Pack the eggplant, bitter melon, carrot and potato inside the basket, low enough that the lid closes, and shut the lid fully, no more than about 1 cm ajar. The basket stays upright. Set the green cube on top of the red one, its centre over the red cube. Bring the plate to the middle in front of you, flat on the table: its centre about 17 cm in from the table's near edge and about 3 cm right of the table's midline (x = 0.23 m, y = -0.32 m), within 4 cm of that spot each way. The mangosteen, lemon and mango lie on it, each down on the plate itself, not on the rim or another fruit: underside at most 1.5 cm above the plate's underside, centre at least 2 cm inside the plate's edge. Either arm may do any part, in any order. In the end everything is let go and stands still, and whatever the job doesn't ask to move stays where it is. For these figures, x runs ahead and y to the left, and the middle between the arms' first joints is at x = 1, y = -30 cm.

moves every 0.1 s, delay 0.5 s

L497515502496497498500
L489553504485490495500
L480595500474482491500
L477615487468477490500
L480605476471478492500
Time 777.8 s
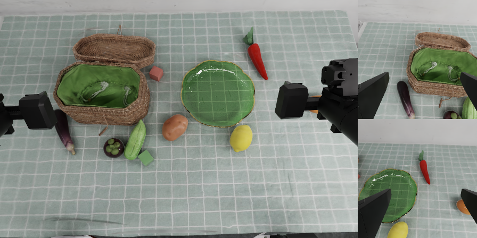C572 R568611307495562578600500507087 L419609299496563577600499506087

L487570477480484495500
L494529489492493498500
L498504499
hold
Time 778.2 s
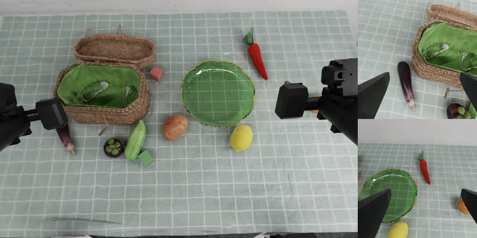C572 R568611307495562578600500507087 L414635298491581559597494524086

hold
hold
L500504501500501500475
L501510502500501500475
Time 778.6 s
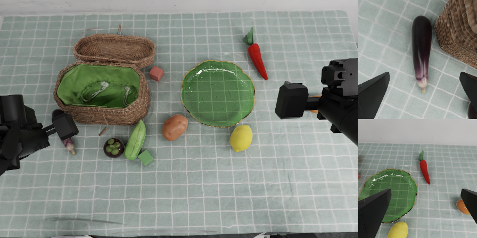C572 R568611307495562578600500507087 L409659291488592536590495543086

L501514502500501500488
L501514502500500500509
L501514502
L500514502
L500513502500501500500
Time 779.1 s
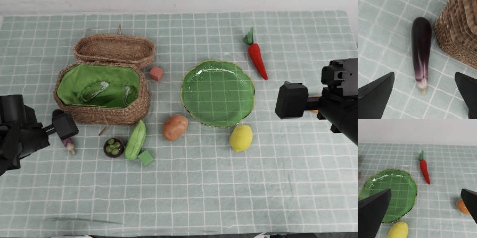C572 R568611307495562578600500507087 L409660291488592537590495543063

L500513502
L500514502
L500514502
L501514503
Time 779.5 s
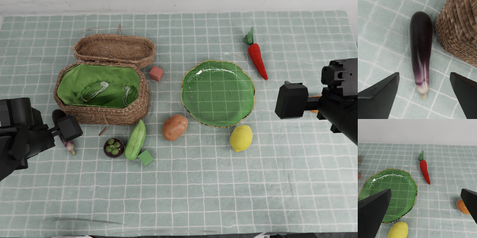C572 R568611307495562578600500507087 L410666292488592537591495542062

L501513503
L500514503
L500514503
L500511502
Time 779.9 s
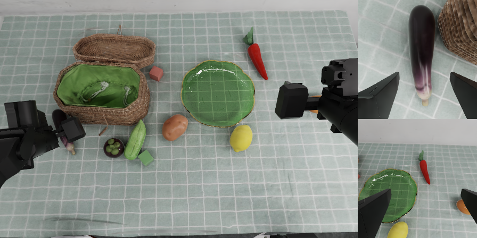C572 R568611307495562578600500507087 L409671292488592537591495542062

L500509502
L500507501
L500506502
L500504501500500500460
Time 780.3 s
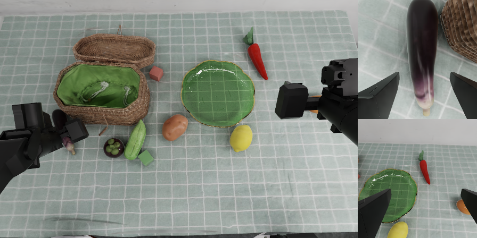C572 R568611307495562578600500507087 L409676293488592537591495541062

L500502500500501500460
L501500500500501500463
L501500500500500500481
L500499500500499500482
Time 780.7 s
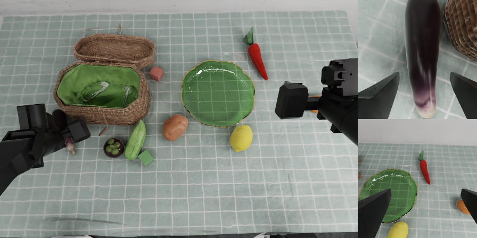C572 R568611307495562578600500507087 L409680294488592537591495542062

L500500500500500500483
L500500501500500500483
L500482497500499499490
L501465494500497499490
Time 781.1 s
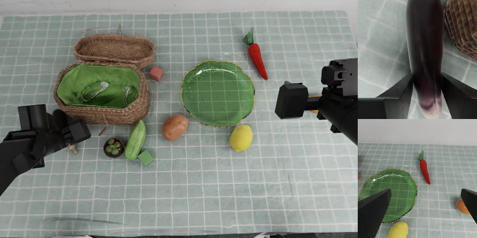C572 R568611307495562578600500507087 L409680294488592537591496541028

L501450495500491496490
L500445496499486493490
L500442497499484492490
L500442497499485493490
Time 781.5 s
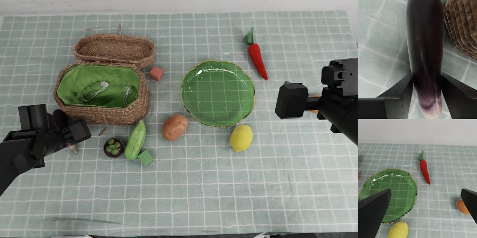C572 R568611307495562578600500507087 L409680294488592537591495541027

L500449498499486494490
L501456499500488495490
L500477499500493497490
L500493500
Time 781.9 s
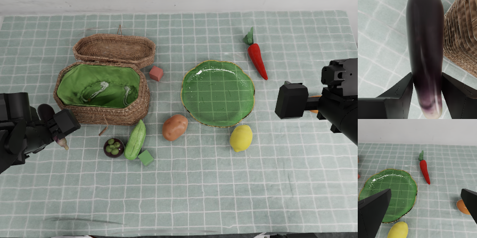C572 R568611307495562578600500507087 L410660293489593534584490553027

hold
hold
hold
hold
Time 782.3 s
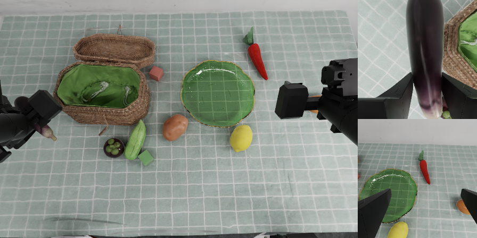C572 R568611307495562578600500507087 L410642292490594532573485566027

L502499501
L504498507500497498490
L508495515501493496490
L513493522502489494490
L517492528502487492490
L521493532502485490490
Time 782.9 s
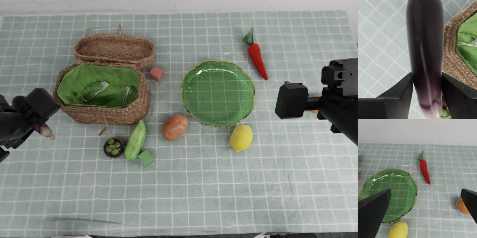C572 R568611307495562578600500507087 L410640292490594532572484568027

L524493534502483489490
L528495535502482489490
L530496535502481488490
L531499533501481488490
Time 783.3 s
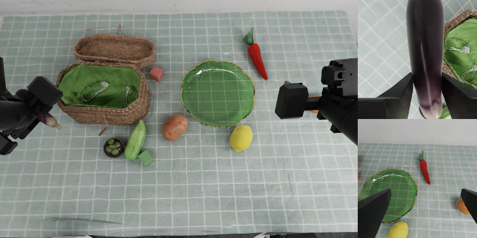C572 R568611307495562578600500507087 L413639299492594533563479575027

L531501530500483488490
L531502526500484489490
L528502522500486491490
L524503518500488492490
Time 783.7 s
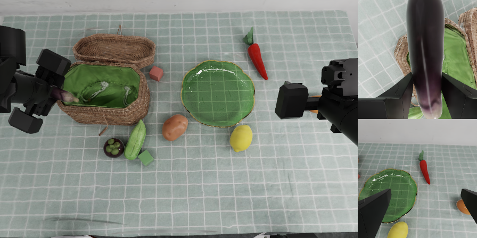C572 R568611307495562578600500507087 L423637313497594535540469586027

L517503513500491494490
L510502507500494496490
L504501503
hold
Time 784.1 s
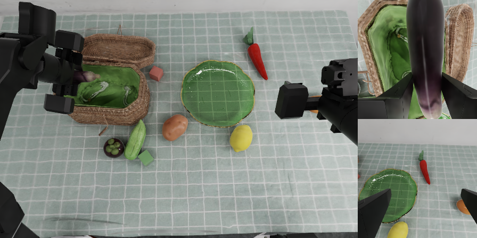C572 R568611307495562578600500507087 L436638325503593536514464592027

hold
hold
hold
L501505500498500501490
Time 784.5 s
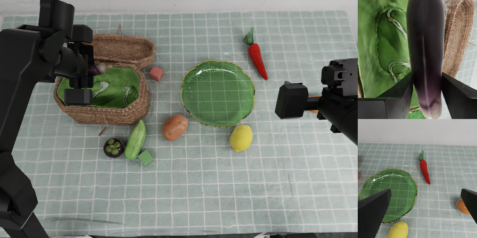C572 R568611307495562578600500507087 L442639330505593537501463593027

L500511500496500501490
L500513500496500501490
L500514500496500501490
L500514499496500501490
L499514499495500501490
L499514499495500501490
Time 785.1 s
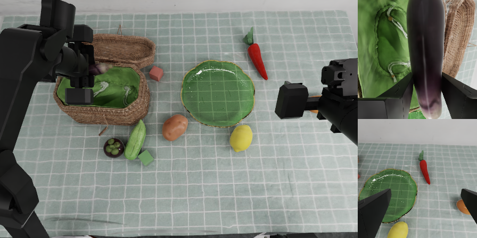C572 R568611307495562578600500507087 L442640330505593535501465594027

L500514500495500501490
L500514500496500501490
L500514500496500501490
L499514499495500501490
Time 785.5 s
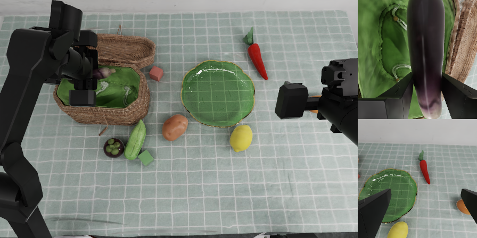C572 R568611307495562578600500507087 L442645330504595530501469595027

L499514499495500501490
L500514500496500501490
L500514500496500501490
L500513500496500501490
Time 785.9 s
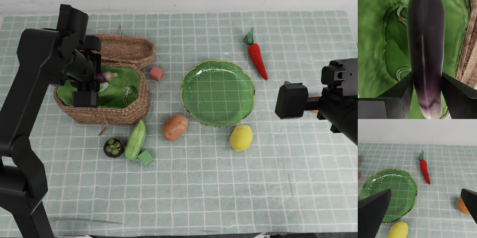C572 R568611307495562578600500507087 L442651330503597524501476597027

L500514500496500501490
L500513500
L500514500497500500490
L500514500497500501490
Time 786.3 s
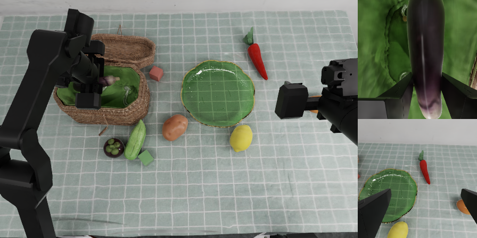C572 R568611307495562578600500507087 L442657329502598518502482598027

L500513501497500501490
L500511501
L500508501
L499507500
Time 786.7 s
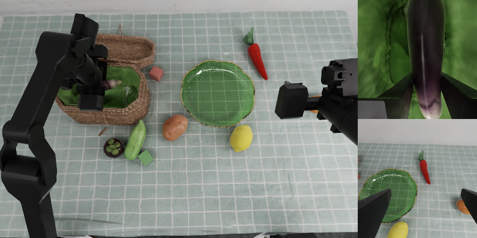C572 R568611307495562578600500507087 L442663329501599513502487599027

L499507500
L500503500499500500518
L500500500499500500518
L500500500500500500515
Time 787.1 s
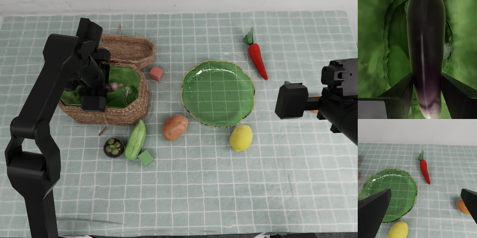C572 R568611307495562578600500507087 L442667330501600510502490600027

hold
hold
hold
hold
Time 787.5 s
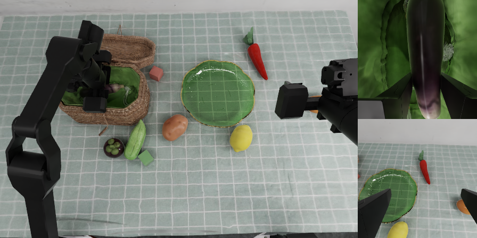C572 R568611307495562578600500507087 L442669330501600509502491600038

L501486497501500500500
L501471494503501499500
L505461489505507500532
L508462483503513502532
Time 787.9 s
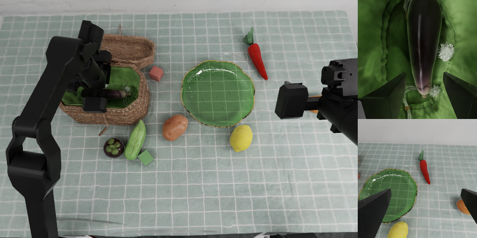C572 R568611307495562578600500507087 L442669330501600509502491600045

L512468478501517504518
L514472475500517504500
L515476474500517504500
L516477474502517503500
L515478474502517503500
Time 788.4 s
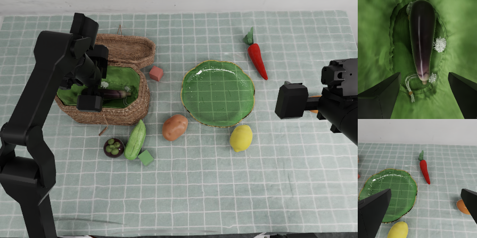C572 R568611307495562578600500507087 L443658327501599513508487599068

L516478474502517503500
L513481478502514502500
L510485482502512502500
L505493491501507501500
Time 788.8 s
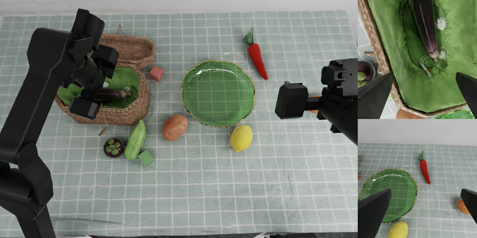C572 R568611307495562578600500507087 L449647318500599513531487594076

L501498497
hold
hold
L501501500500501500500
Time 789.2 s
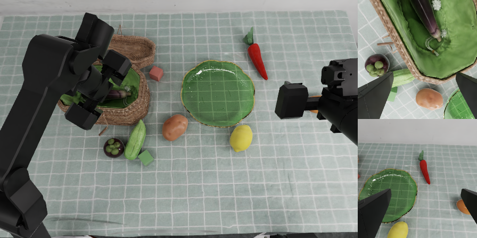C572 R568611307495562578600500507087 L455638309500599516551486585076

L503503498501506501500
L506505496502513503500
L509509494502519505500
L510512492502524507500
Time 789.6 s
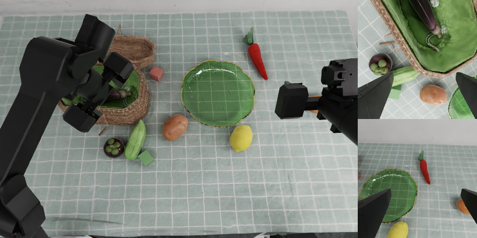C572 R568611307495562578600500507087 L456637307500599517555486582076

L512514489502528508500
L513516487502532508500
L512518486503533509500
L511519485503534509500
L510519483503534510500
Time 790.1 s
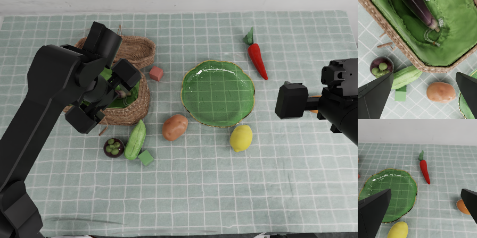C572 R568611307495562578600500507087 L459640306500598518570487570076

L508520482502532510500
L507519484503530509500
L505516486502526508500
L504513487502522507500
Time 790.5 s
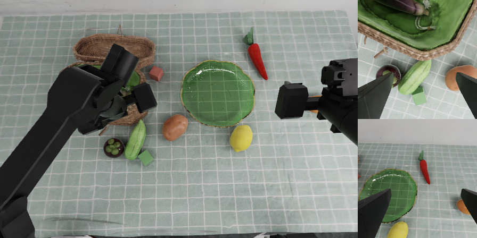C572 R568611307495562578600500507087 L463645301498598521592494538076

L502510490502516505500
L502507494501510503500
L501503498500504501500
hold
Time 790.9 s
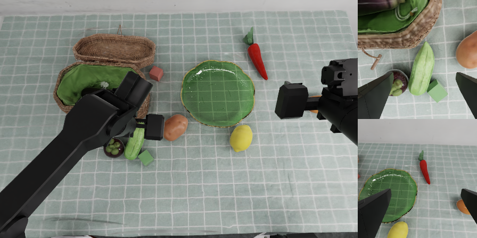C572 R568611307495562578600500507087 L467653294496597525599507489076

hold
hold
hold
L500506500
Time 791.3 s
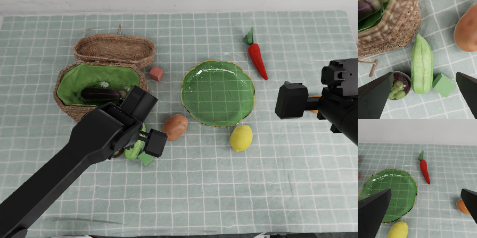C572 R568611307495562578600500507087 L468656291496596527594513470076

L499510501
L500513501
L500513501
L500514501
L500513502
L500514501
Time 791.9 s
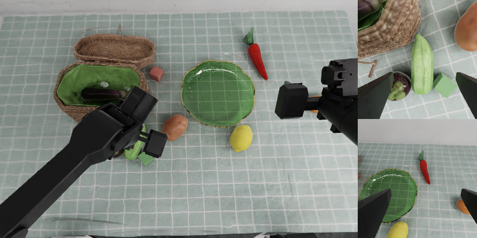C572 R568611307495562578600500507087 L468658291496596527594513469076

L500514501
L500514502
L500514502500500501500
L500513502
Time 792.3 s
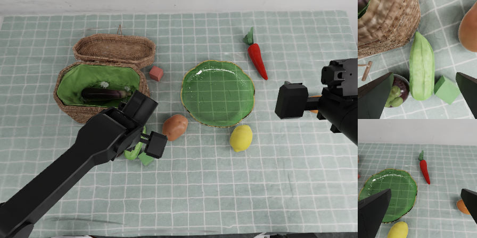C572 R568611307495562578600500507087 L468663292496596527595513470076

L500513502
L499514502
L499514503
L499511502
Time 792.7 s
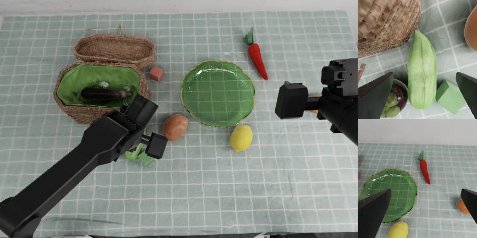C572 R568611307495562578600500507087 L467668292496596527595513470076

L500509501
L500507501
L500506501
L500503501500500500460
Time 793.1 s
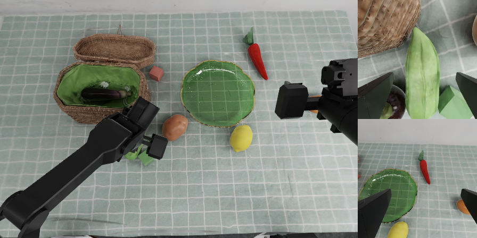C572 R568611307495562578600500507087 L467674293495596527594513470076

L500501501500500500460
L500500500500500500464
L500500500500500500483
L501500500500500499485
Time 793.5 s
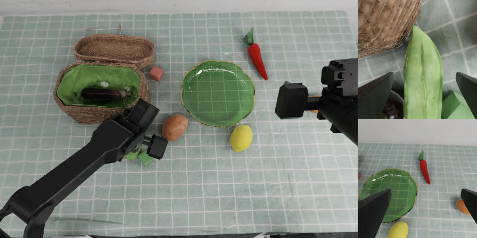C572 R568611307495562578600500507087 L467677293495596528594514470076

L500500500500500500486
L500500500500500500486
L501482498500501500490
L502464495500503500490
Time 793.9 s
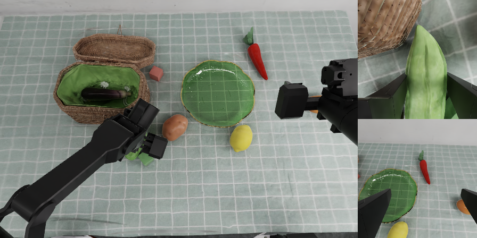C572 R568611307495562578600500507087 L467678293495596527594514470040

L501449496499509502490
L500445495498515504490
L499443497498517504490
L499443498498516503490
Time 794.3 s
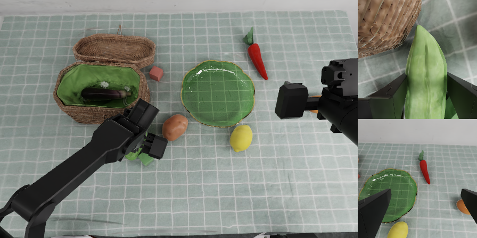C572 R568611307495562578600500507087 L467677294495596527594513470039

L499450498498514502490
L499456498499512502490
L500476499499507502490
L500492500
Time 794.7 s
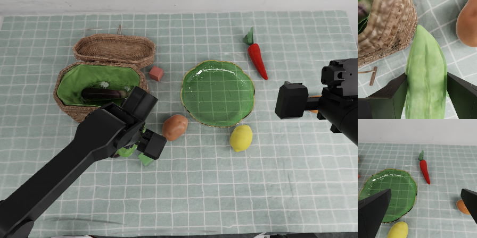C572 R568611307495562578600500507087 L468658292495596526589516457039

hold
hold
hold
hold
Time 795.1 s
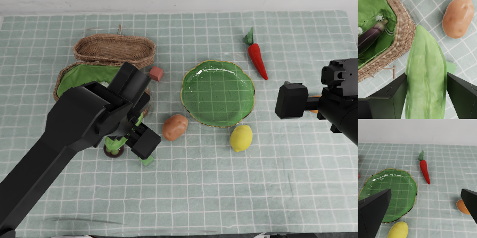C572 R568611307495562578600500507087 L467639292497597524579517441039

L500500501
L498500504500502500490
L496500508500506501490
L493501512500509501490
L491501516500511502490
L489502519500512502490
L487501521500515503490
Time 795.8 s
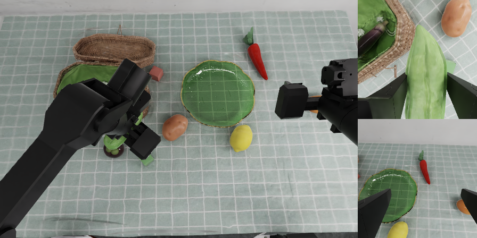C572 R568611307495562578600500507087 L467638292497597524578517439039

L485502522499516503490
L482502524500517503490
L480503524500518503490
L478503525501519503490
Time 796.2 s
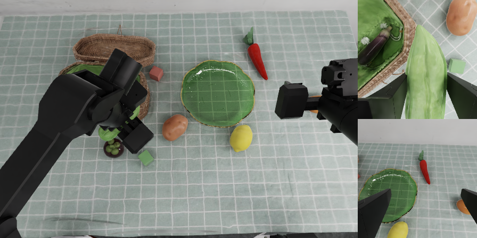C572 R568611307495562578600500507087 L464638297498597524569519430039

L476503525501519503490
L475504523501518504490
L476503522501518503490
L476504520501517503490
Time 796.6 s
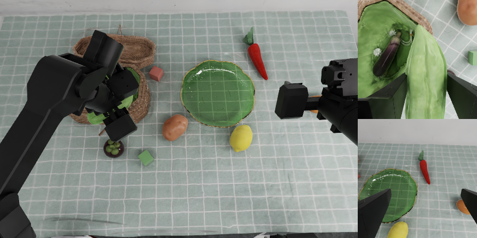C572 R568611307495562578600500507087 L458639305499597523554520418039

L478503518501516503490
L479504516501514503490
L481503513502512502490
L484502510501510502490
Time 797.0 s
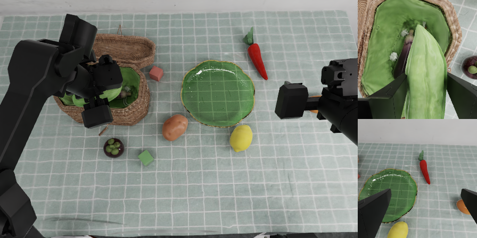C572 R568611307495562578600500507087 L448641315501597523530522407039

L488502508501507502490
L494501504501504501490
L498500501
hold
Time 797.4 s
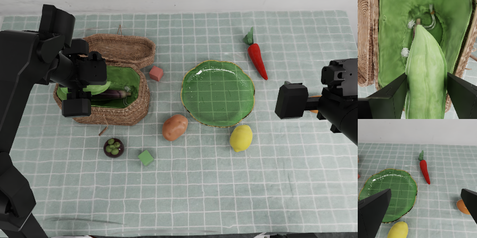C572 R568611307495562578600500507087 L438643322503597524506524403039

hold
hold
hold
L500505500498500500490
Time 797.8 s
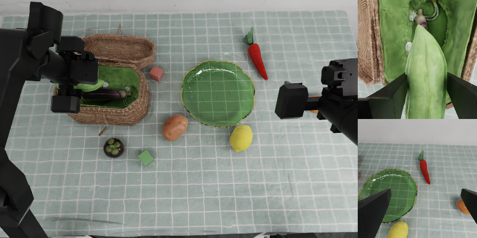C572 R568611307495562578600500507087 L433643325503597525497525403039

L500511500495500500490
L500515500494500500490
L500515500495500501490
L500514500495500501490
L500514500495500501490
L500514500494500501490
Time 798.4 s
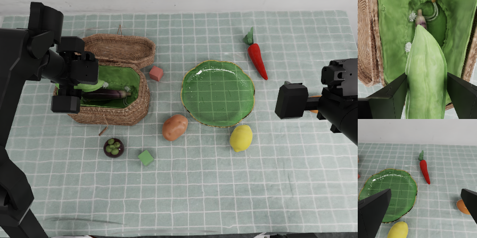C572 R568611307495562578600500507087 L433644325504597523497523403039

L501514500495500500490
L500514500496500500490
L500515500496500501490
L500515500495500501490
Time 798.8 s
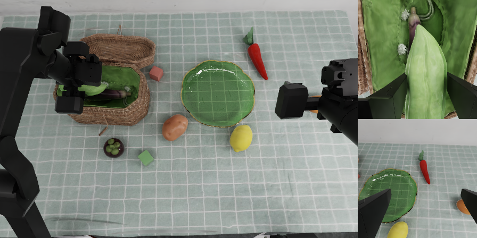C572 R568611307495562578600500507087 L433650324503599516497516401039

L500514500496500501490
L500515499496500500490
L500515500496500500490
L500514500496500501490
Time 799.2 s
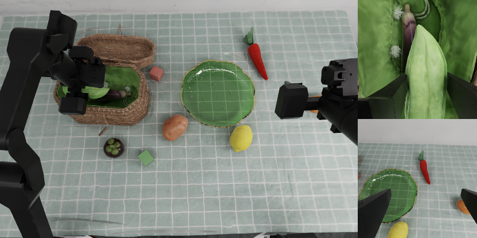C572 R568611307495562578600500507087 L434656324503599510497510401039

L500514500497500501490
L499512500498500501490
L500510499498500500490
L500508500
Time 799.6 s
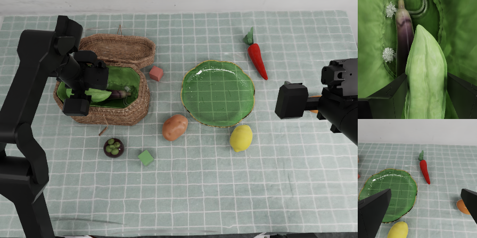C572 R568611307495562578600500507087 L434661324502600504497504400039

L500507500
L500504500499500500514
L500502500499500500513
L500500500500500500510
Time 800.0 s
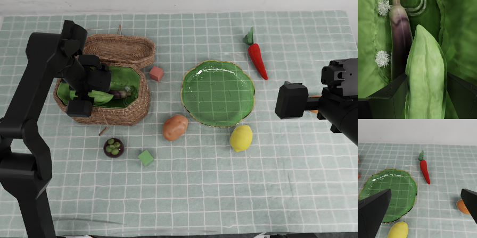C572 R568611307495562578600500507087 L434666324502600500497500400039

hold
hold
hold
hold
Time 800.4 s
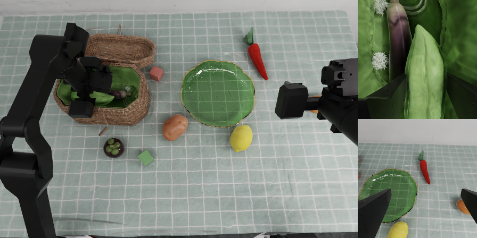C572 R568611307495562578600500507087 L434669324502600500497500400041

L502484499503500500500
L503465499507499499500
L514455495509495499535
L524454490509491498535
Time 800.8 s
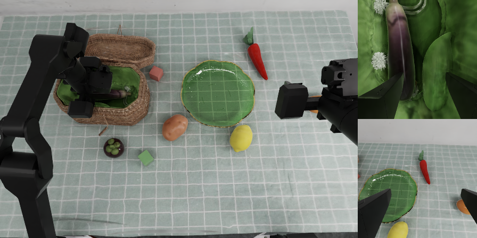C572 R568611307495562578600500507087 L434668324502600499497499400051

L535459485509492497521
L539463484509494496500
L540466482510496495500
L541465483511496494500
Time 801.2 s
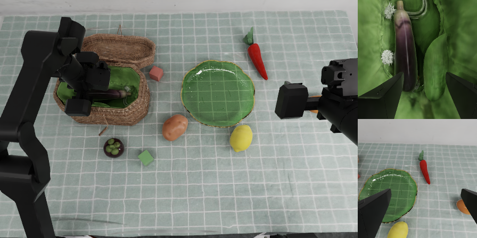C572 R568611307495562578600500507087 L435660324503600505498505400058

L541466483510496492500
L541466483510496491500
L536470484508497492500
L531474487507497492500
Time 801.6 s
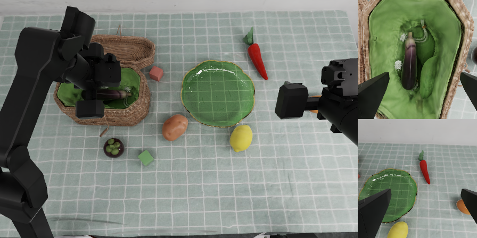C572 R568611307495562578600500507087 L447645320505599517507516402087

L516485494504498496500
L505495498
hold
hold
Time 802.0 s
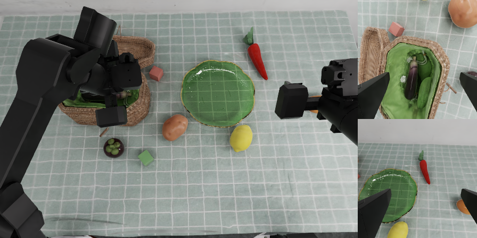C572 R568611307495562578600500507087 L466630313513593533516531406086

hold
L501502500499499499500
L505506500498496499500
L512513499495493498500
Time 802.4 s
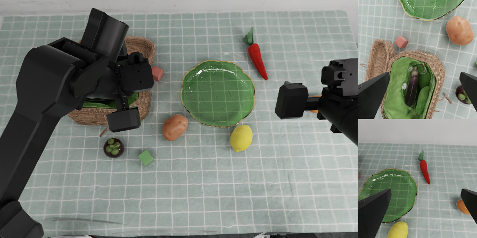C572 R568611307495562578600500507087 L472624311517591538519535408086

L517521498492489497500
L520526497491486497500
L522529495490484498500
L526532492490483498500
L526535491490481499500
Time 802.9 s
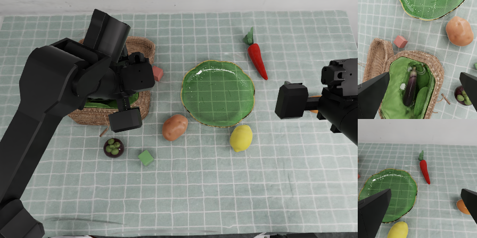C572 R568611307495562578600500507087 L473626311516591537522533408086

L525536490490480499500
L523535489490481500500
L521532488491482501500
L518528488493484501500
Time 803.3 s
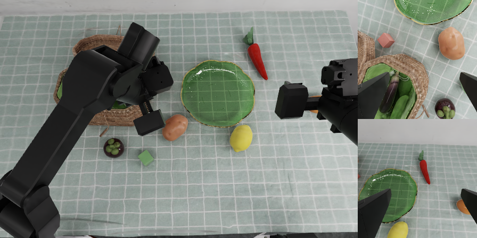C572 R568611307495562578600500507087 L481637310513595528541521411086

L515524490495486501500
L511518492496490501500
L507511495498494501500
L503504498
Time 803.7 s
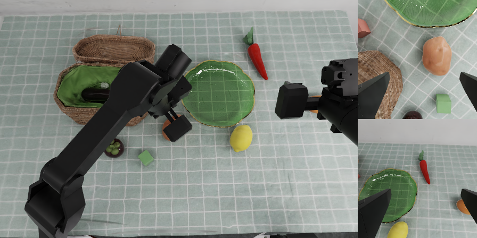C572 R568611307495562578600500507087 L491651305508598518563510423086

hold
hold
hold
hold
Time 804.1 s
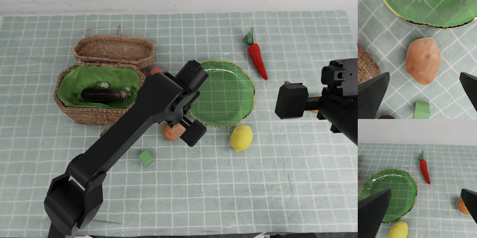C572 R568611307495562578600500507087 L496660301503599513575506435086

L500506500500501502500
L500512500499503504500
L501515500499504504500
L501515501500504504500
L501514501500504504500
L501515501499504504500
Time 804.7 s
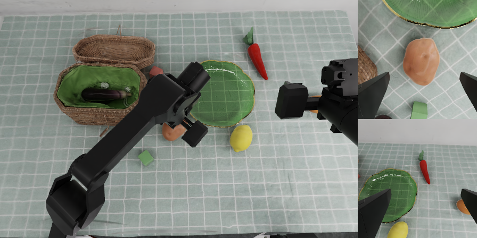C572 R568611307495562578600500507087 L497660301502599513576506435086

L500515501500503503500
L500514501500502502500
L500515502
L500514502
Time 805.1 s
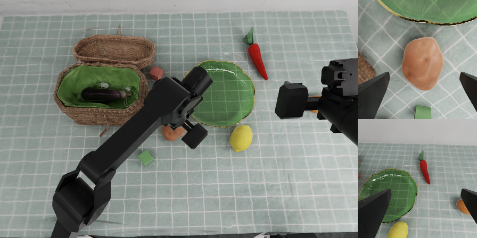C572 R568611307495562578600500507087 L497666301498599512572510432086

L500513501
L500510501
L499508501
L499507501
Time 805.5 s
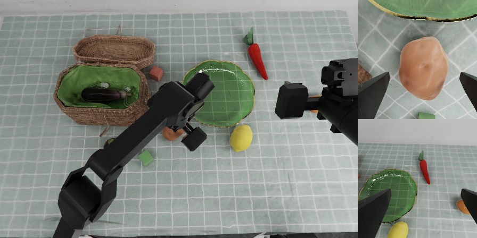C572 R568611307495562578600500507087 L497671302494599512569512429086

L500504500500500500460
L500501500500500500460
L500500500500500500473
L500500500500500500484
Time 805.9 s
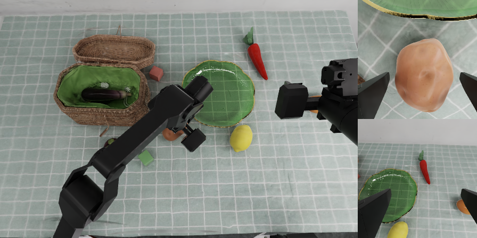C572 R568611307495562578600500507087 L497676302494599511569512429086

L500500500500500500484
L500500500500500500485
hold
L499484500500499499490
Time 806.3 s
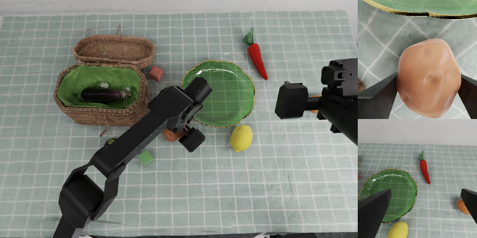C572 R568611307495562578600500507087 L496678302494599511569512429060

L497468500501498497490
L492461504501492493490
L487464507502488490490
L483467510502485488490
L481467511502486489490
L479468512501486489490
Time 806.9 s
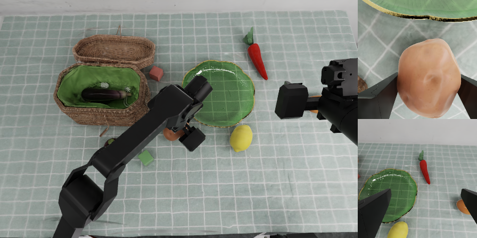C572 R568611307495562578600500507087 L496674302495599512569512429060

L479466513502486489490
L479466513502485488490
L479466513502485488490
L478466513502486489490
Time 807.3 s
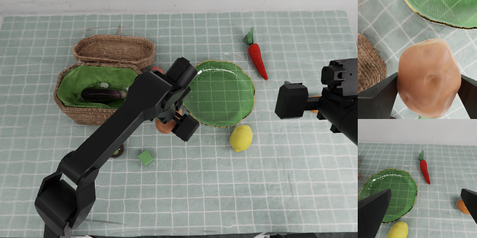C572 R568611307495562578600500507087 L490660305505599515581505442060

L477465513503486489490
L480469511503488490490
L484474510502490491490
L492485505501495495490
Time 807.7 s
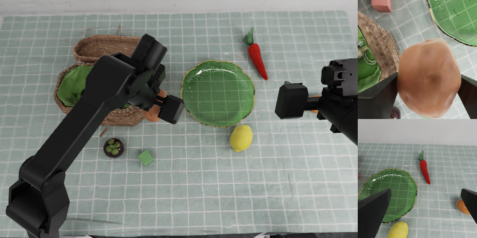C572 R568611307495562578600500507087 L482647310516597520591493459060

L498495501
hold
hold
hold
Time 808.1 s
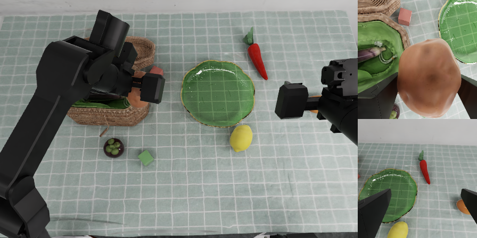C572 R568611307495562578600500507087 L473634315525593528595481476060

hold
L484514513497495501490
L451541533491486503490
L441550537489483504490
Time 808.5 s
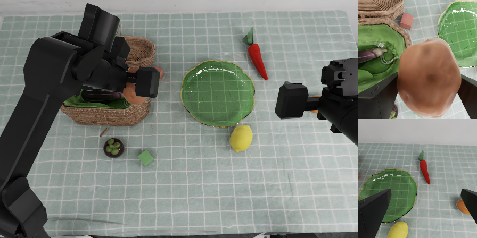C572 R568611307495562578600500507087 L472632316527592530595479479060

L465530519493490502490
L494506504
L503499499
hold
hold
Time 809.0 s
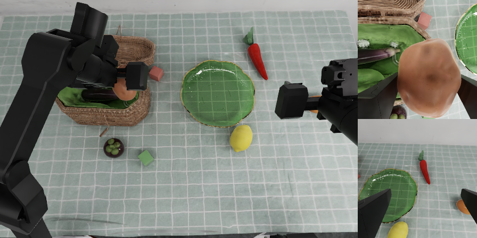C572 R568611307495562578600500507087 L460641323522594526598480491060

hold
hold
L500505500499501501490
L500511500497500501490
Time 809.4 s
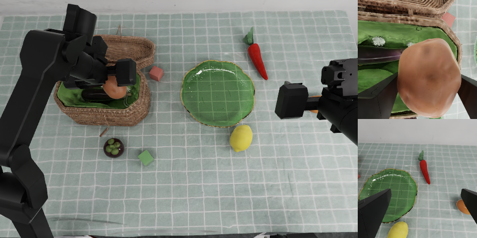C572 R568611307495562578600500507087 L455646325520595523598481497060

L500514500495500501490
L500515500495500501490
L500514500496500501490
L500514500495500501490
L500515500495500501490
L500514500495500501490
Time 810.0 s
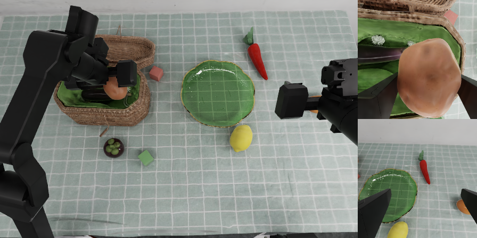C572 R568611307495562578600500507087 L455648325519596521598481498060

L501514500495500501490
L500514500496500501490
L500514500497500501490
L500515500496500501490
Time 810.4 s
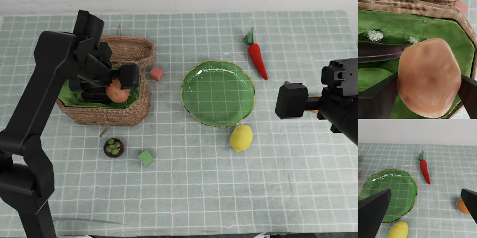C572 R568611307495562578600500507087 L455654325518597514598482499060

L501515500496500501490
L501514500497500501490
L501513500498500501490
L501514500497500501490
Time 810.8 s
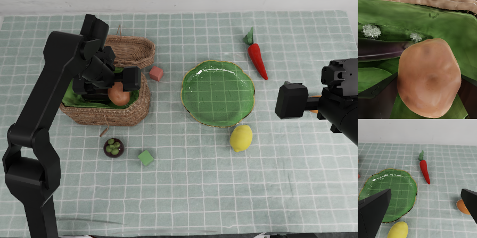C572 R568611307495562578600500507087 L455660325517598509599483500060

L501512500
L501510500498500500490
L501508500
L501507500
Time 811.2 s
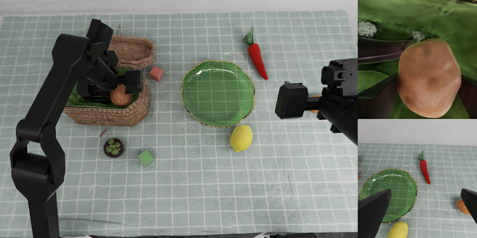C572 R568611307495562578600500507087 L455665325516599504599484501060

L500504500500500500514
L500502499500500500513
L500500500500500500510
hold
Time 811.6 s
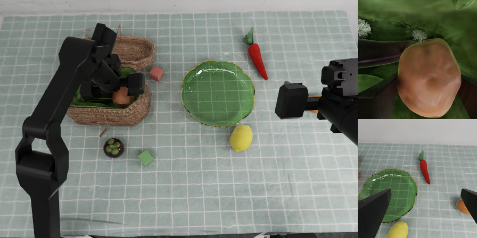C572 R568611307495562578600500507087 L455669325515599502599485501060

hold
hold
hold
L498483499503500500500
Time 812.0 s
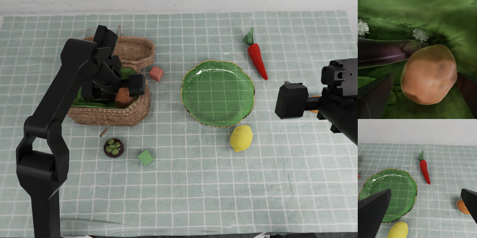C572 R568611307495562578600500507087 L455671325515599501599485501073

L495466499506500499500
L494451499509500498500
L495446499511499497500
L502457496508492498495
L507472493503484498495
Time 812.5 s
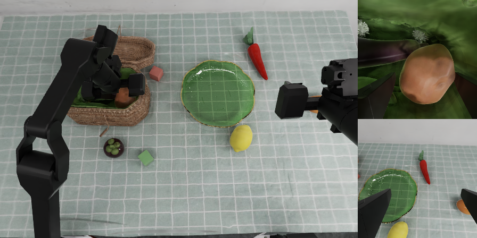C572 R568611307495562578600500507087 L455670325515599502599485501071

L512482489499481498500
L514483487499481498500
L516483486499481497500
L517484484498480497500
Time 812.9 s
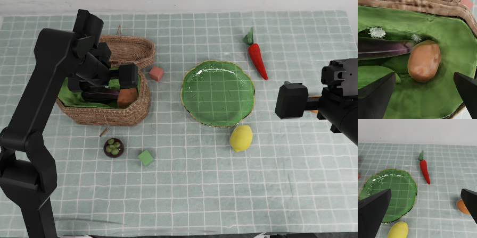C572 R568611307495562578600500507087 L454652325518597514598482501070

L518484484499480496500
L518484484499481496500
L518484484500481496500
L518483484500481495500
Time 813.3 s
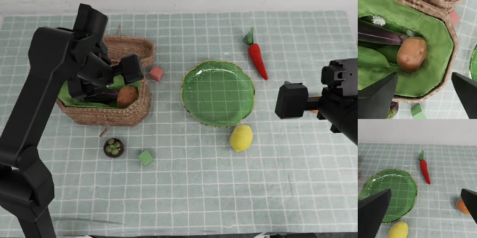C572 R568611307495562578600500507087 L458644321516597519596480522066

L518483485501481494500
L519484485501482494500
L518485485502482493500
L517484486503482492500
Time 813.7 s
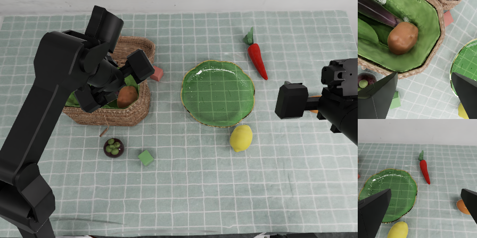C572 R568611307495562578600500507087 L466638315515596522585476547066

L514486488503485492500
L512488490502488493500
L506494495501494497500
L502498499
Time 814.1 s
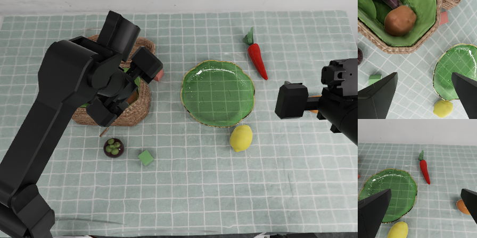C572 R568611307495562578600500507087 L475630308515595528566469569066

hold
hold
hold
R500501503
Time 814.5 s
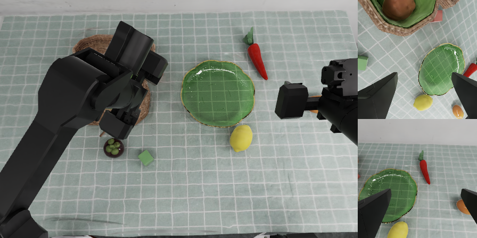C572 R568611307495562578600500507087 L481625305518592535550461578066

R500504511499499500500
R500510523497497500500
R501515534496496500500
R502521543495495500500
R503528549494494500500
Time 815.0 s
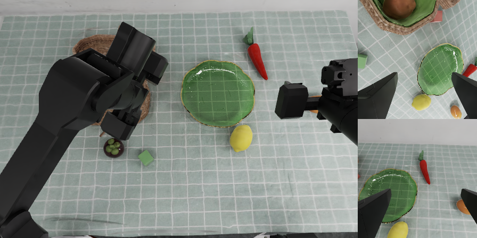C572 R568611307495562578600500507087 L481625304517592535548461579066

R505536553494493501500
R508544555494494502500
R509549554495494502500
R510554550495493502500
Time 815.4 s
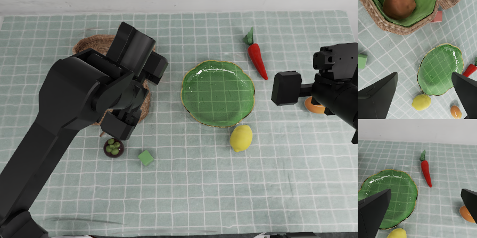C572 R568616317492565575599500510087 L481625304517592535548461579066

R511557544495493502500
R511557538495494503500
R510554531496495503500
R509545523497496502500
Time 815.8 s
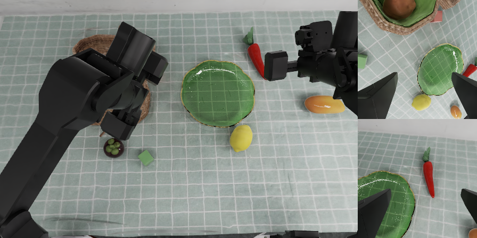C572 R569632338485571568598503519087 L481625304517592535548461579066

R507534516498497501500
R505521509
R502509504
R499501501
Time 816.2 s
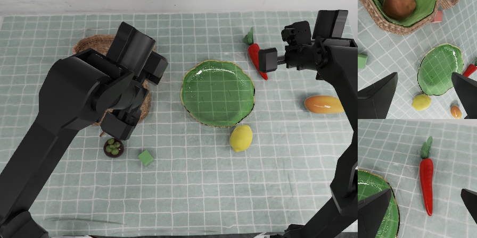C572 R573655355477576561596508526087 L481625304517592535548461579066

hold
hold
hold
hold
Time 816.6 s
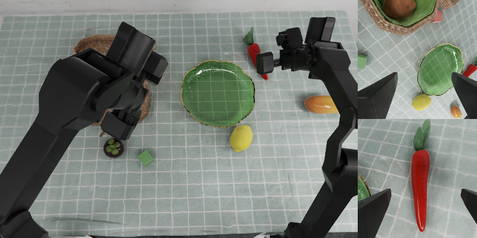C572 R575668360474577558595510529087 L481625304517592535548461579066

R498505502500499501472
R496509505500499501472
R495511506499499500486
R495511506499500500507
R496510505
R497512505
R497511505
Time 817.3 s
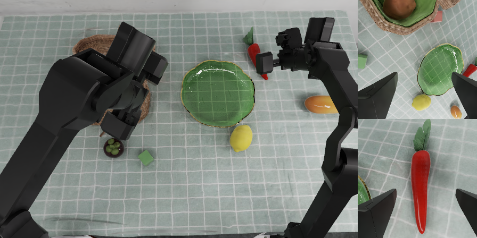C572 R575669361473577558595511530062 L481625304517592535548461579066

R497511505
R497511505
R498512505
R498510504
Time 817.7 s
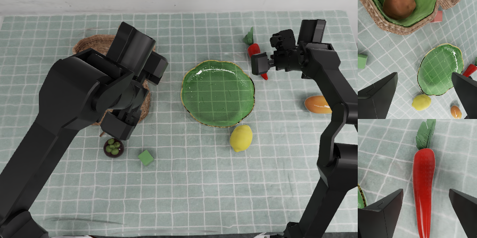C572 R573673363472577557595511531057 L481625304517592535548461579066

R499508503
R499506502
R499505502
R499503501500499500460
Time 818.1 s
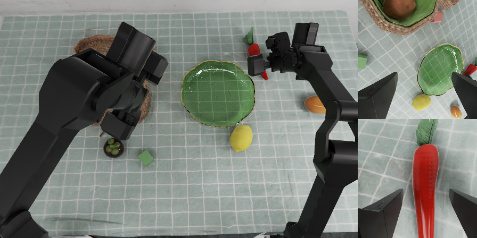C572 R572677364472577557595511531057 L481625304517592535548461579066

R500501501500499500460
R500500500500500499466
R500500500500500499483
R500501500500500500485
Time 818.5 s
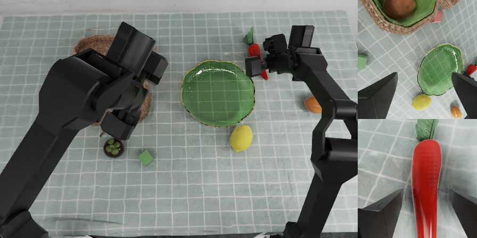C572 R571681365472577557595511531057 L481625304517592535548461579066

R500500501500500500485
R500500500500500500485
R500484495502500500490
R500470489502499499490
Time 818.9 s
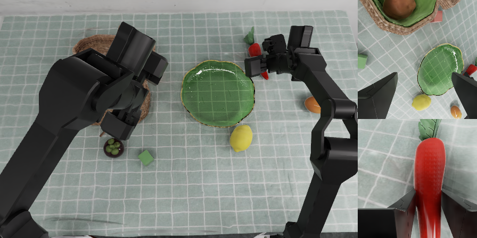C572 R571681365472577557594511531025 L481625304517592535548461579066

R491466490505497498490
R481470493507495498490
R485485496504496499490
R495497498
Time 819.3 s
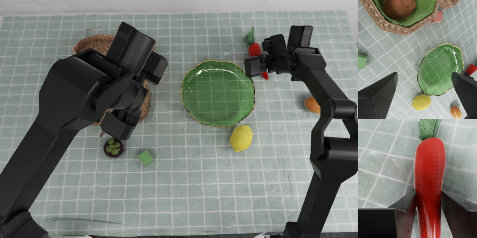C572 R570681365472577557594511531025 L481625304517592535548461579066

hold
hold
hold
hold
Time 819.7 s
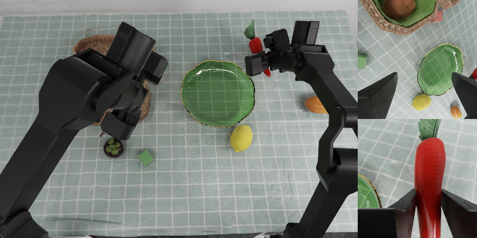C572 R566669362471574561593507536025 L481625304517592535548461579066

hold
R489496498501498499490
R460487489503492499490
R423476475506483499490
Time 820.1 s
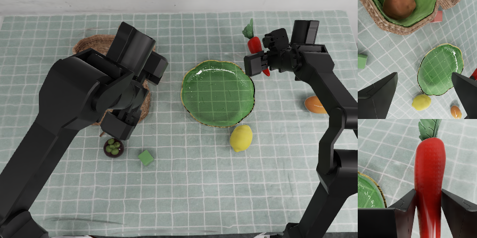C572 R566668362471574561593507536025 L481625304517592535548461579066

R394468457508476499490
R383465438509472499490
R387467421510471499490
R401471412510471500490
R422478413509474501490
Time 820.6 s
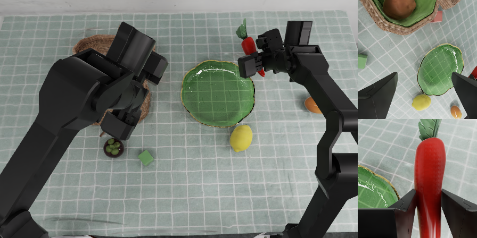C572 R556665359467572561590505543025 L481625304517592535548461579066

R446485427507480501490
R469491454504487501490
R489497481501495501490
R499499497
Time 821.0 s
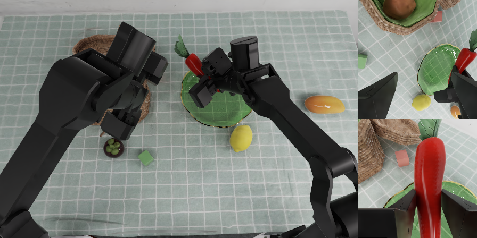C572 R512651331445565552567497574025 L481625304517592535548461579066

hold
hold
hold
hold
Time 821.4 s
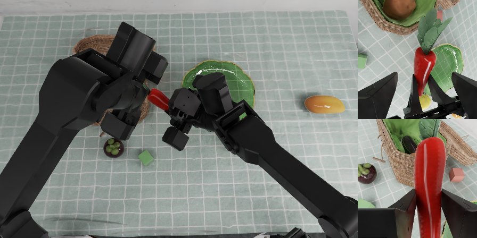C572 R493645306432560542546491588025 L481625304517592535548461579066

L501505502
L503509505
L504513506
L504513506
L504513505499501500500
L503513505
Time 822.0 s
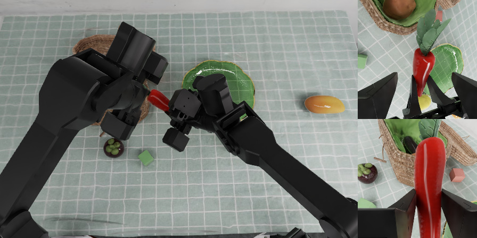C572 R493645306432560542546491588025 L481625304517592535548461579066

L504513506
L503514506
L503513505
L503513505
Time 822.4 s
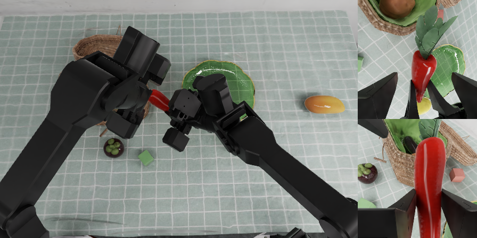C572 R493645306432559542546491588025 L483630306517592535548461579066

L502511505
L503510503
L502507503
L502506502
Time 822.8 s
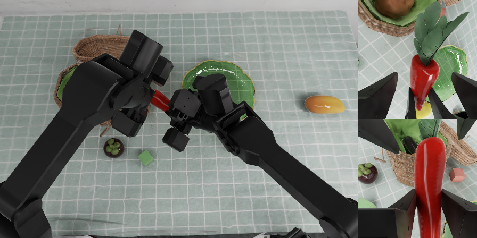C572 R493645306432559542546491588025 L484635309517592535548461579066

L500503502500500500460
L500502500500500500460
L500500500500500500463
L500500500500500500481
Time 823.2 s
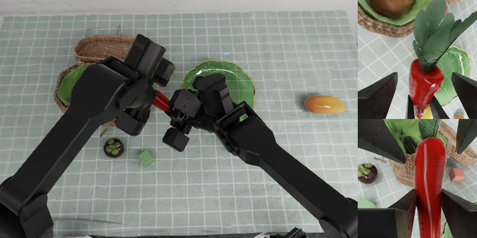C572 R493645306432559542546491588024 L485639310517592535548461579066

L500499500500500500483
L500500500500500500483
L500500500500500500483
R500500500500500500540
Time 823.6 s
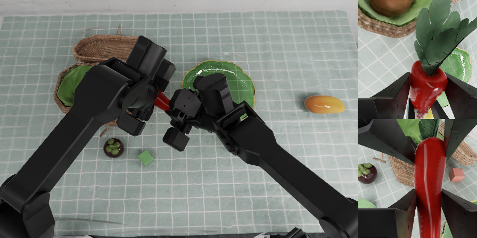C572 R493645306432559542547491588024 L485640311517592535548461579034

R500500500500500500540
R499500500501500500534
R500500500500500500513
hold
hold
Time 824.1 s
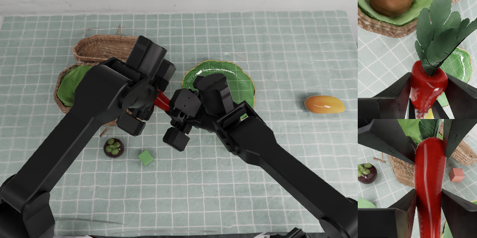C572 R493645306432559542547491588028 L485640311517592534548462579032

hold
hold
R504496497
R508494494
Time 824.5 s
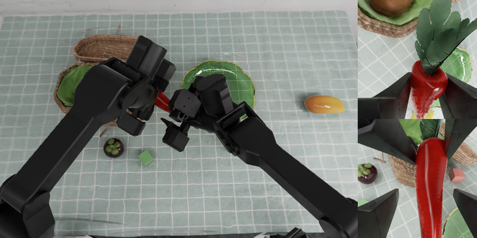C572 R493645306432559542547491588067 L485640311517592534548462579032

R511492493
R511491493
R507494496
R514489491 L487489505499497498490
R524481485 L474479509498494496490
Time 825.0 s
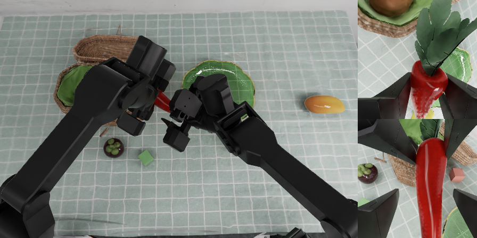C572 R493645306432559542547491588067 L485640311517592534548462579032

R519484487 L478481508499495497490
R508493493 L489491503500497499490
R503499497 L496495501
R503498498 L495497502499499499490
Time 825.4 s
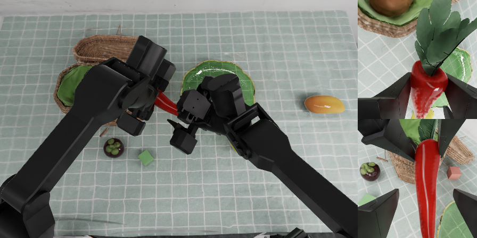C572 R498641303432559542547491588067 L484640311517592534548462579032

R503497499 L495496502
R502497499 L496497501500499499490
R502497498 L497497501
R502497498 L497497501500499500490
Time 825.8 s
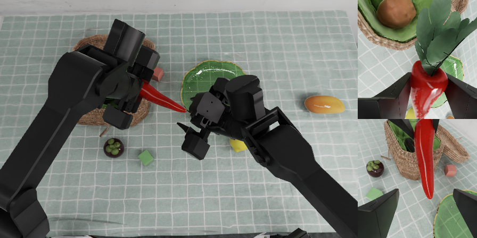C572 R503636300431559542547491588067 L478634313519592534542461582032

R502497498 L497496501500499500490
R502498498 L496497501
R502497499 L496498501499499499490
R502497499 L496497501
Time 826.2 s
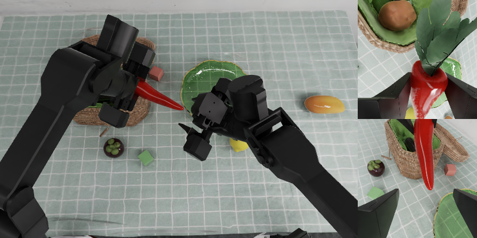C572 R505635299431559542547491588067 L476633314519592534540461583032

R502498498 L496496501
R502497498 L496498501500499500490
R502498498 L497498501
R502498499 L498499501
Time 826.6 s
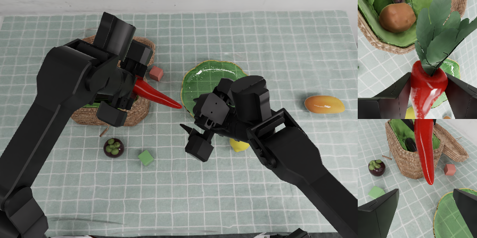C572 R505634298431559542547491588067 L474632314519592534539461583032

L499498501
hold
hold
hold
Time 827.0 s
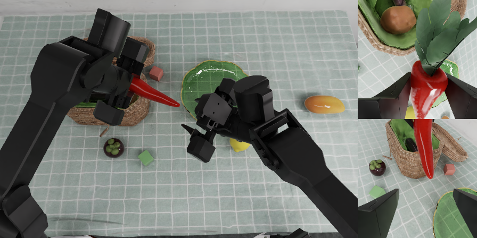C572 R506633298431559542547491588067 L473631314519592534538461584032

L493504504498497499490
L473514515494492498490
L448526526490485495490
L431534529487481493490
L425536526487480492490
L433530519489482492490
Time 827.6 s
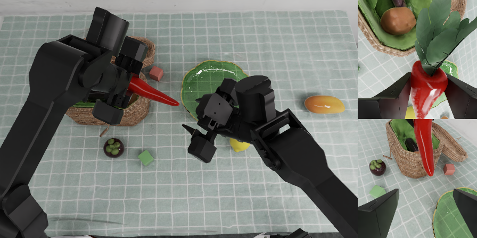C572 R507633298431559542547491588067 L472631315519592534537461584032

L456519510493488494490
L483508503497495497490
L498501500
hold
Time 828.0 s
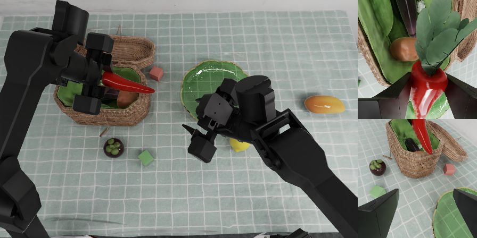C572 R507633298431559542547491588067 L450641323520595525516471594032

hold
hold
hold
hold
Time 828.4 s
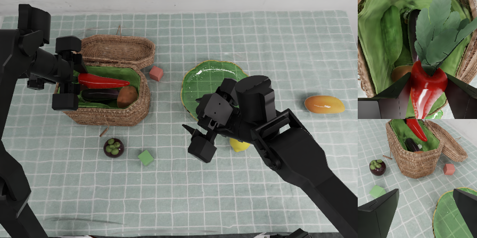C572 R507633298431559542547491588067 L435648326523595521500479598032

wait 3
L500507500498500500490
L500512500496500500490
L500515500495500500490
L500515500495500500490
L500514500495500501490
L500514501495500501490
L500514501495500500490
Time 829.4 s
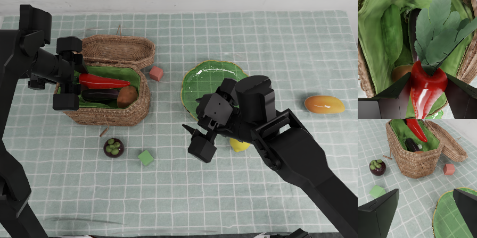C572 R507633298431559542547491588067 L435649326524595519500480598032

L501514500495500500490
L501514501497500500490
L501514501498500500490
L500512501
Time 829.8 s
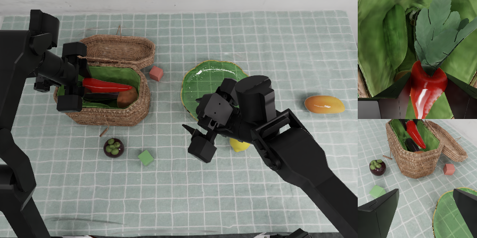C572 R507633298431559542547491588067 L435654326524596513500486599032

L500510501
L501508501
L501508500
L500505500500500500514
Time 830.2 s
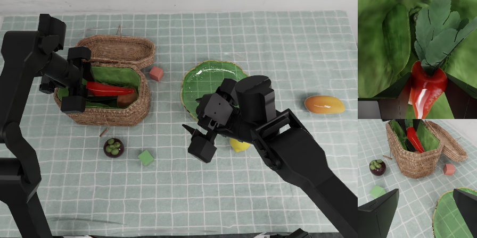C572 R507633298431559542547491588067 L436660326524597507500493600032

L500503500500500501513
L499501499499500501511
hold
hold
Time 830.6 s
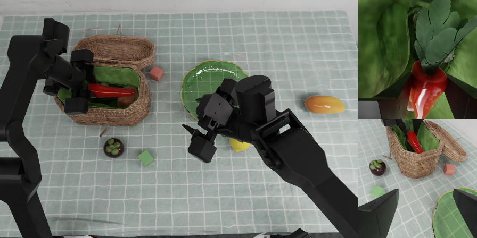C572 R507633298431559542547491588067 L436664326524597507500493600032

hold
hold
L497482501503501500500
L494465501506501500500
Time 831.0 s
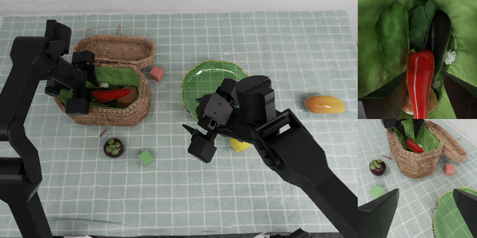C572 R507633298431559542547491588067 L436665326523597506500494600044

L491460508512504501486
L490465513517506502486
L489471519519507504500
L489474521519506504500
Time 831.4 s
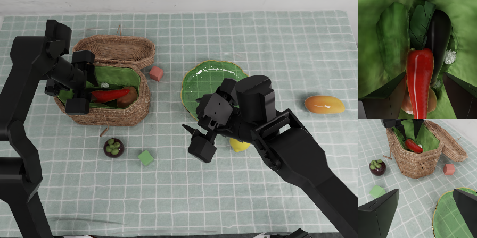C572 R507633298431559542547491588067 L436664326523597507500493600044

L488475524519505505500
L488476526519505505500
L490479524517504505500
L490482520514503504500
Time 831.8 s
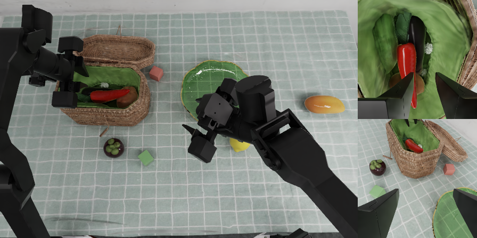C572 R507633298431559542547491588067 L433652329523596519505479598026

L494491510507502503500
L498498503
hold
hold
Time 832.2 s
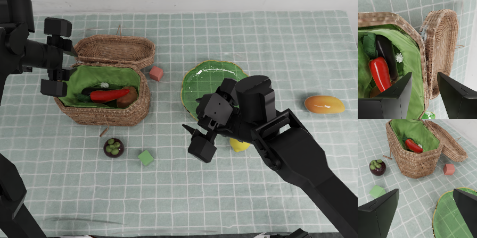C572 R507633298431559542547491588067 L427641340518588545516453587030

hold
hold
hold
hold
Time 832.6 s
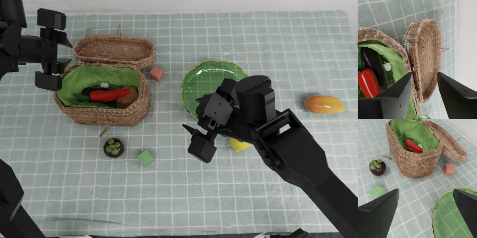C572 R507633298431559542547491588067 L425637344516584552520446582030

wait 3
L499502502501503502500
L498503505503506506500
L497505507504509509500
L496506508504511511500
L496507509504513513500
L496508511505515515500
L495508512505517517500
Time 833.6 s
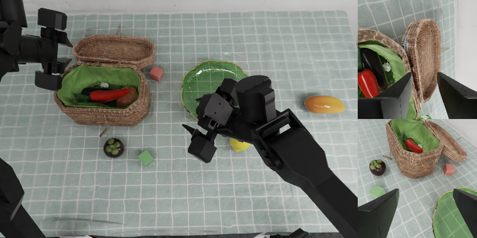C572 R507633298431559542547491588067 L425638344516584552523446581030

L495509512505518519500
L494508512505518520500
L494509513505519520500
L494510513504519520500
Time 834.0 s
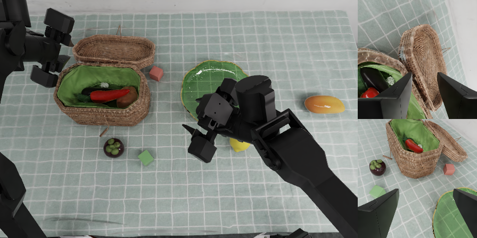C572 R507633298431559542547491588067 L423640347511583554544447572030

L494508513504518520500
L493508512504517520500
L495507511503517519500
L495507510502516518500
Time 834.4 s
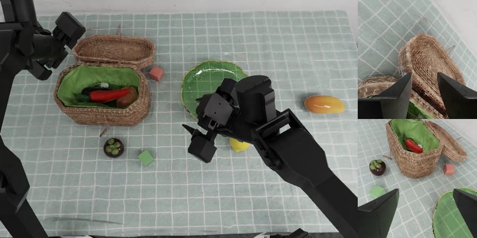C572 R507633298431559542547491588067 L420643352504582557573459554030

L495507508501513516500
L496506507502511514500
L497504506501509511500
L498504504500507508500
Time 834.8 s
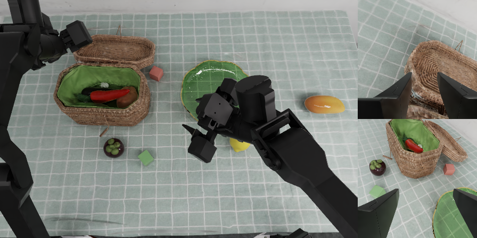C572 R507633298431559542547491588067 L417647357497580560593480531030

L499501503501504505500
hold
hold
hold
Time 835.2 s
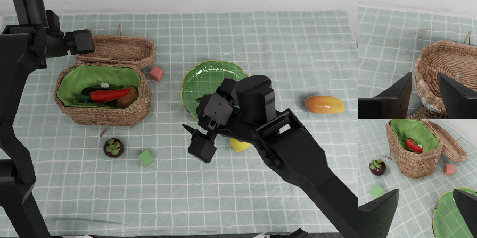C572 R507633298431559542547491588067 L415649361492578562599500513030

hold
hold
hold
R499501502
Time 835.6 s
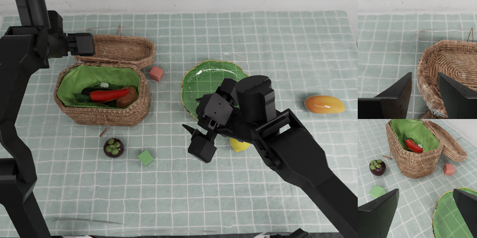C572 R507633298431559542547491588067 L414650362491577563600506508030

R496499507499502501500
R493497515497506504500
R491497523495509506500
R488497530494511508500
R485497536493513510500
R483498540493515513500
R482500544492516515500
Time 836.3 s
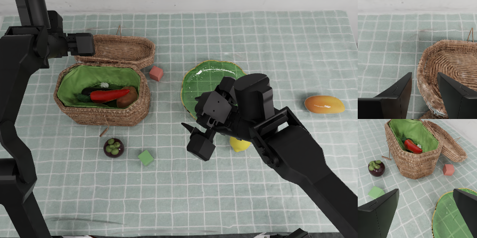C572 R506633300432559543548492587067 L414650362491577563600506508030

R480503546491516516500
R480504548490517518500
R480507548490517519500
R480508548490517520500
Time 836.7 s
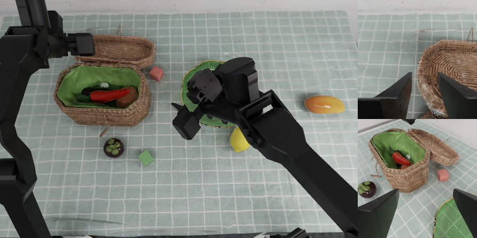C572 R500632312433555549562507578067 L414650362491577563600506508030

R481511546490516520500
R481512543491515521500
R483514540491514521500
R485515536491513520500
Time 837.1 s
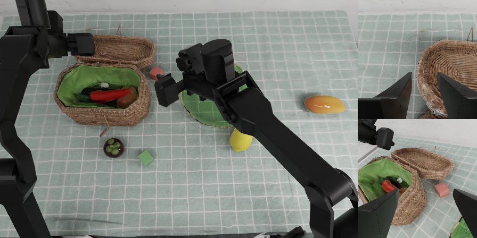C572 R491634330434548558574531559067 L415650362491577563600506508030

R487516531492511519500
R488515526494509518500
R491513522495508515500
R493512517495506512500
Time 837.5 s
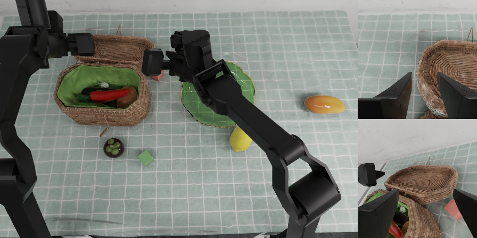C572 R482640347436539566573559536067 L415650362491577563600506508030

R495509512496505509500
R498505507498503506500
R500502504
hold
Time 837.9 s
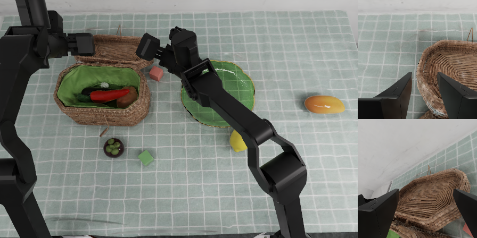C572 R477647359438531572560578517067 L415650362491577563600506508030

hold
hold
hold
hold
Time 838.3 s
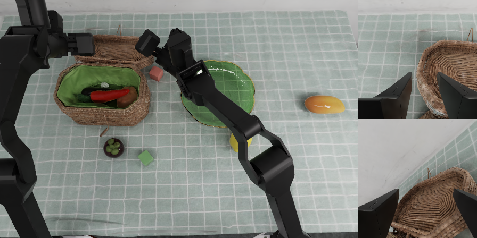C572 R474650363440528575552585510067 L415650362491577563600506508030

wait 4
L500505502499500500500
L499509504
L498512505498499500500
L498512506
L498511506499499500500
L498512506498498500500
L498511507
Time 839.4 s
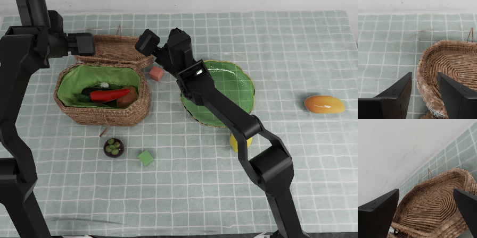C572 R474650363440528575551585510067 L415651362491577563600506508030

L499510507
L500509507
L499507506
L499506504
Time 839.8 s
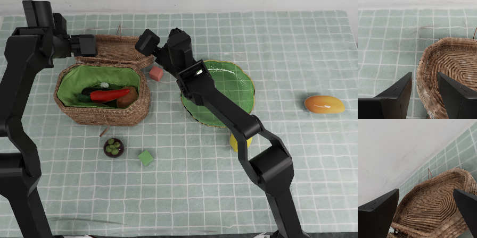C572 R474650363440528575551585510067 L414656364490579561599506509030

L499505504
L500503502500500500469
L500501501500500500469
L500499501500500500485
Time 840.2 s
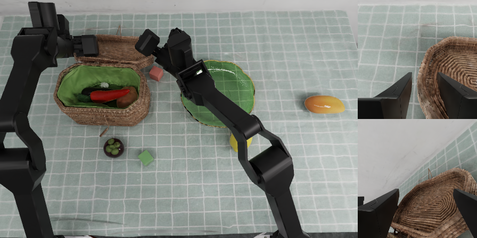C572 R474650363440528575551585510067 L413660366489579560599506510030

L499500500500500500490
L500500500500500500490
L500500500500500500490
L500495502508501499490
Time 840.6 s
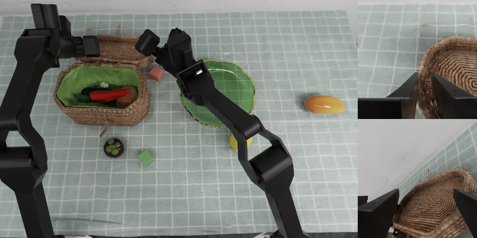C572 R474650363440528575551585510067 L413662367489579560599506510013

L500489505516501499490
L500487506521501499490
L500487504520501498490
L499487502520501498490
L500487502520501499490
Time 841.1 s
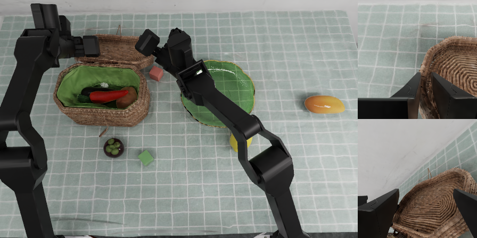C572 R474650363440528575551585510067 L413662367489579561599506510010

L499486500520501499490
L500486499520501499490
L500487498520501498490
L500486498521501498490
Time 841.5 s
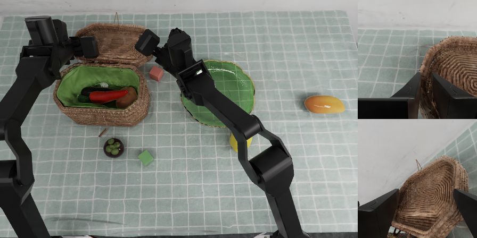C572 R474650363440528575551585510067 L413656370491559580600503510010

L499486497521501499490
L500487495520501499490
L500492497512500499490
L500498499504500499490
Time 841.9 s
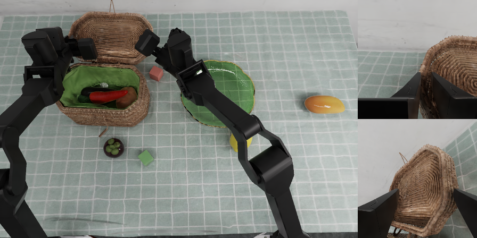C572 R474650363440528575551585510067 L413652370492538592600500509010

hold
hold
R496500503500500500519
R494502507500500500519
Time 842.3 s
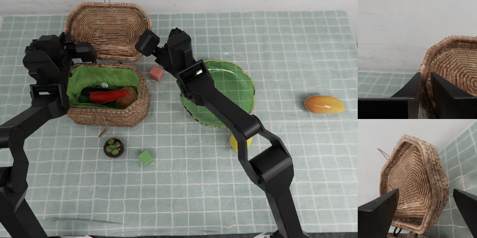C572 R474650363440528575551585510067 L412645369493508599600497507010

R492502507500500500510
R493503506
R494502506
R494501506
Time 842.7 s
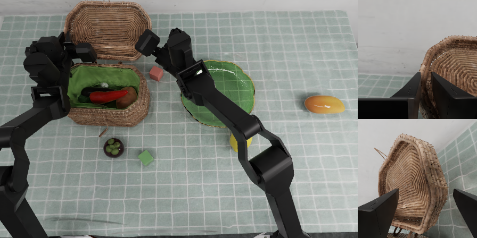C572 R474650363440528575551585510071 L412645369493506600600496507010

R495502505
R496502505
R497502504
R496502504
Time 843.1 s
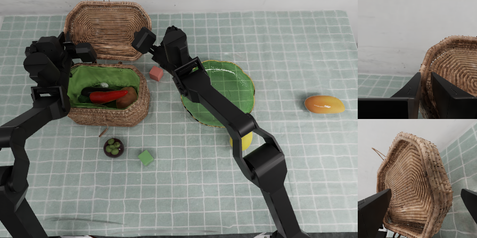C572 R472651366440528575552585510086 L412645369493506600600496507010

R497501504500499499500
R497501503
R497501503
R496502503
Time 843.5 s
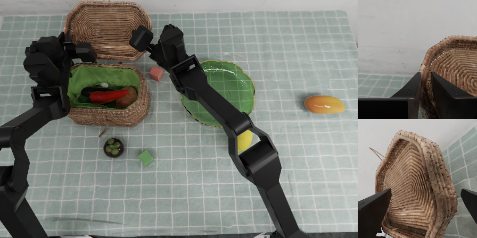C572 R470652368440528575552585510086 L412645369493506600600496507010

R497502503
R496500503
R498501503
R498497501
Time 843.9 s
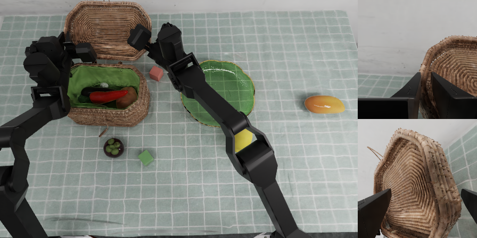C572 R468652369439528574552585510086 L412645369493506600600496507010

R498496499501500501500
R498496499
hold
hold
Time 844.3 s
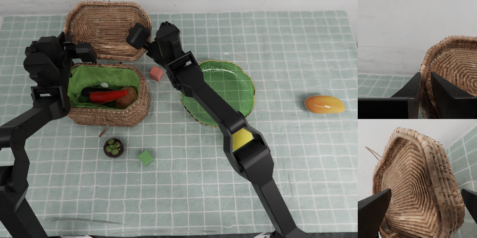C572 R467653371439528574552585510086 L412645369493506600600496507010

hold
hold
hold
hold
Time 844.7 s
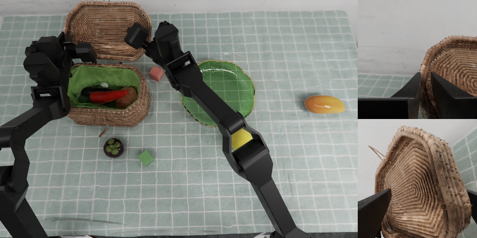C572 R466652370439527574552585511086 L412645369493506600600496507010

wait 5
L499500500500500500520
L500499500500500500520
L499491487498500500519
L499482474497500501500
R499498500 L499475463493499501500
L499472459490499501500
L498471457488500500500
L498471457488500500500
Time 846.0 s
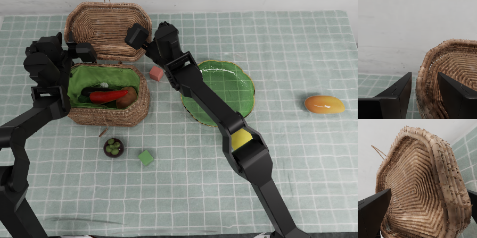C572 R466653370439528574552585511086 L413645368493507600600496507031

L498472457488499501500
L498472457489499501500
L499471457489500501500
L498470457488499501500
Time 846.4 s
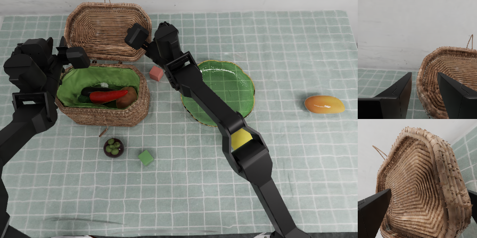C572 R466653370439528574552585511086 L413634354493517598600497508031

L498471457488499501500
L498471457488499500500
L498475463490500500500
L498478467491500500500
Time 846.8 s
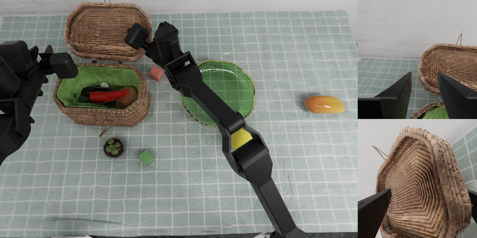C572 R466653370439528574552585511086 L413622337492532594600498509031

L499488482495500500500
L500495494
hold
hold
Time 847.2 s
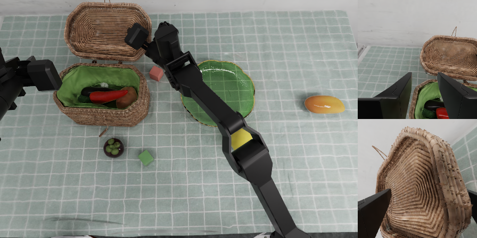C572 R466653370439528574552585511086 L414610321491547588599499510031

hold
hold
R499496499505497495500
R497490499511495490500
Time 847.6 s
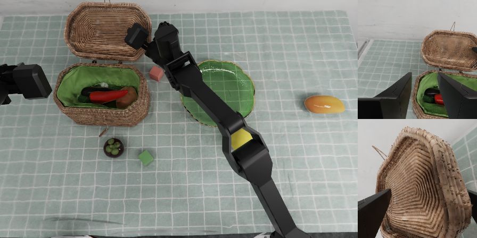C572 R466653371439528574552585511086 L413605315492553585599500510031

R496486498514493489500
R497482497515492490500
R498484496516492492500
R500487496516493493500
R500486494517493493500
R499487492517493493500
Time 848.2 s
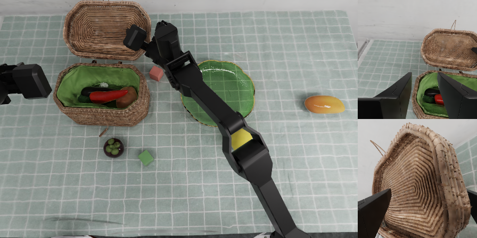C572 R466651370438526574557579521086 L413605315492553585599500510031

R499487492517494493494
R500487493518495493494
R501487492516494490492
R501486490515493488500
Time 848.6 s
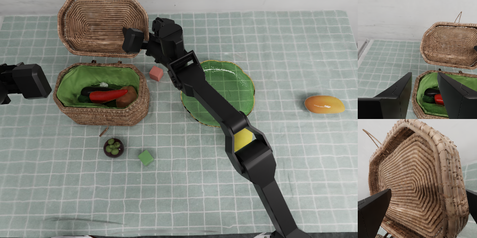C572 R465644369432516571561566543086 L413605315492553585599500510031

R502487488514494486488
R500485485514494486500
R501491487512496488491
R500493487510497490500
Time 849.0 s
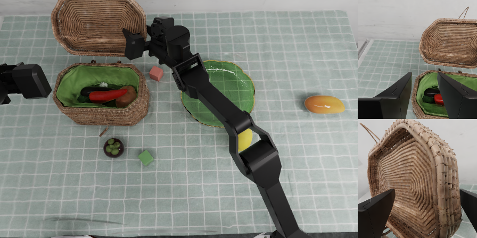C572 R466638367427506568562547563078 L413605315492553585599500510031

R500498487510498490493
R500498486510498490500
R500502486510498489500
R500502486510498490500
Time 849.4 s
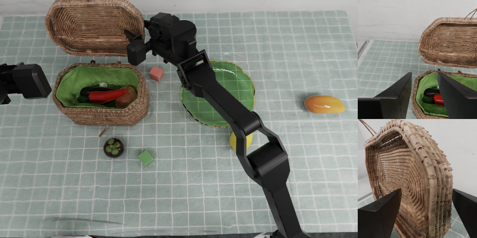C572 R467633364422505563562525574061 L413605315492553585599500510031

R500502486510498490494
R501504486510498490494
R500505486510498489495
R499505485510498489500
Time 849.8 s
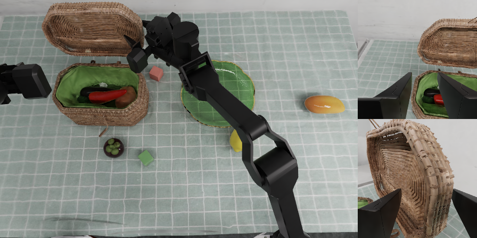C572 R467630358421506560561502579060 L413605315492553585599500510031

R501505486510498489495
R500506485509497488500
R500507486509497488500
R500506487509497489500
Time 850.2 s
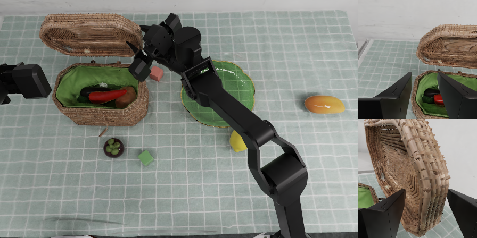C572 R468629354420507559558484580051 L413605315492553585599500510031

R500507487509497489500
R499509487510496488500
R498509487510496488500
R498510487509496488500
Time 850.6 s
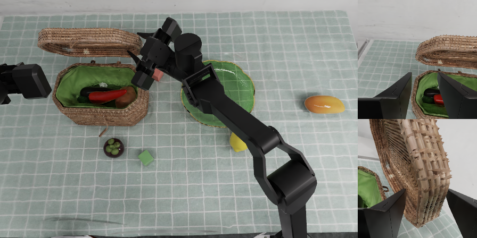C572 R469630347419511557550462578049 L413605315492553585599500510031

R499511488507497490500
R499511488506497492500
R500513489504497494500
R500512490504498494500
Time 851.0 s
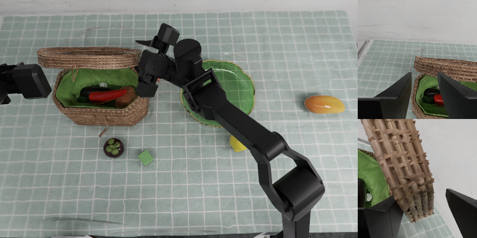C572 R468632342418516555538444574049 L413605315492553585599500510031

R500511490504498495508
R499512490505498496508
R499513490505497496505
R500513491505497496500
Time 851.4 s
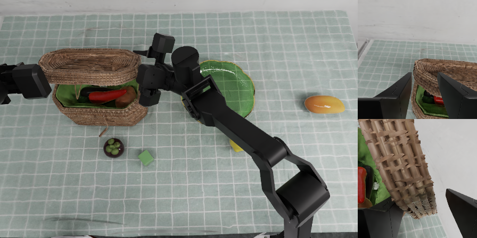C572 R468636337417520552527433569049 L413605315492553585599500510031

R500512492505498496500
R499513493505498496500
R504509493503499497500
R510505491
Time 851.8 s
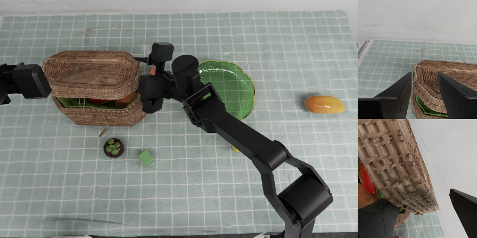C572 R468640333417522551521427565058 L413605315492553585599500510031

R513502491
R513502492
R512503492
R512503491
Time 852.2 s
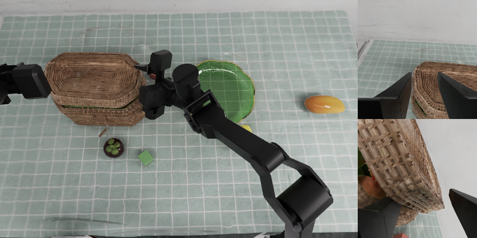C572 R469644330416522550515421560057 L413605315492553585600500510031

R512502492
R509502494
R520489487500502499500
R532477479500504498500
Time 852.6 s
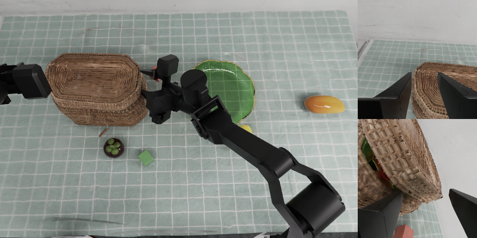C572 R473644327416522550515421560057 L413605315492553585600500510031

R523483484
R508496495
R500503500
R499503499
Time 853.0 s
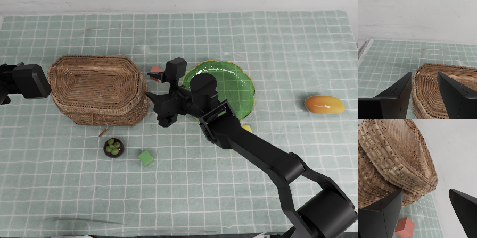C572 R478643324417522551515421559057 L413605315492553585600500510031

R500502499
R500502499
R501502500
hold
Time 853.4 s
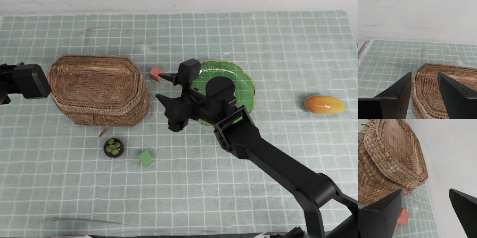C572 R486636320418522553516420558057 L413605315492553585600500510031

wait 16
R498501499499500501500
R496504496496502502500
R492510490492503503500
R488515485487505504500
R486518480484507506500
R485521476482509507500
R485525473480510508500
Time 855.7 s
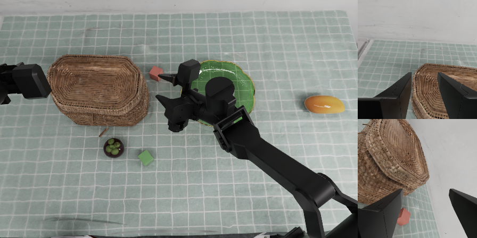C572 R485637320418523553516421559057 L413605315492553585600500510031

R486526469479511508500
R488526466479513508500
R490525465480514509500
R494526465481514509500
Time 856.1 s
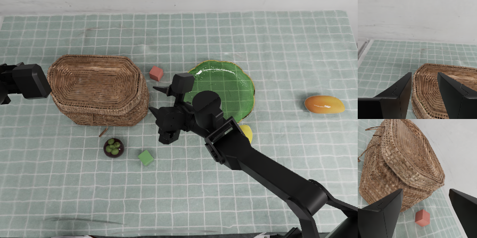C572 R481644312421528555525434571057 L413605315492553585600500510031

R497524465483514509500
R500522466485514509500
R502519468486514509500
R504516472489512508500
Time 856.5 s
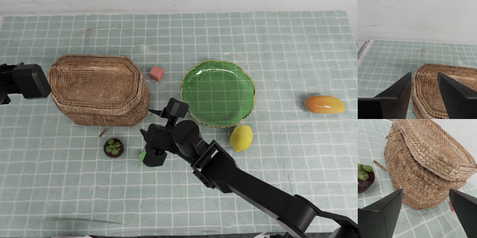C572 R476654299428537558543459580057 L413605315492553585600500510031

R505512477491511507500
R504511480493508505500
R504507486495506504500
R503504492497504503500
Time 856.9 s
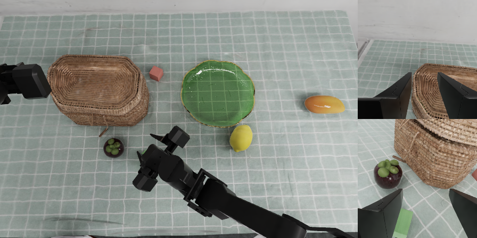C572 R475663284435543563562483576057 L413605315492553585600500510031

R502502497
R500500499
hold
hold
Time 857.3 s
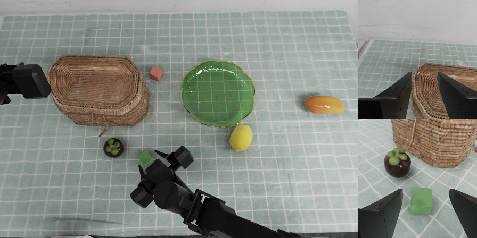C572 R477668275440546566573497568057 L413605315492553585600500510031

hold
hold
hold
hold
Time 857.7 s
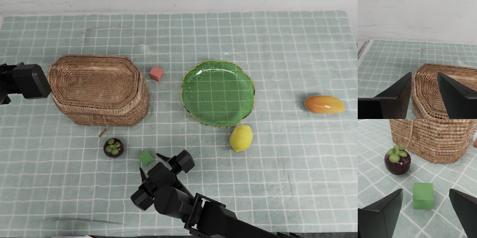C572 R478669274441545567575499566057 L413605315492553585600500510031

hold
R498505502499499499508
R496509505498499498508
R495511506498499498505
R496512506498499498500
R496512505
R495512505
R495512505
R495511506
R496509505
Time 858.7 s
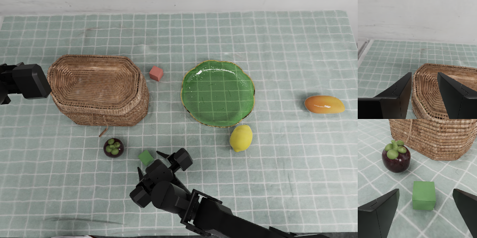C572 R477672276442548566575499567066 L413605315492553585600500510031

R496508504
R498507504
R498506503
R498503501500500500460
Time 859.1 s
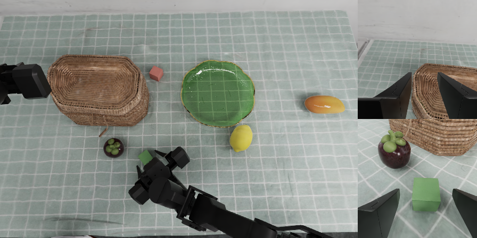C572 R475677277442549565574499567065 L413605315492553585600500510031

R500501500500500500460
R500499500500500500462
R501500501500500499484
R500501500500500500488
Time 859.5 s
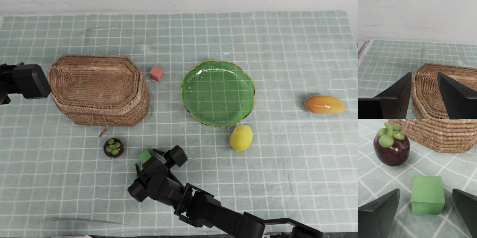C572 R474680279442549565574499567065 L413605315492553585600500510031

R500500500500500500489
R500500500500500500489
R506486498
R512472496499499500490
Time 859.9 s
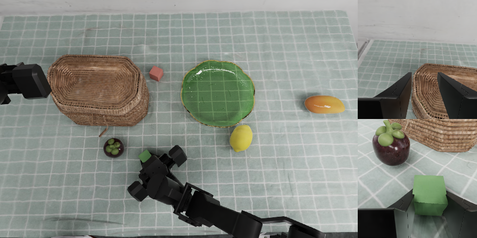C572 R473681279442549565574499567025 L413605315492553585600500510031

R519465506499498499490
R522464517499497498490
R522464527499498498490
R521467530
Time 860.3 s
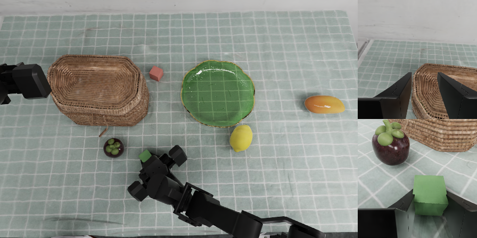C572 R474680279442549565574499567025 L413605315492553585600500510031

R521467532499500499490
R522467532
R522467532
R522467532
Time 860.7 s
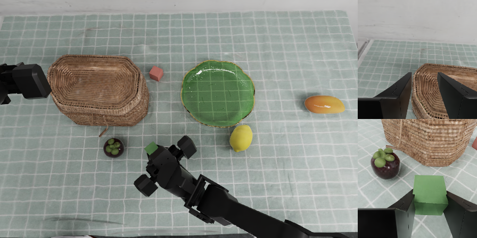C572 R481666284441551563573499569024 L413605315492553585600500510031

R521467532
R521466532500499500490
R518471528
R515476523
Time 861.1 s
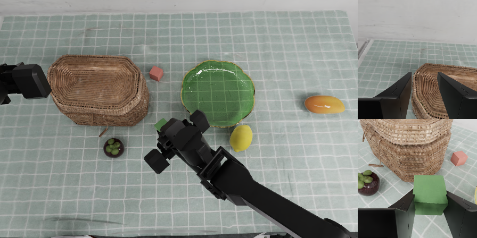C572 R489653297442553562573499569024 L413605315492553585600500510031

R508488512
R503497504
hold
hold
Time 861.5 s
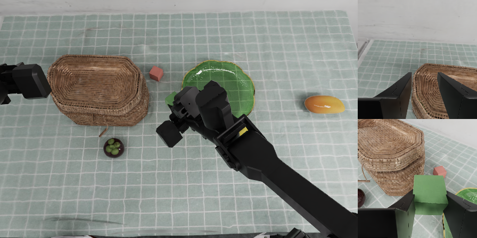C572 R496641309442553562573500569024 L413605315492553585600500510031

hold
hold
hold
hold
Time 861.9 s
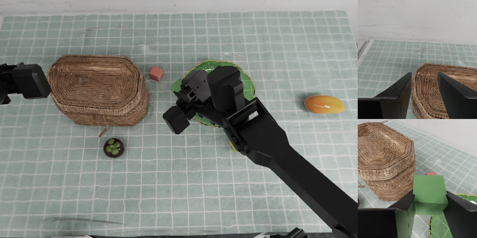C572 R499635315441553561572500569024 L413605315492553585600500510031

hold
R498501503500499500490
R494503513501498500490
R487508524501496500490
R482513535501495500490
R479519542501494501490
R477526546501494501490
R479532547502494501490
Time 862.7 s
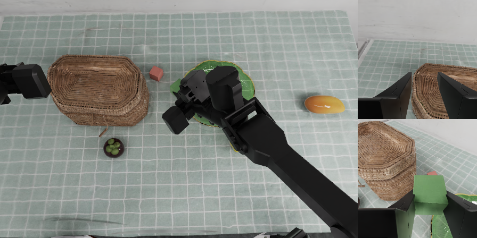C572 R499636316441553561572500570024 L413605315492553585600500510031

R481535545502493501490
R485537540501493501490
R489533533502495501490
R493528524502496501490
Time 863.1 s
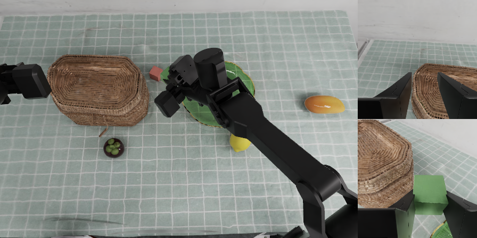C572 R491643330436552557567500575024 L413605315492553585600500510031

R495518514
R498507506
hold
hold
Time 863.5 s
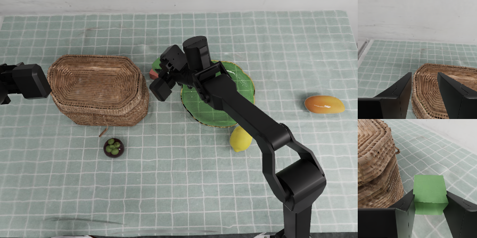C572 R484656345431551552560500580024 L413605315492553585600500510031

hold
hold
hold
hold
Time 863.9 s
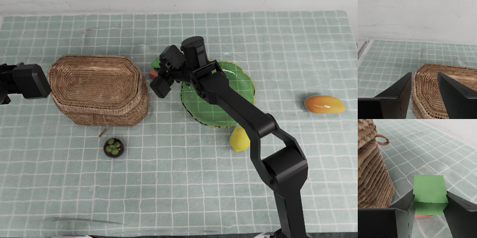C572 R482665351429549550558500582024 L413605315492553585600500510031

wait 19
R497504500
R495507501502500501490
R494510502
R495511502
R496510502
R496507503
R497507503
R498506502
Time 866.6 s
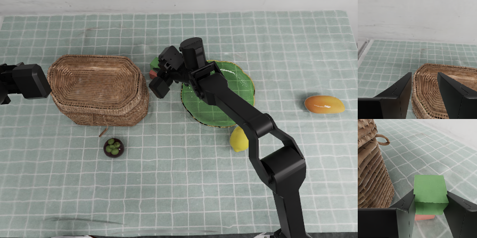C572 R481666352428548551557498582023 L413605315492553585600500510031

R499503501500500500528
R499500500500500500528
R500500500500500500520
hold
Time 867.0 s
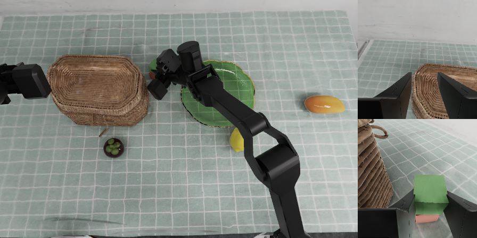C572 R479670352428548551557498582023 L413605315492553585600500510031

hold
hold
R508487493498501500534
R516474486496503500534
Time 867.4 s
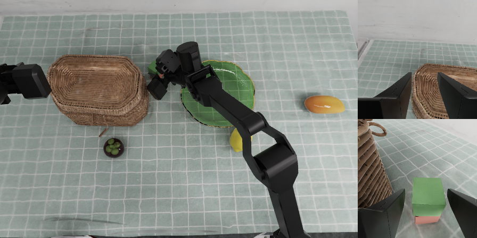C572 R478671353428548551557498582052 L413605315492553585600500510031

R521470481493506500522
R523473480492507501500
R514486488495505500500
R504498496
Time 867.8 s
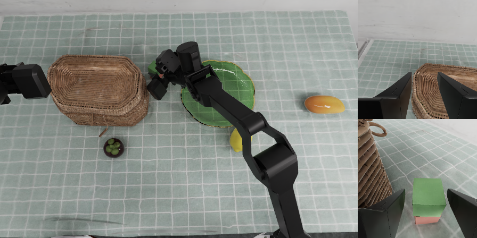C572 R479670352429548551557498582058 L413605315492553585600500510031

hold
hold
hold
hold
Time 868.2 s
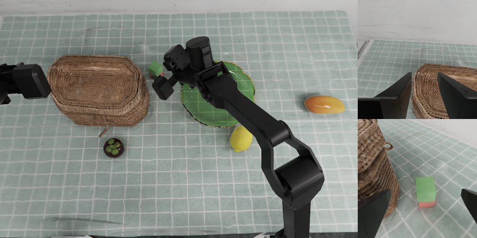C572 R487659346432552552563505577087 L413605315492553585600500510031

hold
hold
R504500499498501500500
R512500494493505500500
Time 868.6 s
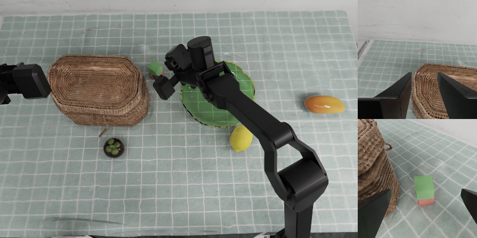C572 R487658346433553553564506576086 L413605315492553585600500510031

R524500487487511501500
R537500480482518501500
R547501472478523500500
R554504462475527500500
R560504454474530500500
R562507446474532499500
R562506441476532498500
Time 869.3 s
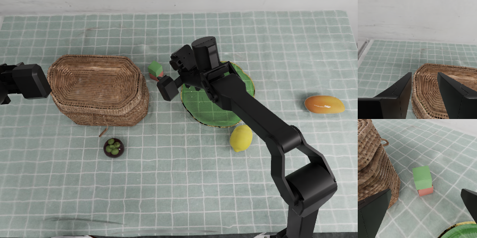C572 R494658342438559552571514569086 L413605315492553585600500510031

R559507438478532497500
R554508439480531496500
R548507443483528496500
R539505450487523496500
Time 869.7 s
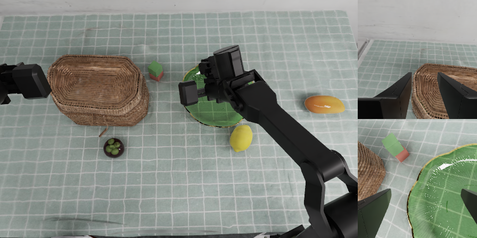C572 R513659329456575550589528536086 L413605315492553585600500510031

R528504461491517496500
R517503477495511497500
R507501491498505499500
R501500499
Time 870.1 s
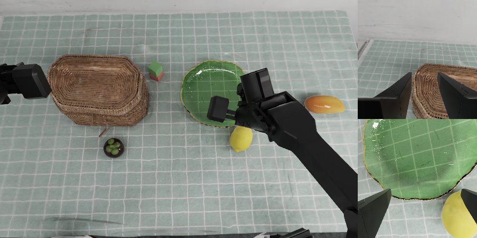C572 R540660303484592537595525480086 L413605315492553585600500510031

hold
hold
hold
hold
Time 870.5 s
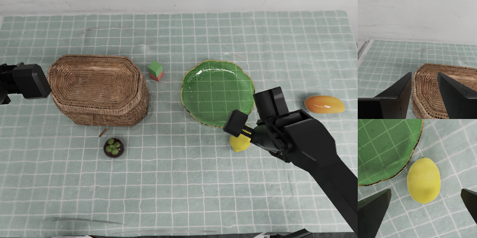C572 R550661290495596529589517458086 L413605315492553585600500510031

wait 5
R499505500501499498500
R498511501502498496500
R497513502503498496500
R498512503504498496500
R498512503503498495500
R498513503503498495500
R498513502503499495500
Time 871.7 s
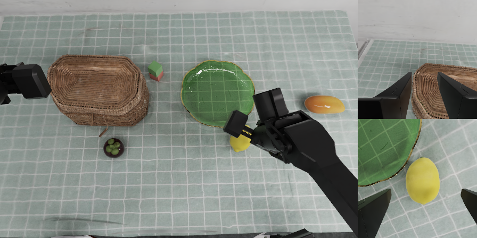C572 R550662290497595530590516458086 L413605315492553585600500510031

R499513502503499496500
R499512503502499497500
R500512503
R500512503
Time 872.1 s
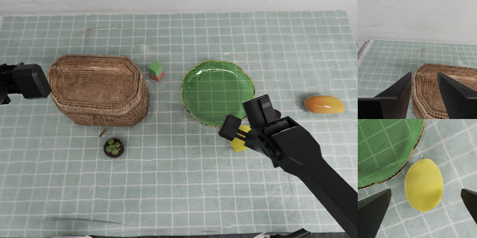C572 R549667291502594534592512462086 L413605315492553585600500510031

R500512503
R500511502
R499508501
R499506501
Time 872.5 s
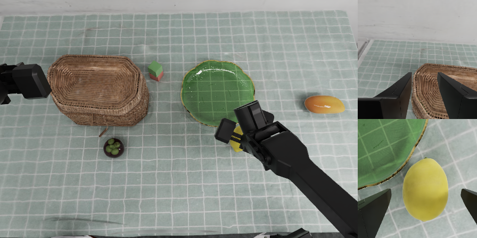C572 R549673292505593537593509464086 L413605315492553585600500510031

R500506501
R500503501501500500460
R500501500501500500460
R500500500500500500469
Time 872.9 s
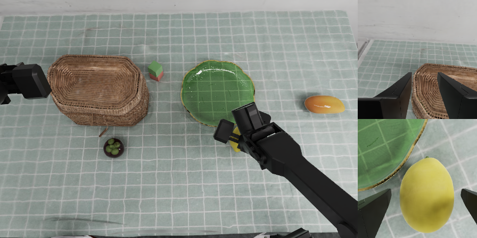C572 R549677293506593537593509463086 L413605315492553585600500510031

R500499500500500500485
R500500500500500500486
R500499501500500500487
R500500500500500500487
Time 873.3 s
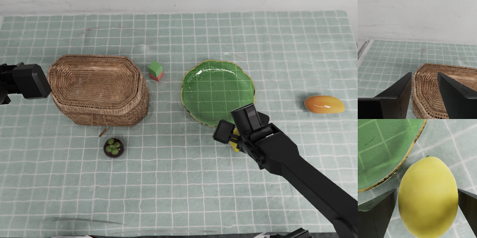C572 R549679293506592538593509463064 L413605315492553585600500510031

R499486500
R498474499500501500490
R493463510501506501490
R490462519501509502490
R487464528501510502490
R486468531501510502490
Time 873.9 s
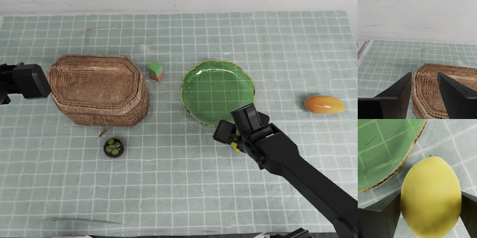C572 R549678293506592538593509464055 L413605315492553585600500510031

R488474528501508501490
R489478523501507501490
R494488513500504501490
R498496505
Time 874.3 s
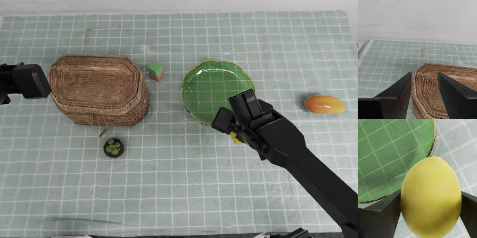C572 R546665298507592538589511456055 L413605315492553585600500510031

hold
hold
hold
hold
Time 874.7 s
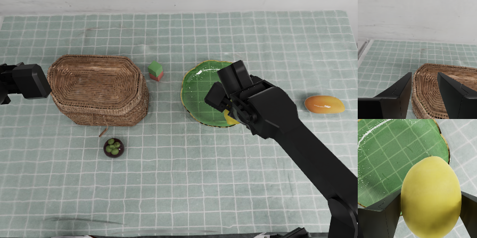C572 R540655308510592538584512447055 L413605315492553585600500510031

R499500503
R496500511
R491500521501502500490
R486501530501504501490
R484503536501505501490
R482508539501505501490
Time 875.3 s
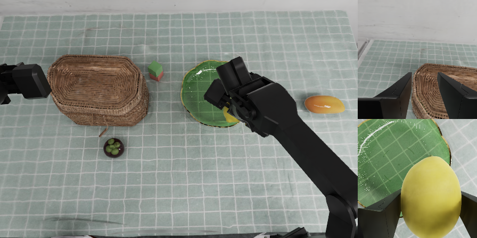C572 R540655309510592538583513446055 L413605315492553585600500510031

R482511541501505501490
R483514538501505501490
R485516533501505501490
R488516527501504500490
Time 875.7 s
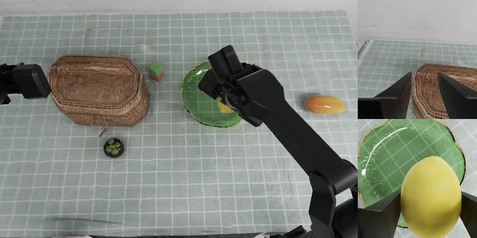C572 R536656318511592538582513444055 L413605315492553585600500510031

R490513520501503500490
R494508512
R498504505
hold
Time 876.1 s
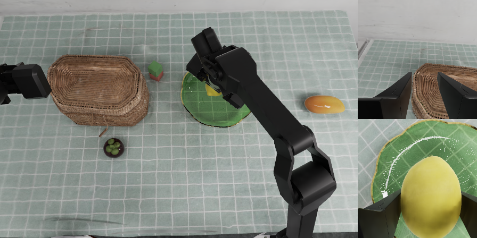C572 R529661332512592538578514439055 L413605315492553585600500510031

hold
hold
hold
hold
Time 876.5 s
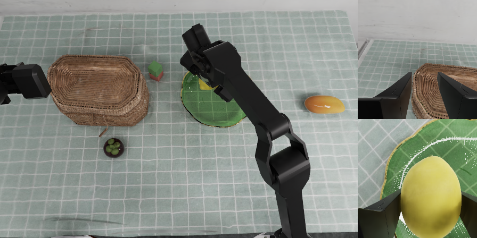C572 R525667340514591538575515436055 L413605315492553585600500510031

hold
R500504501498500500490
R500509501497500499490
R501511501497501498490
R500512501496500498490
R501512502
R500511502
R500511501
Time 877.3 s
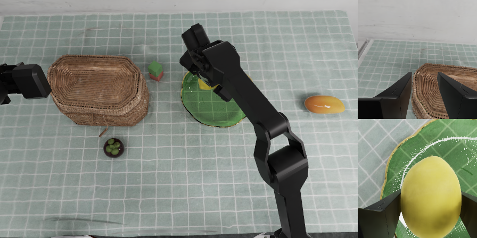C572 R525667340514592538575515436055 L413605315492553585600500510031

R500509501
R500508501
R500506501
R500504500500500500519
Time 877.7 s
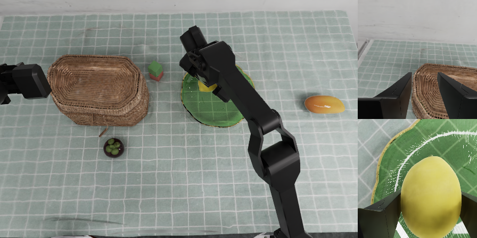C572 R525672340516593533575510435055 L413605315492553585600500510031

R499502500500500500519
R500500500500500500515
hold
hold
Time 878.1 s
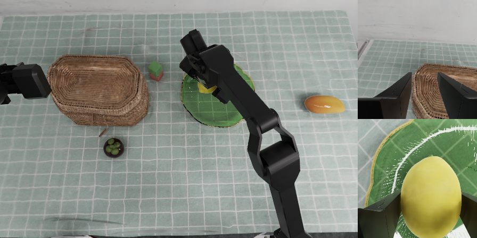C572 R525676341516593533575510435055 L413605315492553585600500510031

hold
hold
R500487497
R500476494
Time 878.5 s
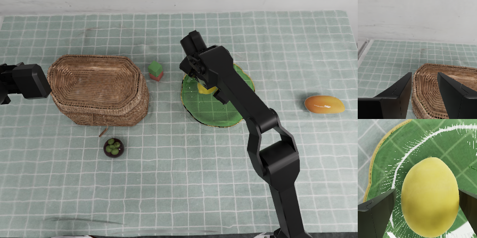C572 R525677341516593533575510435073 L413605315492553585600500510031

R504466493501501504513
R508463492501503508513
R514471492501504509507
R517479494501505507500
R510491497500503504500
R503497499
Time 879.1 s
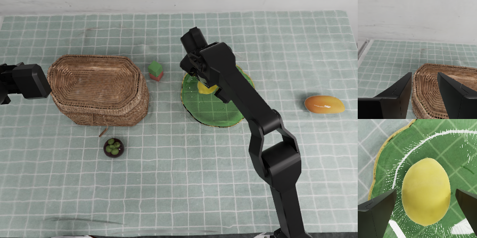C572 R525671339516593533575510435076 L413605315492553585600500510031

hold
hold
hold
hold
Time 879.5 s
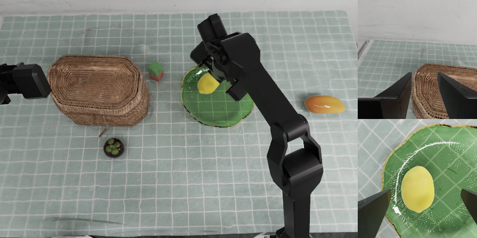C572 R530660337508594533570518431086 L413605315492553585600500510031

hold
hold
hold
hold
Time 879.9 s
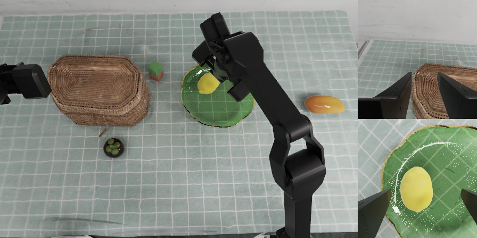C572 R531660337507594533569519431086 L413605315492553585600500510031

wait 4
R508500502500502500500
R529501504498507500500
R556503506496513502500
R582504504494519503500
R600505498493524504500
R609505488492527505500
R610506478493528506500
R604504469494528507500
R592504463494526507500
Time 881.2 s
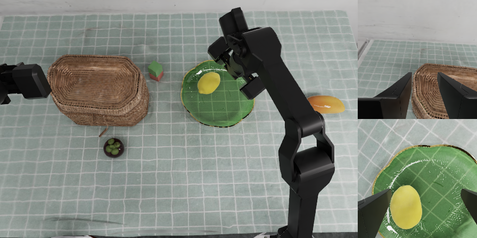C572 R541660339509595530563518425086 L413605315492553585600500510031

R576502463495522506500
R556502468497517505500
R532501480499510503500
R511501492499504502500
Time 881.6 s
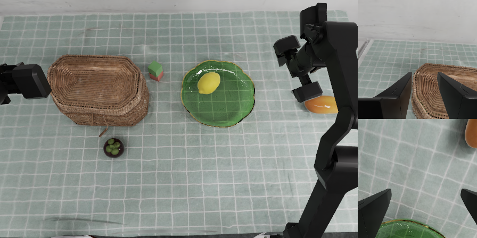C572 R589662335511598515526511404086 L413605315492553585600500510031

hold
hold
hold
hold
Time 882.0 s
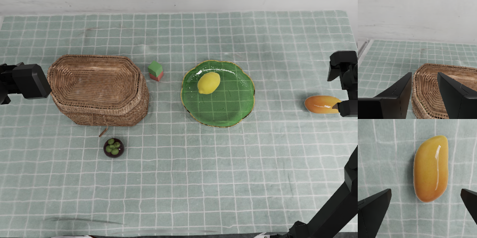C572 R616662324508600506499506400086 L413605315492553585600500510031

hold
R501506500
R502512499499501501500
R500514499498501502500
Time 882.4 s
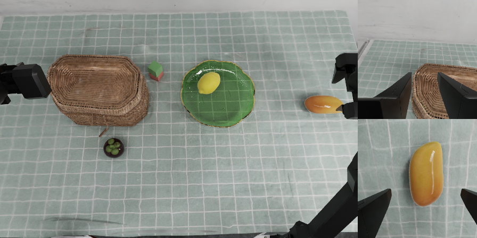C572 R619662322506600505495506400086 L413605315492553585600500510031

R500514499498500503500
R500514499498500503500
R500514499498500502500
R501514500
R501514500499500501500
R500514500
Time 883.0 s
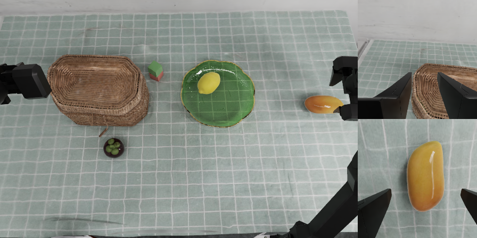C572 R619667321505600504494504400086 L413605315492553585600500510031

R500514501
R500512500
R500510500
R500507500
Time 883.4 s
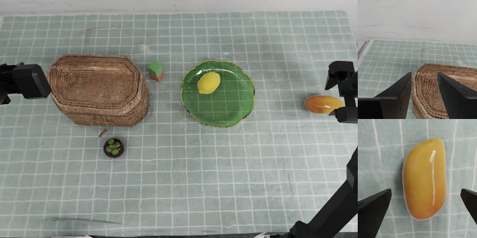C572 R619672321502600501494502400086 L413605315492553585600500510031

R500506500
R500503500500500500460
R500501500500500500460
R500500500500500500466
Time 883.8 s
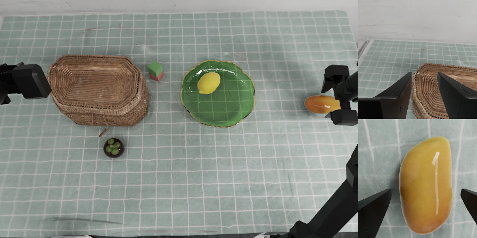C572 R619677321502600501494501400086 L413605315492553585600500510031

R500499501500500500482
R500500501500500500483
R500500500500500500483
R500500500500500500483
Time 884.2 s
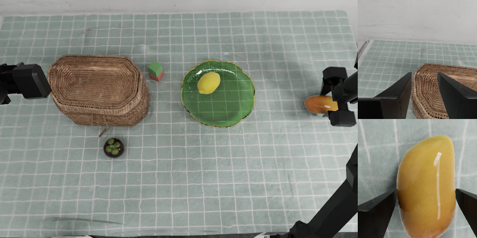C572 R619679321502600501494501400064 L413605315492553585600500510031

R495483500500497500490
R490465501501495500490
R482461502502488499490
R475467503503483498490
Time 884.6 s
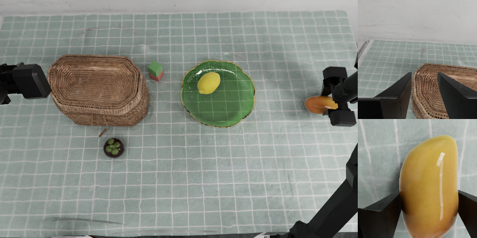C572 R619680321502600501494501400055 L413605315492553585600500510031

R470472505503480497490
R467473504503480498490
R467474504503479498490
R467474505503479498490
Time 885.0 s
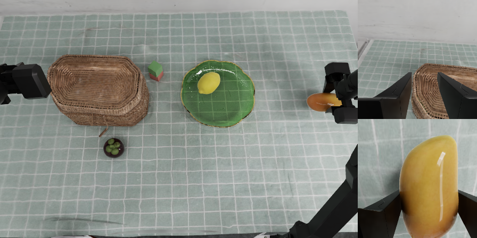C572 R617673321502600501497501400055 L413605315492553585600500510031

R471477505503482498490
R475480503502486498490
R486489502501492499490
R496496501
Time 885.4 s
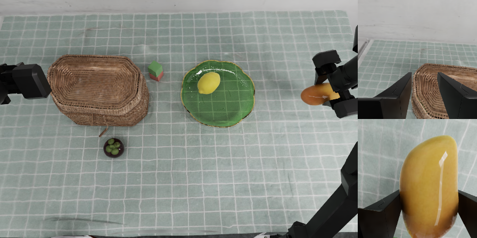C572 R604660323503600507526506404055 L413605315492553585600500510031

hold
hold
hold
hold
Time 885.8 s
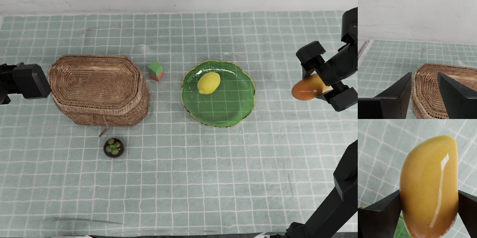C572 R593651324503599511547508412055 L413605315492553585600500510031

hold
hold
hold
R495502502500497500490
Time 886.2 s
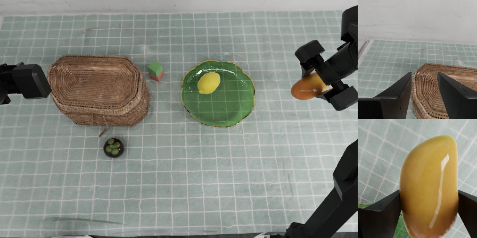C572 R593651324503599511548508413055 L413605315492553585600500510031

R481506508499487499490
R462513515499474498490
R444519518499463497490
R432523518499457497490
R426526514499454496490
R425525509499455496490
R433522504500459497490
R447517500500467498490
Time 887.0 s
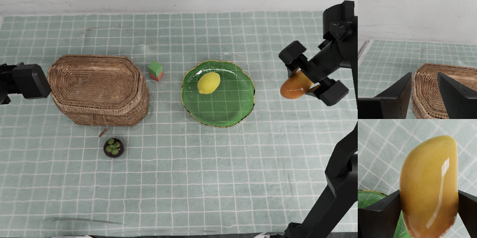C572 R583654328501599511568507427055 L413605315492553585600500510031

R468511499500480499490
R487505500500492499490
hold
hold
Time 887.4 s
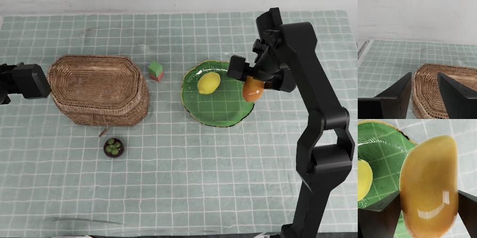C572 R554664331499599510598503480055 L413605315492553585600500510031

hold
hold
hold
hold
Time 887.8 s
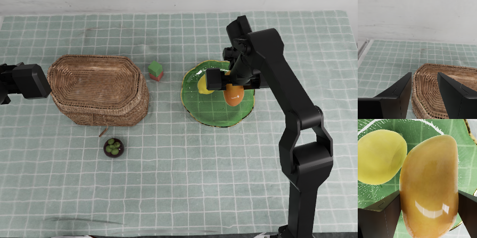C572 R543668330498600510600502506055 L413605315492553585600500510031

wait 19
R500505500498500499490
R500509500495500499490
R500512500495500499490
R500513500496500499490
R500512500497500499490
R500512500
R500511500
R500510500
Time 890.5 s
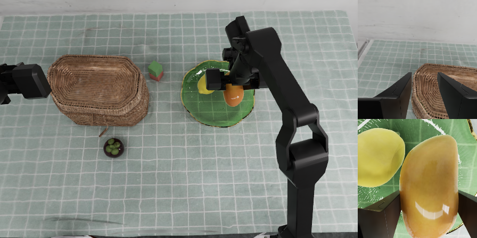C572 R543670330499600506600501505055 L413605315492553585600500510031

R500507500
R500506500
R500503501499500500518
R500501500499500500518
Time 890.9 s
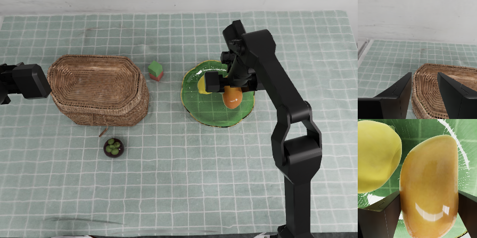C572 R543675330500600502600500505055 L413605315492553585600500510031

R500500500500500500515
hold
hold
hold
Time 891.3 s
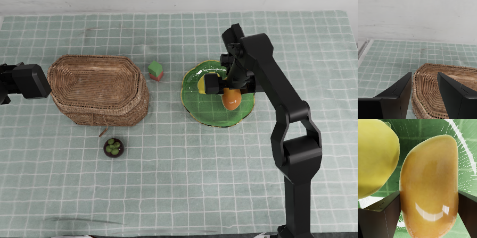C572 R543678330500600502600500505056 L413605315492553585600500510031

hold
hold
R502482498501500501500
R504466497503500501500
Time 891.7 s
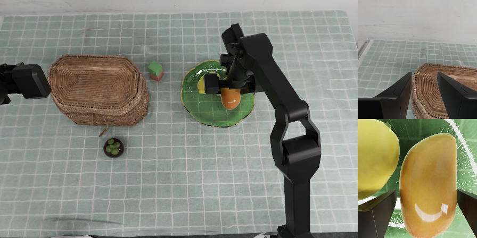C572 R543678330500600502600500505071 L413605315492553585600500510031

R514455491506503501500
R525456485507505501500
R534462479508507501500
R538466477510509502500
R540470476510510501500
R539470476509510501500
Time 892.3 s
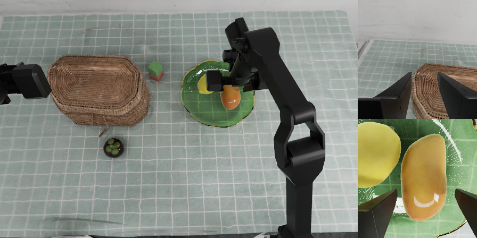C572 R544669329499600504600501504071 L413605315492553585600500510031

R534473480508509500500
R530477482507508500500
R516488490504505500500
R505496497
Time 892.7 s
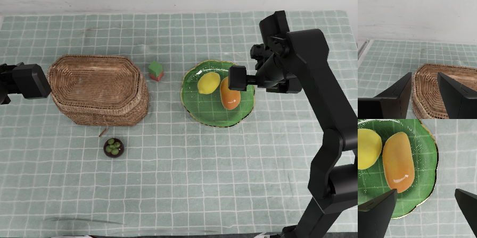C572 R558654322498599516600503494071 L413605315492553585600500510031

hold
hold
hold
hold
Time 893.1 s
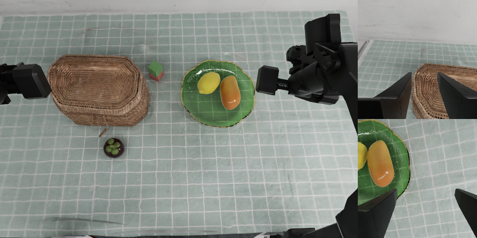C572 R571643316500596527598505482071 L413605315492553585600500510031

L502501501
L509503503500500497500
L517506506498500493500
L525510509496500489500
L534512511495501486500
L542514511494501484500
L549516510492501482500
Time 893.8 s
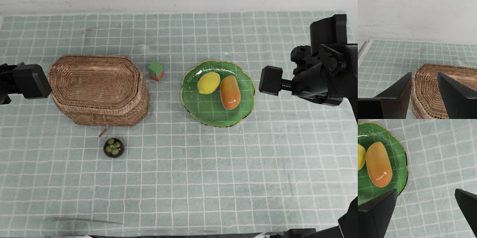C572 R571643315500596528598505482071 L414605315492553585600499510031

L555519509490500481500
L560521506489500480500
L563523502487499480500
L565525498486498481500
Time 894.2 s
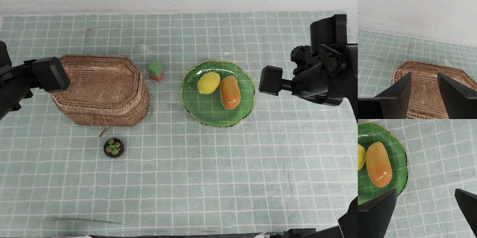C572 R572643315500596528598505481071 L425610319501557582598484510031

L566525494485498483500
L565526490484498484500
L564525486484497485500
L559524483484497487500
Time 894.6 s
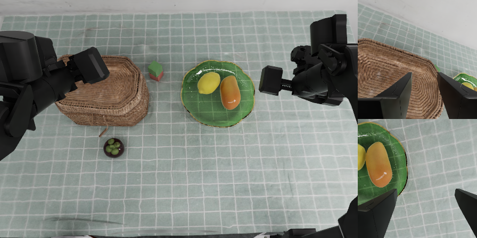C572 R572643315500596528598505481071 L445617322515564576592463513031

L554522480485496489500
L548521480486497492500
L541518481488497493500
L533514484491497495500
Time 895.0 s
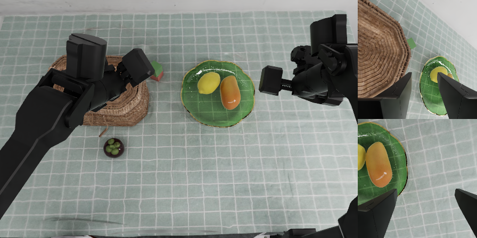C572 R572643315500596528598505481071 L475629320531572562578443527031

L523511487493497497500
L513507492496499498500
L505503497
hold
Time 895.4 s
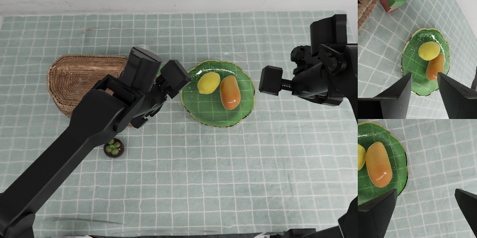C572 R572643315500596528598505481071 L496638313540578549568439542031

hold
hold
hold
hold
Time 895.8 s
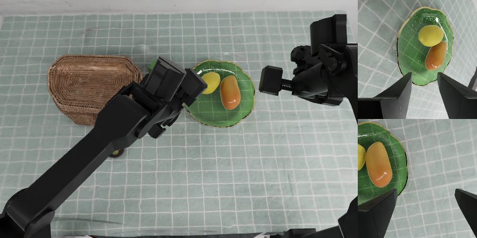C572 R572643315500596528598505481071 L505642309542580543564440549031

hold
L501506501
L502511500
L501514501499499500500
L501515501
L502514501
L502514501
L501514501
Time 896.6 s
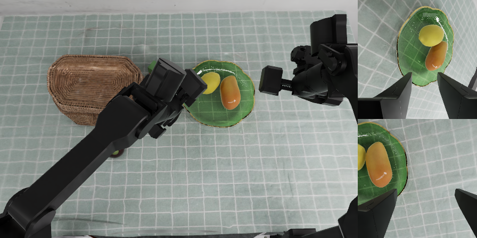C572 R572643315500596528598505481071 L505644309542580543563440549031

L501514501499500499500
L501515501
L501515501
L502515500
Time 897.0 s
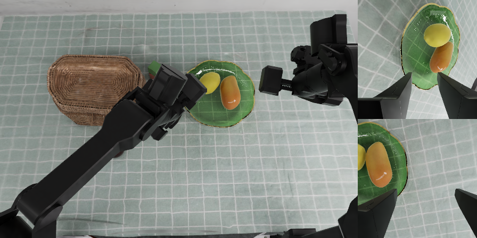C572 R572643315500596528598505481071 L506649309542580543563440550031

L502514500500499500500
L502514500
L501514501
L501515501499500500500
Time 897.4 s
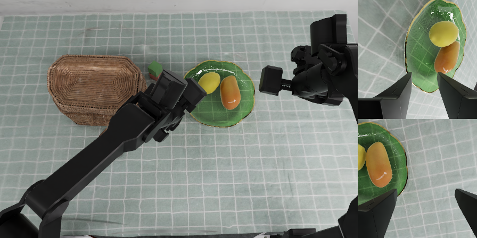C572 R572643315500596528598505481071 L506655309543580542563440550031

L501515501
L501515501499499499500
L502514501
L501508501
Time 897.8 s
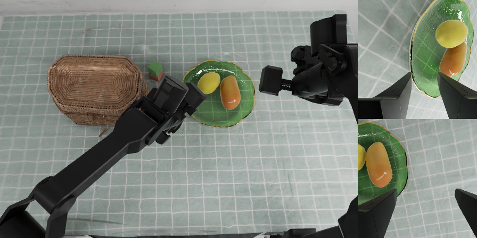C572 R572643315500596528598505481071 L507661309543580542562440551031

L501508502
L503509502
L503508502
L503508502
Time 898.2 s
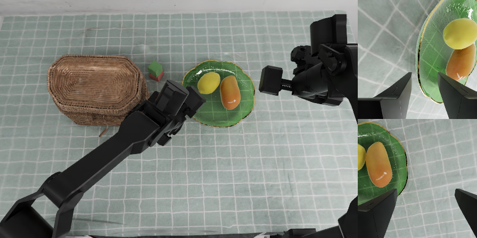C572 R572643315500596528598505481071 L507667309543580542561440552031

L503507503
L503507503
L502503503
L503504502
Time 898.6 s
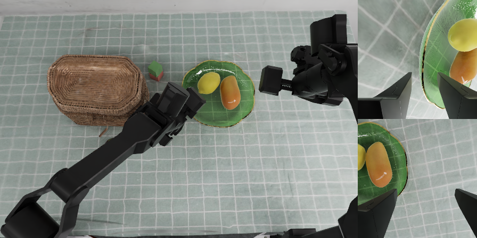C572 R572643315500596528598505481071 L508670310543580542561440552031

L503503503
L503504503
L502502503
L502503503
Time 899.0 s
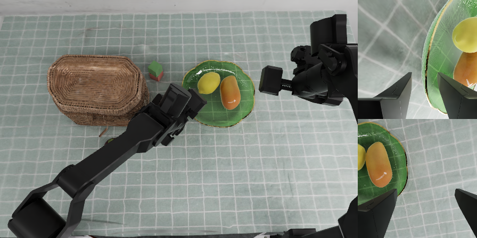C572 R572643315500596528598505481071 L509673311543580541561441552031

L502502502
L502503502
L502503502
L502502503
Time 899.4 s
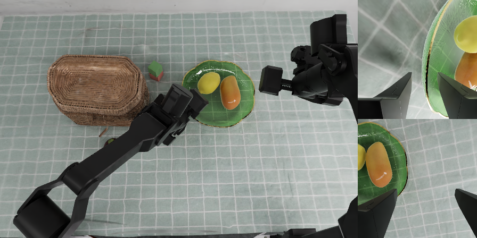C572 R572643315500596528598505481071 L510675312543580541561440552031

L502503503
L502502503
L502503502
L502502502
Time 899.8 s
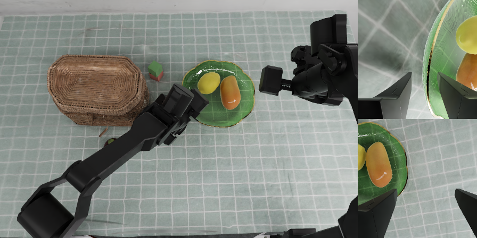C572 R572643315500596528598505481071 L511676312543580541561440552031

L501501502500500500469
L500501501499500500469
L501500501500500499485
hold
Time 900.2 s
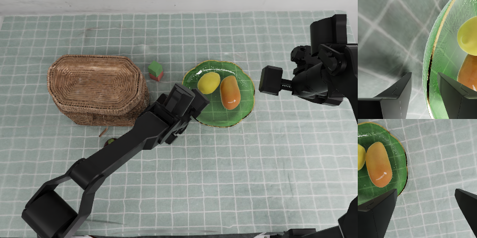C572 R572643315500596528598505481071 L512678313543580541561441552031

hold
hold
L499499500
L499497500
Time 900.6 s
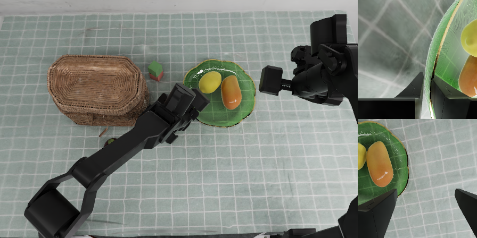C572 R572643315500596528598505481071 L512678314543580541561441553004

L500498500
hold
hold
hold
L498500495
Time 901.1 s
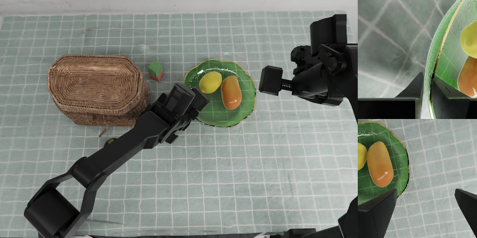C572 R572643315500596528598505481071 L512678314543580541560440553004

L495500490
L492501487
L492501487
L493501486
L494501489500501500496
L493500489
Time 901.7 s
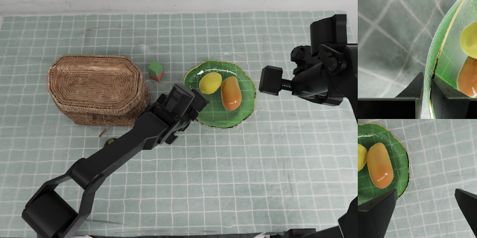C572 R572643315500596528598505481071 L511678312543580541561440552004

L493500488
L493501487
L493500487
L492500487
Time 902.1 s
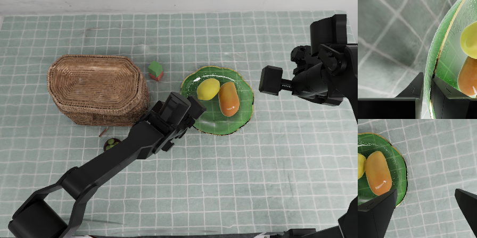C572 R572643315500596528598505481071 L509678307544580541561440552004

L492501487499501501496
L492501487
L495500492
L494501491
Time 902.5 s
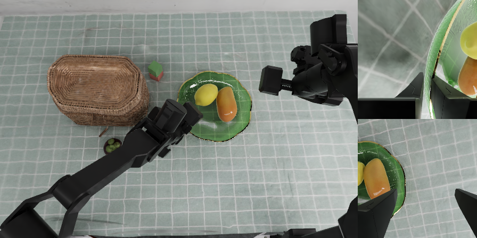C572 R572643315500596528598505481071 L506678302544580541561440552004

L494500488
L492501486
L493500487
L492502488
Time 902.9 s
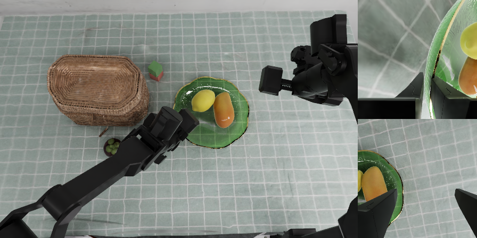C572 R572643315500596528598505481071 L504678297544581540562441551004

L492500488
L492500487500501499496
L494500491
L494501491
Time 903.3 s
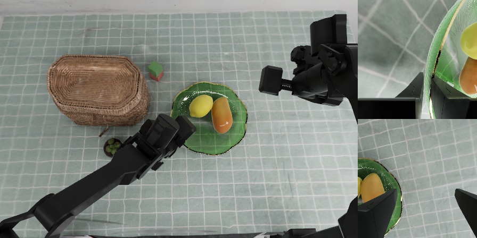C572 R572643315500596528598505481071 L502678293544581540562441551004

L494500489
L493500487
L493501487
L492501487
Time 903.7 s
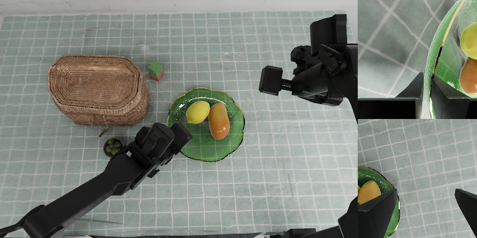C572 R572643315500596528598505481071 L499678287544580540562441551004

L492501487500500500496
L492500488
L494500491
L495500491
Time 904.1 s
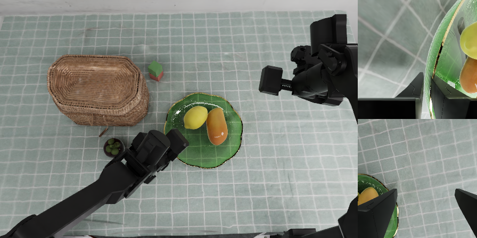C572 R572643315500596528598505481071 L497678282545580539562440550004

L494500489500501500496
L493501487
L493500487
L493500486
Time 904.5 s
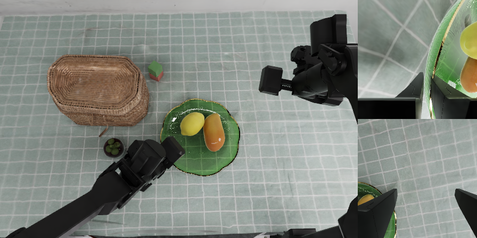C572 R572643315500596528598505481071 L494678278545580539562440550004

L492500487
L492501487
L494500491
L495500491
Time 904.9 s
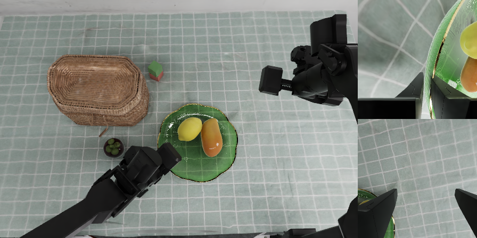C572 R572643315500596528598505481071 L492678273545580539563440550004

L494500490500501500496
L493501487
L492501487
L493500487
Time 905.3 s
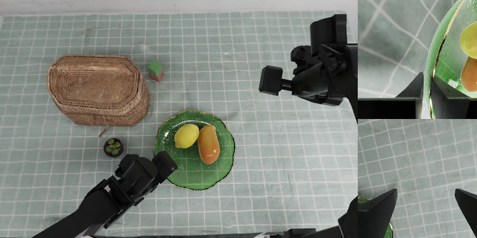C572 R572643315500596528598505481071 L489678267545580539563440550004

L492501487
L492501487
L495501491
L495501490
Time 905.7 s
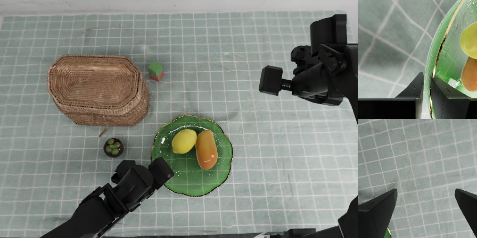C572 R572643315500596528598505481071 L487678263546580538564440549004

L494500489500501500496
L492501487
L493501487
L493502487
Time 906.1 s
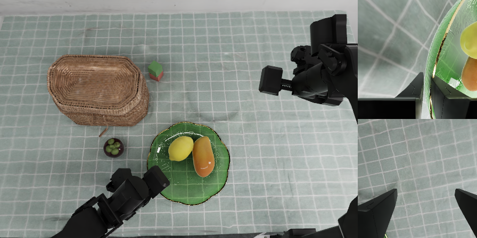C572 R572643315500596528598505481071 L484678258546580538564440549004

L495501493500500500522
L498501498500500500522
L500500500500501500519
hold
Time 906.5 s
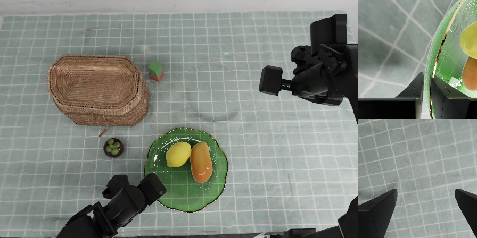C572 R572643315500596528598505481071 L482678253546580538564440548004

hold
hold
L491484496500500501500
L482470491500500502500
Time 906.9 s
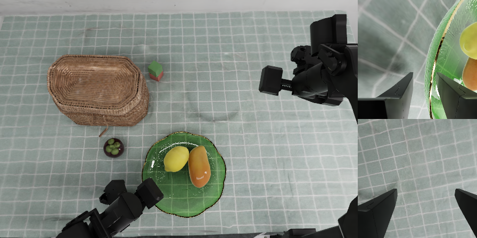C572 R572643315500596528598505481071 L481679251546580538564440548027

L483465502501499505540
L487468516502497507540
L494480515502497504540
L497495504500499501524
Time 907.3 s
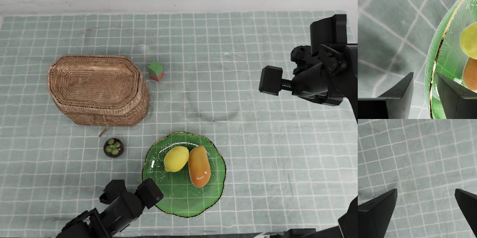C572 R572643315500596528598505481071 L481677251547580538564440547026

L500501499499500500511
hold
hold
hold
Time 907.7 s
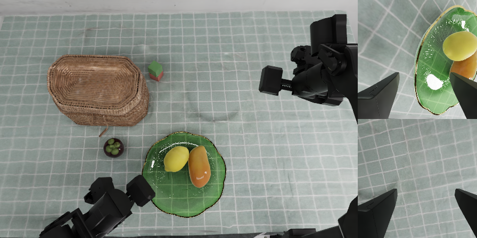C572 R572643315500596528598505481071 L475665252540582540567444548068

hold
hold
L498500504501500502500
L493497514501500508500
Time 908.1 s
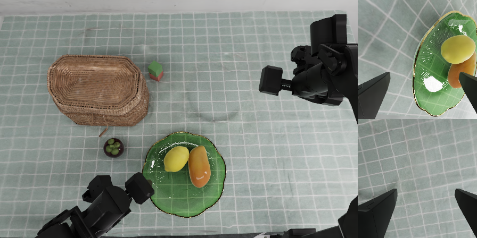C572 R572643315500596528598505481071 L474664253539583540567444549084

L486493526501500515500
L479490538501500520500
L473490543499501524500
L468491545497502525500
L464492542494502523500
L466494536492502520500
L471496527493502516500
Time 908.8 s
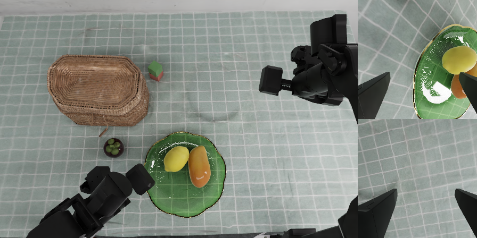C572 R572643315500596528598505481071 L470663260528587540574454549084

L482497517495502509500
L492499507498501503500
L498500502
L500500500
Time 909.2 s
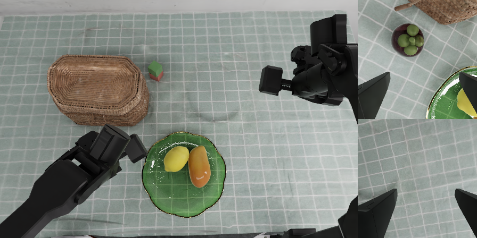C572 R572643315500596528598505481071 L457660276500595532586484549084

hold
hold
L500506501500502500500
L500511502500505501500
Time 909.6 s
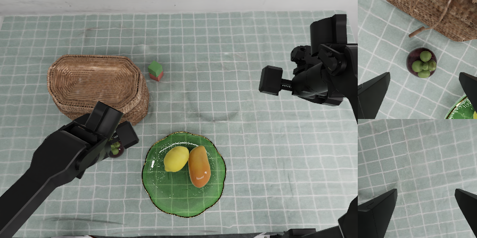C572 R572643315500596528598505481071 L450659282490596526588497547084

L499514502500507501500
L500514502501507501500
L500515502501507501500
L500514503501507501500
L499514503500506501500
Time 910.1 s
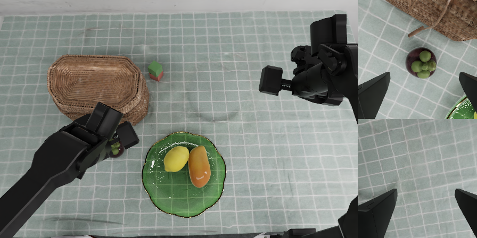C572 R572643315500596528598505481071 L450660282490596527589496546084

L500515503500507500500
L500515502500505500500
L499514503501503500500
L500514503
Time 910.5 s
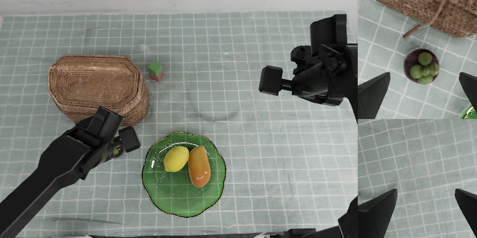C572 R572643315500596528598505481071 L450666283492595529593497537084

L500515502
L500513501
L499510502
L499508501
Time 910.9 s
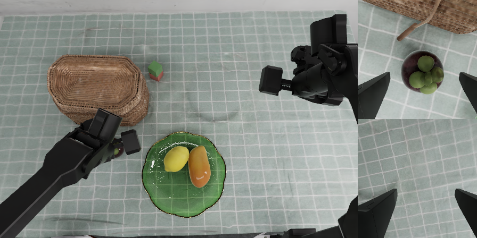C572 R572643315500596528598505481071 L449671284494595529596497529084

L499507501
L500504501500500501460
L500502500500500501460
L500501500500500500469
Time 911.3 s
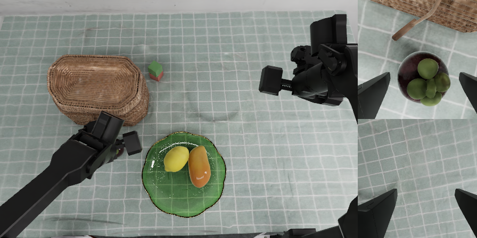C572 R572643315500596528598505481071 L449676285494595530596497529084

L500500500500500500484
L500500499499500500486
L500500499499500500486
L500500500500500500486
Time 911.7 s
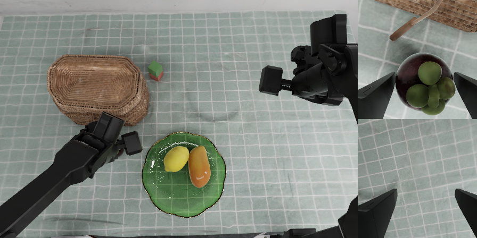C572 R572643315500596528598505481071 L449679285494595530596497529064

L501485495500502500490
L503470489500503500490
L509463481500510500490
L514465473500516500490
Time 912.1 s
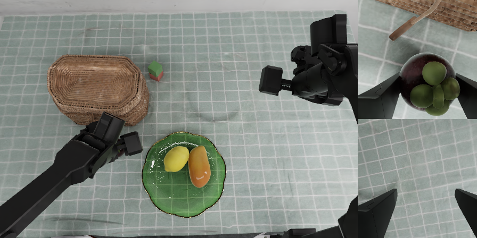C572 R572643315500596528598505481071 L449679285494595530596497529055

L517468470500519500490
L518471469500519500490
L515476474500516500490
L512481478500514500490
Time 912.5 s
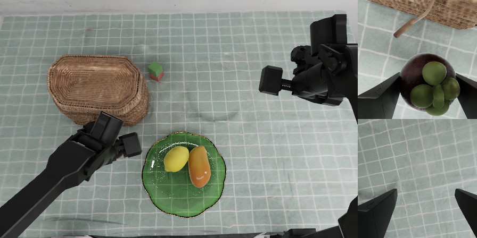C572 R572643315500596528598505481071 L450671283495595530597497526055

L506489488500508500490
L502496496
hold
hold
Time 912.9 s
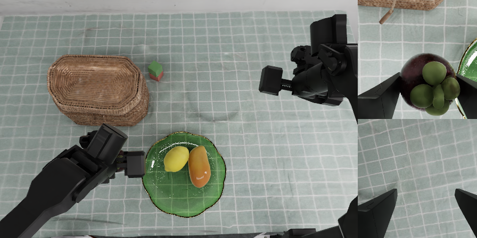C572 R572643315500596528598505481071 L457659272502595530600497501055

hold
L509502499500502500490
L530507496500509500490
L556514488500518500490
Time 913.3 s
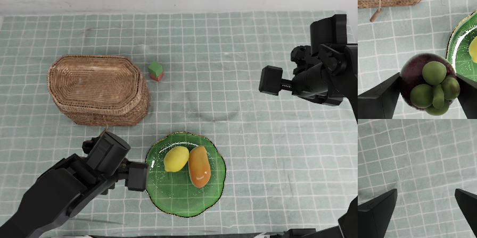C572 R572643315500596528598505481071 L460655268505595530600497491055

L573520478500524500490
L575523468500526500490
L564522465500522500490
L542515473500515499490
L517507488500506499490
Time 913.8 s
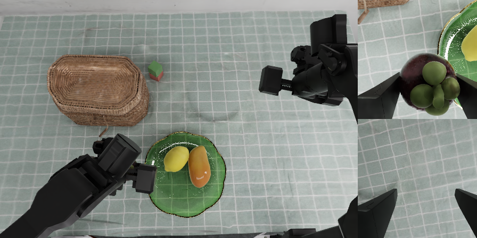C572 R572643315500596528598505481071 L468657267508595529598497483055

L503501499
hold
hold
hold
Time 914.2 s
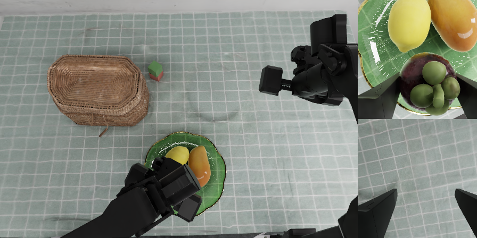C572 R572643315500596528598505481071 L495666256517595525588497452055

hold
L501505500
L501510500
L501513501
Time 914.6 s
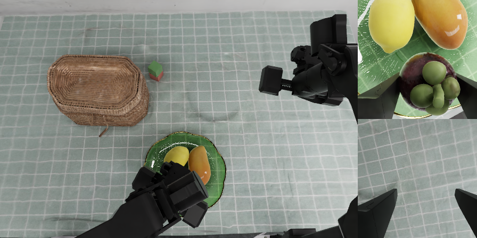C572 R572643315500596528598505481071 L498667255518595524587497450055

L500513501
L500513501
L501512500
L500511501
L500510500
L500508501
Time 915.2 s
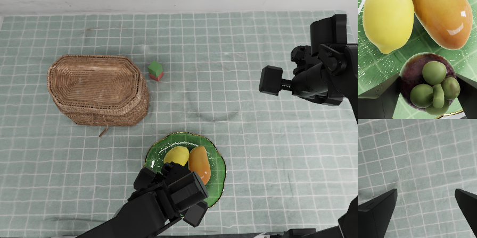C572 R572643315500596528598505481071 L498671255518595524586497450055

L501506500
L500503500500500500518
L500501500500500500518
L500500500500500500514
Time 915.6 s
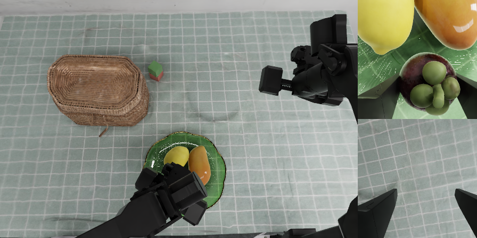C572 R572643315500596528598505481071 L498675255518595524587497450055

hold
hold
hold
hold
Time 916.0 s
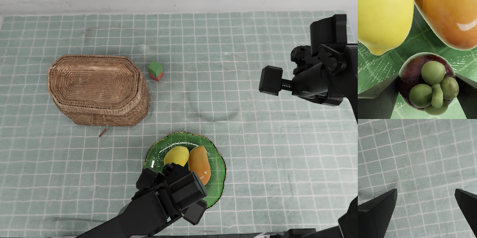C572 R572643315500596528598505481071 L498677255518595524586497450057

L496484499
L492468498
L482458502499496500500
L472458505498493500500
L464461511499490499500
L460466513499488499500
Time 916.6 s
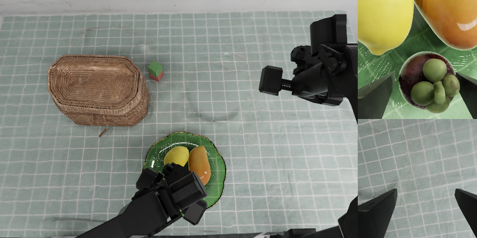C572 R572643315500596528598505481071 L498676255518595525586497450072

L457469515498486499500
L457469515498485499500
L457469515498484499500
L458469515499483499500
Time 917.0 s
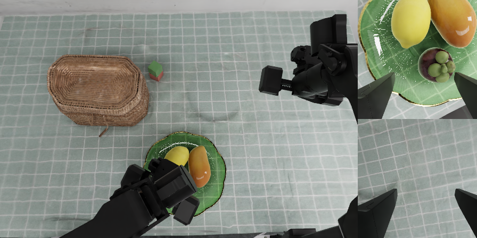C572 R572643315500596528598505481071 L490660257516596525589496455072

L463473513499485499500
L468477511499487499500
L482488506499492499500
L494496502
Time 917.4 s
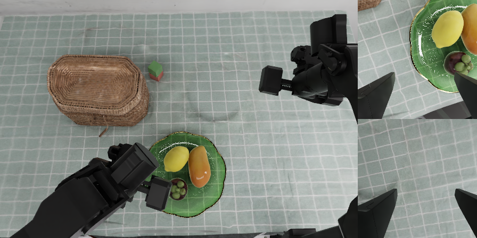C572 R572643315500596528598505481071 L473647262513596525596494474072

hold
hold
hold
hold
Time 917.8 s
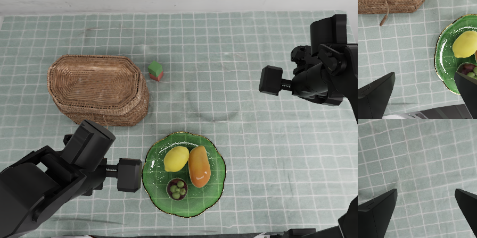C572 R572643315500596528598505481071 L460638266509596526599493492072

hold
hold
hold
hold
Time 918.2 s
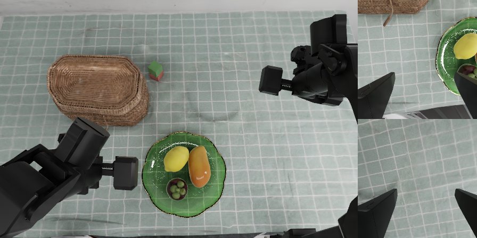C572 R572643315500596528598505481071 L458637266509596527600492495072

hold
hold
hold
hold
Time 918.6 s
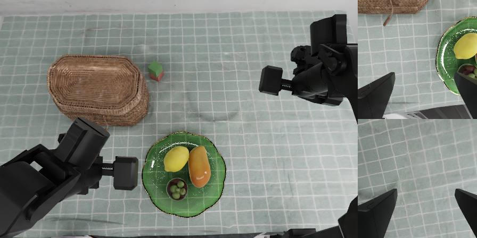C572 R572643315500596528598505481071 L458637266509596526600492495072

hold
hold
hold
hold
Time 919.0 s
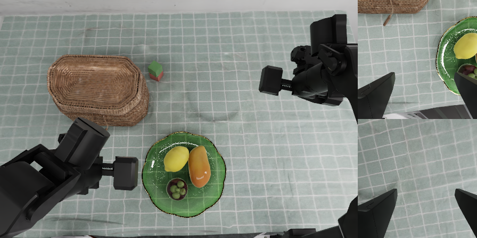C572 R572643315500596528598505481071 L458637266509596526600492495072

done
